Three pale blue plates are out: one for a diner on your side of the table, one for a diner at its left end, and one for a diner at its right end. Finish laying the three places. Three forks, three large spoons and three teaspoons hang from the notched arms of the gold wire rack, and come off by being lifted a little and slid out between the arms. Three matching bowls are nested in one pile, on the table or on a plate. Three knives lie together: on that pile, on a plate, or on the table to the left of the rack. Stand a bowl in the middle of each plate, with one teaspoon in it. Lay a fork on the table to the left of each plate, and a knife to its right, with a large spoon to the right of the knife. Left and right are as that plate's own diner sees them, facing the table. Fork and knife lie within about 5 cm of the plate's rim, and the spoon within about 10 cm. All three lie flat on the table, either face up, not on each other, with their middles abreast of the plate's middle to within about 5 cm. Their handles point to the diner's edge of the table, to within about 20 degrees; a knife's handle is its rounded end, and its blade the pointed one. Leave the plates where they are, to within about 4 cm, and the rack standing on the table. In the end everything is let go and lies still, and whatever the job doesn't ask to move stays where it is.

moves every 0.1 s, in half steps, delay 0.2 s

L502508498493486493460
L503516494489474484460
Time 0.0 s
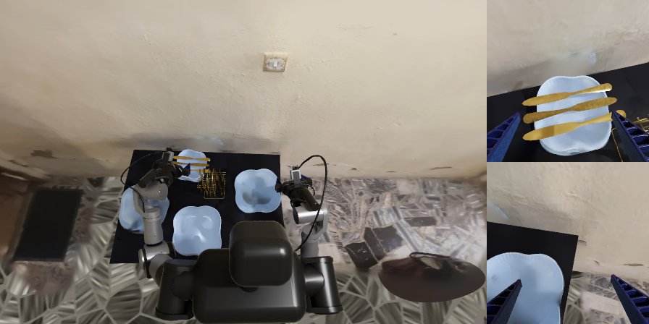C567 R557781355484558580598499521103e572776250 L424784375520561577597499475103e417765263

L511520494482462475460
L510526492477450470460
L513520496477446470460
L513518498479446468473
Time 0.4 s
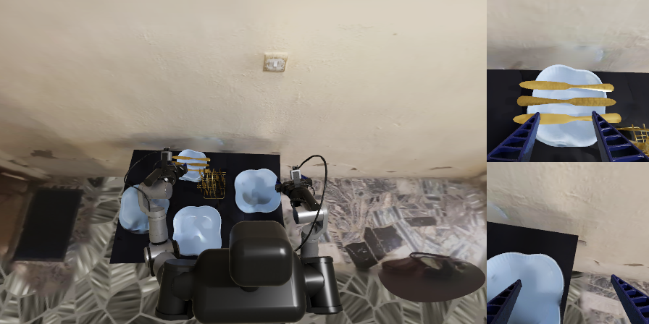C567 R557781355484558580598499521103e572776250 L423789373511567573599484500052e422766265

L508512503481444468489
L503510505481444468500
L502506511481444468500
L502506513481442468500e512472549
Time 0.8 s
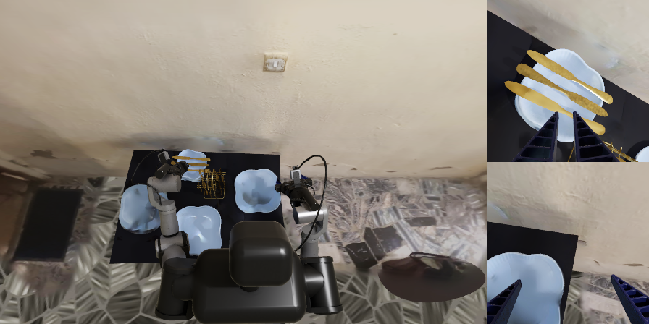C567 R557781355484558580598499521103e572776250 L425793373499577564583466543018e431767273

L501516516481442468500e506468548
L497526516479444470500
L501542516477446470500
L505552519476450472500
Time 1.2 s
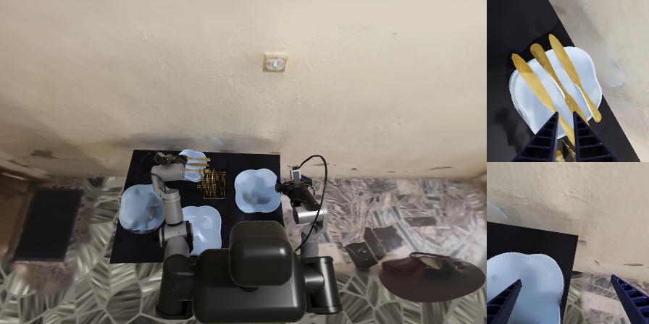C567 R557781355484558580598499521103e572776250 L424795375493586551547458578018e435761283

L504554515480460476500
L504546511483468481500e493460531
L501524506492484490500e487476516
L498508500
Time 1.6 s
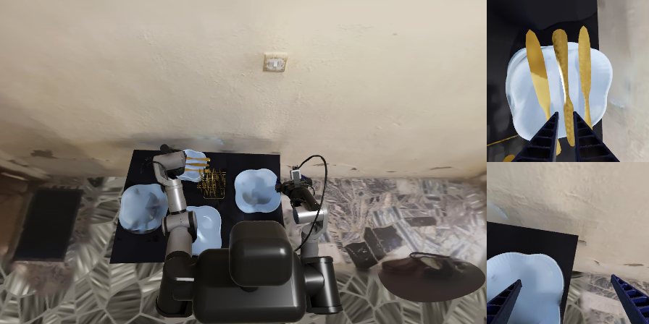C567 R557781355484558580598499521103e572776250 L425805379495593535511465593018e438753292

hold
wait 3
L500518510
L499536520
L499546518498498500500
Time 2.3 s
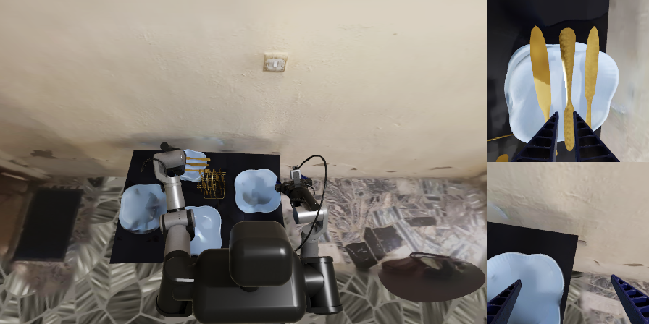C567 R557781355484558580598499521103e572776250 L424807379496594533506467594018e437751294

L497548516
L498538510
L499526506
L499512504
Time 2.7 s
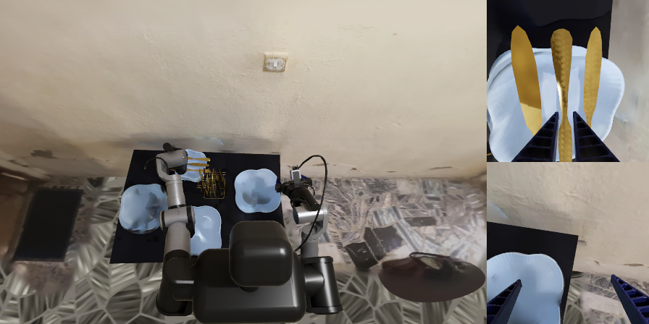C567 R557781355484558580598499521103e572776250 L424816384496594533505467594018e437748297

hold
hold
hold
L498500500500500500482
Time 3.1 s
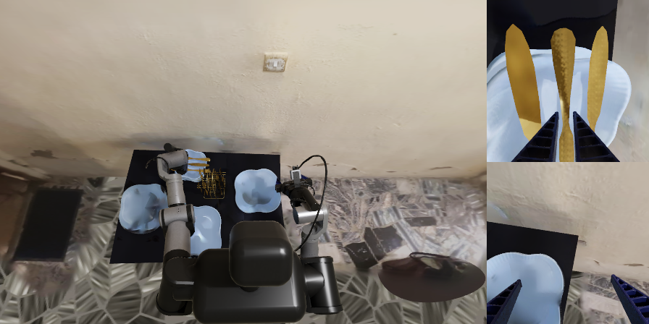C567 R557781355484558580598499521103e572776250 L424818384496594533505467594018e437746298

L500498500500500500482
L500498500500500500493
L500498500500500500493
L500498500500500500493
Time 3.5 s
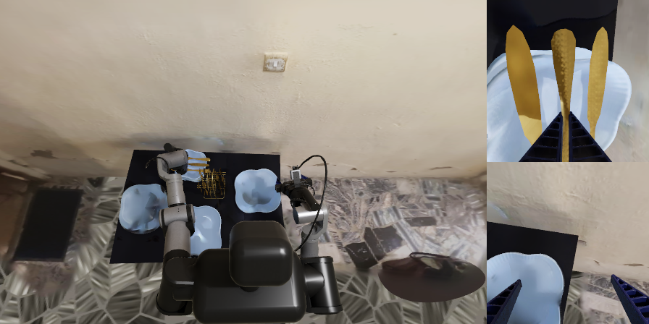C567 R557781355484558580598499521103e572776250 L424818384496594533505468594008e437746298

hold
L500470500
L498442500
L473448467504498501493
L447470430506496501493
L429500396504496501493
L427504394506496501493
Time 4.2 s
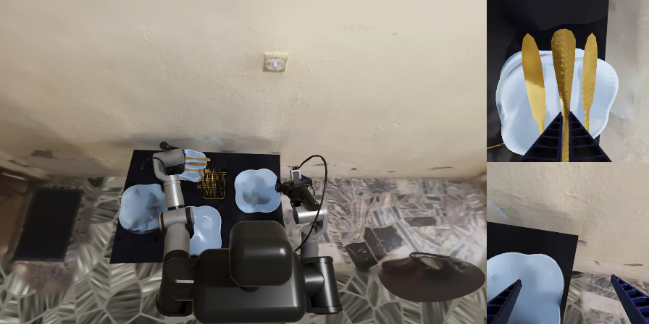C567 R557781355484558580598499521103e572776250 L421810379496594533505467594008e435751293

L424514387506496501493
L426516388506498501493e454548393
L424522385504498499493e454538389
L421524383504498501493
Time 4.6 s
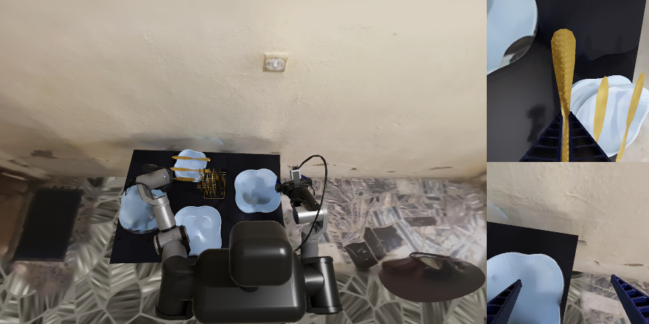C567 R557781355484558580598499521103e572776250 L407811357495593536504464593008e429765274

L427530384504498501493
L428534386506498501493
L431534383e480504391
L432530379502498500493e482496393
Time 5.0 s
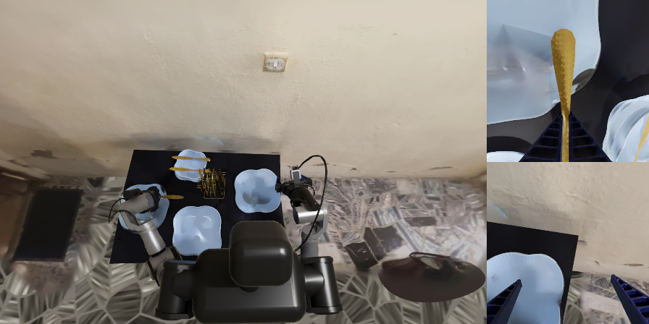C567 R557781355484558580598499521103e572776250 L392817334495592540504461592008e422770253

L432518377502496500493
L436512375502494500493
L441502372502492500493
L445496371500490500493
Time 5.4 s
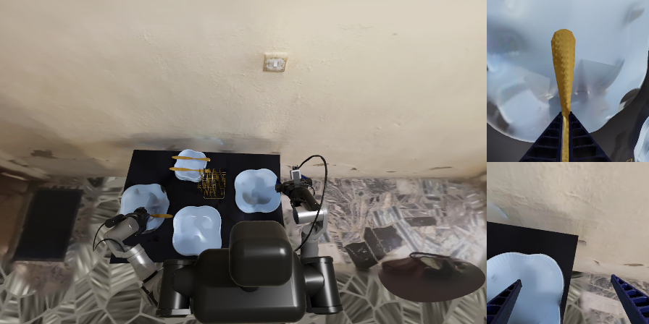C567 R557781355484558580598499521103e572776250 L379822310496591542503458591008e420770233

L455518397500492500493
L466542425500494500493
L489556459
L496554485
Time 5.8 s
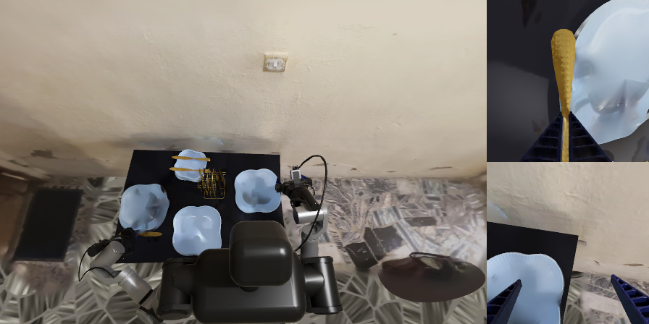C567 R557781355484558580598499521103e572776250 L369824288493590542500457590008e421768220

L502532498e501498496
L502510500e497496493
hold
hold
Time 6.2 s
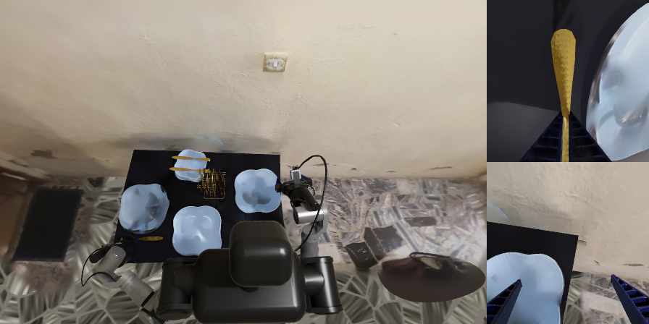C567 R557781355484558580598499521103e572776250 L368833285494590542498457590008e423768218

hold
L500498498500500500514
L500494498500500500510
L501470492500500500507
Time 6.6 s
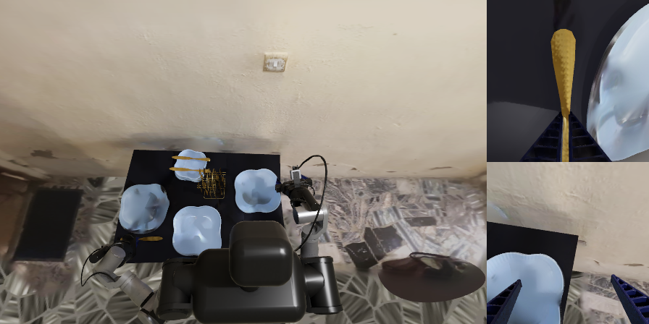C567 R557781355484558580598499521103e572776250 L368833285494590542498458591009e422768218

L502448488
L515440519
L534444551500502502500
L553462594500508502500
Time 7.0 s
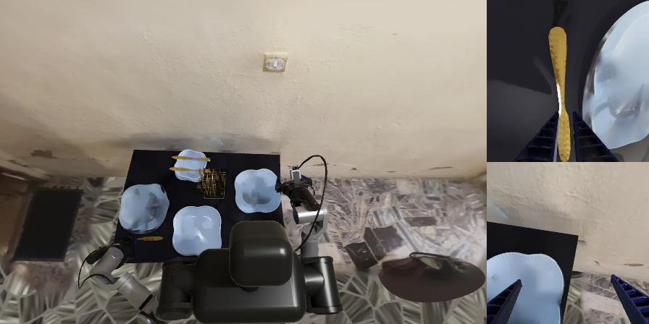C567 R557781355484558580598499521103e572776250 L369826284494591542497458591017e422767217

L561482616500508502500e487512553
L571490628502510500500e487512563
L570494622502510500500
L575498618502506498500
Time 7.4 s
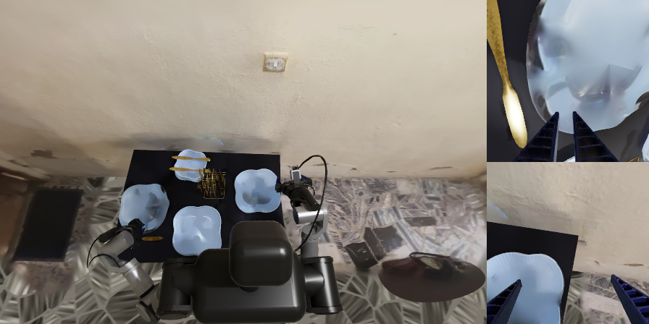C567 R557781355484558580598499521103e572776250 L379820302494591541500459591017e420769225

L580502615
L594504601501500494500
L606500591499498494500
L602486593499502496500
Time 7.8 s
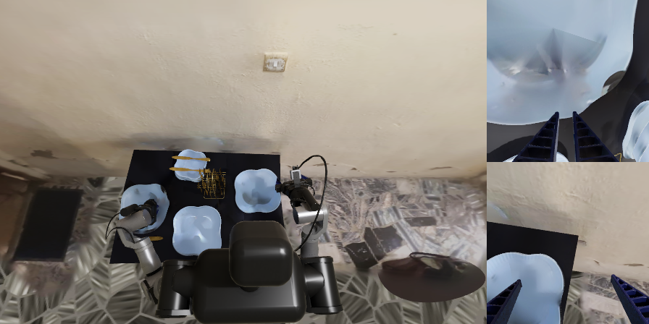C567 R557781355484558580598499521103e572776250 L394820325496591542502458591017e421771240

L594468601498506498500e503488588
L586460604498506500500e498476595
L582460603498508502500
L582462601496506499500
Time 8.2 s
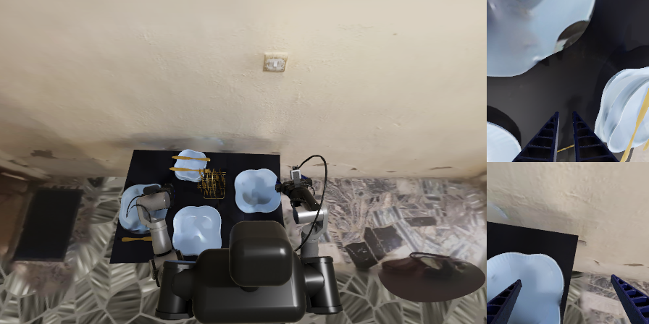C567 R557781355484558580598499521103e572776250 L411818342498591541500459591017e425772254

L580462599496506499500
L567470581498506500500
L554476562e512462561
L527488531e500476533
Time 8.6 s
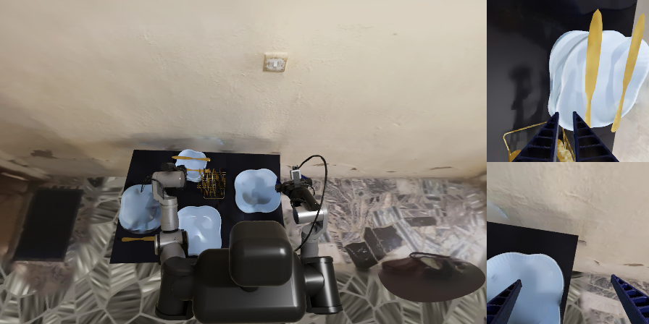C567 R557781355484558580598499521103e572776250 L429809365499592538505462592017e429765276

L507494509
hold
hold
hold
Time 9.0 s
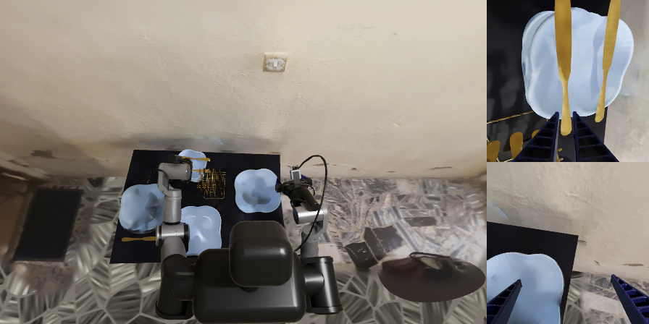C567 R557781355484558580598499521103e572776250 L434807370500592538506462592017e431761282

L503520507
L506538515
L509548518
L505548519
L504536513
L505526507
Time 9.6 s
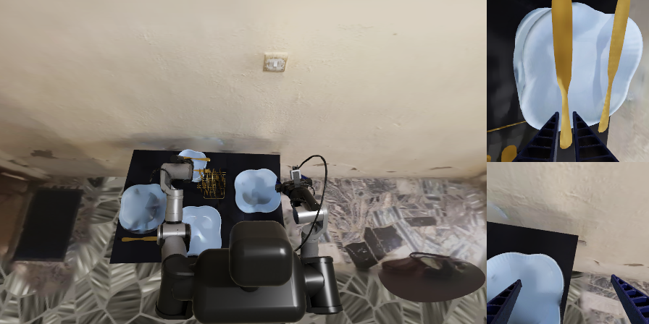C567 R557781355484558580598499521103e572776250 L434814374500592539506461592017e432761283

L505510507
L504504503
hold
hold
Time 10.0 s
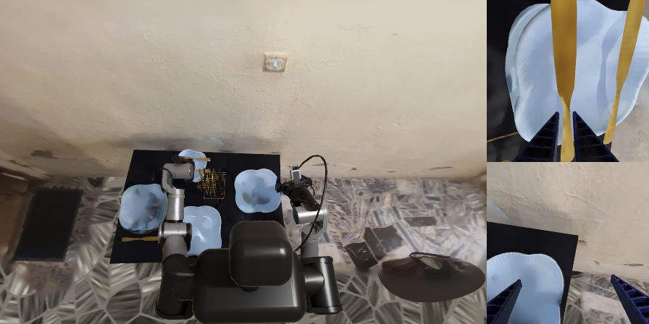C567 R557781355484558580598499521103e572776250 L434818375500592538505462592017e433760284

L502500500498502498483
L502500500498502498483
L498498500500500500493
L498498500500498500493
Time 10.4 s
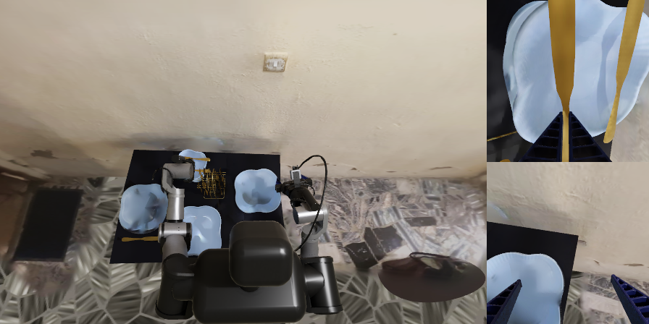C567 R557781355484558580598499521103e572776250 L435818375501593538506462592008e433760284

L500498500500498500493
hold
hold
L500472500
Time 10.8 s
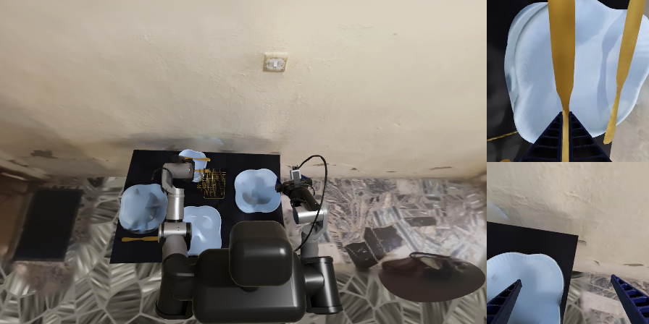C567 R557781355484558580598499521103e572776250 L434818375500593537505463593008e433760284

L500444500
L465442482493514503493
L433462454483528507493
L409488427474536510493
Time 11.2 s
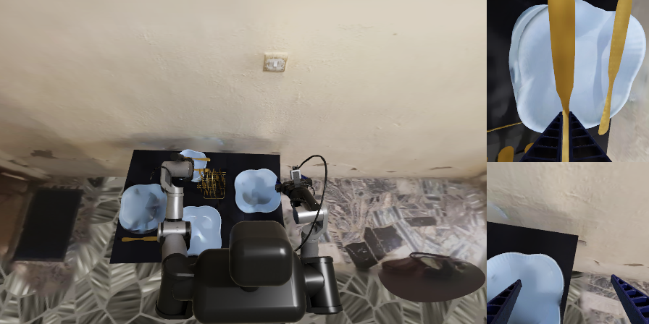C567 R557781355484558580598499521103e572776250 L435814374500593536505464593008e433759285

L413502414472542507493
L453516395479540504493
L496524382486538502493
L542526384494534499493e457536409
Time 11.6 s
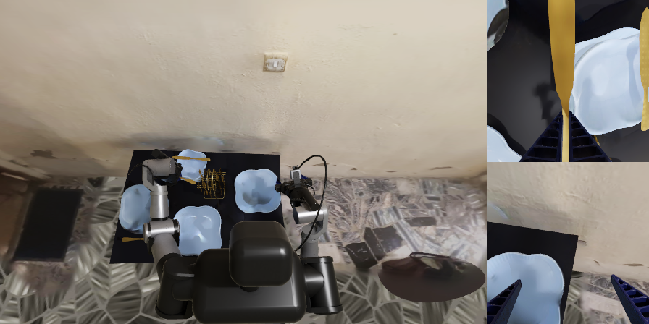C567 R557781355484558580598499521103e572776250 L420809361503598521533479592008e421753285

L563522395501528496493e460532404
L580526400503526496493
L587524405505522495493
L595522409505526493493e490520419
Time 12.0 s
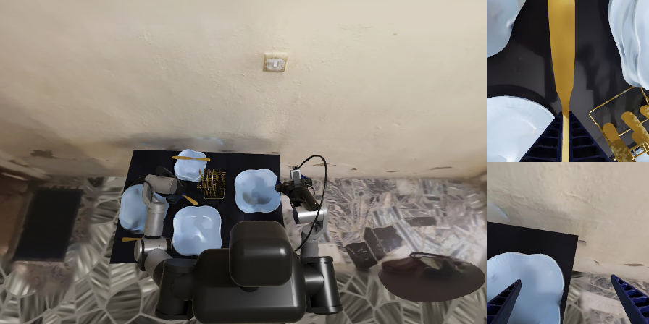C567 R557781355484558580598499521103e572776250 L428815335509599514555484582008e413761266

L595520411505528495493e482504428
L597518411502536498493
L602516412502542498493
L607510419500550502493e494496497
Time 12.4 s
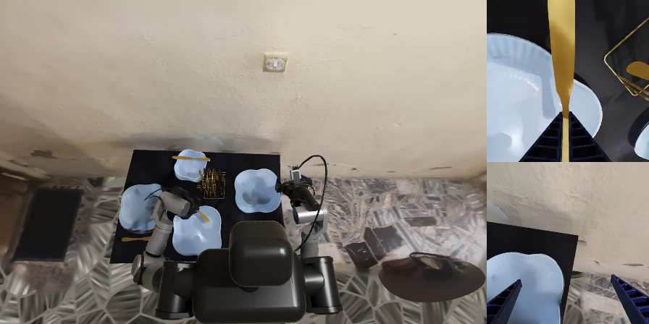C567 R557781355484558580598499521103e572776250 L447819317515598514569479569008e412765252

L609508423497558506493e495492530
L605502433499566508493
L605502435496568510493
L583524453497554508493e530500564
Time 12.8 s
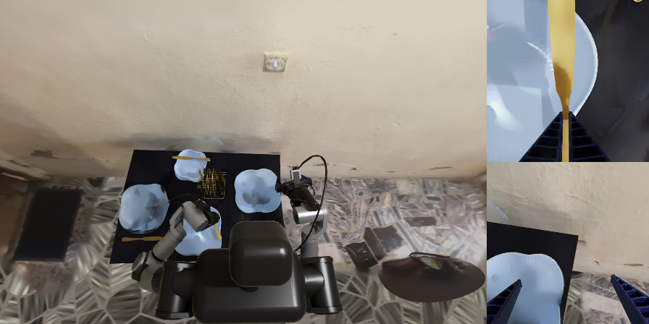C567 R557781355484558580598499521103e572776250 L468822301517598507590482540008e413765252

L558548467499538506493e518494550
L520558481499518506493
L507552493
L496530499
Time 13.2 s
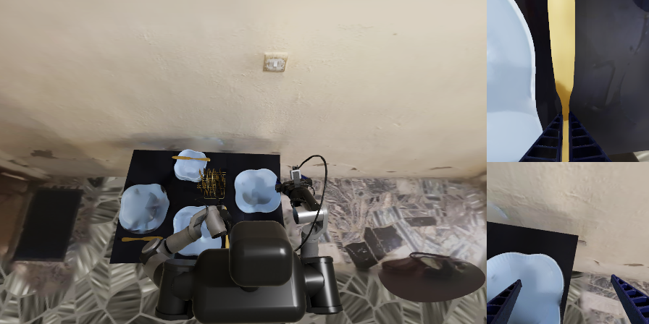C567 R557781355484558580598499521103e572776250 L483828292513599501599487507008e418766262

L499510496e495494507
Le494494509
hold
hold
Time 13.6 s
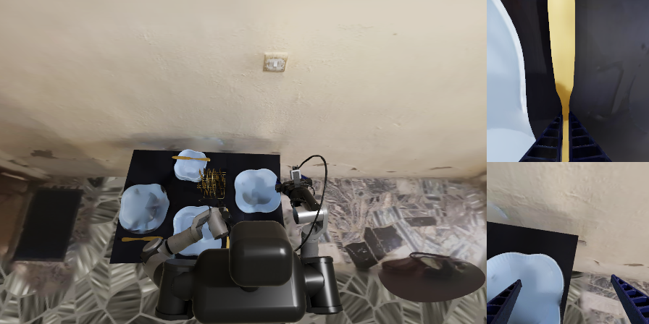C567 R557781355484558580598499521103e572776250 L483833292513599501599487506008e419766262

hold
L498500500500500500514
L498498500500500500510
L498472500498500500507
L496444499e484476534
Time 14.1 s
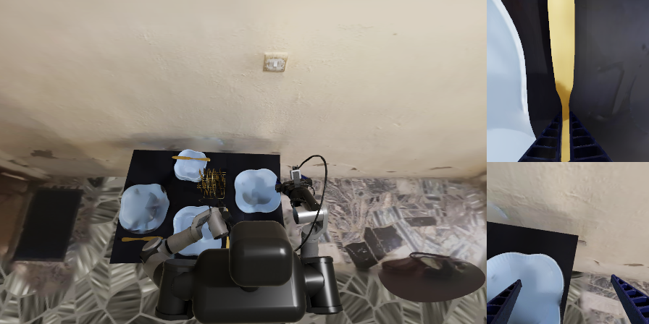C567 R557781355484558580598499521103e572776250 L483833292513599501599487506014e418765263

L480428523505488497500e462460534
L463424538509480495500
L439430560514464492500
L422438578516452489500
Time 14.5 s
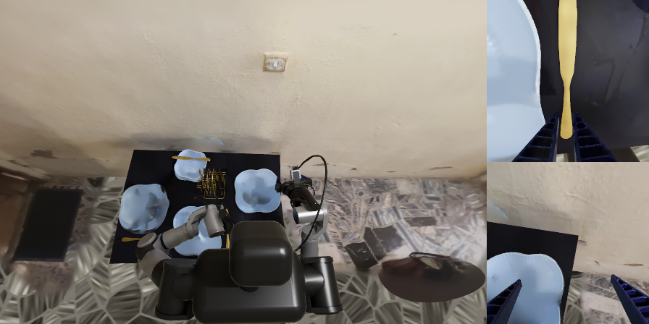C567 R557781355484558580598499521103e572776250 L480822294514599501598486512018e413760266

L408446584516446489500e423436462
L408448584516446489500e433438462
L404456585515450493500
L402466585515450493500
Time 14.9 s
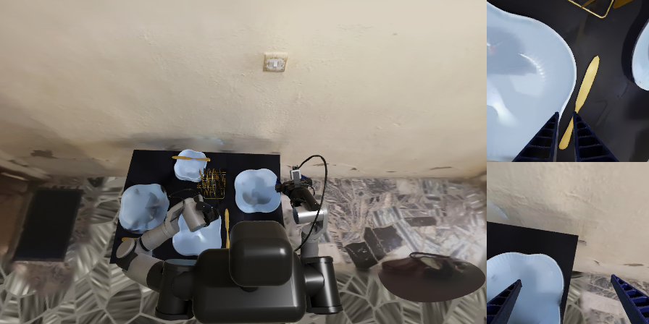C567 R557781355484558580598499521103e572776250 L464810309518597517587476543018e400751261

L394486583513456498500
L391502579508464503500
L397524582505472507500
L402538587503476509500
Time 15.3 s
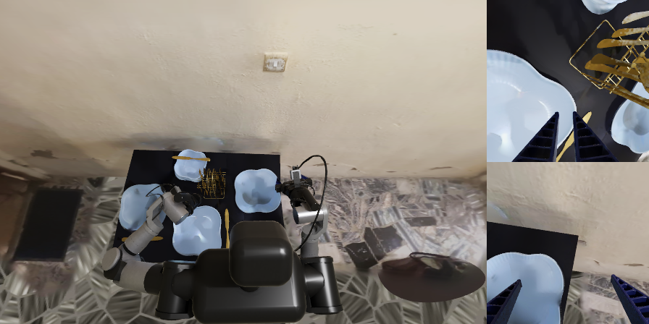C567 R557781355484558580598499521103e572776250 L444805327513594532569468565018e394744256

L434534602503472494500
L459520621507468483500e545534558
L485504631509464473500e553534568
L503494634510460467500
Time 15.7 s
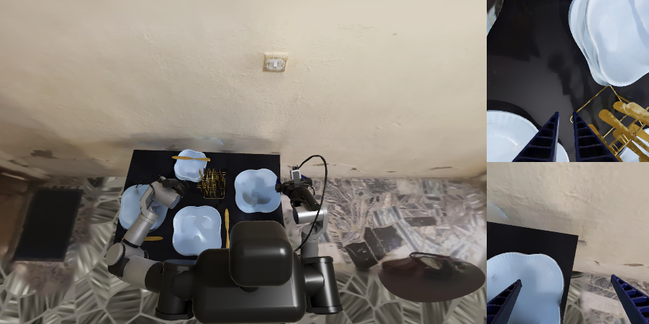C567 R557781355484558580598499521103e572776250 L428810346507593537555465576018e397746262

L512486630512462466500
L515486622512464466500
L513490600509472473500
L511492579506478479500
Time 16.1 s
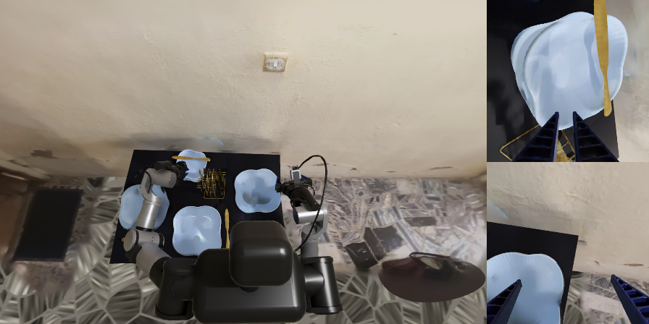C567 R557781355484558580598499521103e572776250 L429809373516586548524450583018e408750275

L505496541502488488500
L502498513501496496500
hold
hold
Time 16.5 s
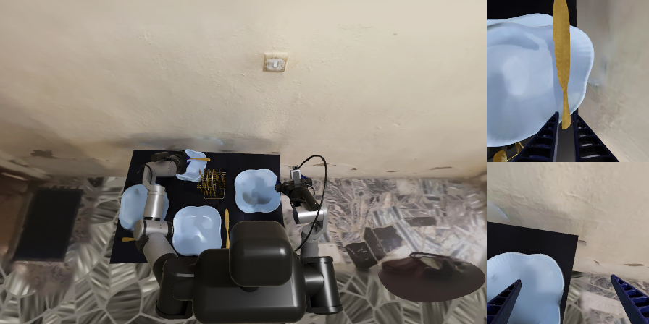C567 R557781355484558580598499521103e572776250 L431808386520582553507445583018e415749284

hold
L505518509
L507534519500498500500
L508544524
L508544526
L507534517
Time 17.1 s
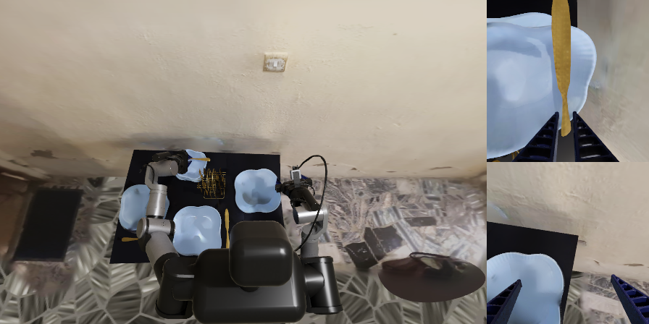C567 R557781355484558580598499521103e572776250 L431812389520582554506444583018e418749287

L504524511
L501510506
hold
hold
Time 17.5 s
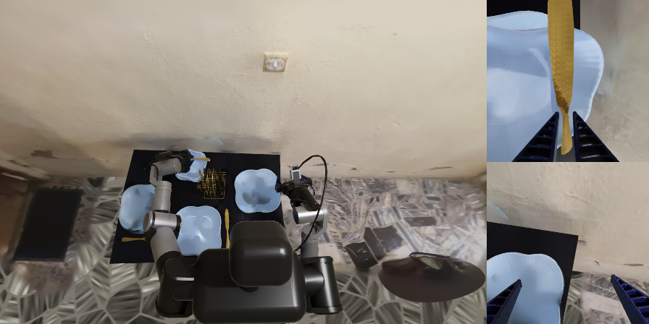C567 R557781355484558580598499521103e572776250 L433818393520582553506445583018e423747292

hold
L500500500500500500483
L500500500500500500483
L500500500500500500493
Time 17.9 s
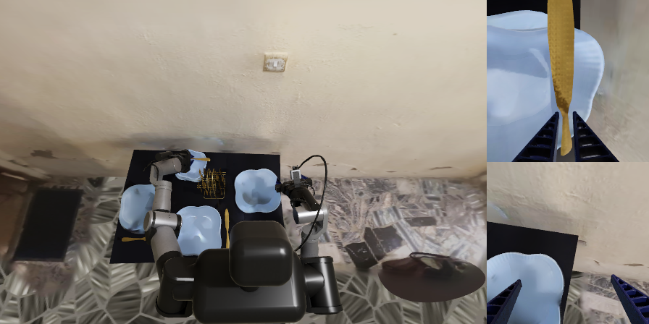C567 R557781355484558580598499521103e572776250 L433818393520582553506445583013e424747292

L500500500500500500493
L500500500500500500493
hold
R500500500500500500460 L500472500
R500500500500500500460 L500444500
R500500500500500500460e541492499 L519414485497506495493
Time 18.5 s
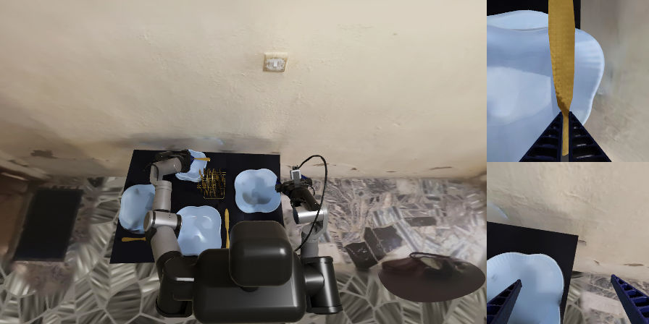C567 R557781355484558580598499521097e572776250 L433817393520582553506445583008e423746292

R500500500500500500467e553490499 L542406467490510490493
R500502498500498498479 L559398453486514485493
R498502500500500500492 L568396445483518483493
Re534490502 L571396443482518485493
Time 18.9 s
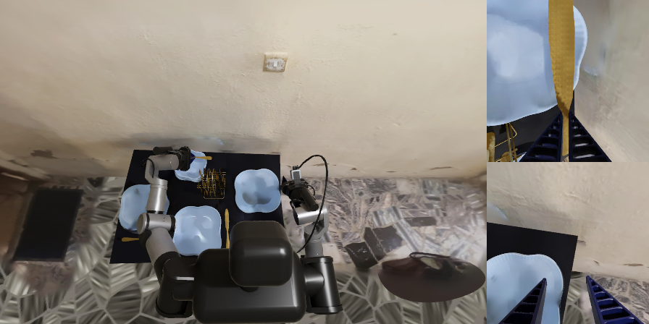C567 R557781355484558580598499520043e578775250 L439802387527584546506450587008e418744290

Re542488503 L571398443482516485493
R482508485497484491500 L578406438481512491493
R465518470494470487500 L580412437480508499493
R456516460496456477500 L590428428482502513493
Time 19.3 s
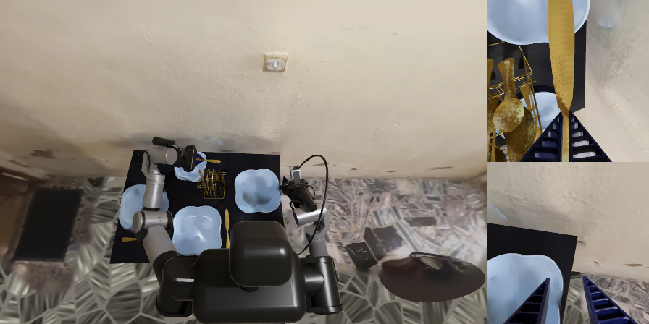C567 R556781355483558580598498522039e584773250 L454782374541586530511463592008e417739293

R453512455499446471500 L596442425482498523493
R456502460505444468500 L603468418479494537493e547458543
R465494468510444467500 L601486418480486547493e554420554
R469490470512444468500 L594518413471482538493
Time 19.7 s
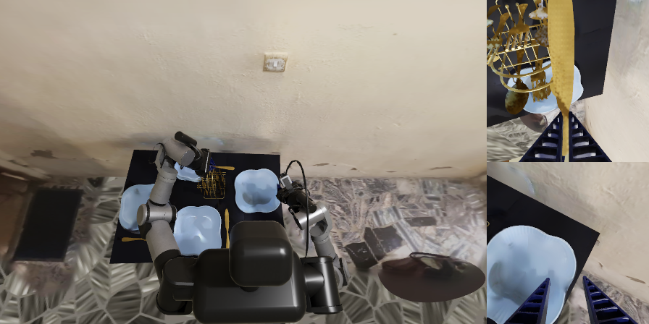C567 R547784347469564570583483553039e593769250 L472769359531594515511481598008e422734298

R472486475514446468500 L584540413465476526493
R468488472514444468500 L572570415457466503493
R466490472514444468500 L562584421456462486493
R461496467510444467500 L547594429453462478493e485556479
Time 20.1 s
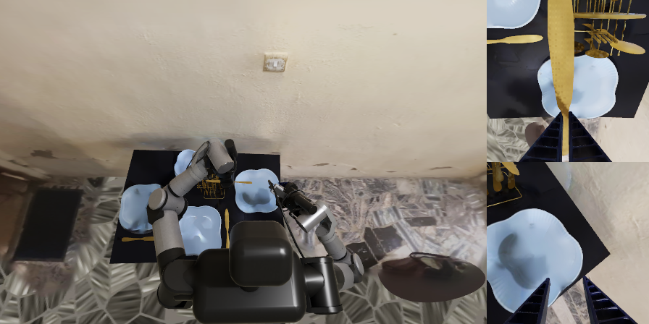C567 R541783341457567560549461578039e603762254 L492774340510599495496506600008e434726306

R456502462507442469500 L544586434458466472493e472550473
R452508461505444470500 L522570457469470482493
R452516459501448472500 L519554463476478488493
R459514467500458476500 L513524482489490492493
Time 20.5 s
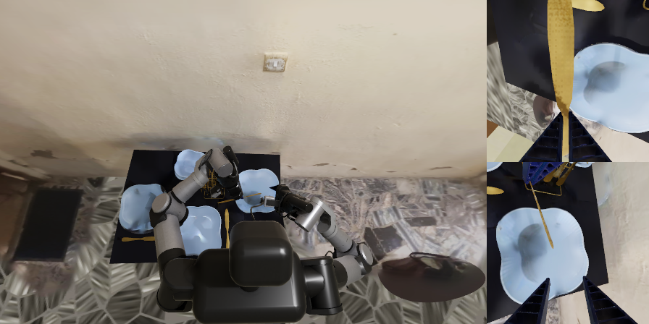C567 R533782333451574546503449586039e609755262 L502791327529591471475537589008e433735302

R468512474501466482500 L503508494e490492500
R482506487500482490500 Le491484505
R494504497e502490513 L495500503
Re506492503
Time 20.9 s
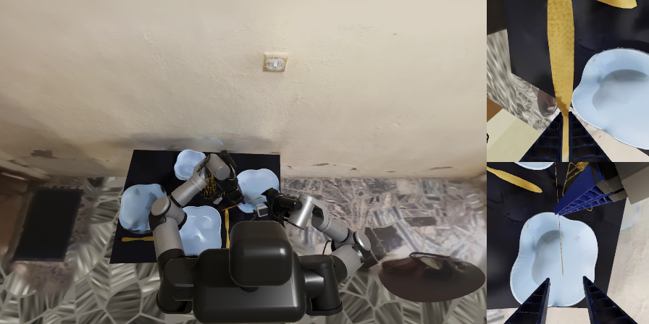C567 R525785327452582533471450582039e607752272 L504796323536587466471545584008e431739300

hold
hold
hold
R493518505
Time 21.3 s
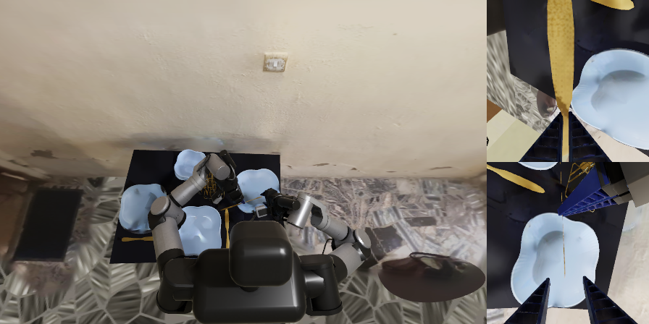C567 R525785327453582532470451582039e607751273 L504796323535587466471545585008e431738300

R484538509502498500500
R478550510
R478550510e491504505
R482536509e498494512
R490524508
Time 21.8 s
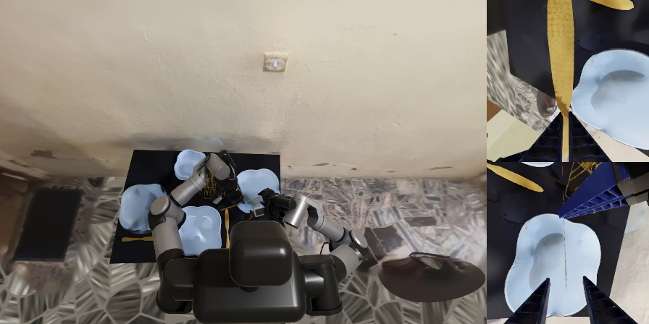C567 R521792329452581533470450581039e605754272 L504796323535587466471545585008e431738300

R495512505
R496504499
hold
hold
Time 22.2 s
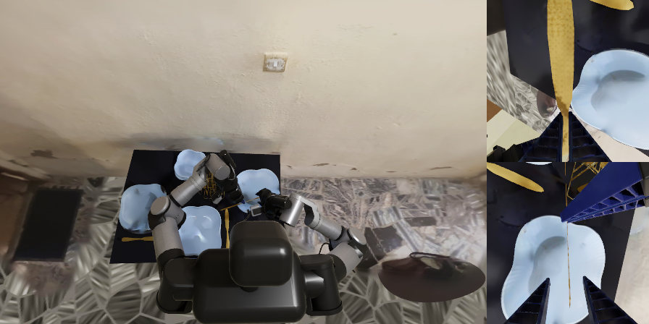C567 R519797330452582532470450581039e605753274 L504796323535587466471545585008e431738300

R500498500500500500461
R500498500500500500461
R498498500500500500475
R498498500500500500495e507490505
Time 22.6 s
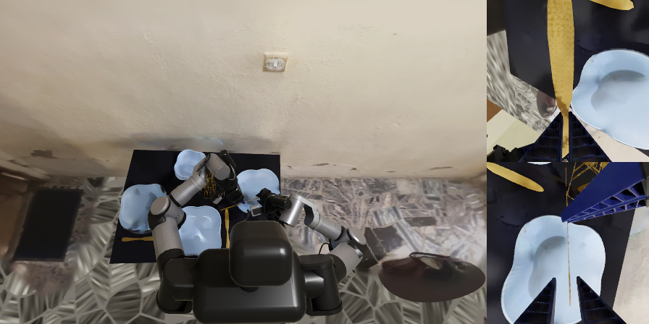C567 R519797330452582532470450581015e605753274 L504796323535587466471545585008e431738300

Re507490505
hold
hold
hold
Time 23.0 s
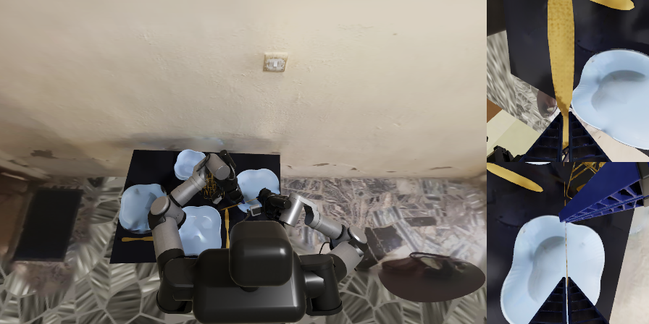C567 R519796331453582532470450581004e605752275 L504795323535587466471545584008e431738300

L500500500500500500523
L500500500500500500523
L500500500500500500518
hold
hold
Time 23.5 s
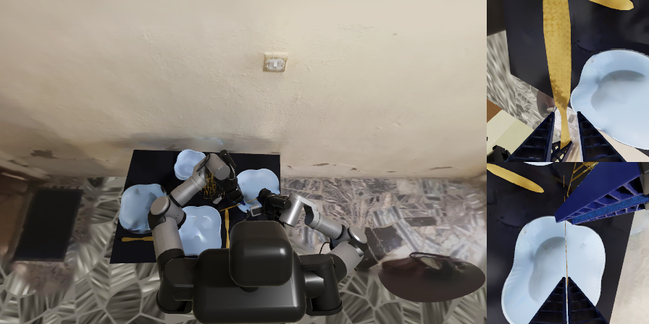C567 R519797330452582532470451581004e605752275 L504796323535587466471545585028e431738300

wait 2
L490476508
L481452517
R514514527502506498497 L448446507503504494500
R527526553505510495497e503490509 L420456490506508491500
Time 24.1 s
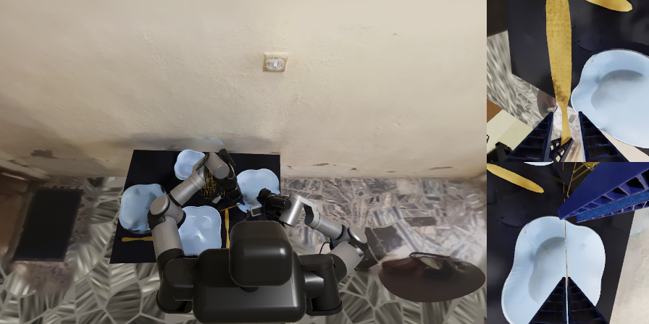C567 R519797330452582532470451581004e605752275 L502792324535587466471545584030e429737300

R545544581506518491497e497490516 L394476467508510487500e389476448
R556552601508522487497 L387488452511514484500e380476429
R559556608510520490497 L373504458517520487500
R554550609514516492497 L375506470521524485500
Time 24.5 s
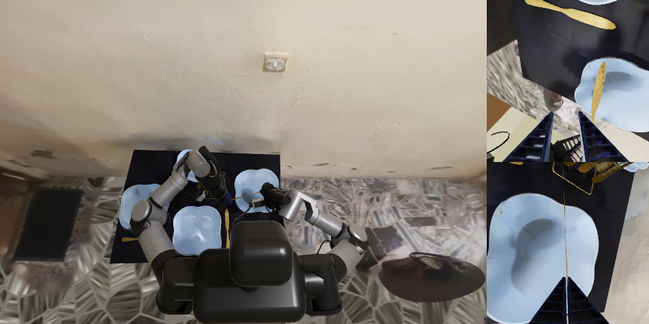C567 R525802343459582540475448581004e605751277 L485784322541586468480542588030e414732294

R558548613517514497497 L376518501531528487500
R556544613518512501497e494488523 L378528524541534489500
R560544614522512504497e496486522 L388538550546536492500
R559540616525508506497 L395544567550538494500
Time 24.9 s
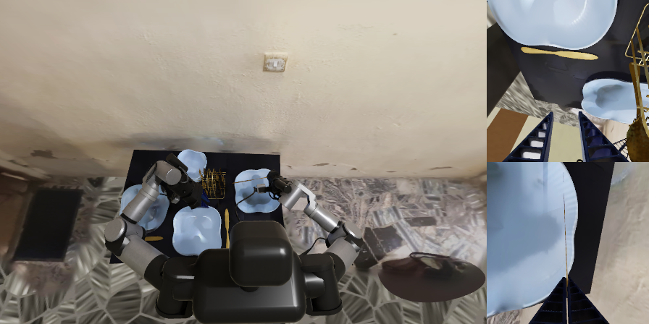C567 R534810363466579552480440578003e602753279 L462786318544586475500528596030e398729280

R545560581517506507497 L400544574549534496500
R534574552511506506497 L400542576549530498500
R517572519504504503497 L396536575548524506500
R511560504e483498517 L394530573545516510500
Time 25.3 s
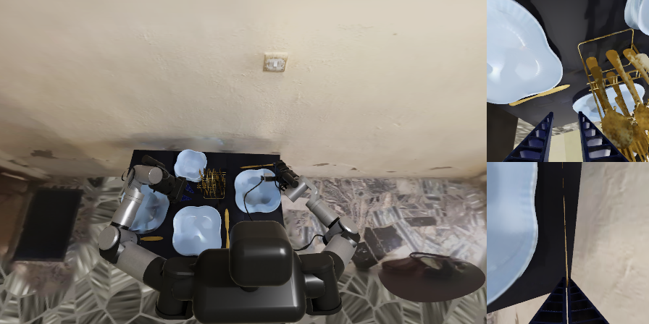C567 R545820387465566567488426567003e598752283 L438795334544590498532486594030e393729273

R502532498e495486519 L398516562536504512500
R504514499 L400508552530492515500
R504502501 L423502537522492514500
L443502525514494511500
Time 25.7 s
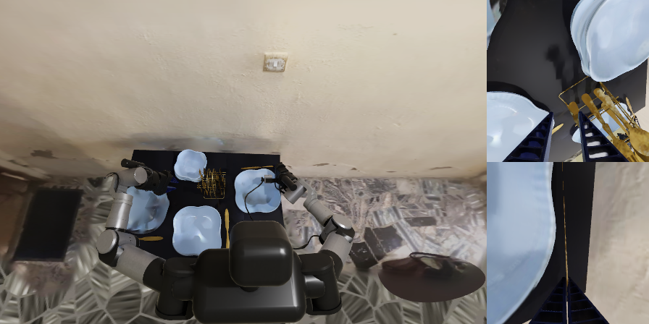C567 R546829388466565568490426566003e595753285 L417799348537590522543462582030e392730270

L474502512507498505500
L492502501
hold
hold
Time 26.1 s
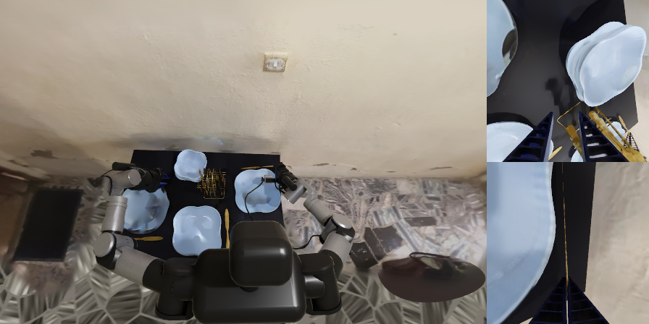C567 R546829388466565568489426566003e595753285 L407799353531590532543457580030e391729268

hold
R500496500500500500517 L500502500500500500495
R500488500500500500517 L500500500500500500495
R504470489500500500513 L516500503499490494500
R510458477 L531502507498480489500
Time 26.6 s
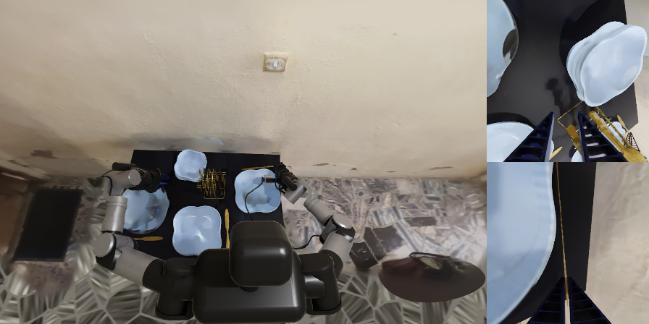C567 R547829388466566567489426566012e596752285 L407799353531590532543457580028e391729268

R520430467497508506500 L543522520501476494500
R525404462492516513500e569452475 L549542533502474500500
R519390459491522519500e563452474 L553546523505478497500
R514396454490528521500 L545536520508482491500
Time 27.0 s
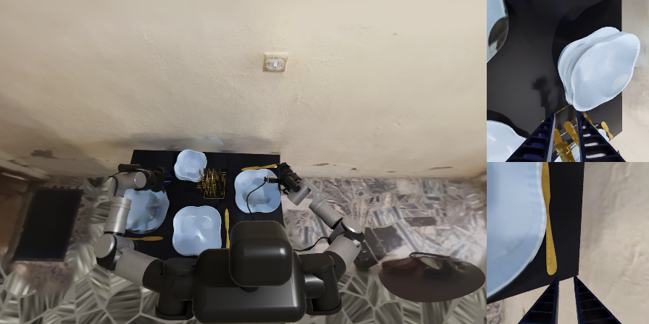C567 R550821384468567567492427568019e602750281 L411800356529588537530455584026e391730267

R498430455499526520500 L523524506503490492500
R488456463505522517500 L511510498
R488488474500510510500
R493494491
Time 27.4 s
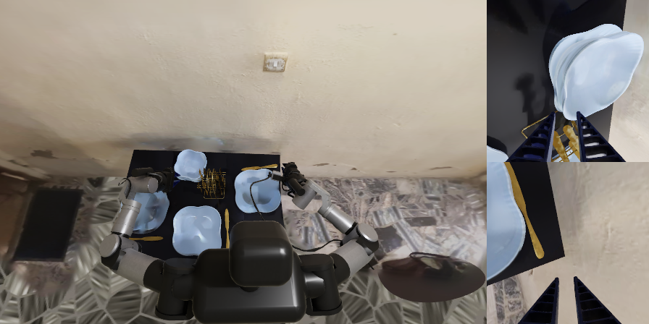C567 R554800375473565571518431570019e612744275 L419808360527586543516452586026e393736266

hold
hold
hold
hold
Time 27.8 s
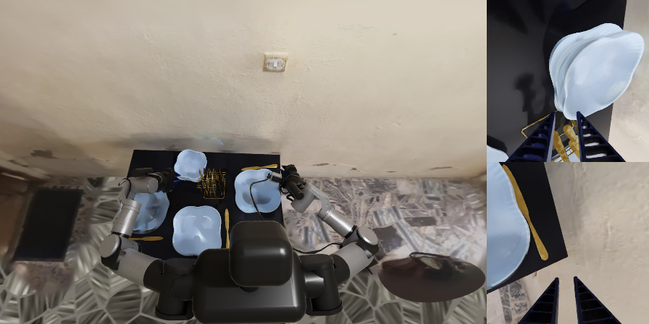C567 R553799373472564572522432569019e612745273 L419808360527586543516452586026e393736267

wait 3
L504522511
L510542522501502496500
L516556525
L512554526
L511542520
L508528514
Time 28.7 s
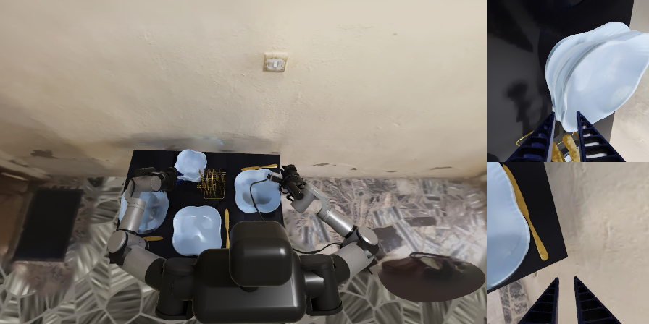C567 R553799373472564572522431569019e612745273 L421815363530585543516451586026e397740270

L503514509
L502506502
hold
hold
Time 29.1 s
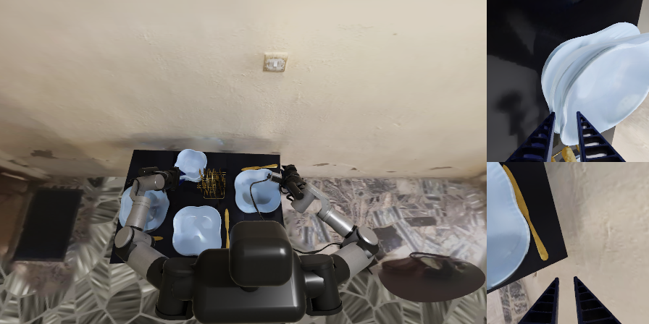C567 R553799373472564572522431569019e612745273 L423821367530585543516451586026e401743274

L500502500500500500475
L500502500500500500475
L500502500500500500487
hold
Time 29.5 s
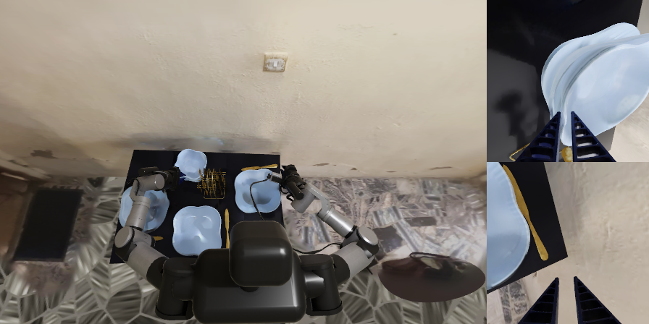C567 R553799373472564572522431569019e612745273 L423821367529585543516451586009e401743274

hold
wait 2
L500474500
L500450500
L496432497
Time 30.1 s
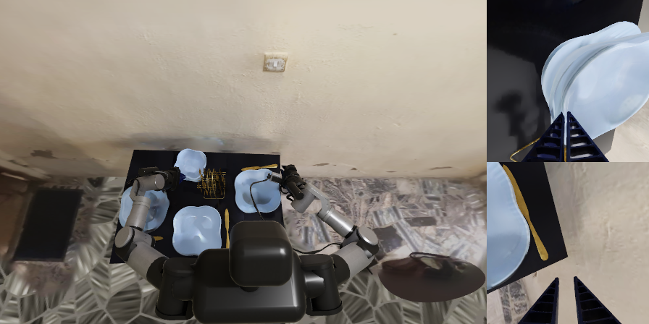C567 R553799373472564572522431569019e612745273 L423820366529585543516451586005e401743274

L493428493
L460450459499502494496
L433472430500502488496
L408500409500498490496
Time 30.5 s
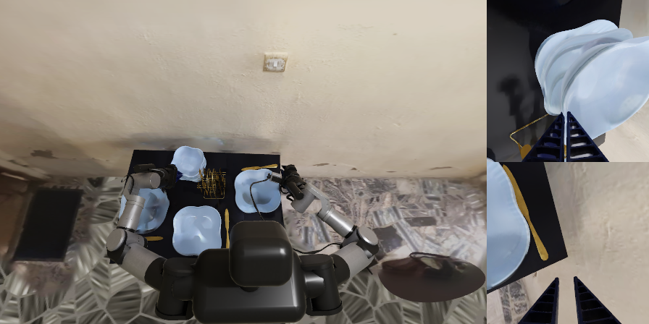C567 R553799373472564572522431569019e612745273 L421808364531585543515451586005e396737270

L410504409501496492496
L407514407501492494496
L406518409501490496496e487504423
L407522407500488498496e493504426
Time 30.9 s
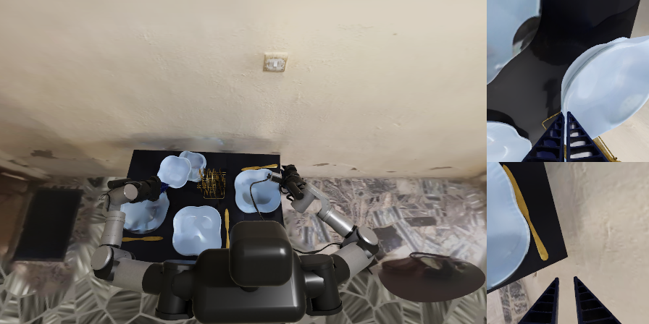C567 R553799373472564572522431569019e612745273 L404807347536582544511449585005e389734255

L411518405502490498496
L411512402500490502496
L414508400497490504496
L420506399495494503496
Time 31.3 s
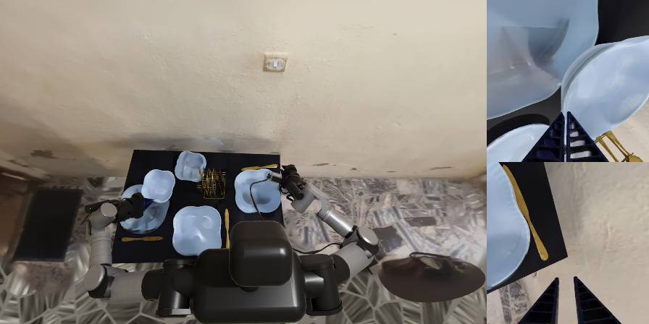C567 R553799373472564572522431569019e612745273 L385811328534581547505448585005e387734241

L422504399495494505496
L447528432497494504496
L472552463
L494556489
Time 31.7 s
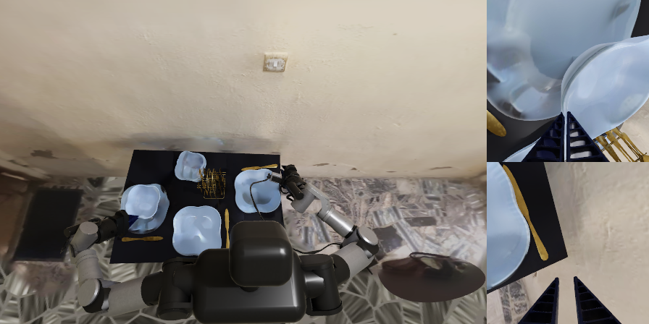C567 R553799373472564572522431569019e612745273 L370813308530583547503450587005e387732232

L496546499
L501524504
L502508502
hold
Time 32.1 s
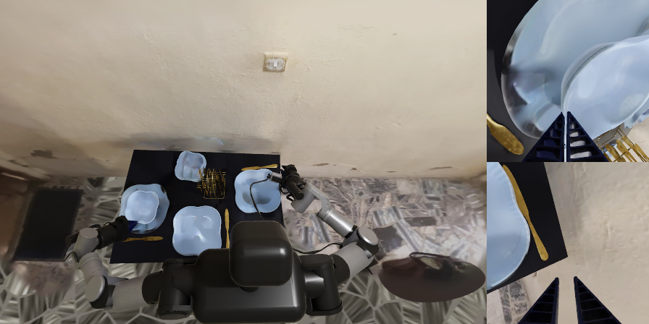C567 R553799373472564572522431569019e612745273 L367823305529583547503450587005e389737234

hold
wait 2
L502498500498502500516
L502498498498500500516
R473502491496496510500 L492472488500500502513
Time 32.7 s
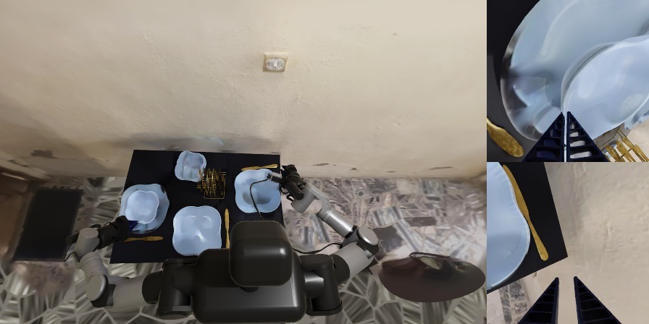C567 R553799373472564572522431569019e612745273 L367824305529583547502450587005e389738235

R447504481491492517500 L485446479
R412506469485488528500 L514442515505506505500
R389506463482486535500 L548454553509514508500
R385508458478488533500 L579466585514524511500
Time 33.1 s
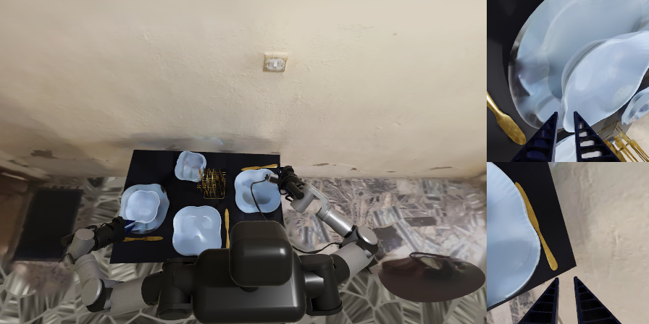C567 R545800370464565567525437574019e611746274 L366817304528584547503450587020e388734232

R390512457476488530500 L591476599518528511500
R388512454475490528500 L608464594524540512500
R390514453473492526500 L611448584530550513500
R389510448473492528500 L606446567526550515500e503514519
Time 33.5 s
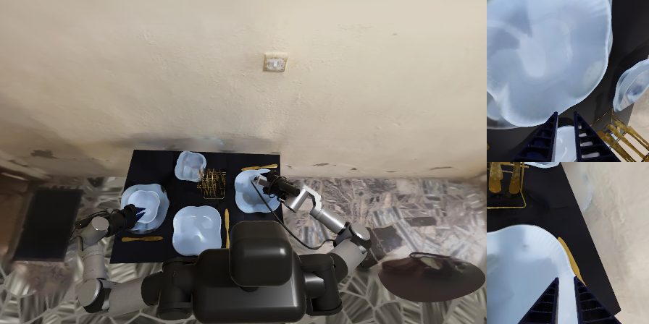C567 R521802360443563552531458585019e606749277 L381811320530581551522442579020e387732232

R391508449473492528500e449534512 L602452556522544514500
R397500448473492526500e450532508 L582462541518530511500
R405492449475492526500 L562474527512520510500
R426490459480492521500 L533488510505510505500
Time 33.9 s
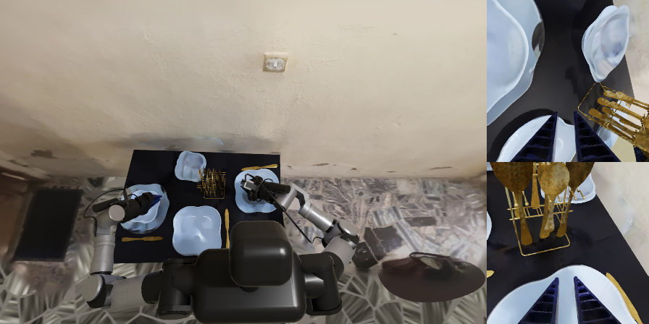C567 R500803350429559538532479592019e598754280 L400802332539576553548435559020e387734235

R441494463483494517500 L513494504
R471496483492498509500
R492502497
hold
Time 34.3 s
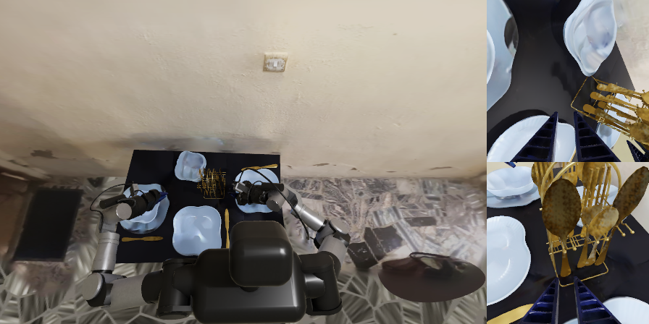C567 R484801341418552525528499596019e591758281 L407799335540574553555434551020e387734236

hold
hold
R483512507
R464520510
R455524513
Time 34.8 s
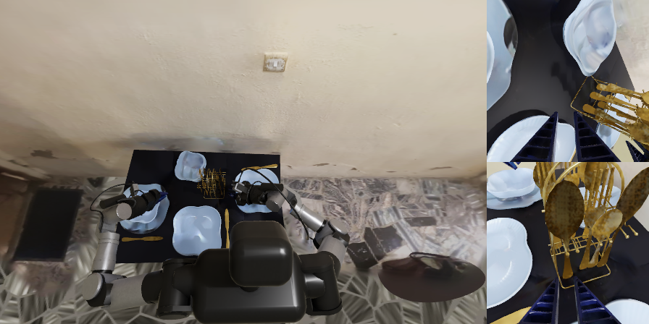C567 R483801340418551525528500596019e591759281 L408799335540574553555434550020e387734236

R457526515
R467522513
R476516508
R491508505
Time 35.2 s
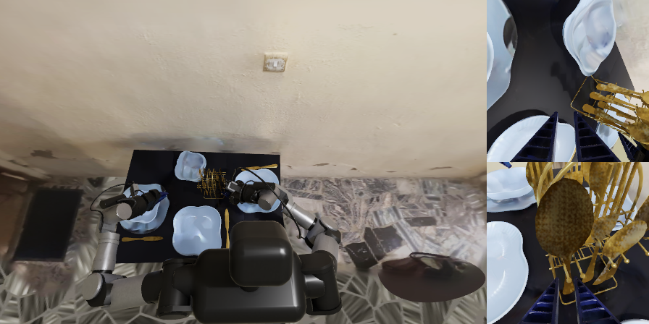C567 R475805343417551525528500596019e583761284 L408799335540574553555434550020e387734236

hold
hold
hold
R500500502500500500481
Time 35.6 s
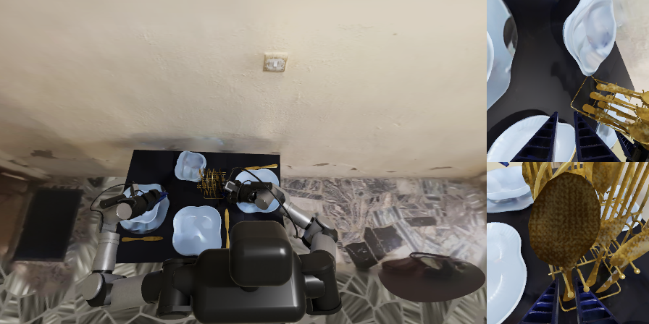C567 R472807343418551524528500596019e580761285 L408799335540574553555434550020e387734236

R500500502500500500481
R500500500500500500492
R500500500500500500494
R500500500500500500494
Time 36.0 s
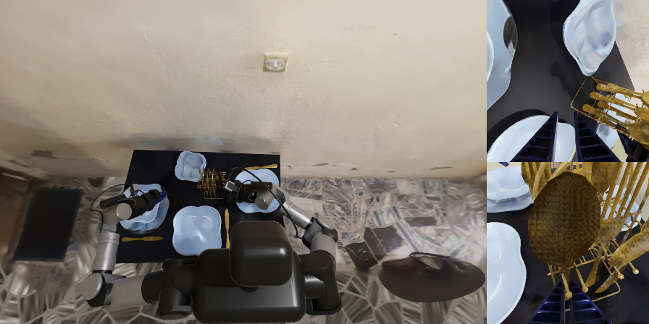C567 R472807344418551525528500596007e580761285 L408799335540574553555434550020e387734236

R500500500500500500494
R500488500
R500478500
R516480501
R532490502
R549498500
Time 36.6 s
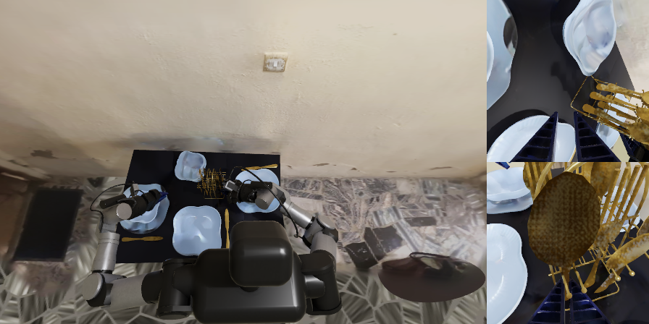C567 R472805344418551524528500596007e581760285 L408799335540574553555434550020e387734236

R553496497
R539478474477504492494
R518458452454508484494
R505462436448512481494
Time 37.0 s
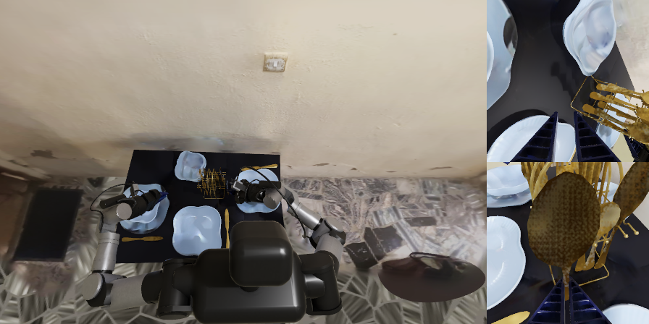C567 R482805342419554523529504596007e587758284 L408799335540574553555434550020e387734236

R515494425443520476494
R529532416442526472494
R537548413444530472494e485516491
R542560412444530470494e482524485
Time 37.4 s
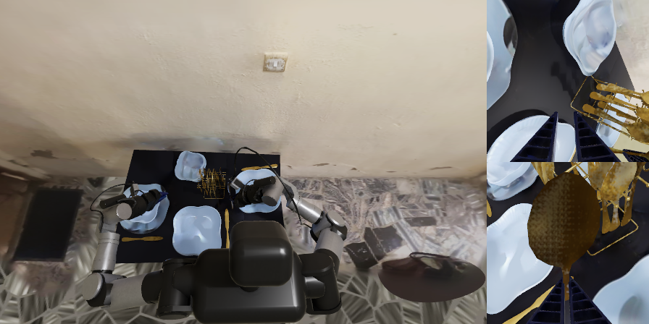C567 R486802331429570509542532585007e587754289 L408799335540574553555434550020e387734236

R537558413444532470494
R524550417445532468494
R512544417443532466494
R493530426446530462494
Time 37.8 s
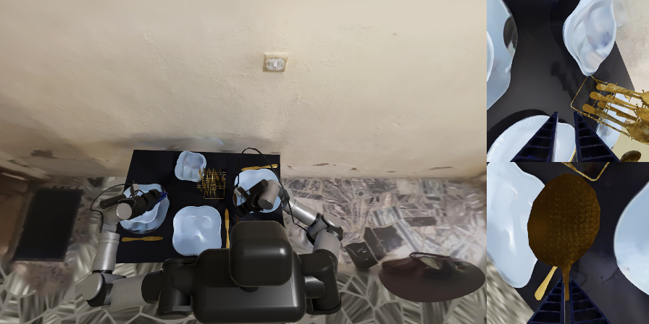C567 R495814311448585489571550550007e582757288 L408799335540574553555434550020e387734236

R484524430446528460494
R481536444457522468494
R489556458466518474494
R496560477482510487494
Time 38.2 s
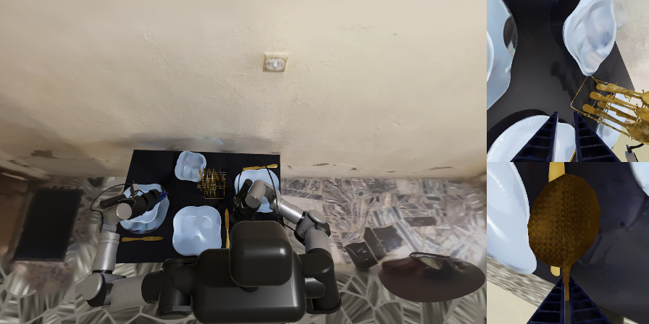C567 R494819296465587467589543517007e571759290 L408799335540574553555434550020e387734236

R499554492494502497494e485496504
R502532498e497494508
R504512501
hold
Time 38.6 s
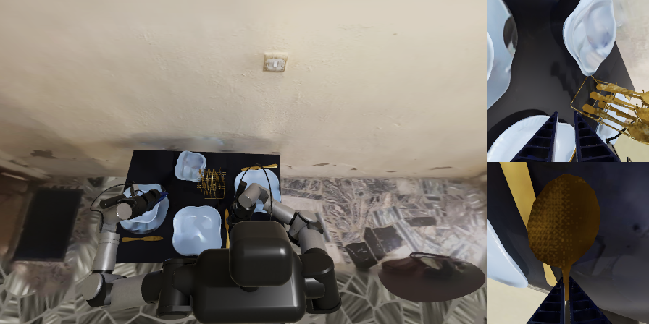C567 R492831291471585456594535504007e563760290 L408799335540574553555434550020e387734236

hold
hold
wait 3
R500496500500500500514 L500500500500500500505
R500494500500500500514 L500500500500500500505
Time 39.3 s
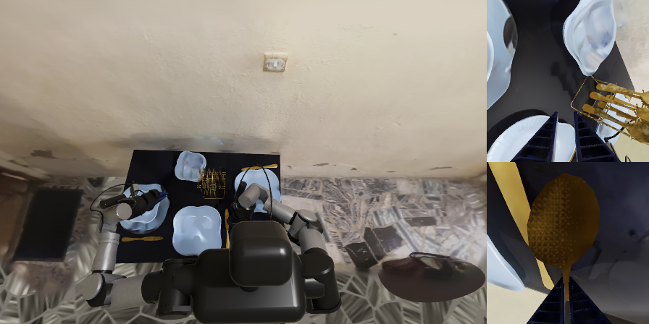C567 R492832291471585456594534504007e563759291 L408799335540574553555434550020e387733236

R505472507500500500511 L513500504481496505500
R510454514 L529500509463492512500
R531448530506500499500 L539532523475476514500
R529470521e535478518 L530542515492476509500
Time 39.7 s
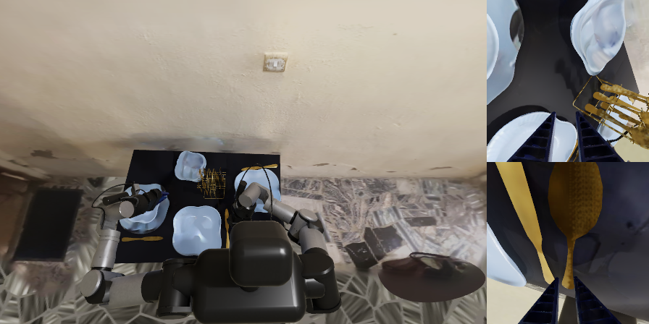C567 R493828292471585456594534504019e564758292 L409800335537580547554440559024e386732239

R538472527506500499500e544474518 L538562504493470505500
R528482515 L522544516497470506500
R556484538512504502500 L545536542500464500500
R542490526508504501500 L529516546502472498500
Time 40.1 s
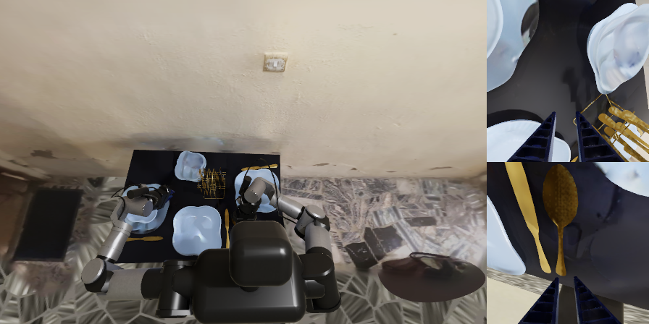C567 R499822296472587459594533506019e571754295 L414809339521587546543450575024e386731246

R566490542512506500500 L546516561505464497500
R580474552517506505500 L532512573505454497500
R603466573522512504500 L550500578505464493500e555568556
R594458567521512506500 L518494548503480496500
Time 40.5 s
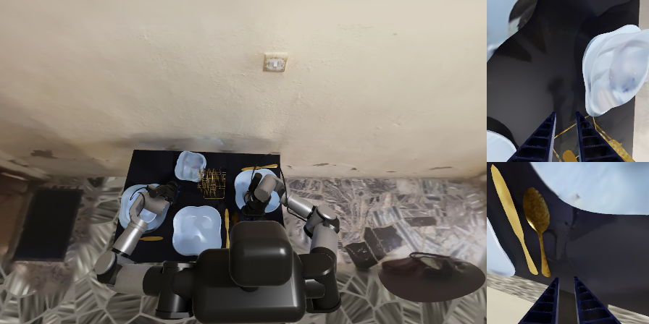C567 R508820302470589465594534506019e580752294 L419814347509586550523449583024e390740251

R596456565524512504500 L506496515
R599454564526510500500 L491498503
R599452560527508497500 L494500501
R589454550525506494500 L494500501
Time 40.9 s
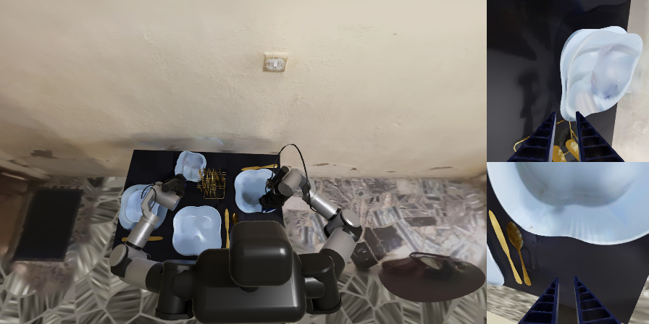C567 R531811319465593485593536503019e600744289 L426814357505585553508447584024e397749258

R582456541523504494500 L496500501
R562466529519502495500 L496498501
R545476522515502496500 L496498501
R521488510507500497500 L496500501
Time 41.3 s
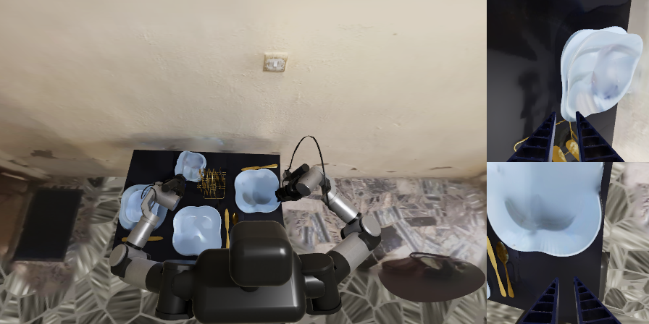C567 R549802329468595503595531506019e612736283 L426814357505585553508447584024e397749258

R508496501 L496498501
Re498508498 L496498501
Re499510496 L496498501
L496498501
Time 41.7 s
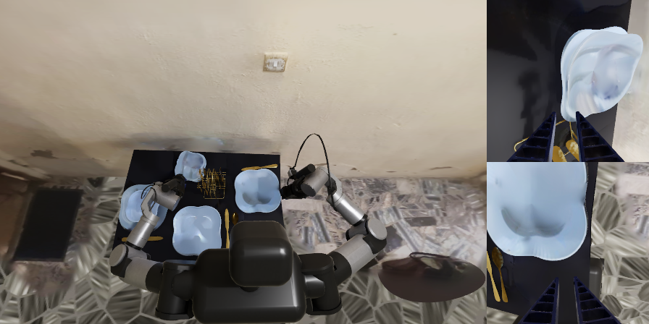C567 R553800331470595507595530507019e615733281 L426814357505585553508447584024e397749258

L496500501
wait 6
L502518513502500502500
L504538525503498505500
L509552528
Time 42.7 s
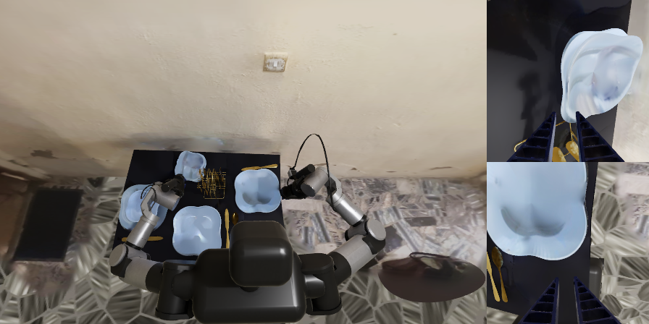C567 R553800331470595507595529507019e615734280 L425814357504585553508447584024e398749259

L507554532
L502540525
L500528514
L501512508
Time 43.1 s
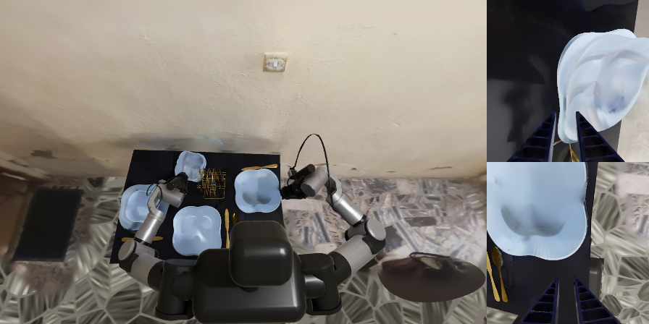C567 R553800331470595507595529507019e615734280 L426824363502584554508446584024e403753263

L502504502
hold
hold
L502500498500500500476
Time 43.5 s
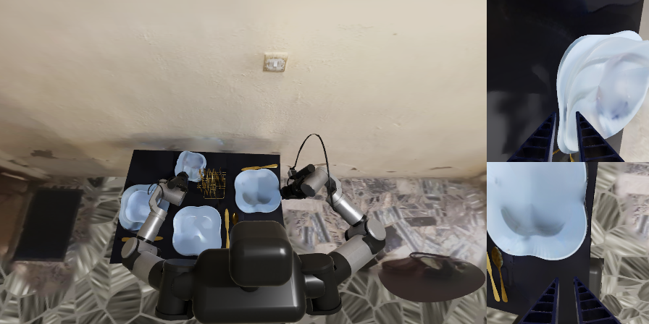C567 R553800331470595507595529507019e615734280 L426826365502584554508446584024e405754264

L502500498500500500476
L502500498500500500488
hold
hold
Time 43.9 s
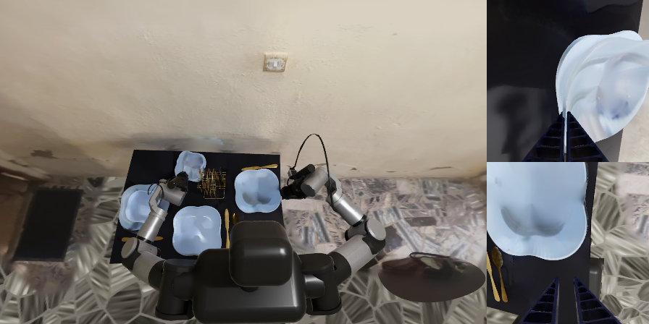C567 R553800331470595507595529507019e615734280 L426826365502584554508446584005e405754264

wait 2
L502476498
L502450500
L499424506
L503414507
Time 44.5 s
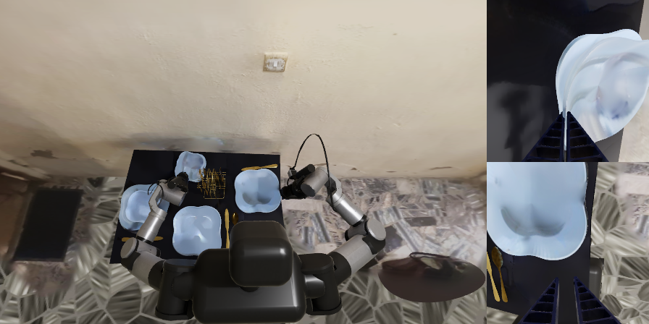C567 R553800331470595507595529507019e615734280 L426824364501585553508447584005e404753264

L509394506500500500496
L513378504498498500496
L517360507500498500496e491464531
L518358503500498500496e496464536
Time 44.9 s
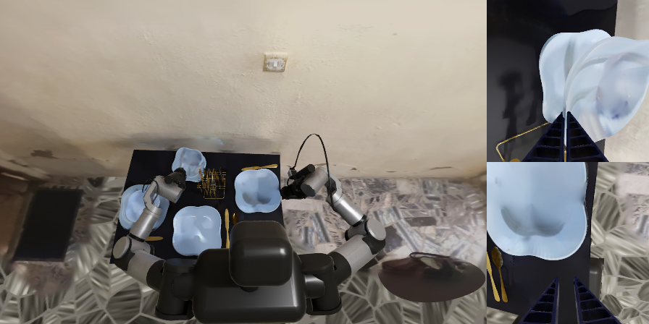C567 R553800331470595507595529507019e615734280 L426806363501586552507449585005e400747266

L536362500
L549366498500504500496
L579388489500514500496
L596402486504518499496
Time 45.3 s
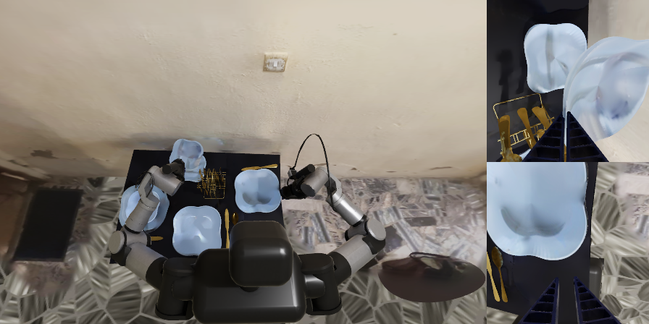C567 R553800331470595507595529507019e615734280 L432780362501587549505451587005e399739274

L620436476504524499496
L628456475506526499496e525470545
L633482470506528499496e525474541
L629496470506528501496
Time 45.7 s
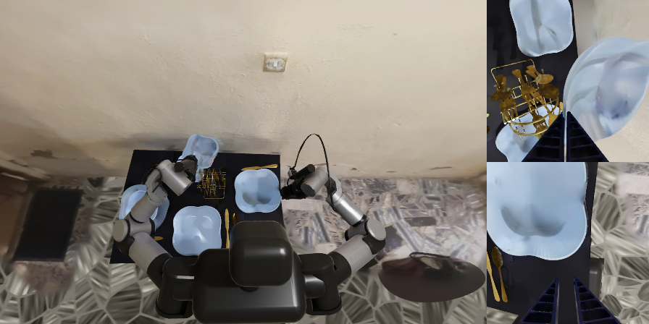C567 R553800331470595507595529507019e615734280 L453763358508586550516450585005e404734284

L628526463504528501496
L620544462504524501497
L606572460502518500496e536526514
L596584460500516498497e533530508
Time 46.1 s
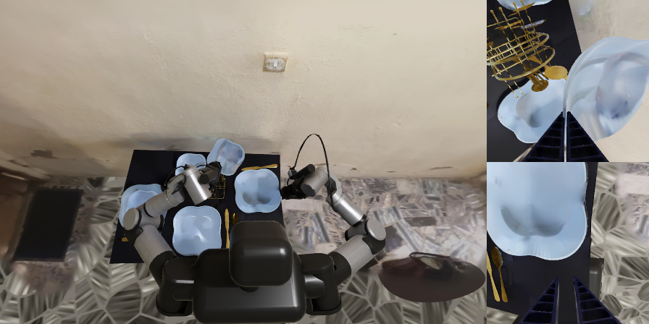C567 R553800331470595507595529507019e615734280 L476764352516585551530447579005e410733291

L579600457498514500497
L572608458498510500497
L566616459498508500497
L562618460498506500497
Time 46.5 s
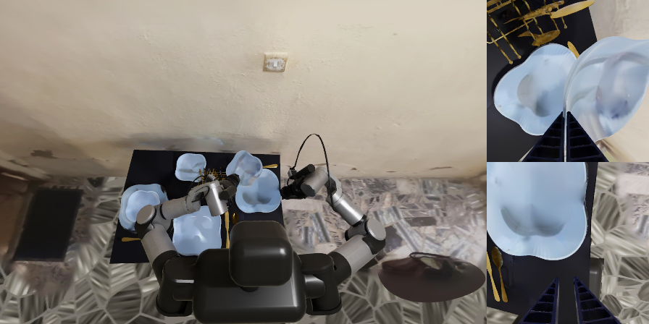C567 R553800331470595507595529507019e615734280 L495781345522584549538446575005e418741293

L555618461496506501497
L553616462496506501497
L532602477e531554459
L515590486e522546457
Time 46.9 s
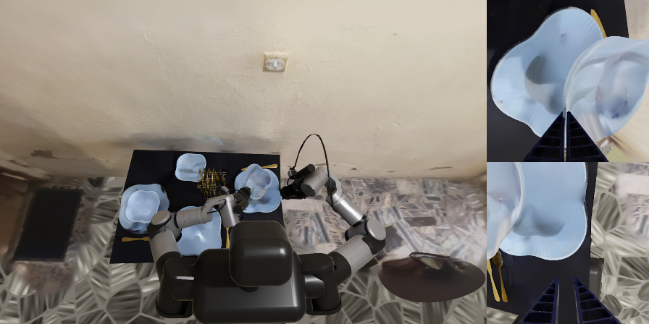C567 R553800331470595507595529507019e615734280 L509804337525584548541446573005e426753288

L503570496
L498558498
L498530502
L498512500
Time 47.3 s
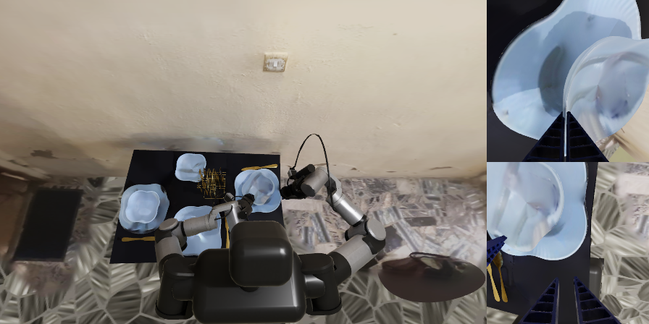C567 R553800331470595507595529507019e615734280 L514823334526585547542447573005e431762281

hold
hold
hold
L500500502500502500522
L500498502500500500522
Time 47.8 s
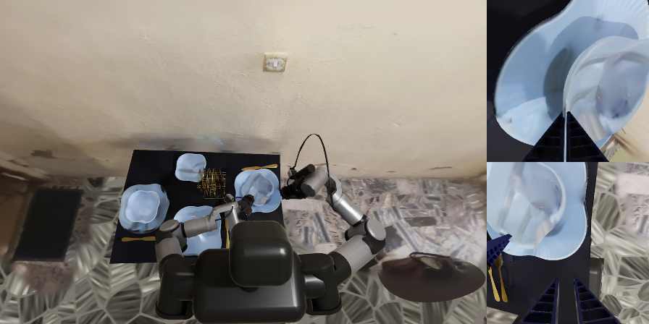C567 R553800331470595507595529507019e615734280 L514826333525585546543447574005e432763280

L491472492500500500516
L487446482
L465426480
L442422482502502500500
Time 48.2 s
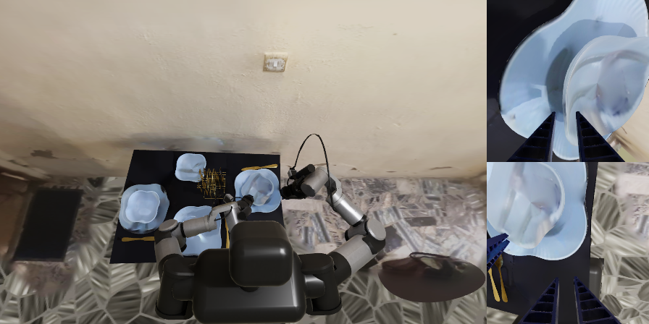C567 R553800331470595507595529507019e615734280 L512823332525585546543448574025e429762280

L408424490504500503500e419470476
L392428493504502503500e405460463
L375442497500502500500
L372452498498504498500
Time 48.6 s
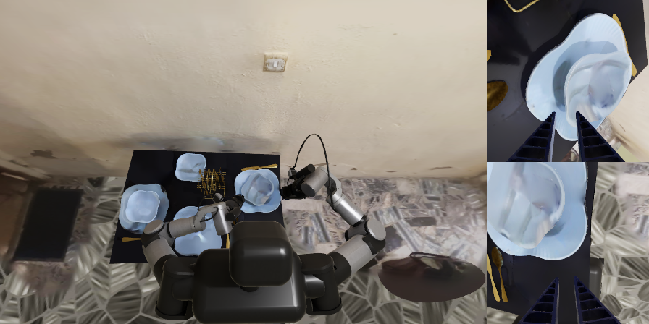C567 R553800331470595507595529507019e615734280 L498808329524585546545448573025e416755277

L364476499491504494500
L363494497486506489500
L356518501482504489500e432410421
L355532503478502488500e461436443
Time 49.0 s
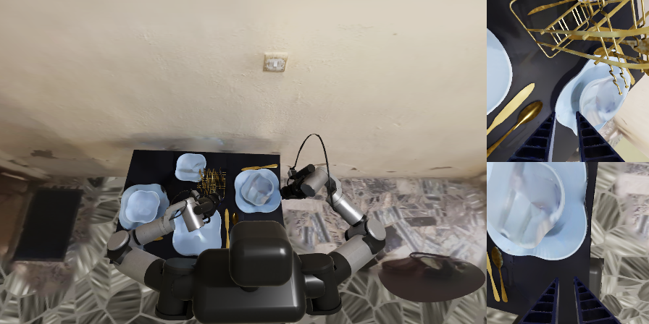C567 R553800331470595507595529507019e615734280 L472800327530586541546450573025e395739266

L358542514478496484500
L357544528482492485500
L369548553494480487500
L383548577504470487500
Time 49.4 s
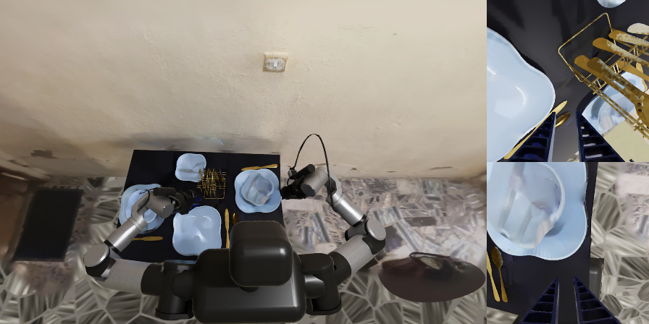C567 R553800331470595507595529507019e615734280 L445807328542587526544455578025e386727255

L414544597518460489500
L434538612528450493500
L457528594525458494500
L467524571519468497500
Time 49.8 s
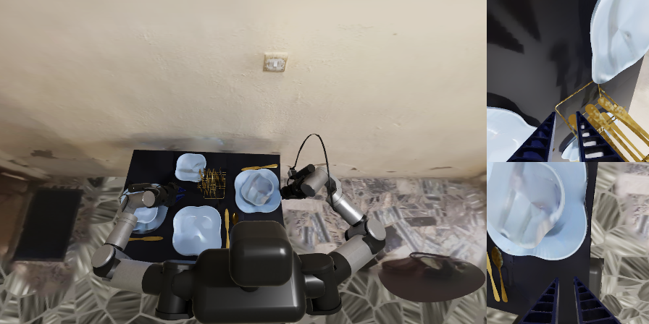C567 R553800331470595507595529507019e615734280 L425816346541581543522446581025e389735256

L481510541511482498500
L496504511e508516499
hold
hold
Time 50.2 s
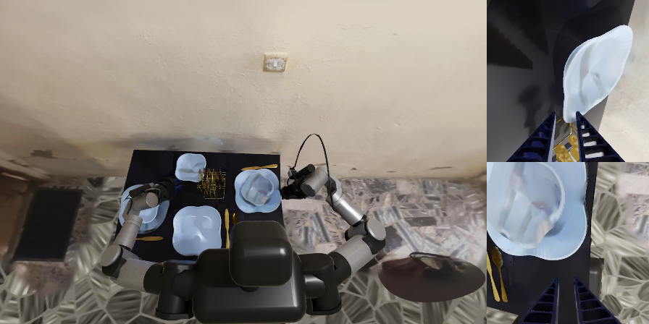C567 R553800331470595507595529507019e615734280 L419819358533574559505437577025e393742256

hold
hold
L508514512500498500500
L516528523500494500500
L523536530
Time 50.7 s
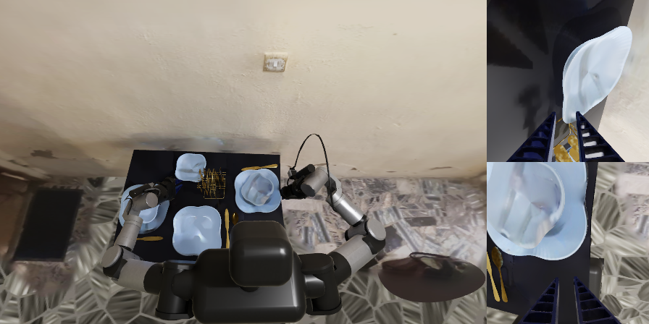C567 R553800331470595507595529507019e615734280 L419819358533574559505436577025e393743256

L519536532
L512528524
L507518517
L503508509
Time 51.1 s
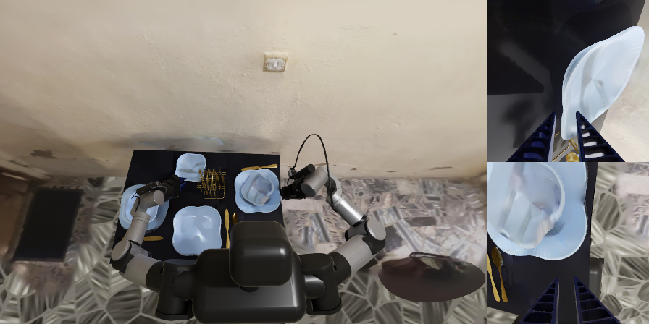C567 R553800331470595507595529507019e615734280 L423827364532574560503436577025e399749261

L501502504
hold
hold
L502498500500500500475
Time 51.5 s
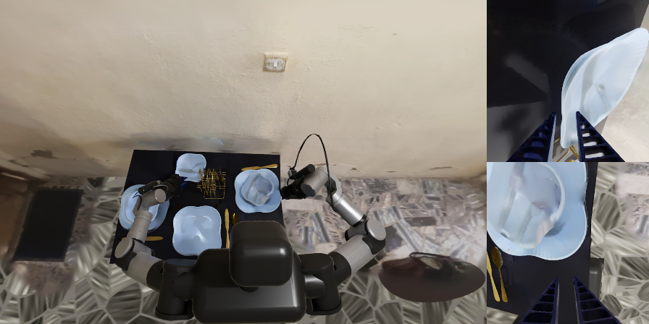C567 R553800331470595507595529507019e615734280 L424829365532574560503437577025e401750263

L502498500500500500475
L502498500500500500487
hold
hold
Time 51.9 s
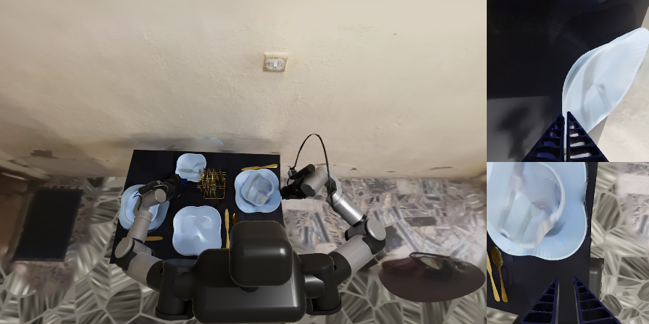C567 R553800331470595507595529507019e615734280 L424829365532574559502437577005e400750263

hold
L500474502
L500450502
L498434498
L499432492
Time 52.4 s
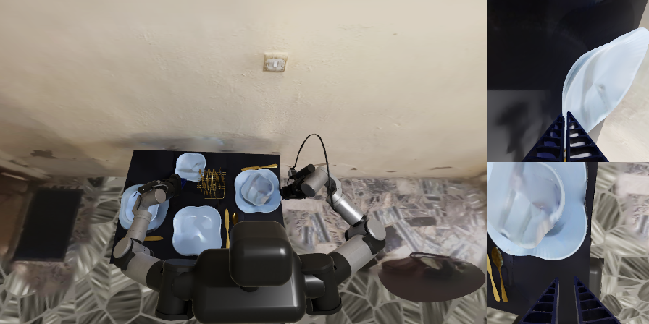C567 R553800331470595507595529507019e615734280 L424827365531574559502437578005e400749263

L475448455500508500496
L455464419500512502496
L439486392495512503496
L446488389496516501496
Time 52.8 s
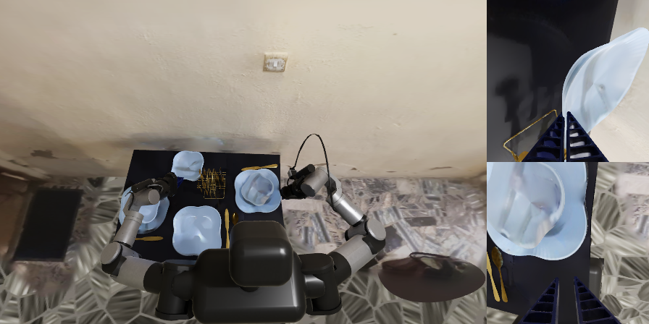C567 R553800331470595507595529507019e615734280 L420814359533574558505437577005e392740257

L455492383494522499496e485478422
L468492379494528499496e492484430
L489492376496538497496
L501494374496546497496
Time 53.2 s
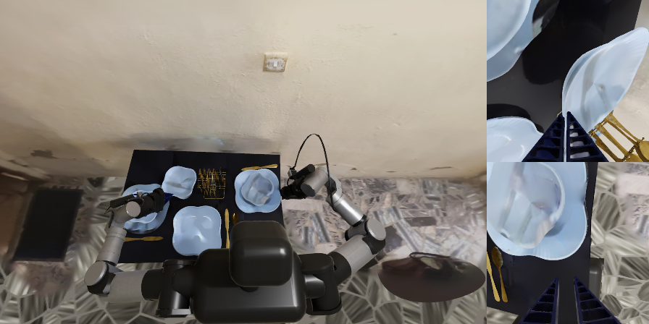C567 R553800331470595507595529507019e615734280 L411812335541576550517440578005e387733241

L513498376494546497496
L521500378496546497496
L542506384500540498496
L556512390502530498496
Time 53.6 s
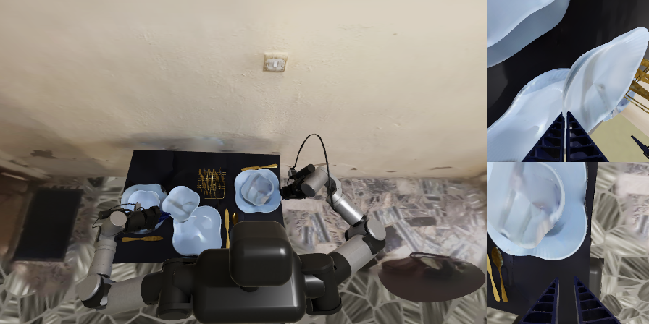C567 R553800331470595507595529507019e615734280 L413811309556576531542441569005e387730232

L573526407507514497496
L582536423511500498496e535520413
L561548450507498497496e535536441
L532556477
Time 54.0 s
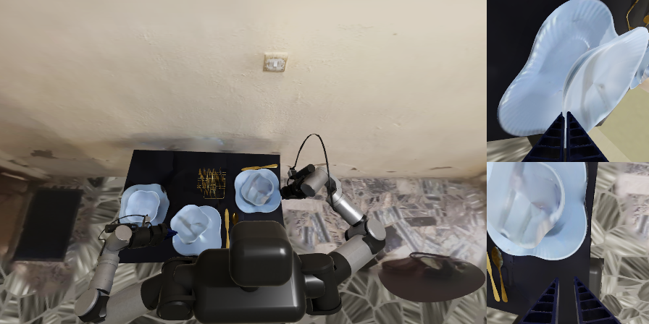C567 R553800331470595507595529507019e615734280 L424815289561575524552439559005e389729221

L509556497
L502548498
L499526504
L500508502
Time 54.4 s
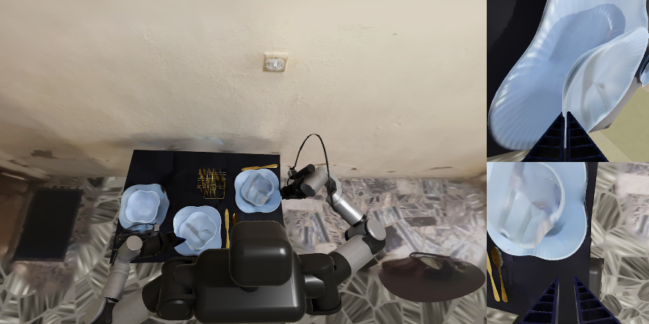C567 R553800331470595507595529507019e615734280 L431826283562574526551437558005e394736215

hold
hold
hold
hold
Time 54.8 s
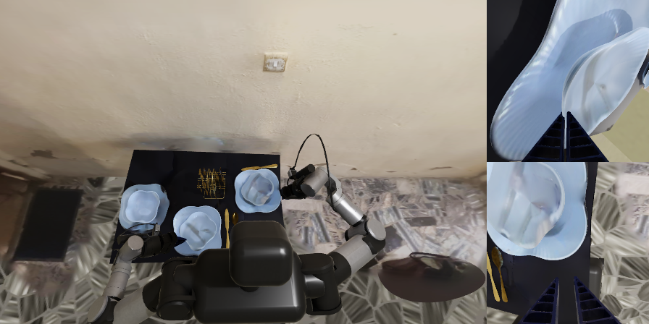C567 R553800331470595507595529507019e615734280 L431828284562574526551437558005e394738215

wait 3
L498502500502500500516
L498500500502500500516
R469506513514490500500 L485474495500500500513
R439512524529480499500 L471448491
R396514527542466501500 L459434523502506500500
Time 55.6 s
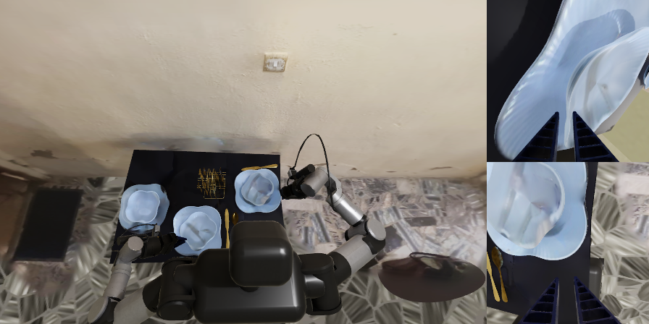C567 R553800332470595509595529508019e614735281 L430828283562574526551437558018e394738215

R374512535553456501500 L458430556504510499500
R361500529553450511500 L445424594506510501500
R364488525547450520500 L440424603504508503500
R368482522546452526500e468552484 L445428608505506505500
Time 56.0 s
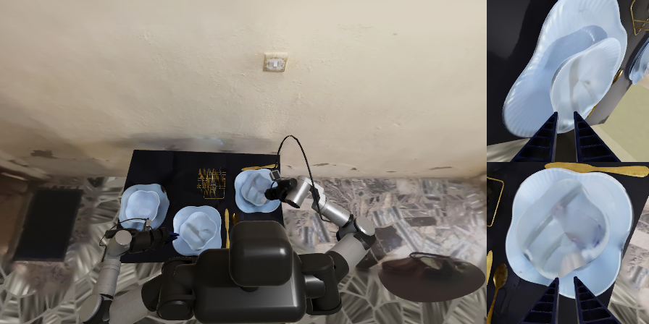C567 R536802338467590529591522535019e609741283 L423817287563574525552436556020e391732218

R369482520544452528500e464552484 L453436597505504507500
R376494523544462526500 L467452575503504509500
R381506530547470522500 L480466557503502507500
R401518519538478517500 L493484527e500504522
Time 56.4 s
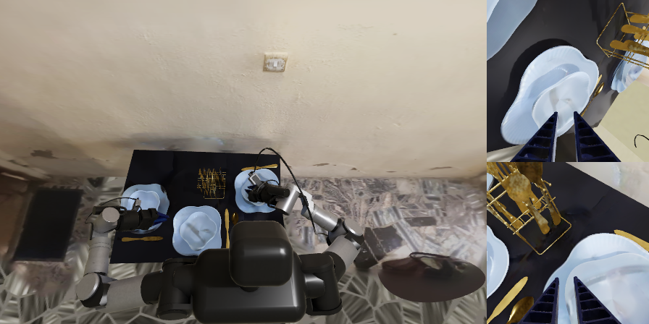C567 R503798345436565541564515576019e601752281 L411802309561576524558437552020e386729235

R426518518530486513500 L498492510
R464514510515492507500 L504496503
R491510503 L503494505
R503502505 L504496503
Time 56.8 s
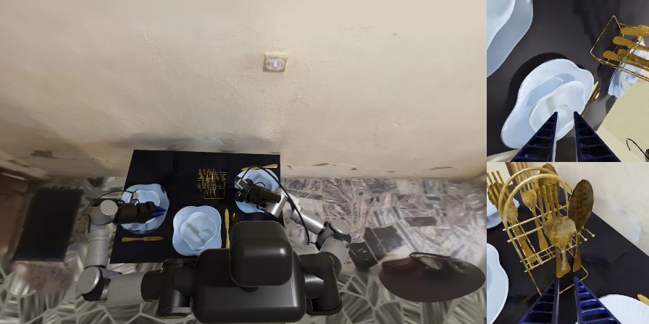C567 R484799349423545545551500586019e592759280 L409800314559577524559438552020e385729240

L504496503
L504496503
L504496503
L504496503
L502496502
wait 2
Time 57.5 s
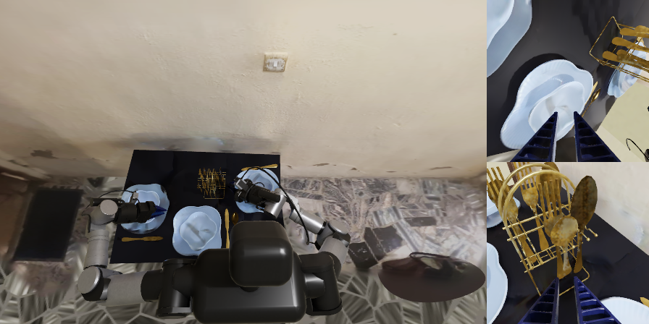C567 R484800349422545545550500587019e592759280 L409799314559577524559438552020e385729240

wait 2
R485508506
R469514513
R460518518
R462520520
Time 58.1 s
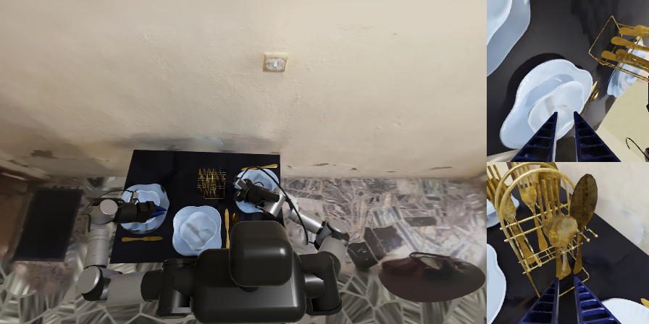C567 R482801350423545545550500587019e590759281 L409799314560577524559438551020e385729241

R471518515
R480512511
R491506507
R496500501
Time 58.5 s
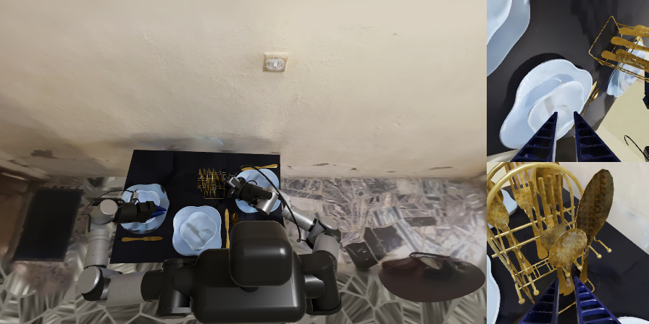C567 R476804353423545545550500587019e583761284 L409799314560577524559438551020e385729241

hold
hold
R498498498500500500481
R498498498500500500481
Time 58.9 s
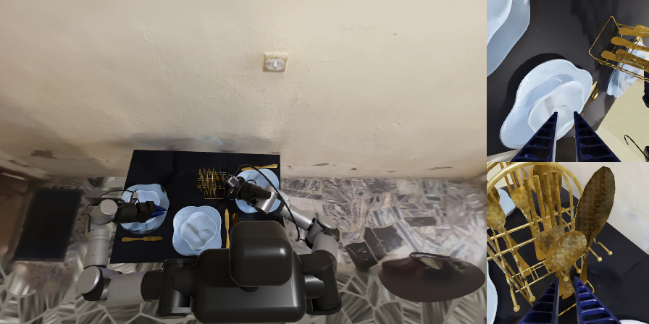C567 R475805354423545545550500587019e582761284 L409799314560577524559438551020e385729241

R498498500500500500491
R498498500500500500491
R498498500500500500491
hold
R498490500
R498482500
R516484501
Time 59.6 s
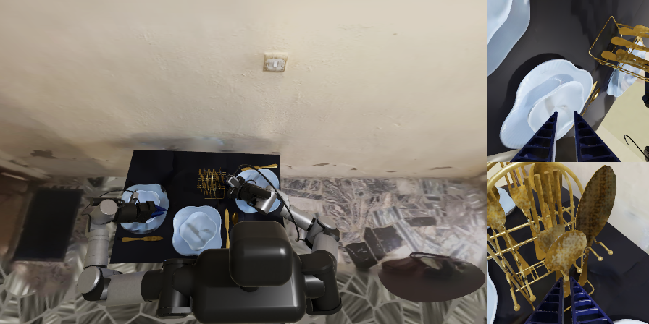C567 R475805354423545545550500587010e582760284 L409799314560577524559438551020e385729241

R536492502
R559500502502498488491
R569500500502496478491
R560500504506492454491
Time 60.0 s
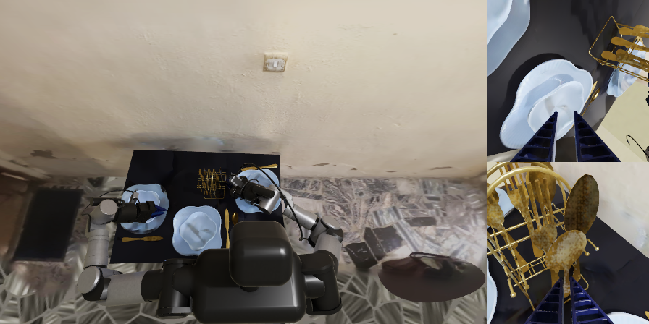C567 R480803354424546545550499587010e586758285 L409799314560577524559438551020e385729241

R546500506509488437491
R547506510508488432491
R562524515504490430491
R589544513500496429491
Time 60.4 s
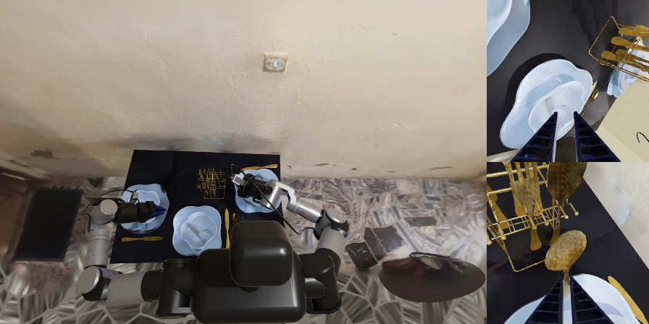C567 R493805355443570543541479589010e588751292 L409799314560577524559438551020e385729241

R608552510500500431491e459484525
R610536488506492432491e473494514
R597514466510486433491
R565528465510486451491
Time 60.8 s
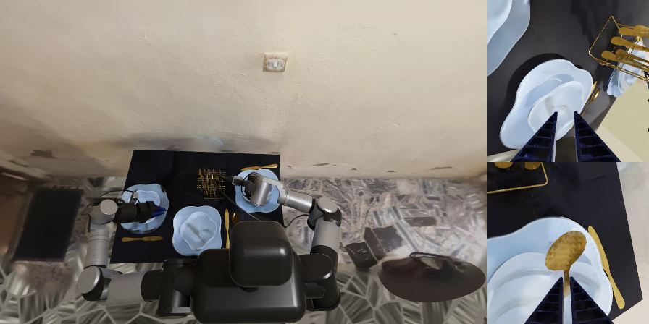C567 R513813357483589543522461590010e580744300 L409799314560577524559438551020e385729241

R539554472507488469491
R521564481501494484491
R508558491499498494491
R502532500
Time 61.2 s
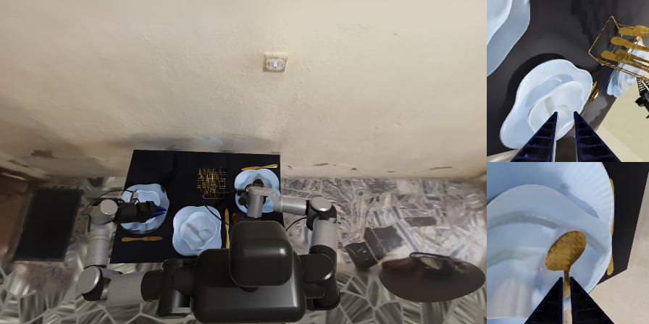C567 R526821352507588548501452588010e577745300 L409799314560577524559438551020e385729241

R505512497
hold
hold
R500498500500500500514
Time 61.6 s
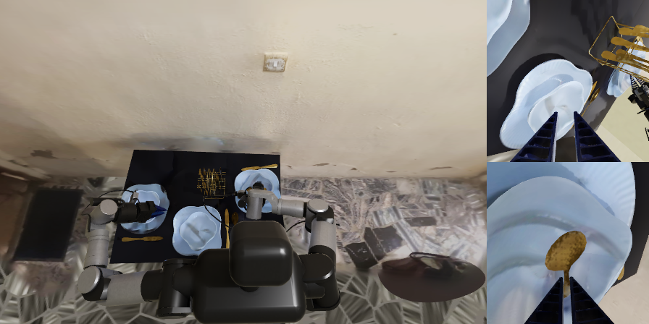C567 R526826351508588548500452588010e576748299 L409799314560577524559438551020e385729241

R500494500500500500511
R497470491500500500509
R496448485
R473444493500502524500
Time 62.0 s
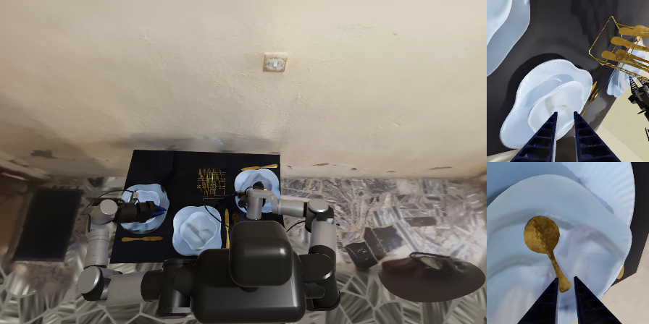C567 R527825351509588547500452588019e577747299 L409799314560577524559438551020e385729241

R457452503498504544500
R445470513498508560500
R434486517498508571500
R431480514495508574500
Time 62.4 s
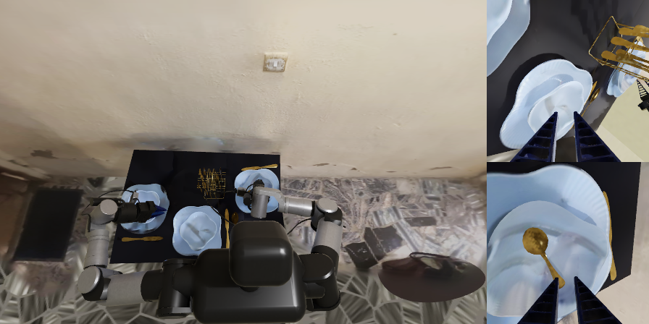C567 R522816350496588547508453588019e582745299 L409799314560577524559438551020e385729241

R428466508495508574500
R418452504497508575500
R417452498495508574500e512548441
R412470493498506571500e490560439
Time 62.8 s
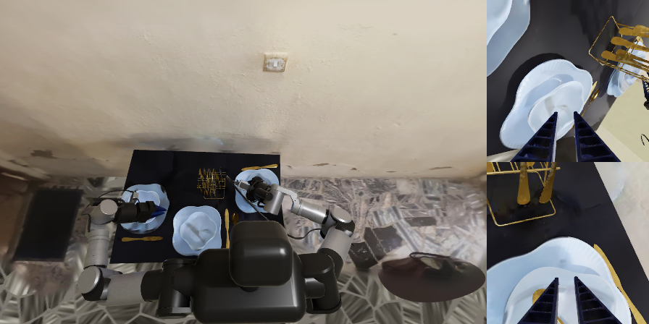C567 R504809353449572547537470588019e594750289 L409799314560577524559438551020e385729241

R411490489498506569500
R422514480499504555500
R436528481501502543500
R466524486500502522500
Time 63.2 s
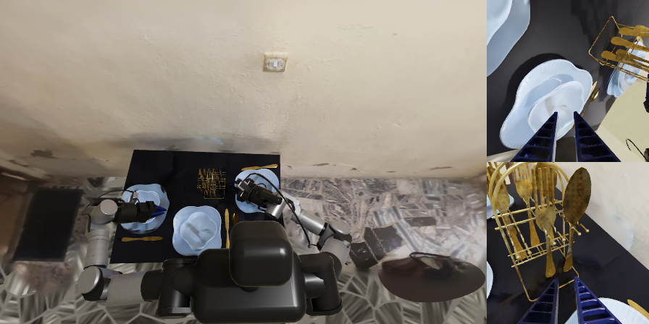C567 R485802351421538548550493587019e592759279 L409799314560577524559438551020e385729241

R494516497
hold
hold
hold
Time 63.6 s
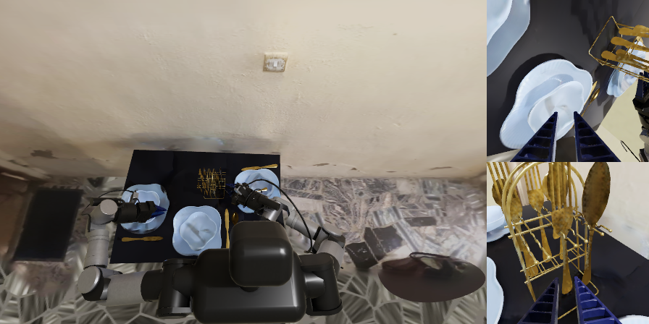C567 R479805349417526549551500586019e588763277 L409799314560577524559438551020e385729241

R485506507
R467510515
R458510519
R460512521
R471510517
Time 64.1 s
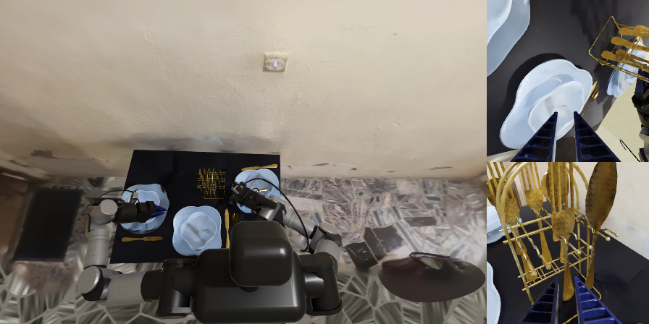C567 R474807351417526550551500586019e584764278 L409799314560577524559438551020e385729241

R480506511
R491504505
R496502501
hold
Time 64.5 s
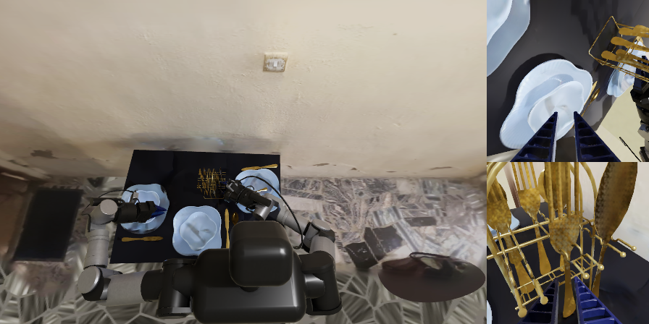C567 R469808354417526550551500586019e578764281 L409799314560577524559438551020e385729241

hold
hold
R500498500498498500480
R500498500498498500480
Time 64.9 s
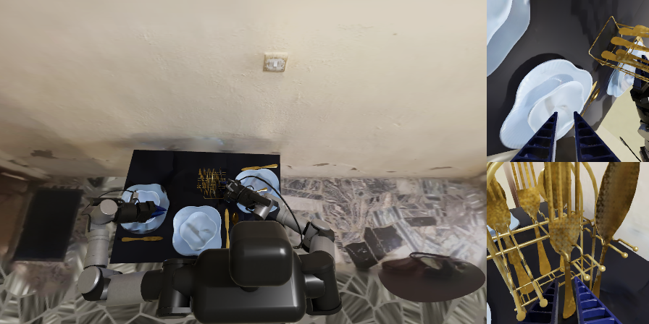C567 R469808354417526550551500586019e578764282 L409799314560577524559438551020e385729241

R502498500500500500492
R500500498500500500494
R498500500500500500494
R498500500502500500494
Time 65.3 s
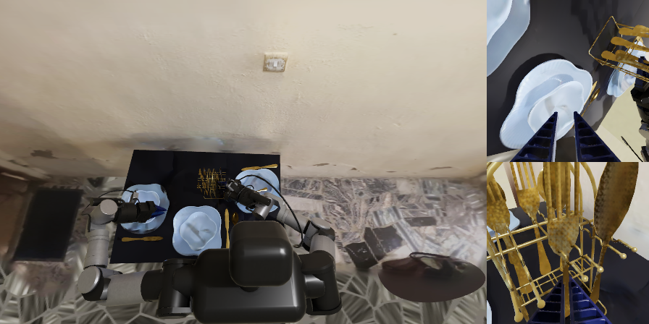C567 R469808354417527549551500586007e578763283 L409799314560577524559438551020e385729241

R498488500
R500478500
R516480501
R535492500
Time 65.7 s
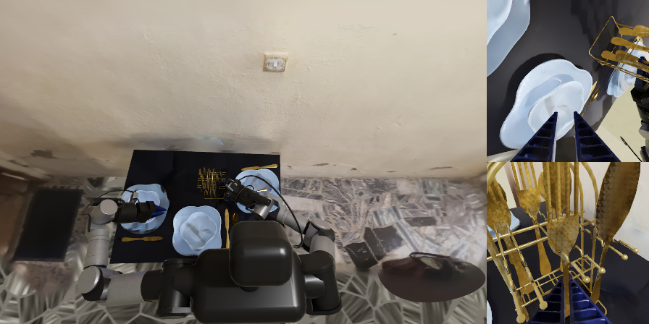C567 R469807354417527549551500586007e579763282 L409799314560577524559438551020e385729241

R543500499
R537496496
R549498496
R560496496498500498494
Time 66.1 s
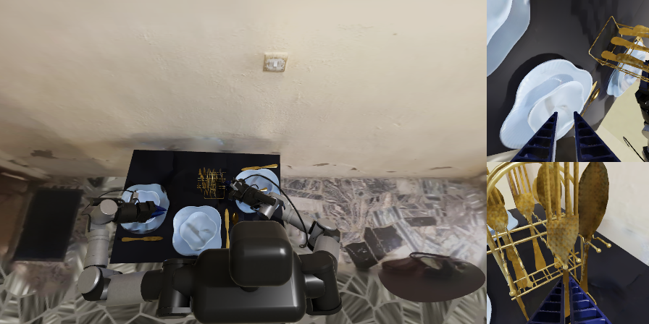C567 R475806354417527549551500586007e584761282 L409799314560577524559438551020e385729241

R561488488490496474494
R554476479484490453494
R547456476484488442494
R544460469483486436494
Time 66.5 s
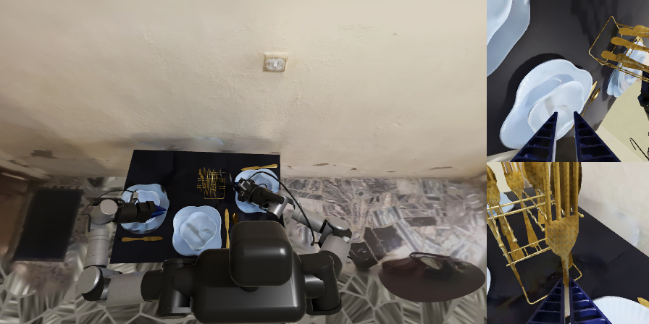C567 R488807352421541546549498587007e593755284 L409799314560577524559438551020e385729241

R552468446480482438494
R569484429478478439494
R582510415480476442494
R582526411481474446494e484474524
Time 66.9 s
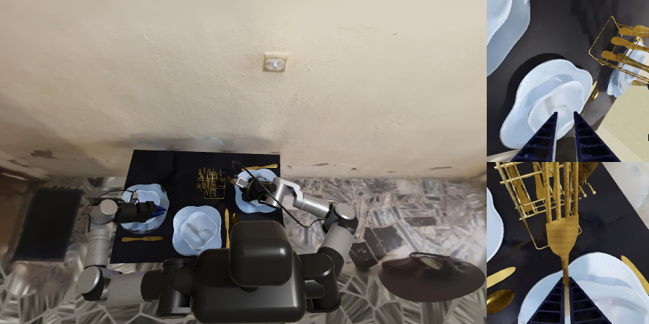C567 R500802343445578528537493593007e595741295 L409799314560577524559438551020e385729241

R582548411482476440494e462496522
R575558418487476437494
R569568427491476434494
R570574433492478432494
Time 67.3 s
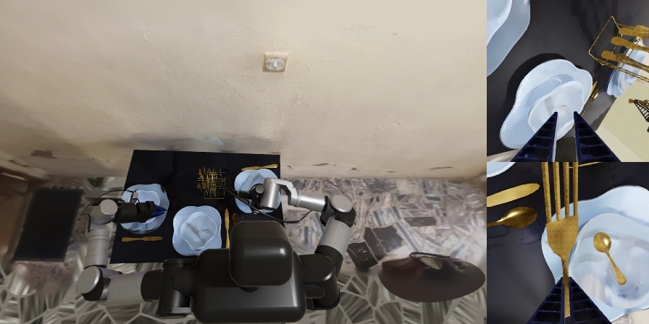C567 R518809325481598509518494598007e589736301 L409799314560577524559438551020e385729241

R551578452494484450494
R535582472498490467494e441520502
R521570485499496484494e464512500
R509556497499498494494
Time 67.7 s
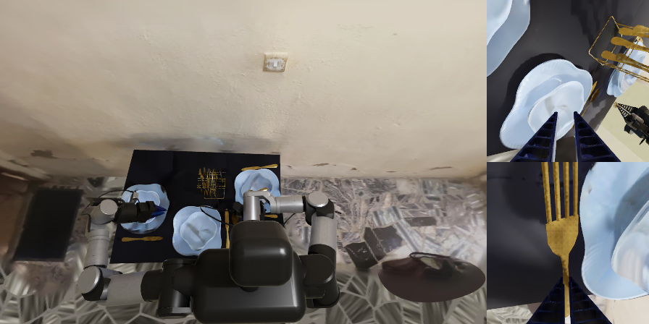C567 R528822314517598505502495600007e574740304 L409799314560577524559438551020e385729241

R504530503
R502510498
hold
hold
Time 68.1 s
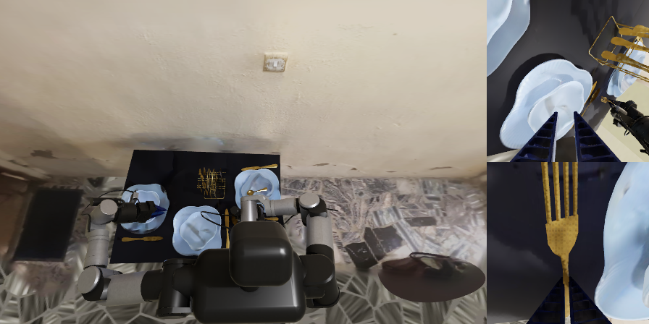C567 R531833312524597504500496600007e569742304 L409799314560577524559438551020e385729241

R500500500500500500514
R500498500500500500514
R496474499500500500511
R492448499
R462440508499492518500e517454521
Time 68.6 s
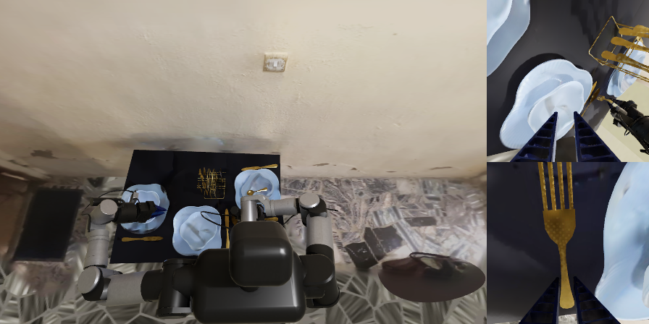C567 R531833312524597504500496600018e569741304 L409799314560577524559438551020e385729241

R438444516496484534500e533452518
R418466526493478550500
R404488528489476561500
R401490542495486564500
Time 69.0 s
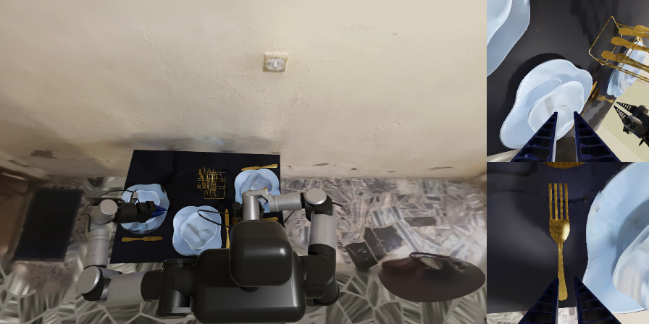C567 R522822314507600503492498600019e574735306 L409799314560577524559438551020e385729241

R400480560503498567500
R409468578511516563500
R422460588516530558500
R433456584517536554500e528554454
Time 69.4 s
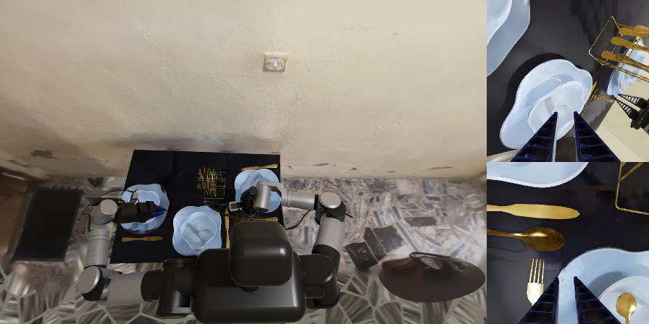C567 R500819324461592502486492599019e585738302 L409799314560577524559438551020e385729241

R448462580517542552500e522566445
R458472566514540557500
R465480551512534559500
R484494546508534560500
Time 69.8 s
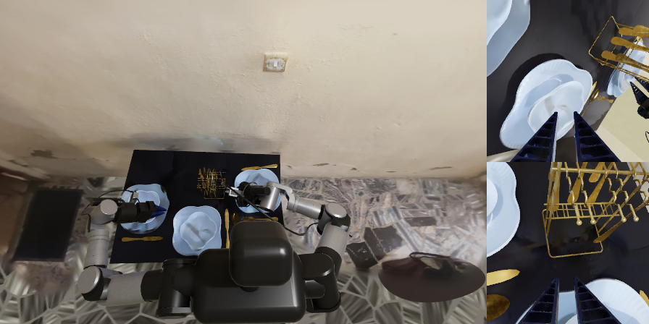C567 R486810342432567528518479596019e590748293 L409799314560577524559438551020e385729241

R489500539508530562500
R500510535508528558500
R501512529509528556500
R501514520507522544500
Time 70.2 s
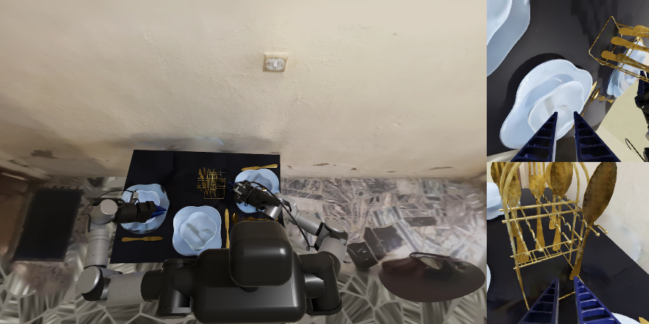C567 R481806351418534547544485588019e590760280 L409799314560577524559438551020e385729241

R502516514502516533500
R502508511501508518500
R502506502
hold
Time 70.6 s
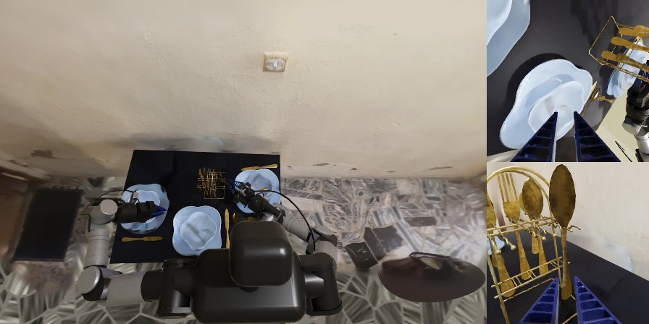C567 R481807356421502561561500579019e581767276 L409799314560577524559438551020e385729241

hold
hold
R484498509
R468496519
R461496524
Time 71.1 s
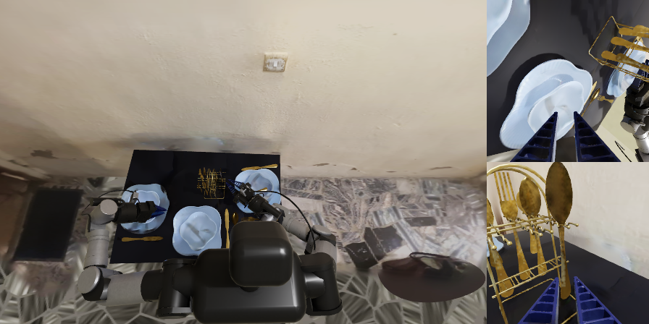C567 R481808357421501562562500579019e580767276 L409799314560577524559438551020e385729241

R465500526
R474502522
R481500515
R493502507
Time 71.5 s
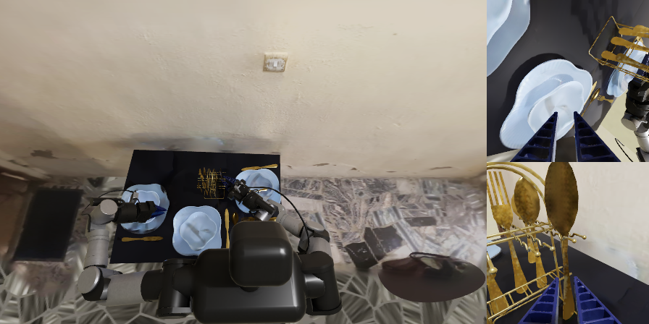C567 R474807361421501562562500579019e573766280 L409799314560577524559438551020e385729241

hold
hold
hold
R500500500500500500481
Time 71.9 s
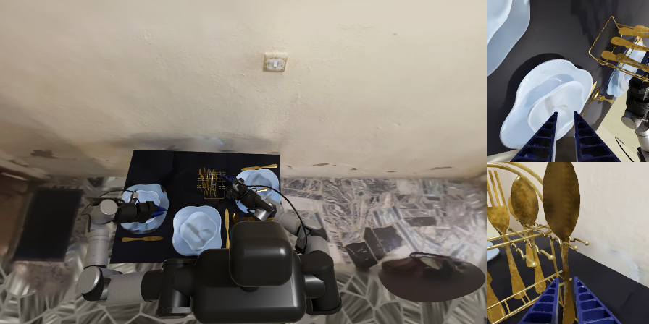C567 R472807363421501562562500579019e570766281 L409799314560577524559438551020e385729241

R500500500500500500481
R500500500500500500492
R500500500500500500493
R500500500500500500493
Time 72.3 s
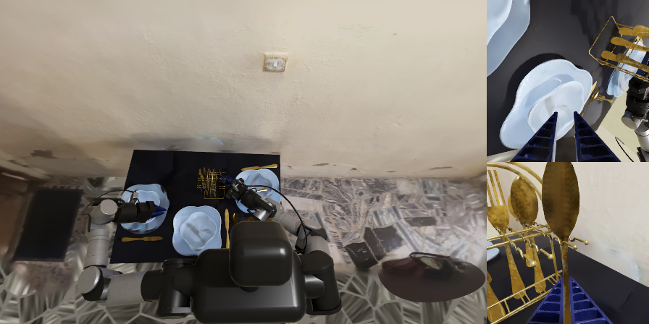C567 R472807363421501562562500579008e571766281 L409799314560577524559438551020e385729241

hold
R500490500
R500478500
R516480501
R533490500
R547500498
R550498494
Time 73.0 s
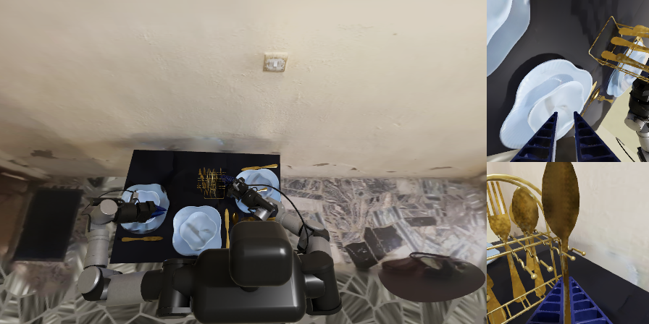C567 R474804363421501562562500579008e574765281 L409799314560577524559438551020e385729241

R555500524505504483493
R556500550510508467493
R551496580512510453493
R545506593514510440493
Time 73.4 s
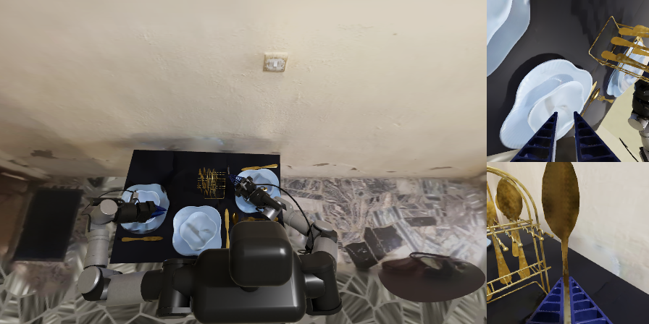C567 R484806364422505562562495578008e581764280 L409799314560577524559438551020e385729241

R548512587511508435493
R556520577505508436493
R566528566501506435493
R567532558499504433493
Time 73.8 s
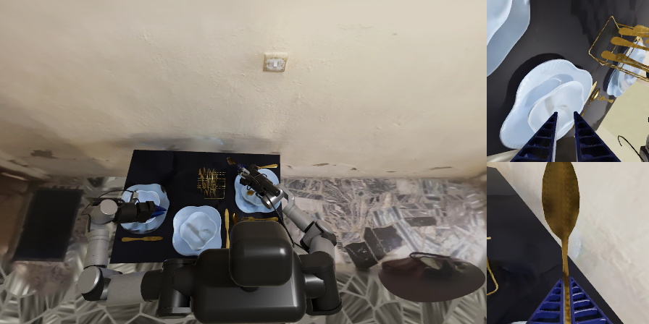C567 R496810383436535569555459572008e578763282 L409799314560577524559438551020e385729241

R579534550495500432493
R583532547491498434493
R603528540485494433493
R614522532481490436493
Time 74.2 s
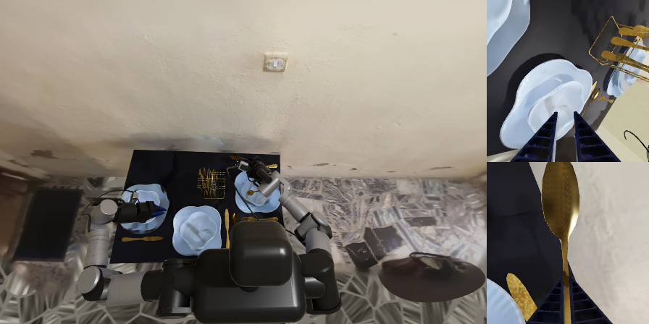C567 R508816392457559569535441573008e573759290 L409799314560577524559438551020e385729241

R593534524484490453493
R566554516487494469493
R530562501492498486493
R516550501
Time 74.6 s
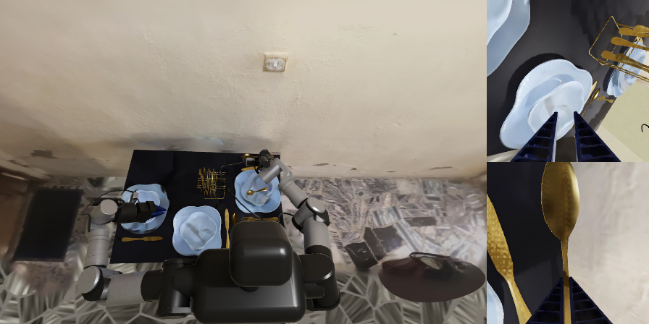C567 R529824399484580558501442581008e566747301 L409799314560577524559438551020e385729241

R506530499
R504510501
R504498503
hold
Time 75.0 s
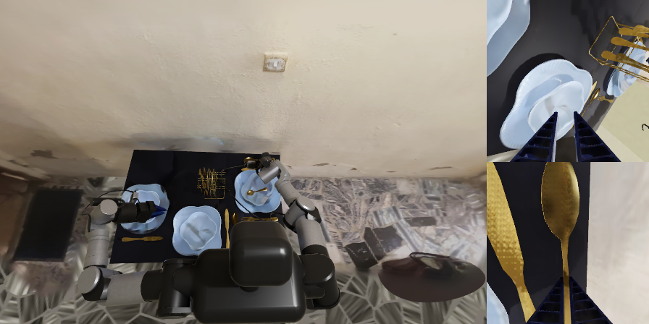C567 R532833399487582556499444583008e558746302 L409799314560577524559438551020e385729241

hold
hold
hold
R500496500500500500514
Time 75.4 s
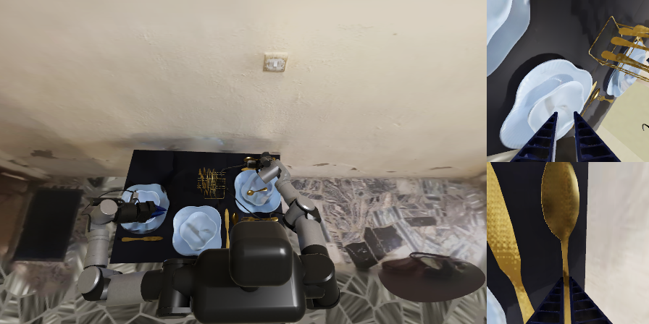C567 R532833399487582556499443582008e558746302 L409799314560577524559438551020e385729241

R500492500500500500513
R502472490500500500510 L504502499511512506500
R503452480 L507504497522526512500
R510428465502496500500 L513506496533538518500
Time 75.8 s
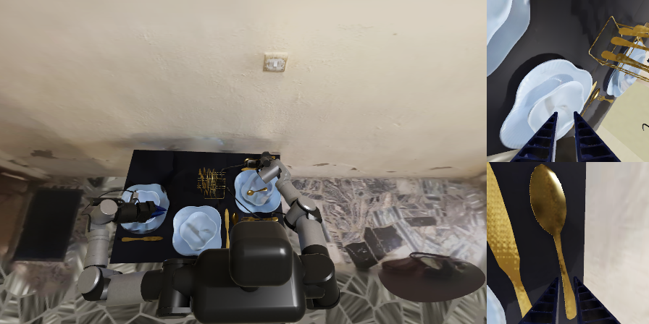C567 R533831399487582556500444583018e561746302 L409799314559577524561438549020e385729240

R514414454504492503500 L516508499541546521500
R537406439505492507500 L526508513545548522500
R547402429504494511500e633470456 L534506528549546523500
R558416425504498511500e621468448 L546506549551544523500
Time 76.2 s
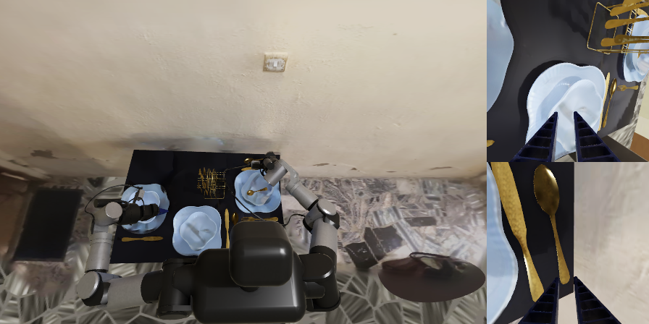C567 R537819393487582556499443582019e578747299 L410800314556578527577439518020e386729237

R555428426504500511500 L556508562553542523500
R543456436503502507500 L570504579555542522500
R531472453506500503500 L577504584555540520500
R511492471 L585492573553540519500e529556519
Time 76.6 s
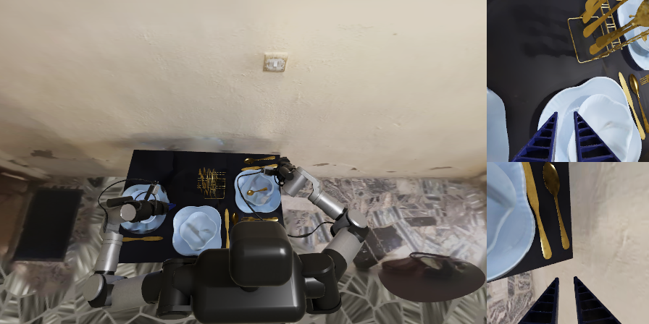C567 R550800377481578559504441580019e604741288 L420802326552575540585459466020e388736236

R504498490 L591484558549540521500
L585472535540532515500
L577468513529526511500
L544482502513514506500
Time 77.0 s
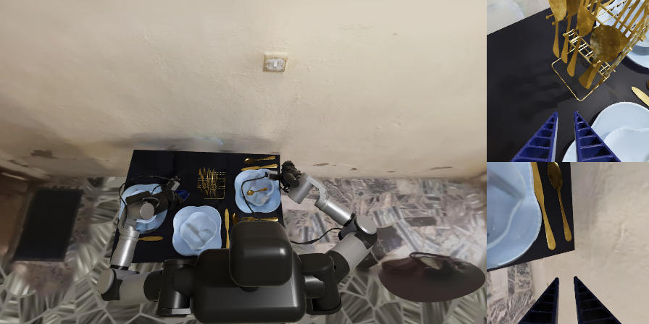C567 R553798372480577560504439579019e610739283 L436801339554567551574491434020e393746239

L518494499504506501500
hold
hold
hold
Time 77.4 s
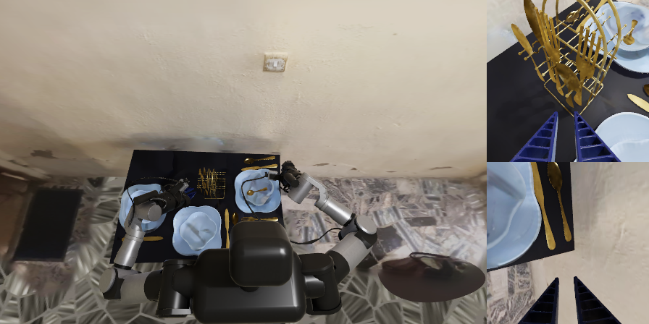C567 R553798372480577560504439579019e610739283 L443798340556564552568500427020e394747240

hold
L511512506
L520522512
L526526517
L525526521
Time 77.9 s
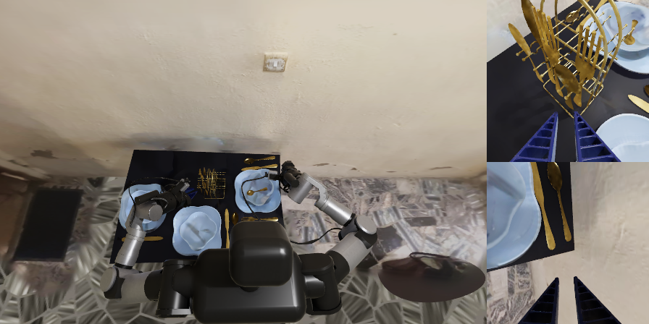C567 R553798372480577560504439579019e610739283 L445799341557564552568500426020e395748241

L519520518
L512514510
L505506505
hold
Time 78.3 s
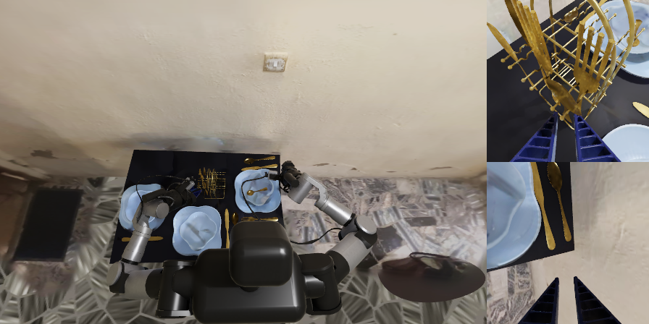C567 R553798372480577560504439579019e610739283 L449804344557564552568500426020e397752244

hold
hold
L500500502500498500480
L500500502500500500480
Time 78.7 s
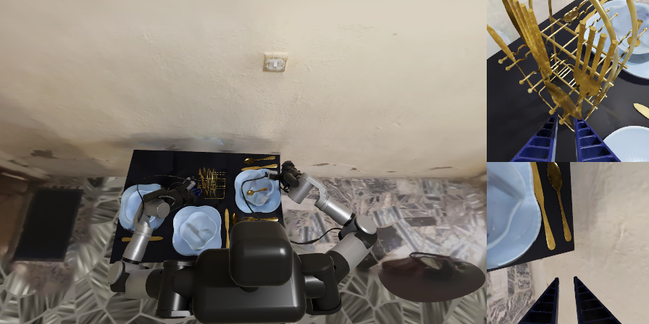C567 R553798372479577560504439579019e610739283 L449804345557564552568500426020e397752245

L500500500500500500491
L500500498500500500493
L500500498500500500493
L500500498500500500493
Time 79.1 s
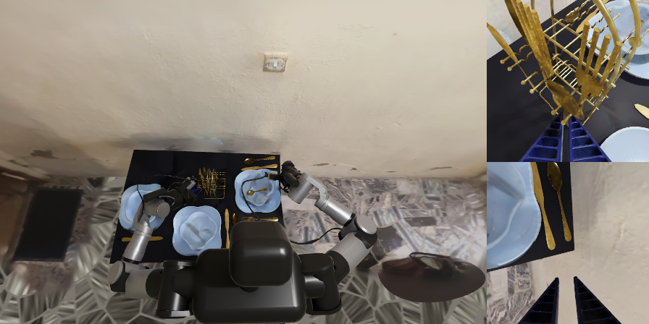C567 R553798372479577560504439579019e610739283 L449804345556564552568500427008e397752245

hold
L500492498
L500484498
L482486501
L463494502
L452502482490498510493
L456504460479498519493
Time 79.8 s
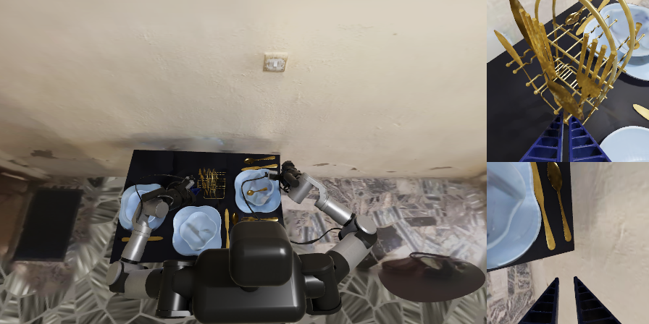C567 R553798372479577560504439579019e610739283 L449802345557563552568500427008e397751245

L504498432464500530493
L521498447474500524493
L548492435471504529493
L544516400452500544493
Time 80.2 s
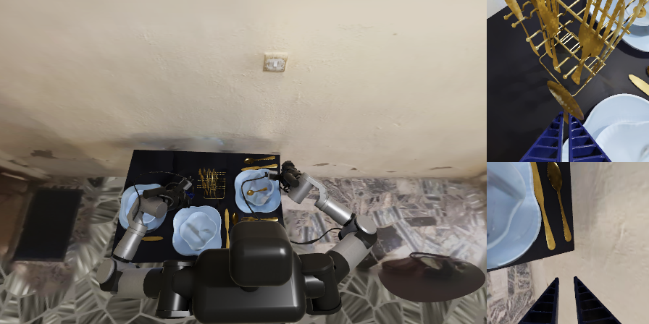C567 R553798372479577560504439579019e610739283 L442803336545579541571496429008e392743248

L558516386451508548493
L536536386455512549493
L516548393461516548493
L478536403461506550493
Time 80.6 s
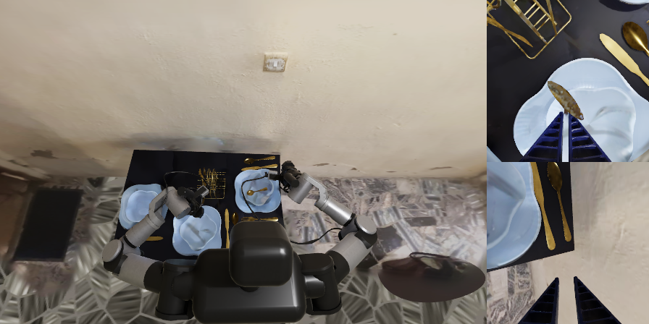C567 R553798372479577560504439579019e610739283 L450807316517598511572495431008e395741263

L451518410458494554493e539478580
L449530441468492543493e526472563
L453552466480494533493
L477560478489496516493
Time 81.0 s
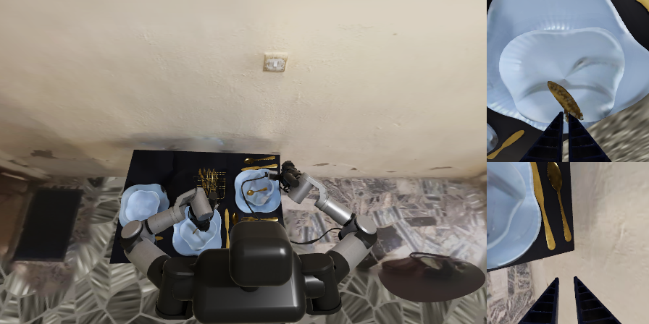C567 R553798372479577560504439579019e610739283 L446814296483597482572500431008e405744278

L493554491495498505493
L496530497e502490511
L499510496e498484512
L495498503
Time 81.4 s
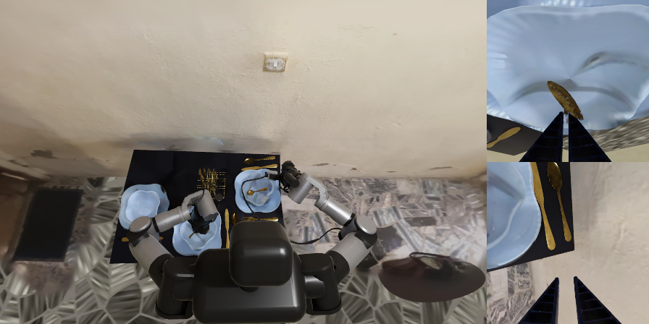C567 R553798372479577560504439579019e610739283 L442824293473593475573503432008e409746281

hold
hold
hold
L498500500500500500514
L498500500500500500513
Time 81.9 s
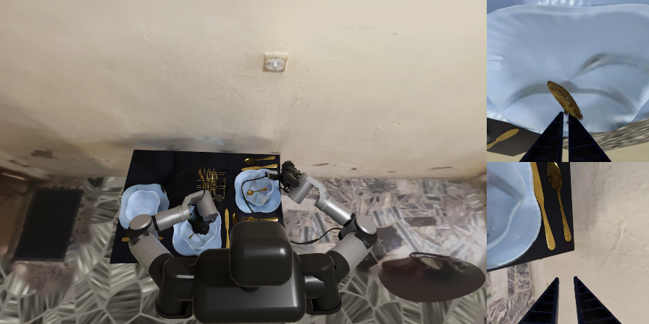C567 R553798372479577560504439579019e610739283 L442825292473593475574503432008e409744282

L503472505500500500510
L509446508e495450532
L500436536518500489500e463420516
L482440560536500482500
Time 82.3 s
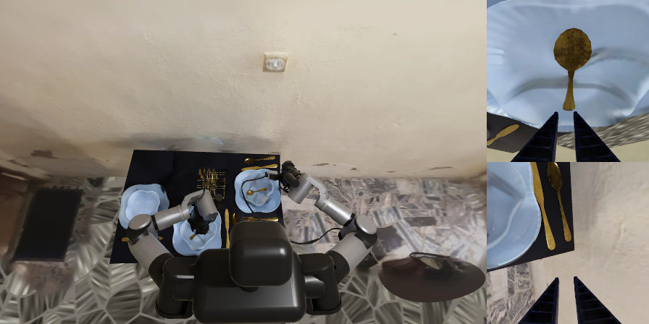C567 R553798372479577560504439579019e610739283 L441823292473593474574502433019e408744282

L471466572549498472500
L472490582559498464500
L483508576559502464500
L503516578561506464500
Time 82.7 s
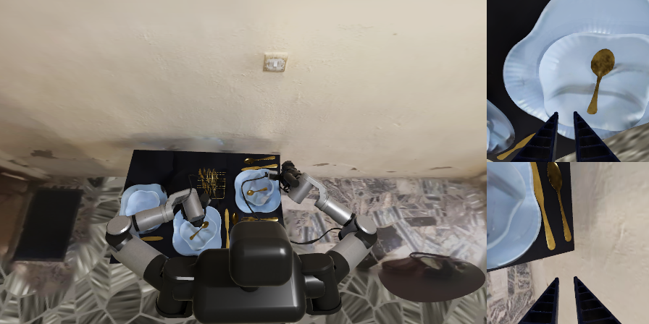C567 R553798372479577560504439579019e610739283 L438813307490599502576509436019e395727276

L518526572559510464500
L523530569557512465500
L520522570553514462500
L517512576550516458500
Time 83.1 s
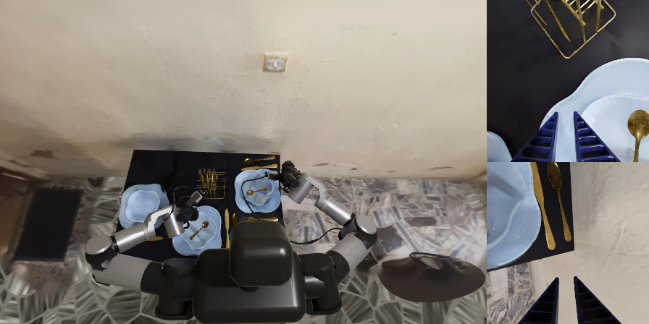C567 R553798372479577560504439579019e610739283 L440815326517587547576518438019e386721258

L499490577538520456500
L487474573528522456500
L477450577519526459500
L478442569511530457500
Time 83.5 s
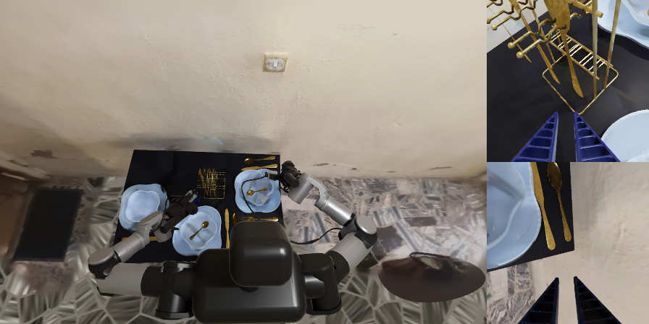C567 R553798372479577560504439579019e610739283 L445814341550556566572515432019e387730251

L473442564510526465500
L478454555507522473500
L486478532504512487500
L489494516
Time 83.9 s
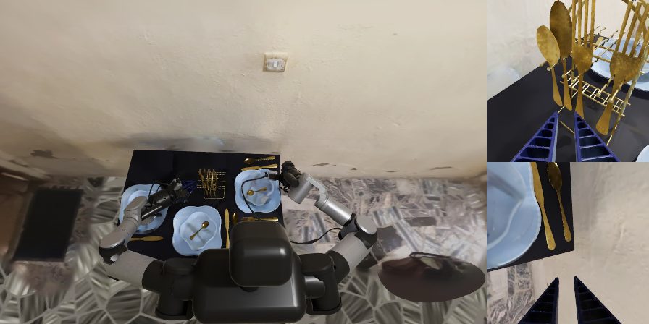C567 R553798372479577560504439579019e610739283 L443803353576531556559501419019e391733264

L498504500
hold
hold
hold
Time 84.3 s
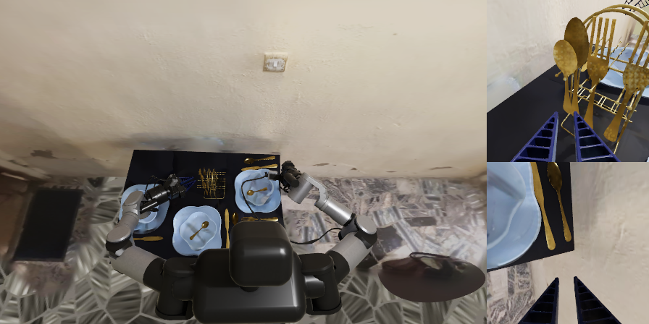C567 R553798372479577560504439579019e610739283 L441801357579528555557500418019e394735269

hold
L512504510
L527508521
L536508527
L534510526
L525508521
L518506515
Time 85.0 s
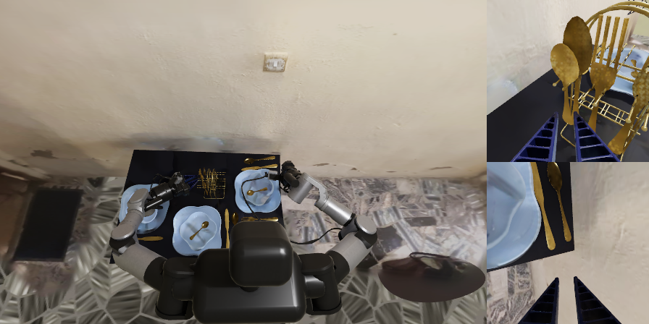C567 R553798372479577560504439579019e610739283 L447802360579528554557500418019e397737272

L507504507
hold
hold
hold
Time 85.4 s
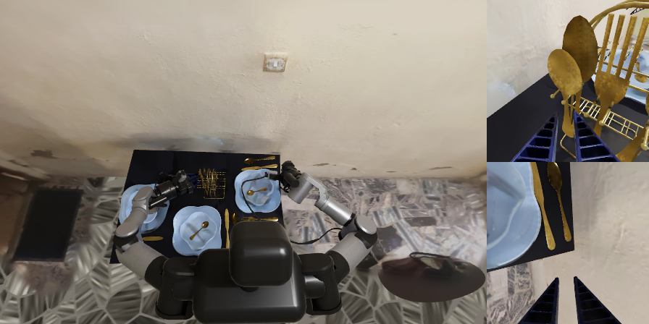C567 R553798372479577560504439579019e610739283 L450803363579528554556500417019e399739274

L498500502498498500481
L498500502498500500481
L500498500500500500492
L502498500502500500493
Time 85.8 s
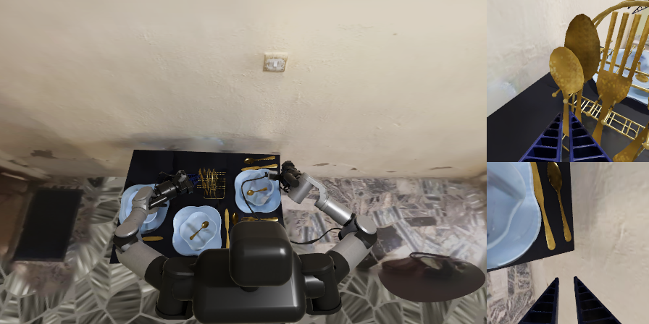C567 R553798372479577560504439579019e610739283 L450804363579528555557500418009e399739274

L502498500500500500493
hold
hold
L500490500
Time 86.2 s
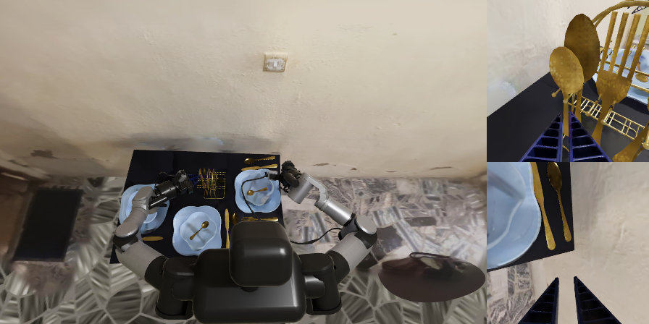C567 R553798372479577560504439579019e610739283 L450804363579529555557500418008e398739274

L500482500
L484486501
L465494502
L432498492505504507493
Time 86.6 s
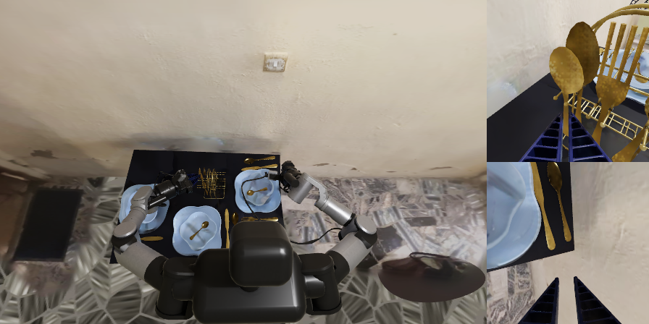C567 R553798372479577560504439579019e610739283 L449802363579529555557500418008e398737273

L416498479508508512493
L397496452517520531493
L391496426526532547493
L382502431534532552493
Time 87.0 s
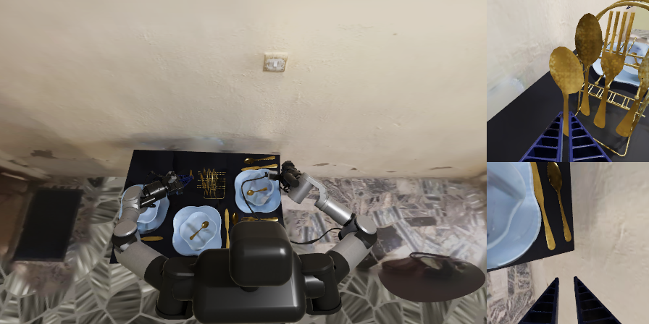C567 R553798372479577560504439579019e610739283 L439801360580530552553504416008e398737274

L383518439536530553493
L374532456537526555493
L369538469539524555493
L370540465537520557493
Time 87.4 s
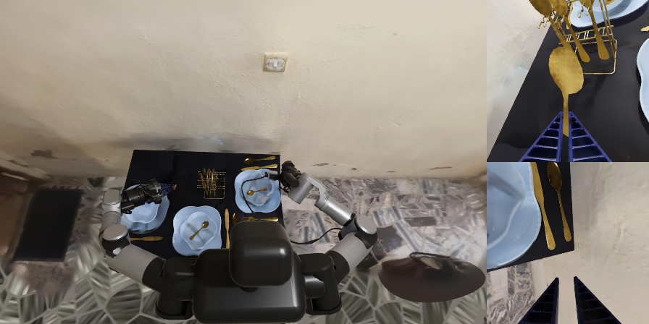C567 R553798372479577560504439579019e610739283 L412803346575550542519545413008e392730270

L369536457536516559493
L377528438530514562493
L389524426526512561493
L429542439517510544493
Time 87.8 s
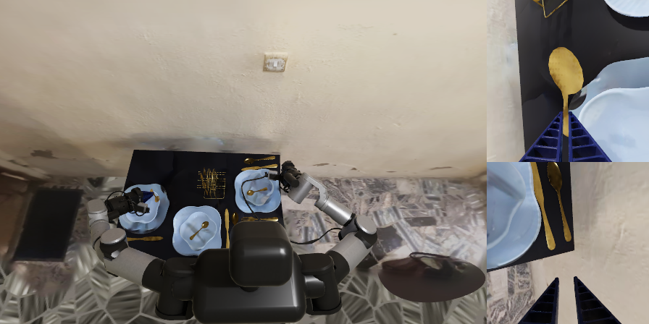C567 R553798372479577560504439579019e610739283 L385811338556567549481568429008e390730265

L461568457508506526493
L484566485505502509493
L489554496e526566515
L497528504e517540509
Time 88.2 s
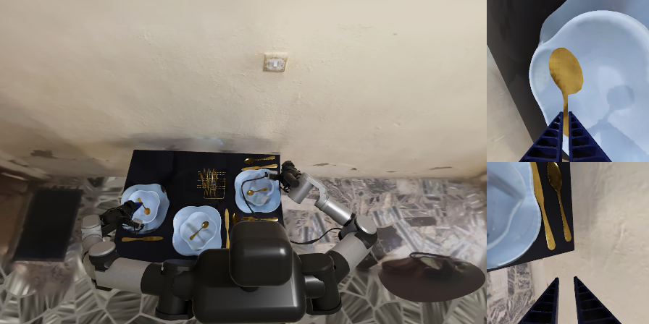C567 R553798372479577560504439579019e610739283 L371821327539575554457566439008e386727255

L493504505
L494496501
hold
hold
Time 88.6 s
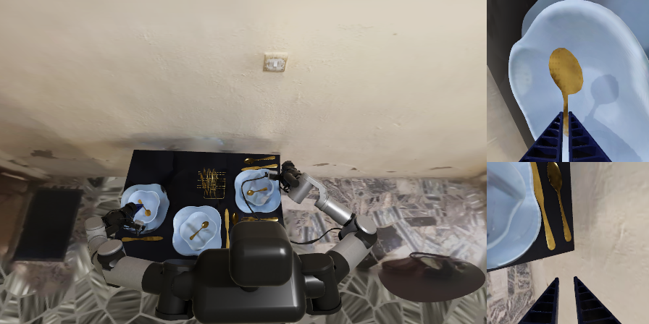C567 R553798372479577560504439579019e610739283 L370826327538575554457566439008e389735257

hold
L502494500500500500514
L500490500500500500513
L495474493500500500510
L491460484
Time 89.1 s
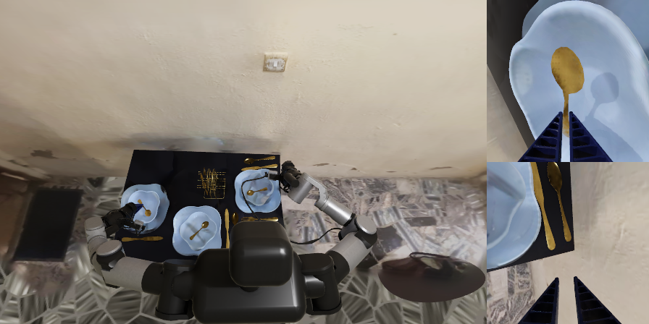C567 R553798372479577560504439579019e610739283 L370825327538575554457566439014e389733256

L515448493494494485500
L548444504487490469500
L587458527482488454500
L610474545477484445500
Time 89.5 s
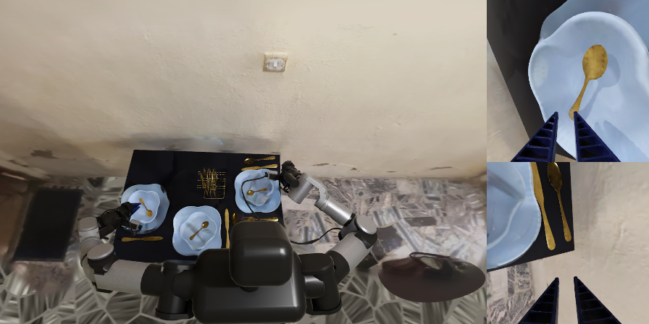C567 R553798372479577560504439579019e610739283 L371816326542574553465567435019e386726254

L623482552473482443500
L615476548471482446500
L618474543468482448500
L623472540468484450500
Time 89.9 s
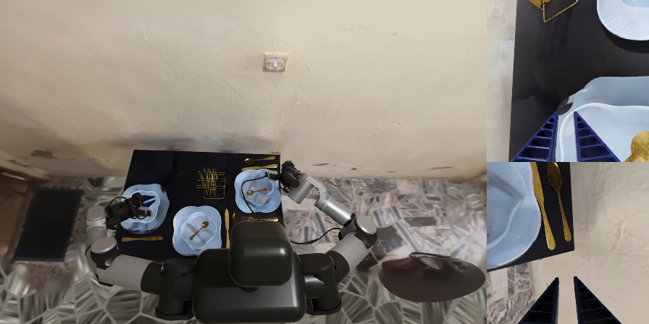C567 R553798372479577560504439579019e610739283 L393810334562562548501560420019e387726259

L625474538468484450500
L627478538468484450500
L624484534470486452500
L619486531472486452500
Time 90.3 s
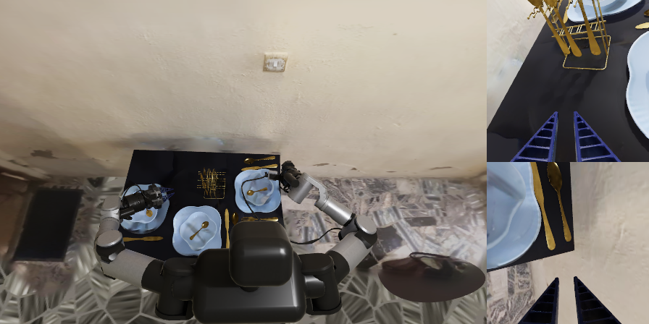C567 R553798372479577560504439579019e610739283 L418805342576548544531533411019e390729265

L595490525476488461500
L576494519483492471500
L539496511493496485500
L514500502
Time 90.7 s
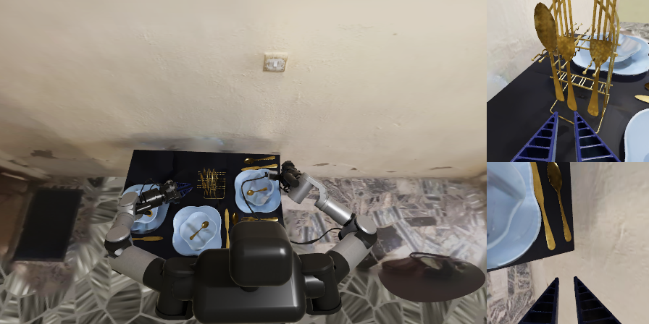C567 R553798372479577560504439579019e610739283 L439802348584531545546504411019e393734269

hold
hold
hold
hold
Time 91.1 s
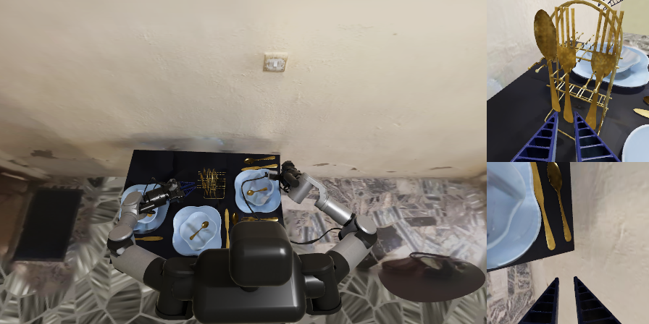C567 R553798372479577560504439579019e610739283 L442802349585528545547500412019e395736270

L517504509
L531508518
L543510520
L545510520
L534508514
L525506510
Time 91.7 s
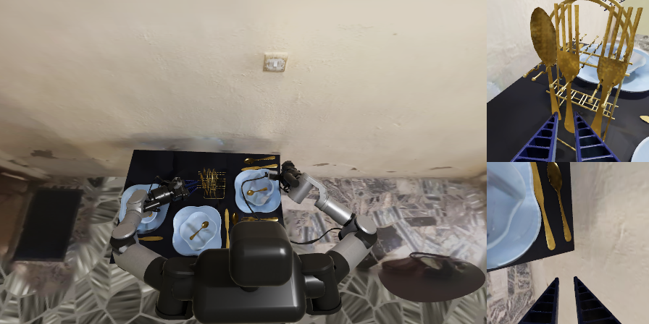C567 R553798372479577560504439579019e610739283 L448804353585528545547500412019e397738272

L509504506
hold
hold
hold
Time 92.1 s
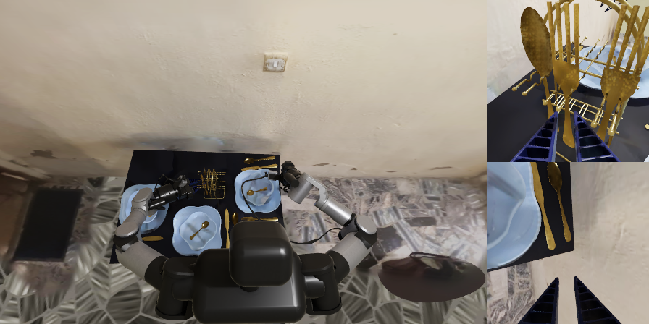C567 R553798372479577560504439579019e610739283 L453805354585528545547500412019e398739274

L500500498500500502481
L500500500500500502481
L502500498500500500491
L502500498500500500494
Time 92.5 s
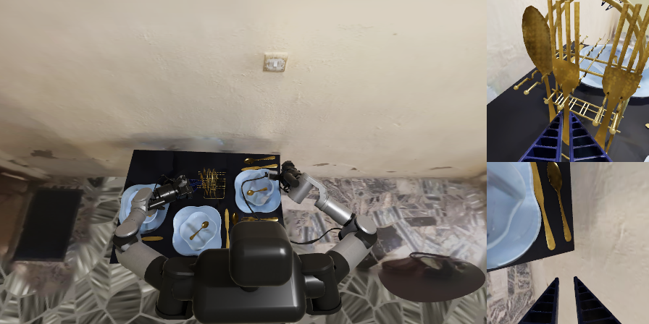C567 R553798372479577560504439579019e610739283 L452805354585529545547500412008e398739273

L502500498500500500494
L500500500500500500494
hold
L500490500
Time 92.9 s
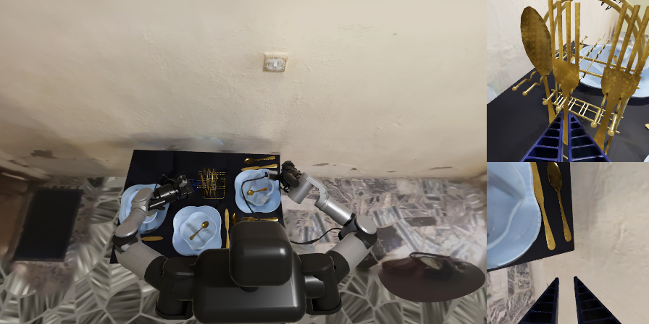C567 R553798372479577560504439579019e610739283 L452805354585529545547500412007e398738273

L500478500
L484482499
L469492501
L451500504
L444500505
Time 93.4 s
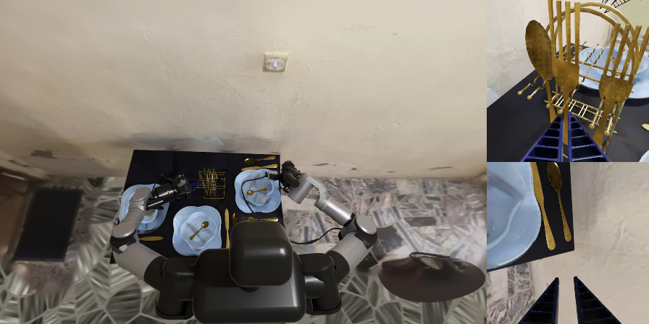C567 R553798372479577560504439579019e610739283 L450802354585529545546500411007e397736273

L422504507495502519494
L403508510489506541494
L394504516488510559494
L398508515486512567494
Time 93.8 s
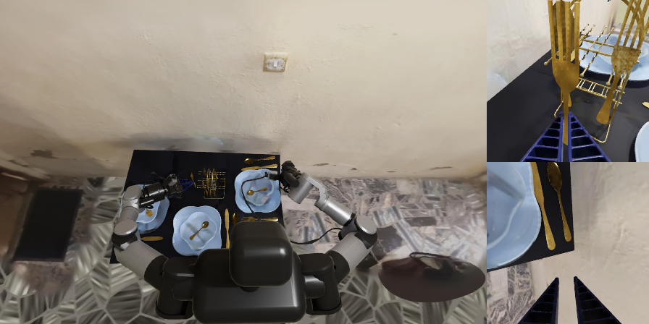C567 R553798372479577560504439579019e610739283 L437803354582538542545501411007e398734276

L396512516490512569494
L391520518492512570494
L385528519496510572494
L380530524498508573494
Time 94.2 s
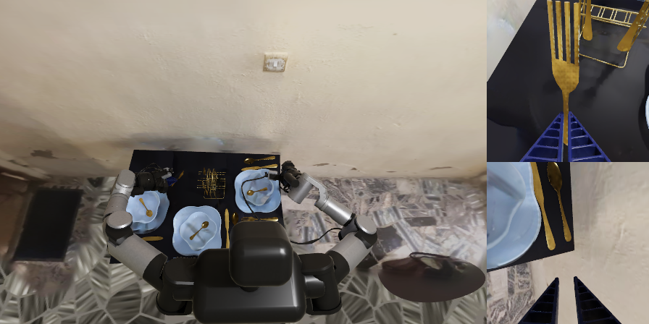C567 R553798372479577560504439579019e610739283 L414807357556577531534512407007e397720281

L385534521498508571494
L390536524500508571494
L399536519500508571494
L407534519498508571494
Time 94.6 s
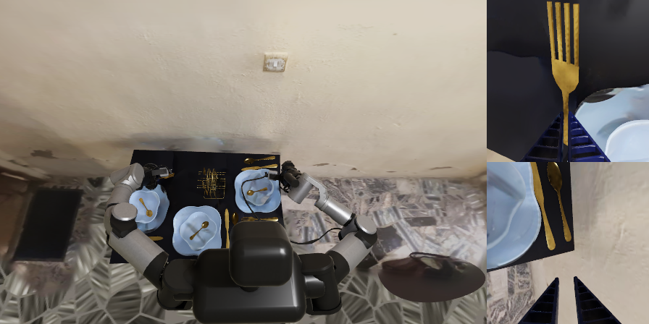C567 R553798372479577560504439579019e610739283 L390813361516595527522524405007e400714286

L433550515498506557494e547552532
L449564514499504540494e549586521
L474568500499500518494
L490556498
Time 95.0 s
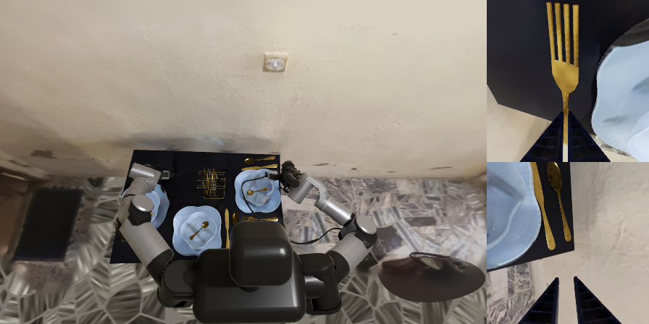C567 R553798372479577560504439579019e610739283 L370823365468591527503530405007e409719294

L494528499
L496510497
hold
hold
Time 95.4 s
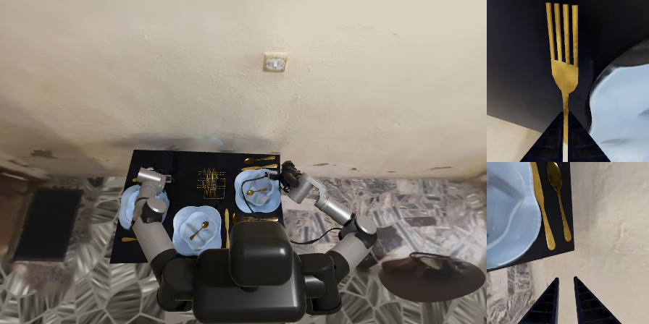C567 R553798372479577560504439579019e610739283 L368832365463589527501529404007e415732295

hold
L500498500500500500514
L500496500500500500514
L507472497500500500511
L514452492
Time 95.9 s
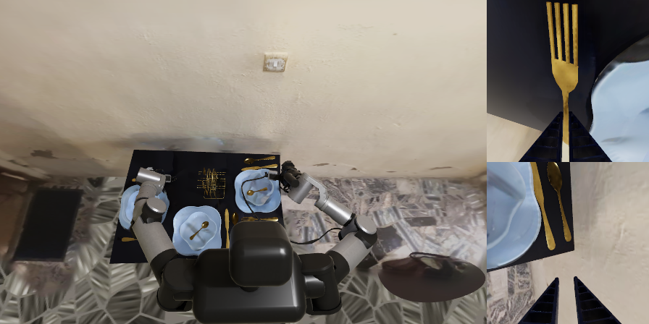C567 R553798372479577560504439579019e610739283 L367832365463589527501530405013e414730295

L547444484501502482500e436422471
L581454475502502464500e427434451
L612470477506498442500
L631490472506498432500
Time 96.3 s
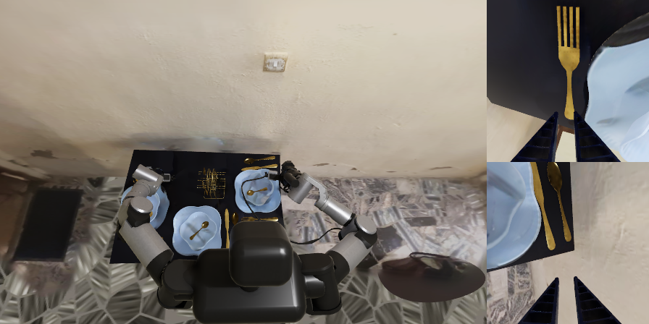C567 R553798372479577560504439579019e610739283 L372822362470591528504530405019e406719292

L625494467506496430500
L625494467506494428500
L625492467506488430500
L626492463504484430500
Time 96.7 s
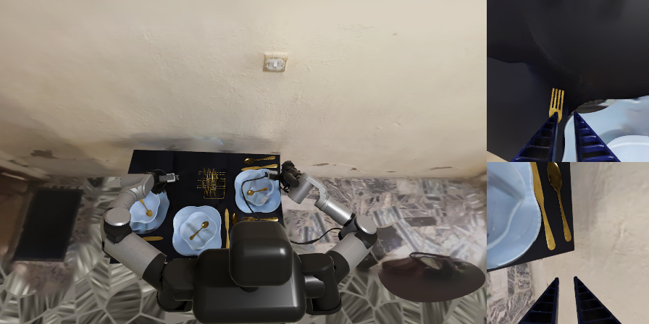C567 R553798372479577560504439579019e610739283 L394819358509595531519529406019e396714282

L627480457504486430500
L622470452504488432500
L612456450505496436500
L606446449507502438500
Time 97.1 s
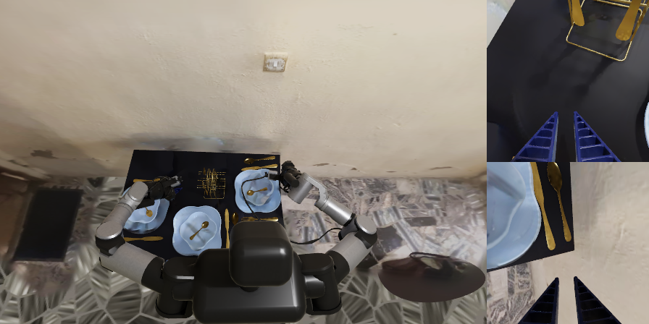C567 R553798372479577560504439579019e610739283 L424815350555573540543516411019e390721270

L582450459507504448500
L565460465505504458500
L533480483503502480500
L511496494
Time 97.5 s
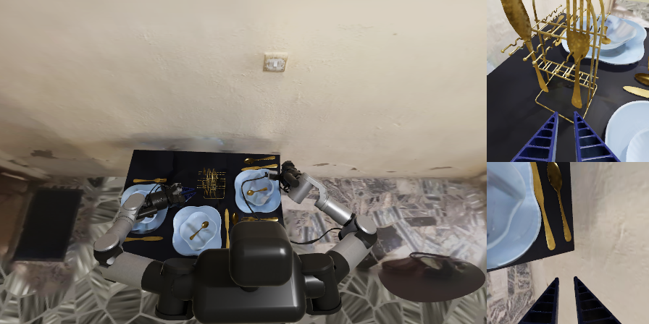C567 R553798372479577560504439579019e610739283 L443804341580543542545502411019e388729262

L504498501
hold
hold
L517504507
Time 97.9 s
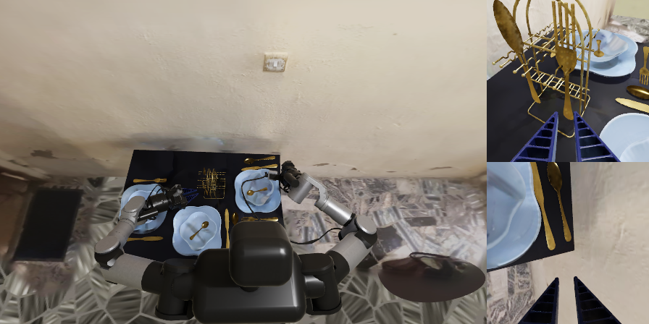C567 R553798372479577560504439579019e610739283 L446803340582539542545500411019e389731260

L534508516
L544514518
L546514518
L534512514
L521508510
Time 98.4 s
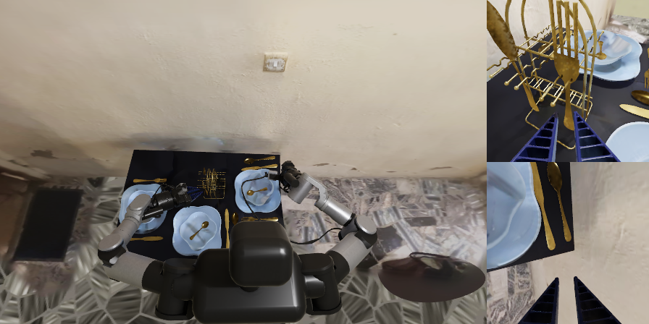C567 R553798372479577560504439579019e610739283 L452805343582539542545501411019e390733262

L510506504
L504504501
hold
hold
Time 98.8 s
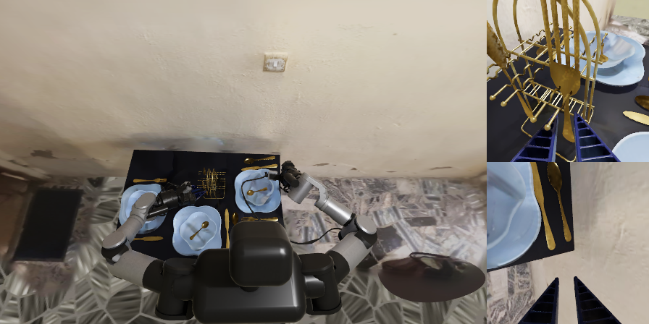C567 R553798372479577560504439579019e610739283 L455806345582539542545501411019e392735264

L502500498498500498481
L502500498498500498481
L502500500500500500492
L502500500500500500494
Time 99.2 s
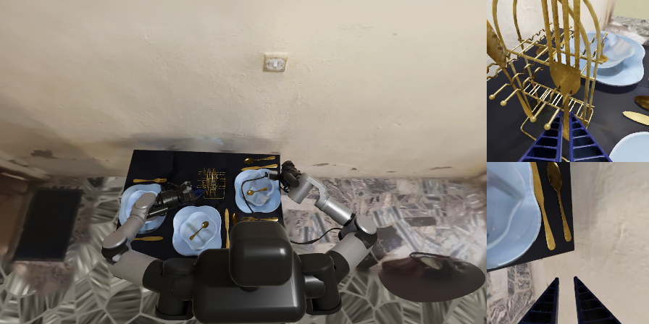C567 R553798372479577560504439579019e610739283 L455807345583538541545500411008e392735264

L502500500500500500494
L502500500500500500494
hold
L502488498
L502478498
L486482500
L469494501
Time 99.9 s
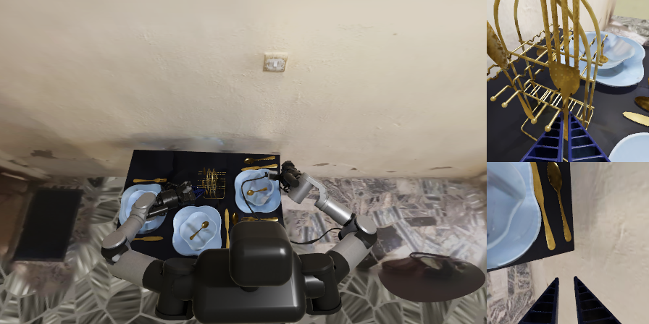C567 R553798372479577560504439579019e610739283 L455805345582539542545500411007e392735264

L457500503
L457500503
L449498503
L440500504
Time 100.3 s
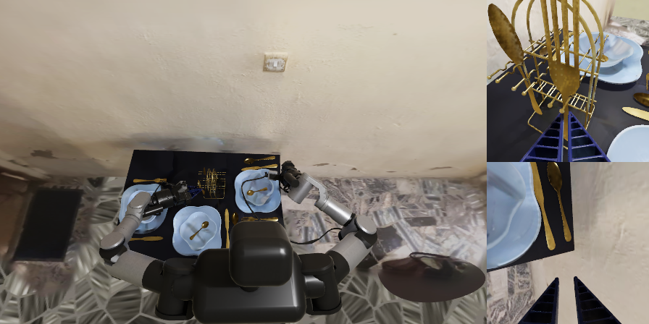C567 R553798372479577560504439579019e610739283 L451804345583538541544500410007e391733264

L434494472484494509494
L434488438467490517494
L442486401454488522494
L453486382445486525494
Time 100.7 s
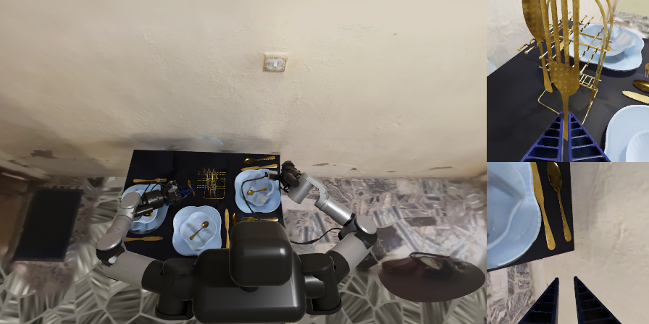C567 R553798372479577560504439579019e610739283 L437803341579545541548495412007e389727262

L452488376442486529494
L451492384444484529494
L447508397448480534494
L443520409449480538494
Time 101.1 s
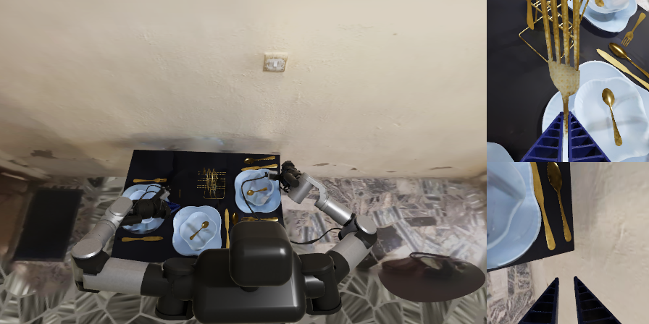C567 R553798372479577560504439579019e610739283 L425801321566570528559475424007e384705255

L449532428453478539494
L451542443455474539494
L468548450455472535494
L479550456453470535494
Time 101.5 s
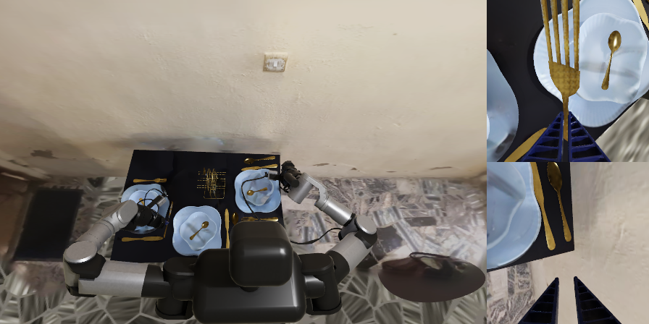C567 R553798372479577560504439579019e610739283 L412805302540592505579469448007e385695252

L488552463454466533494
L493554468454464531494
L496564475464472522494
L497574483475480516494
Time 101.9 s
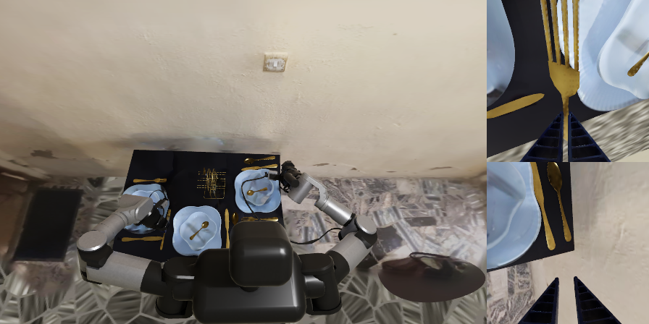C567 R553798372479577560504439579019e610739283 L407816292517596478595478478007e386706261

L495566491488490508494
L496554497
L496528497
L499510496
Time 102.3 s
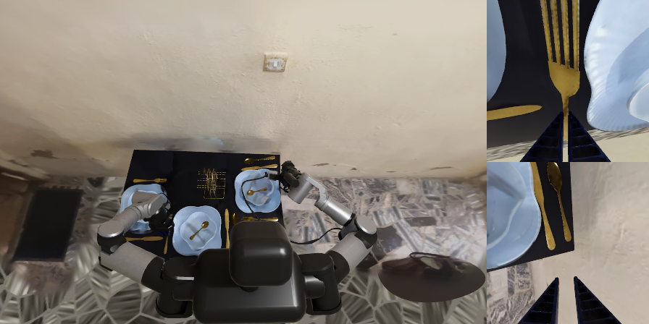C567 R553798372479577560504439579019e610739283 L406831288510592462599487496007e391721272

hold
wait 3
L500498498500500500514
L500498500500500500514
L499472506500500500511
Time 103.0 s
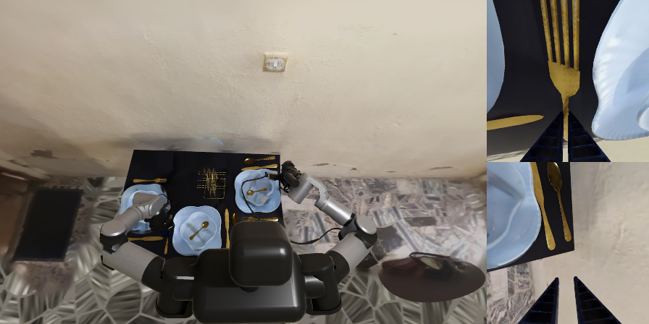C567 R553798372479577560504439579019e610739283 L406833288510592462599488496008e391722272

L498448512
L511426520510502492500
L525416521517504483500
L545408524532508469500
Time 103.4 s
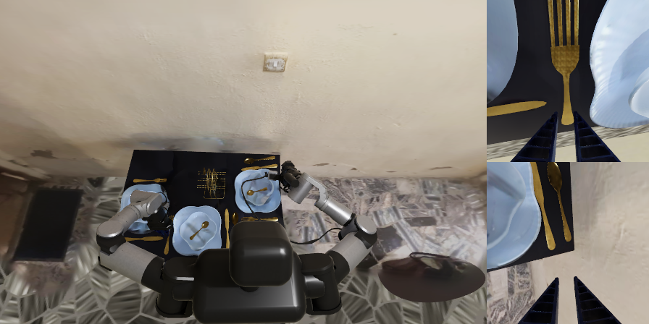C567 R553798372479577560504439579019e610739283 L405828289510592462599488497019e390719272

L562406529546512459500
L552422539552512460500
L541438554553512462500
L522454571556512467500
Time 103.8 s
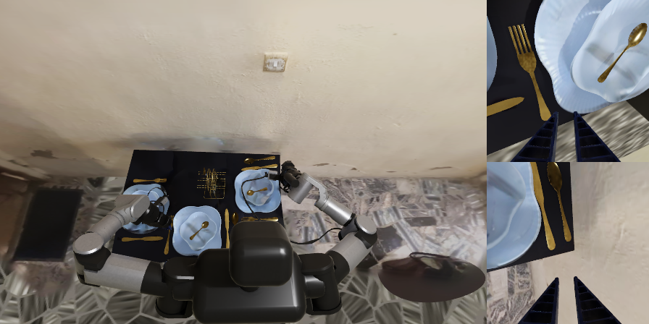C567 R553798372479577560504439579019e610739283 L413810294528594483594469487020e385702260

L511466579558510471500
L498484548533502483500
L499494555535500486500
L513490577550504480500
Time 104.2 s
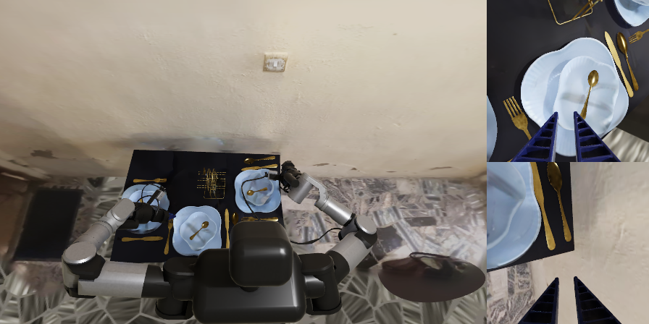C567 R553798372479577560504439579019e610739283 L421799309553583517581457461020e385694252

L505496554535502488500
L517504556536498490500
L520504546530498493500
L531512554537498488500
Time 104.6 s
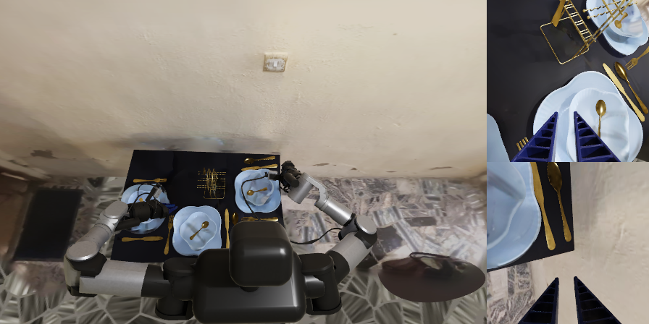C567 R553798372479577560504439579019e610739283 L422797321561570536576460448020e384698252

L553514580557496488500
L542520552536494492500
L549522555538492492500
L566524578554490493500
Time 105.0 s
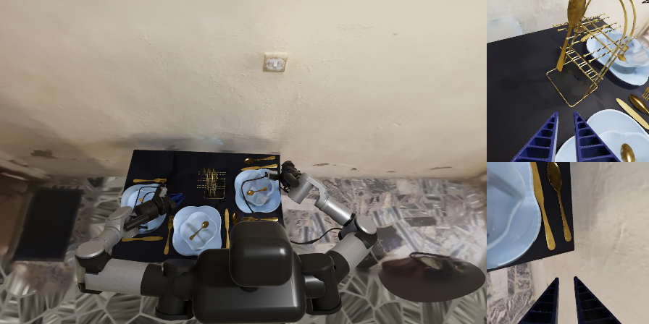C567 R553798372479577560504439579019e610739283 L429799335566550557574474437020e383710253

L580534575555486489500
L556526564544486493500
L544520552534490494500
L519510530519496497500
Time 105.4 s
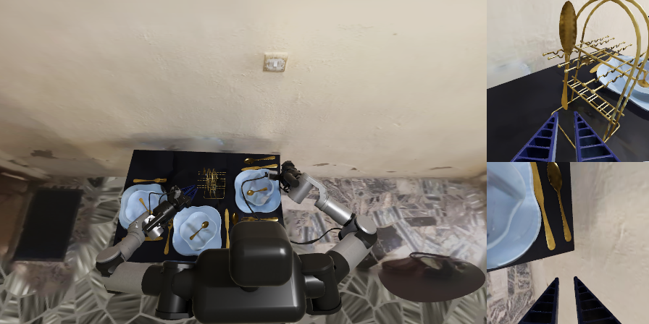C567 R553798372479577560504439579019e610739283 L445805349563522575577494437020e390738251

L504502511
L495496505
L500496502
L500496502
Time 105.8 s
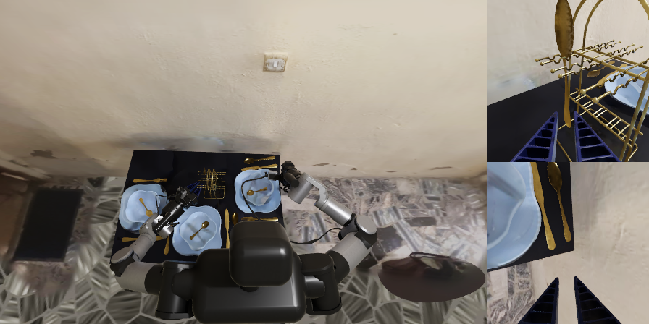C567 R553798372479577560504439579019e610739283 L449807354561512578579500439020e397750252

L498496502
L498496502
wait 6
L512500514
L524502528
L534504536
L532506536
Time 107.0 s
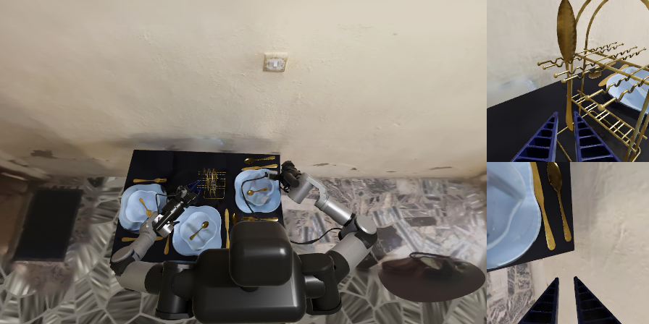C567 R553798372479577560504439579019e610739283 L450807356561511578579500439020e398750253

L524504526
L515504517
L509506508
L506504503
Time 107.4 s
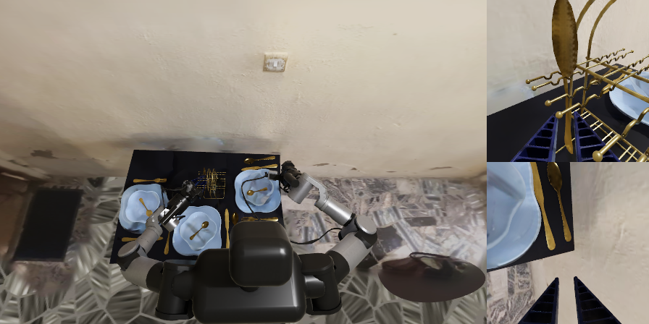C567 R553798372479577560504439579019e610739283 L455807363561511578579500439020e401753258

L502504498
L502504498
L502504498
L502502498
hold
hold
L502502498
L502502498
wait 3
L502500498500500500481
L502500500500500500481
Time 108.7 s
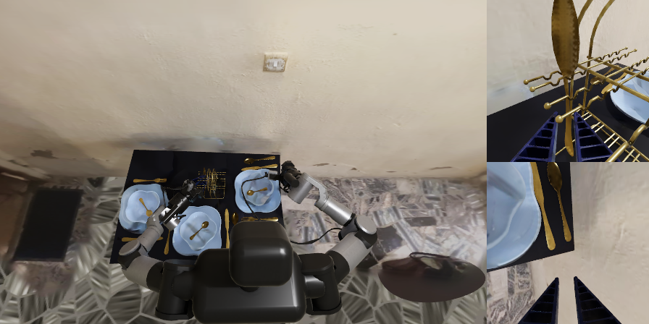C567 R553798372479577560504439579019e610739283 L455808363561511578579500439020e402753259

L502500500500500500492
L500500500500500500494
L500500500500500500494
L500500500500500500494
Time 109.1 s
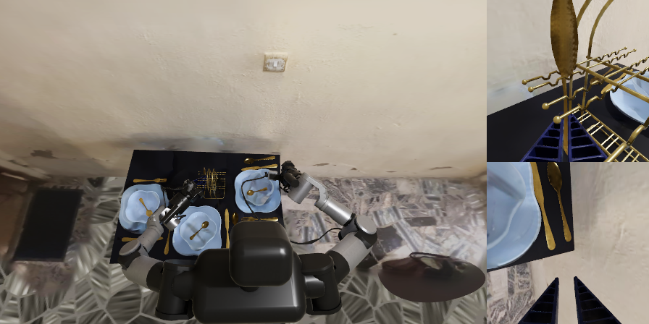C567 R553798372479577560504439579019e610739283 L456808363561511578579500439007e402753259

L500488500
L500478500
L484482501
L467494500
L457500501
L457500503
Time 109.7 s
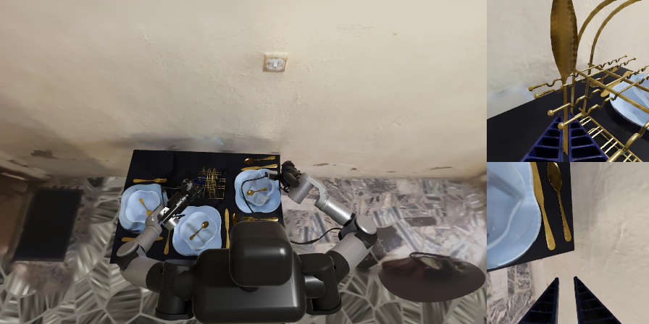C567 R553798372479577560504439579019e610739283 L454805363561511578579500438007e400752258

L449500503
L438500504
L421498474499492518494
L410494448500488535494
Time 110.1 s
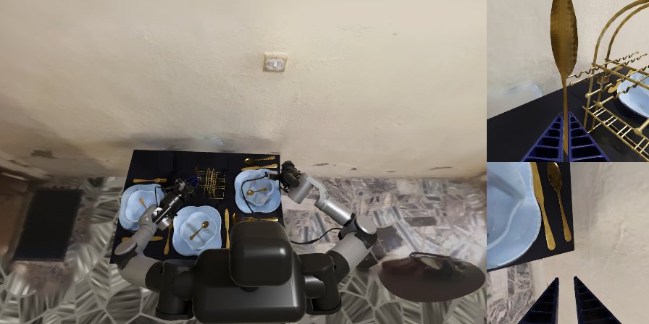C567 R553798372479577560504439579019e610739283 L445805363561511578579499438007e398749258

L412490420499486542494
L416488410500484547494
L423486407500484545494
L422486411500484545494
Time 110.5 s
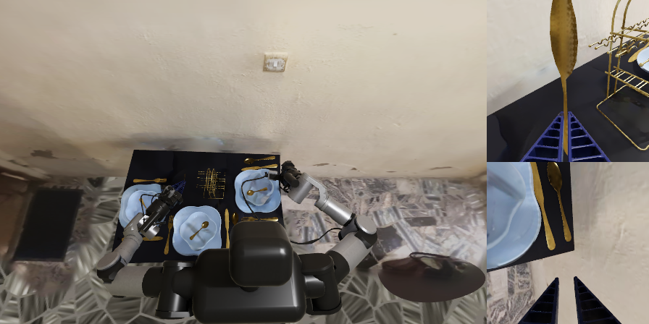C567 R553798372479577560504439579019e610739283 L428804355551523583582518445007e390740247

L416486410498486548494
L413488406497486550494
L413490404495492550494
L411494402491498549494e522446421
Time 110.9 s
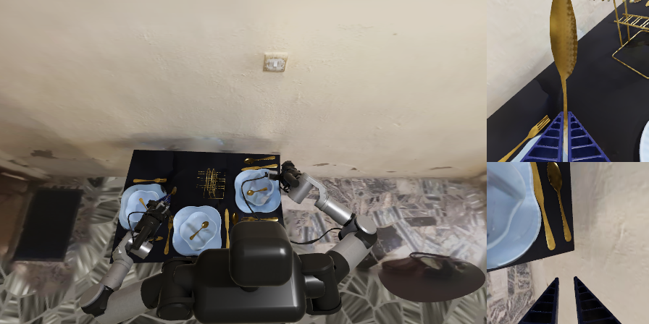C567 R553798372479577560504439579019e610739283 L408802334528540587574549454007e389730221

L413498402485508550494
L416506398479514549494
L424514398471526548494
L429524396462534546494
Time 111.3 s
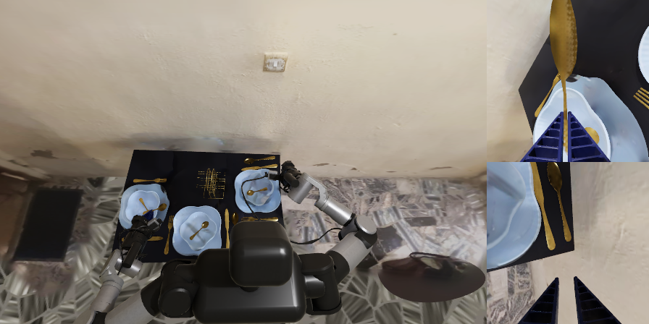C567 R553798372479577560504439579019e610739283 L390802314512554583551569448007e392718207

L429538396454530545494e478398555
L433548393450524542494
L447564393449512538494
L458574399449502534494
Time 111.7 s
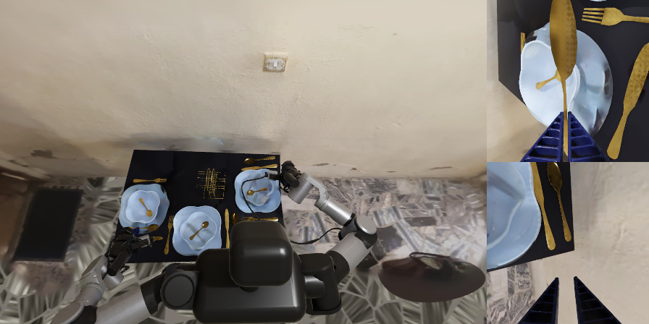C567 R553798372479577560504439579019e610739283 L377807296507574566518564426007e389700211

L484580430464498522494
L493580460480498513494
L498568487493500505494
L498554498
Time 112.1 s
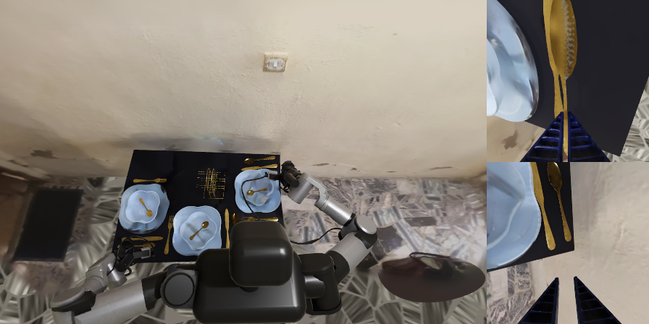C567 R553798372479577560504439579019e610739283 L368823275489592537503537407007e386698221

L498530502
L498510502
hold
hold
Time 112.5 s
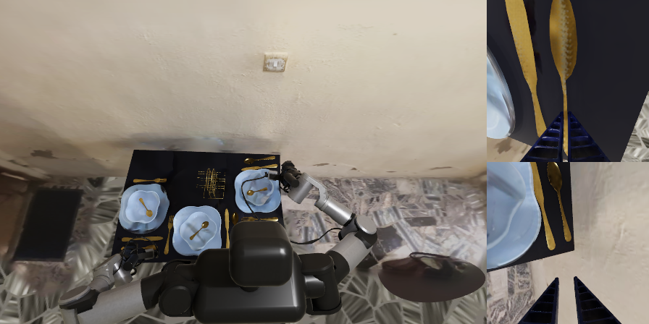C567 R553798372479577560504439579019e610739283 L367832274488593535502536407007e385707221

hold
L498496498498500500524
L500494500498500500524
L503466494500500500518
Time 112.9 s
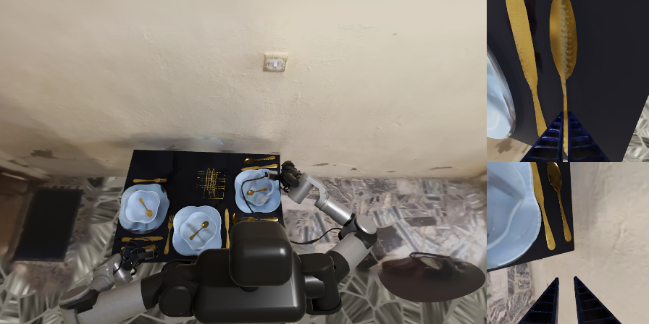C567 R553798372479577560504439579019e610739283 L367832274488593535502536407007e385707221

L508438487
L509416485
L510404488
L508394489
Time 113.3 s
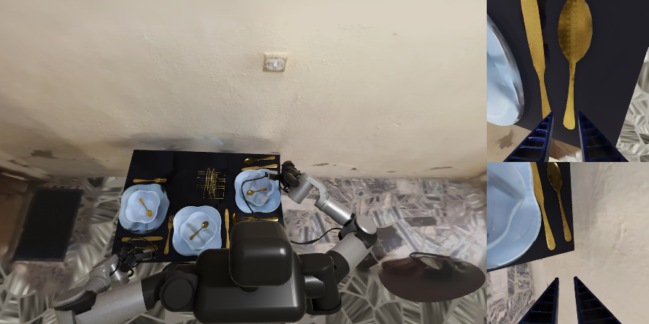C567 R553798372479577560504439579019e610739283 L367823272487593535503535406029e387698221

L506386491
L505432495
L505482497
L504500499
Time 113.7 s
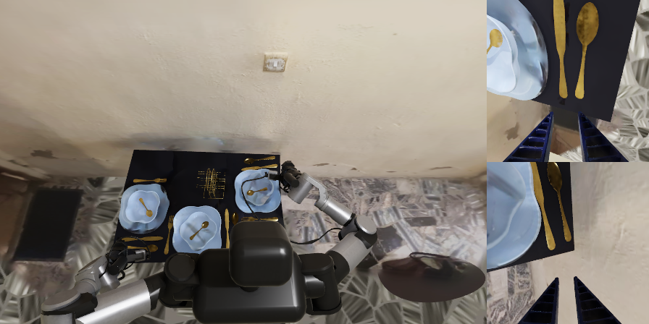C567 R553798372479577560504439579019e610739283 L368804271487593535503536407029e393679220

L502500500
hold
hold
hold
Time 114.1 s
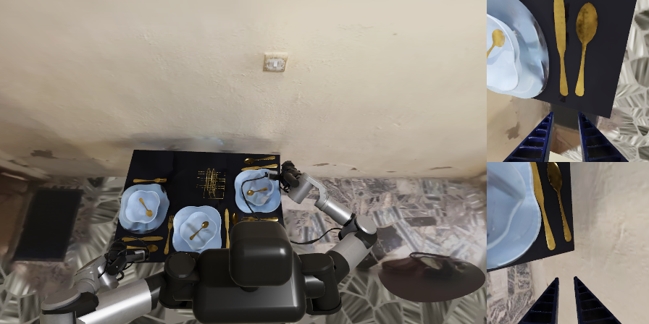C567 R553798372479577560504439579019e610739283 L368802271487593535502535406029e394676221

hold
hold
hold
hold
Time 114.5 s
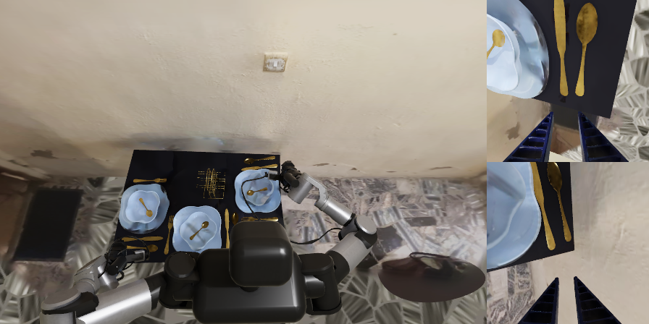C567 R553798372479577560504439579019e610739283 L368802271487593535502535406029e394676221

hold
hold
hold
hold
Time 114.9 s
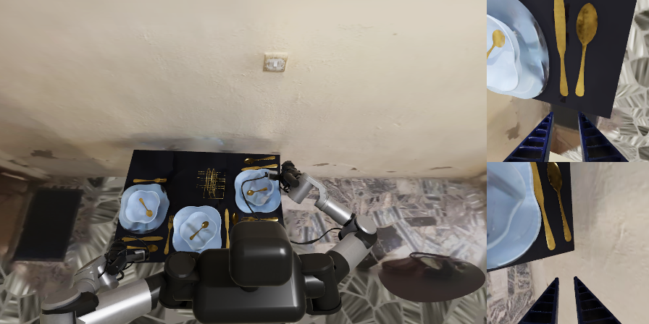C567 R553798372479577560504439579019e610739283 L368802271488593535502535406029e394676221

done
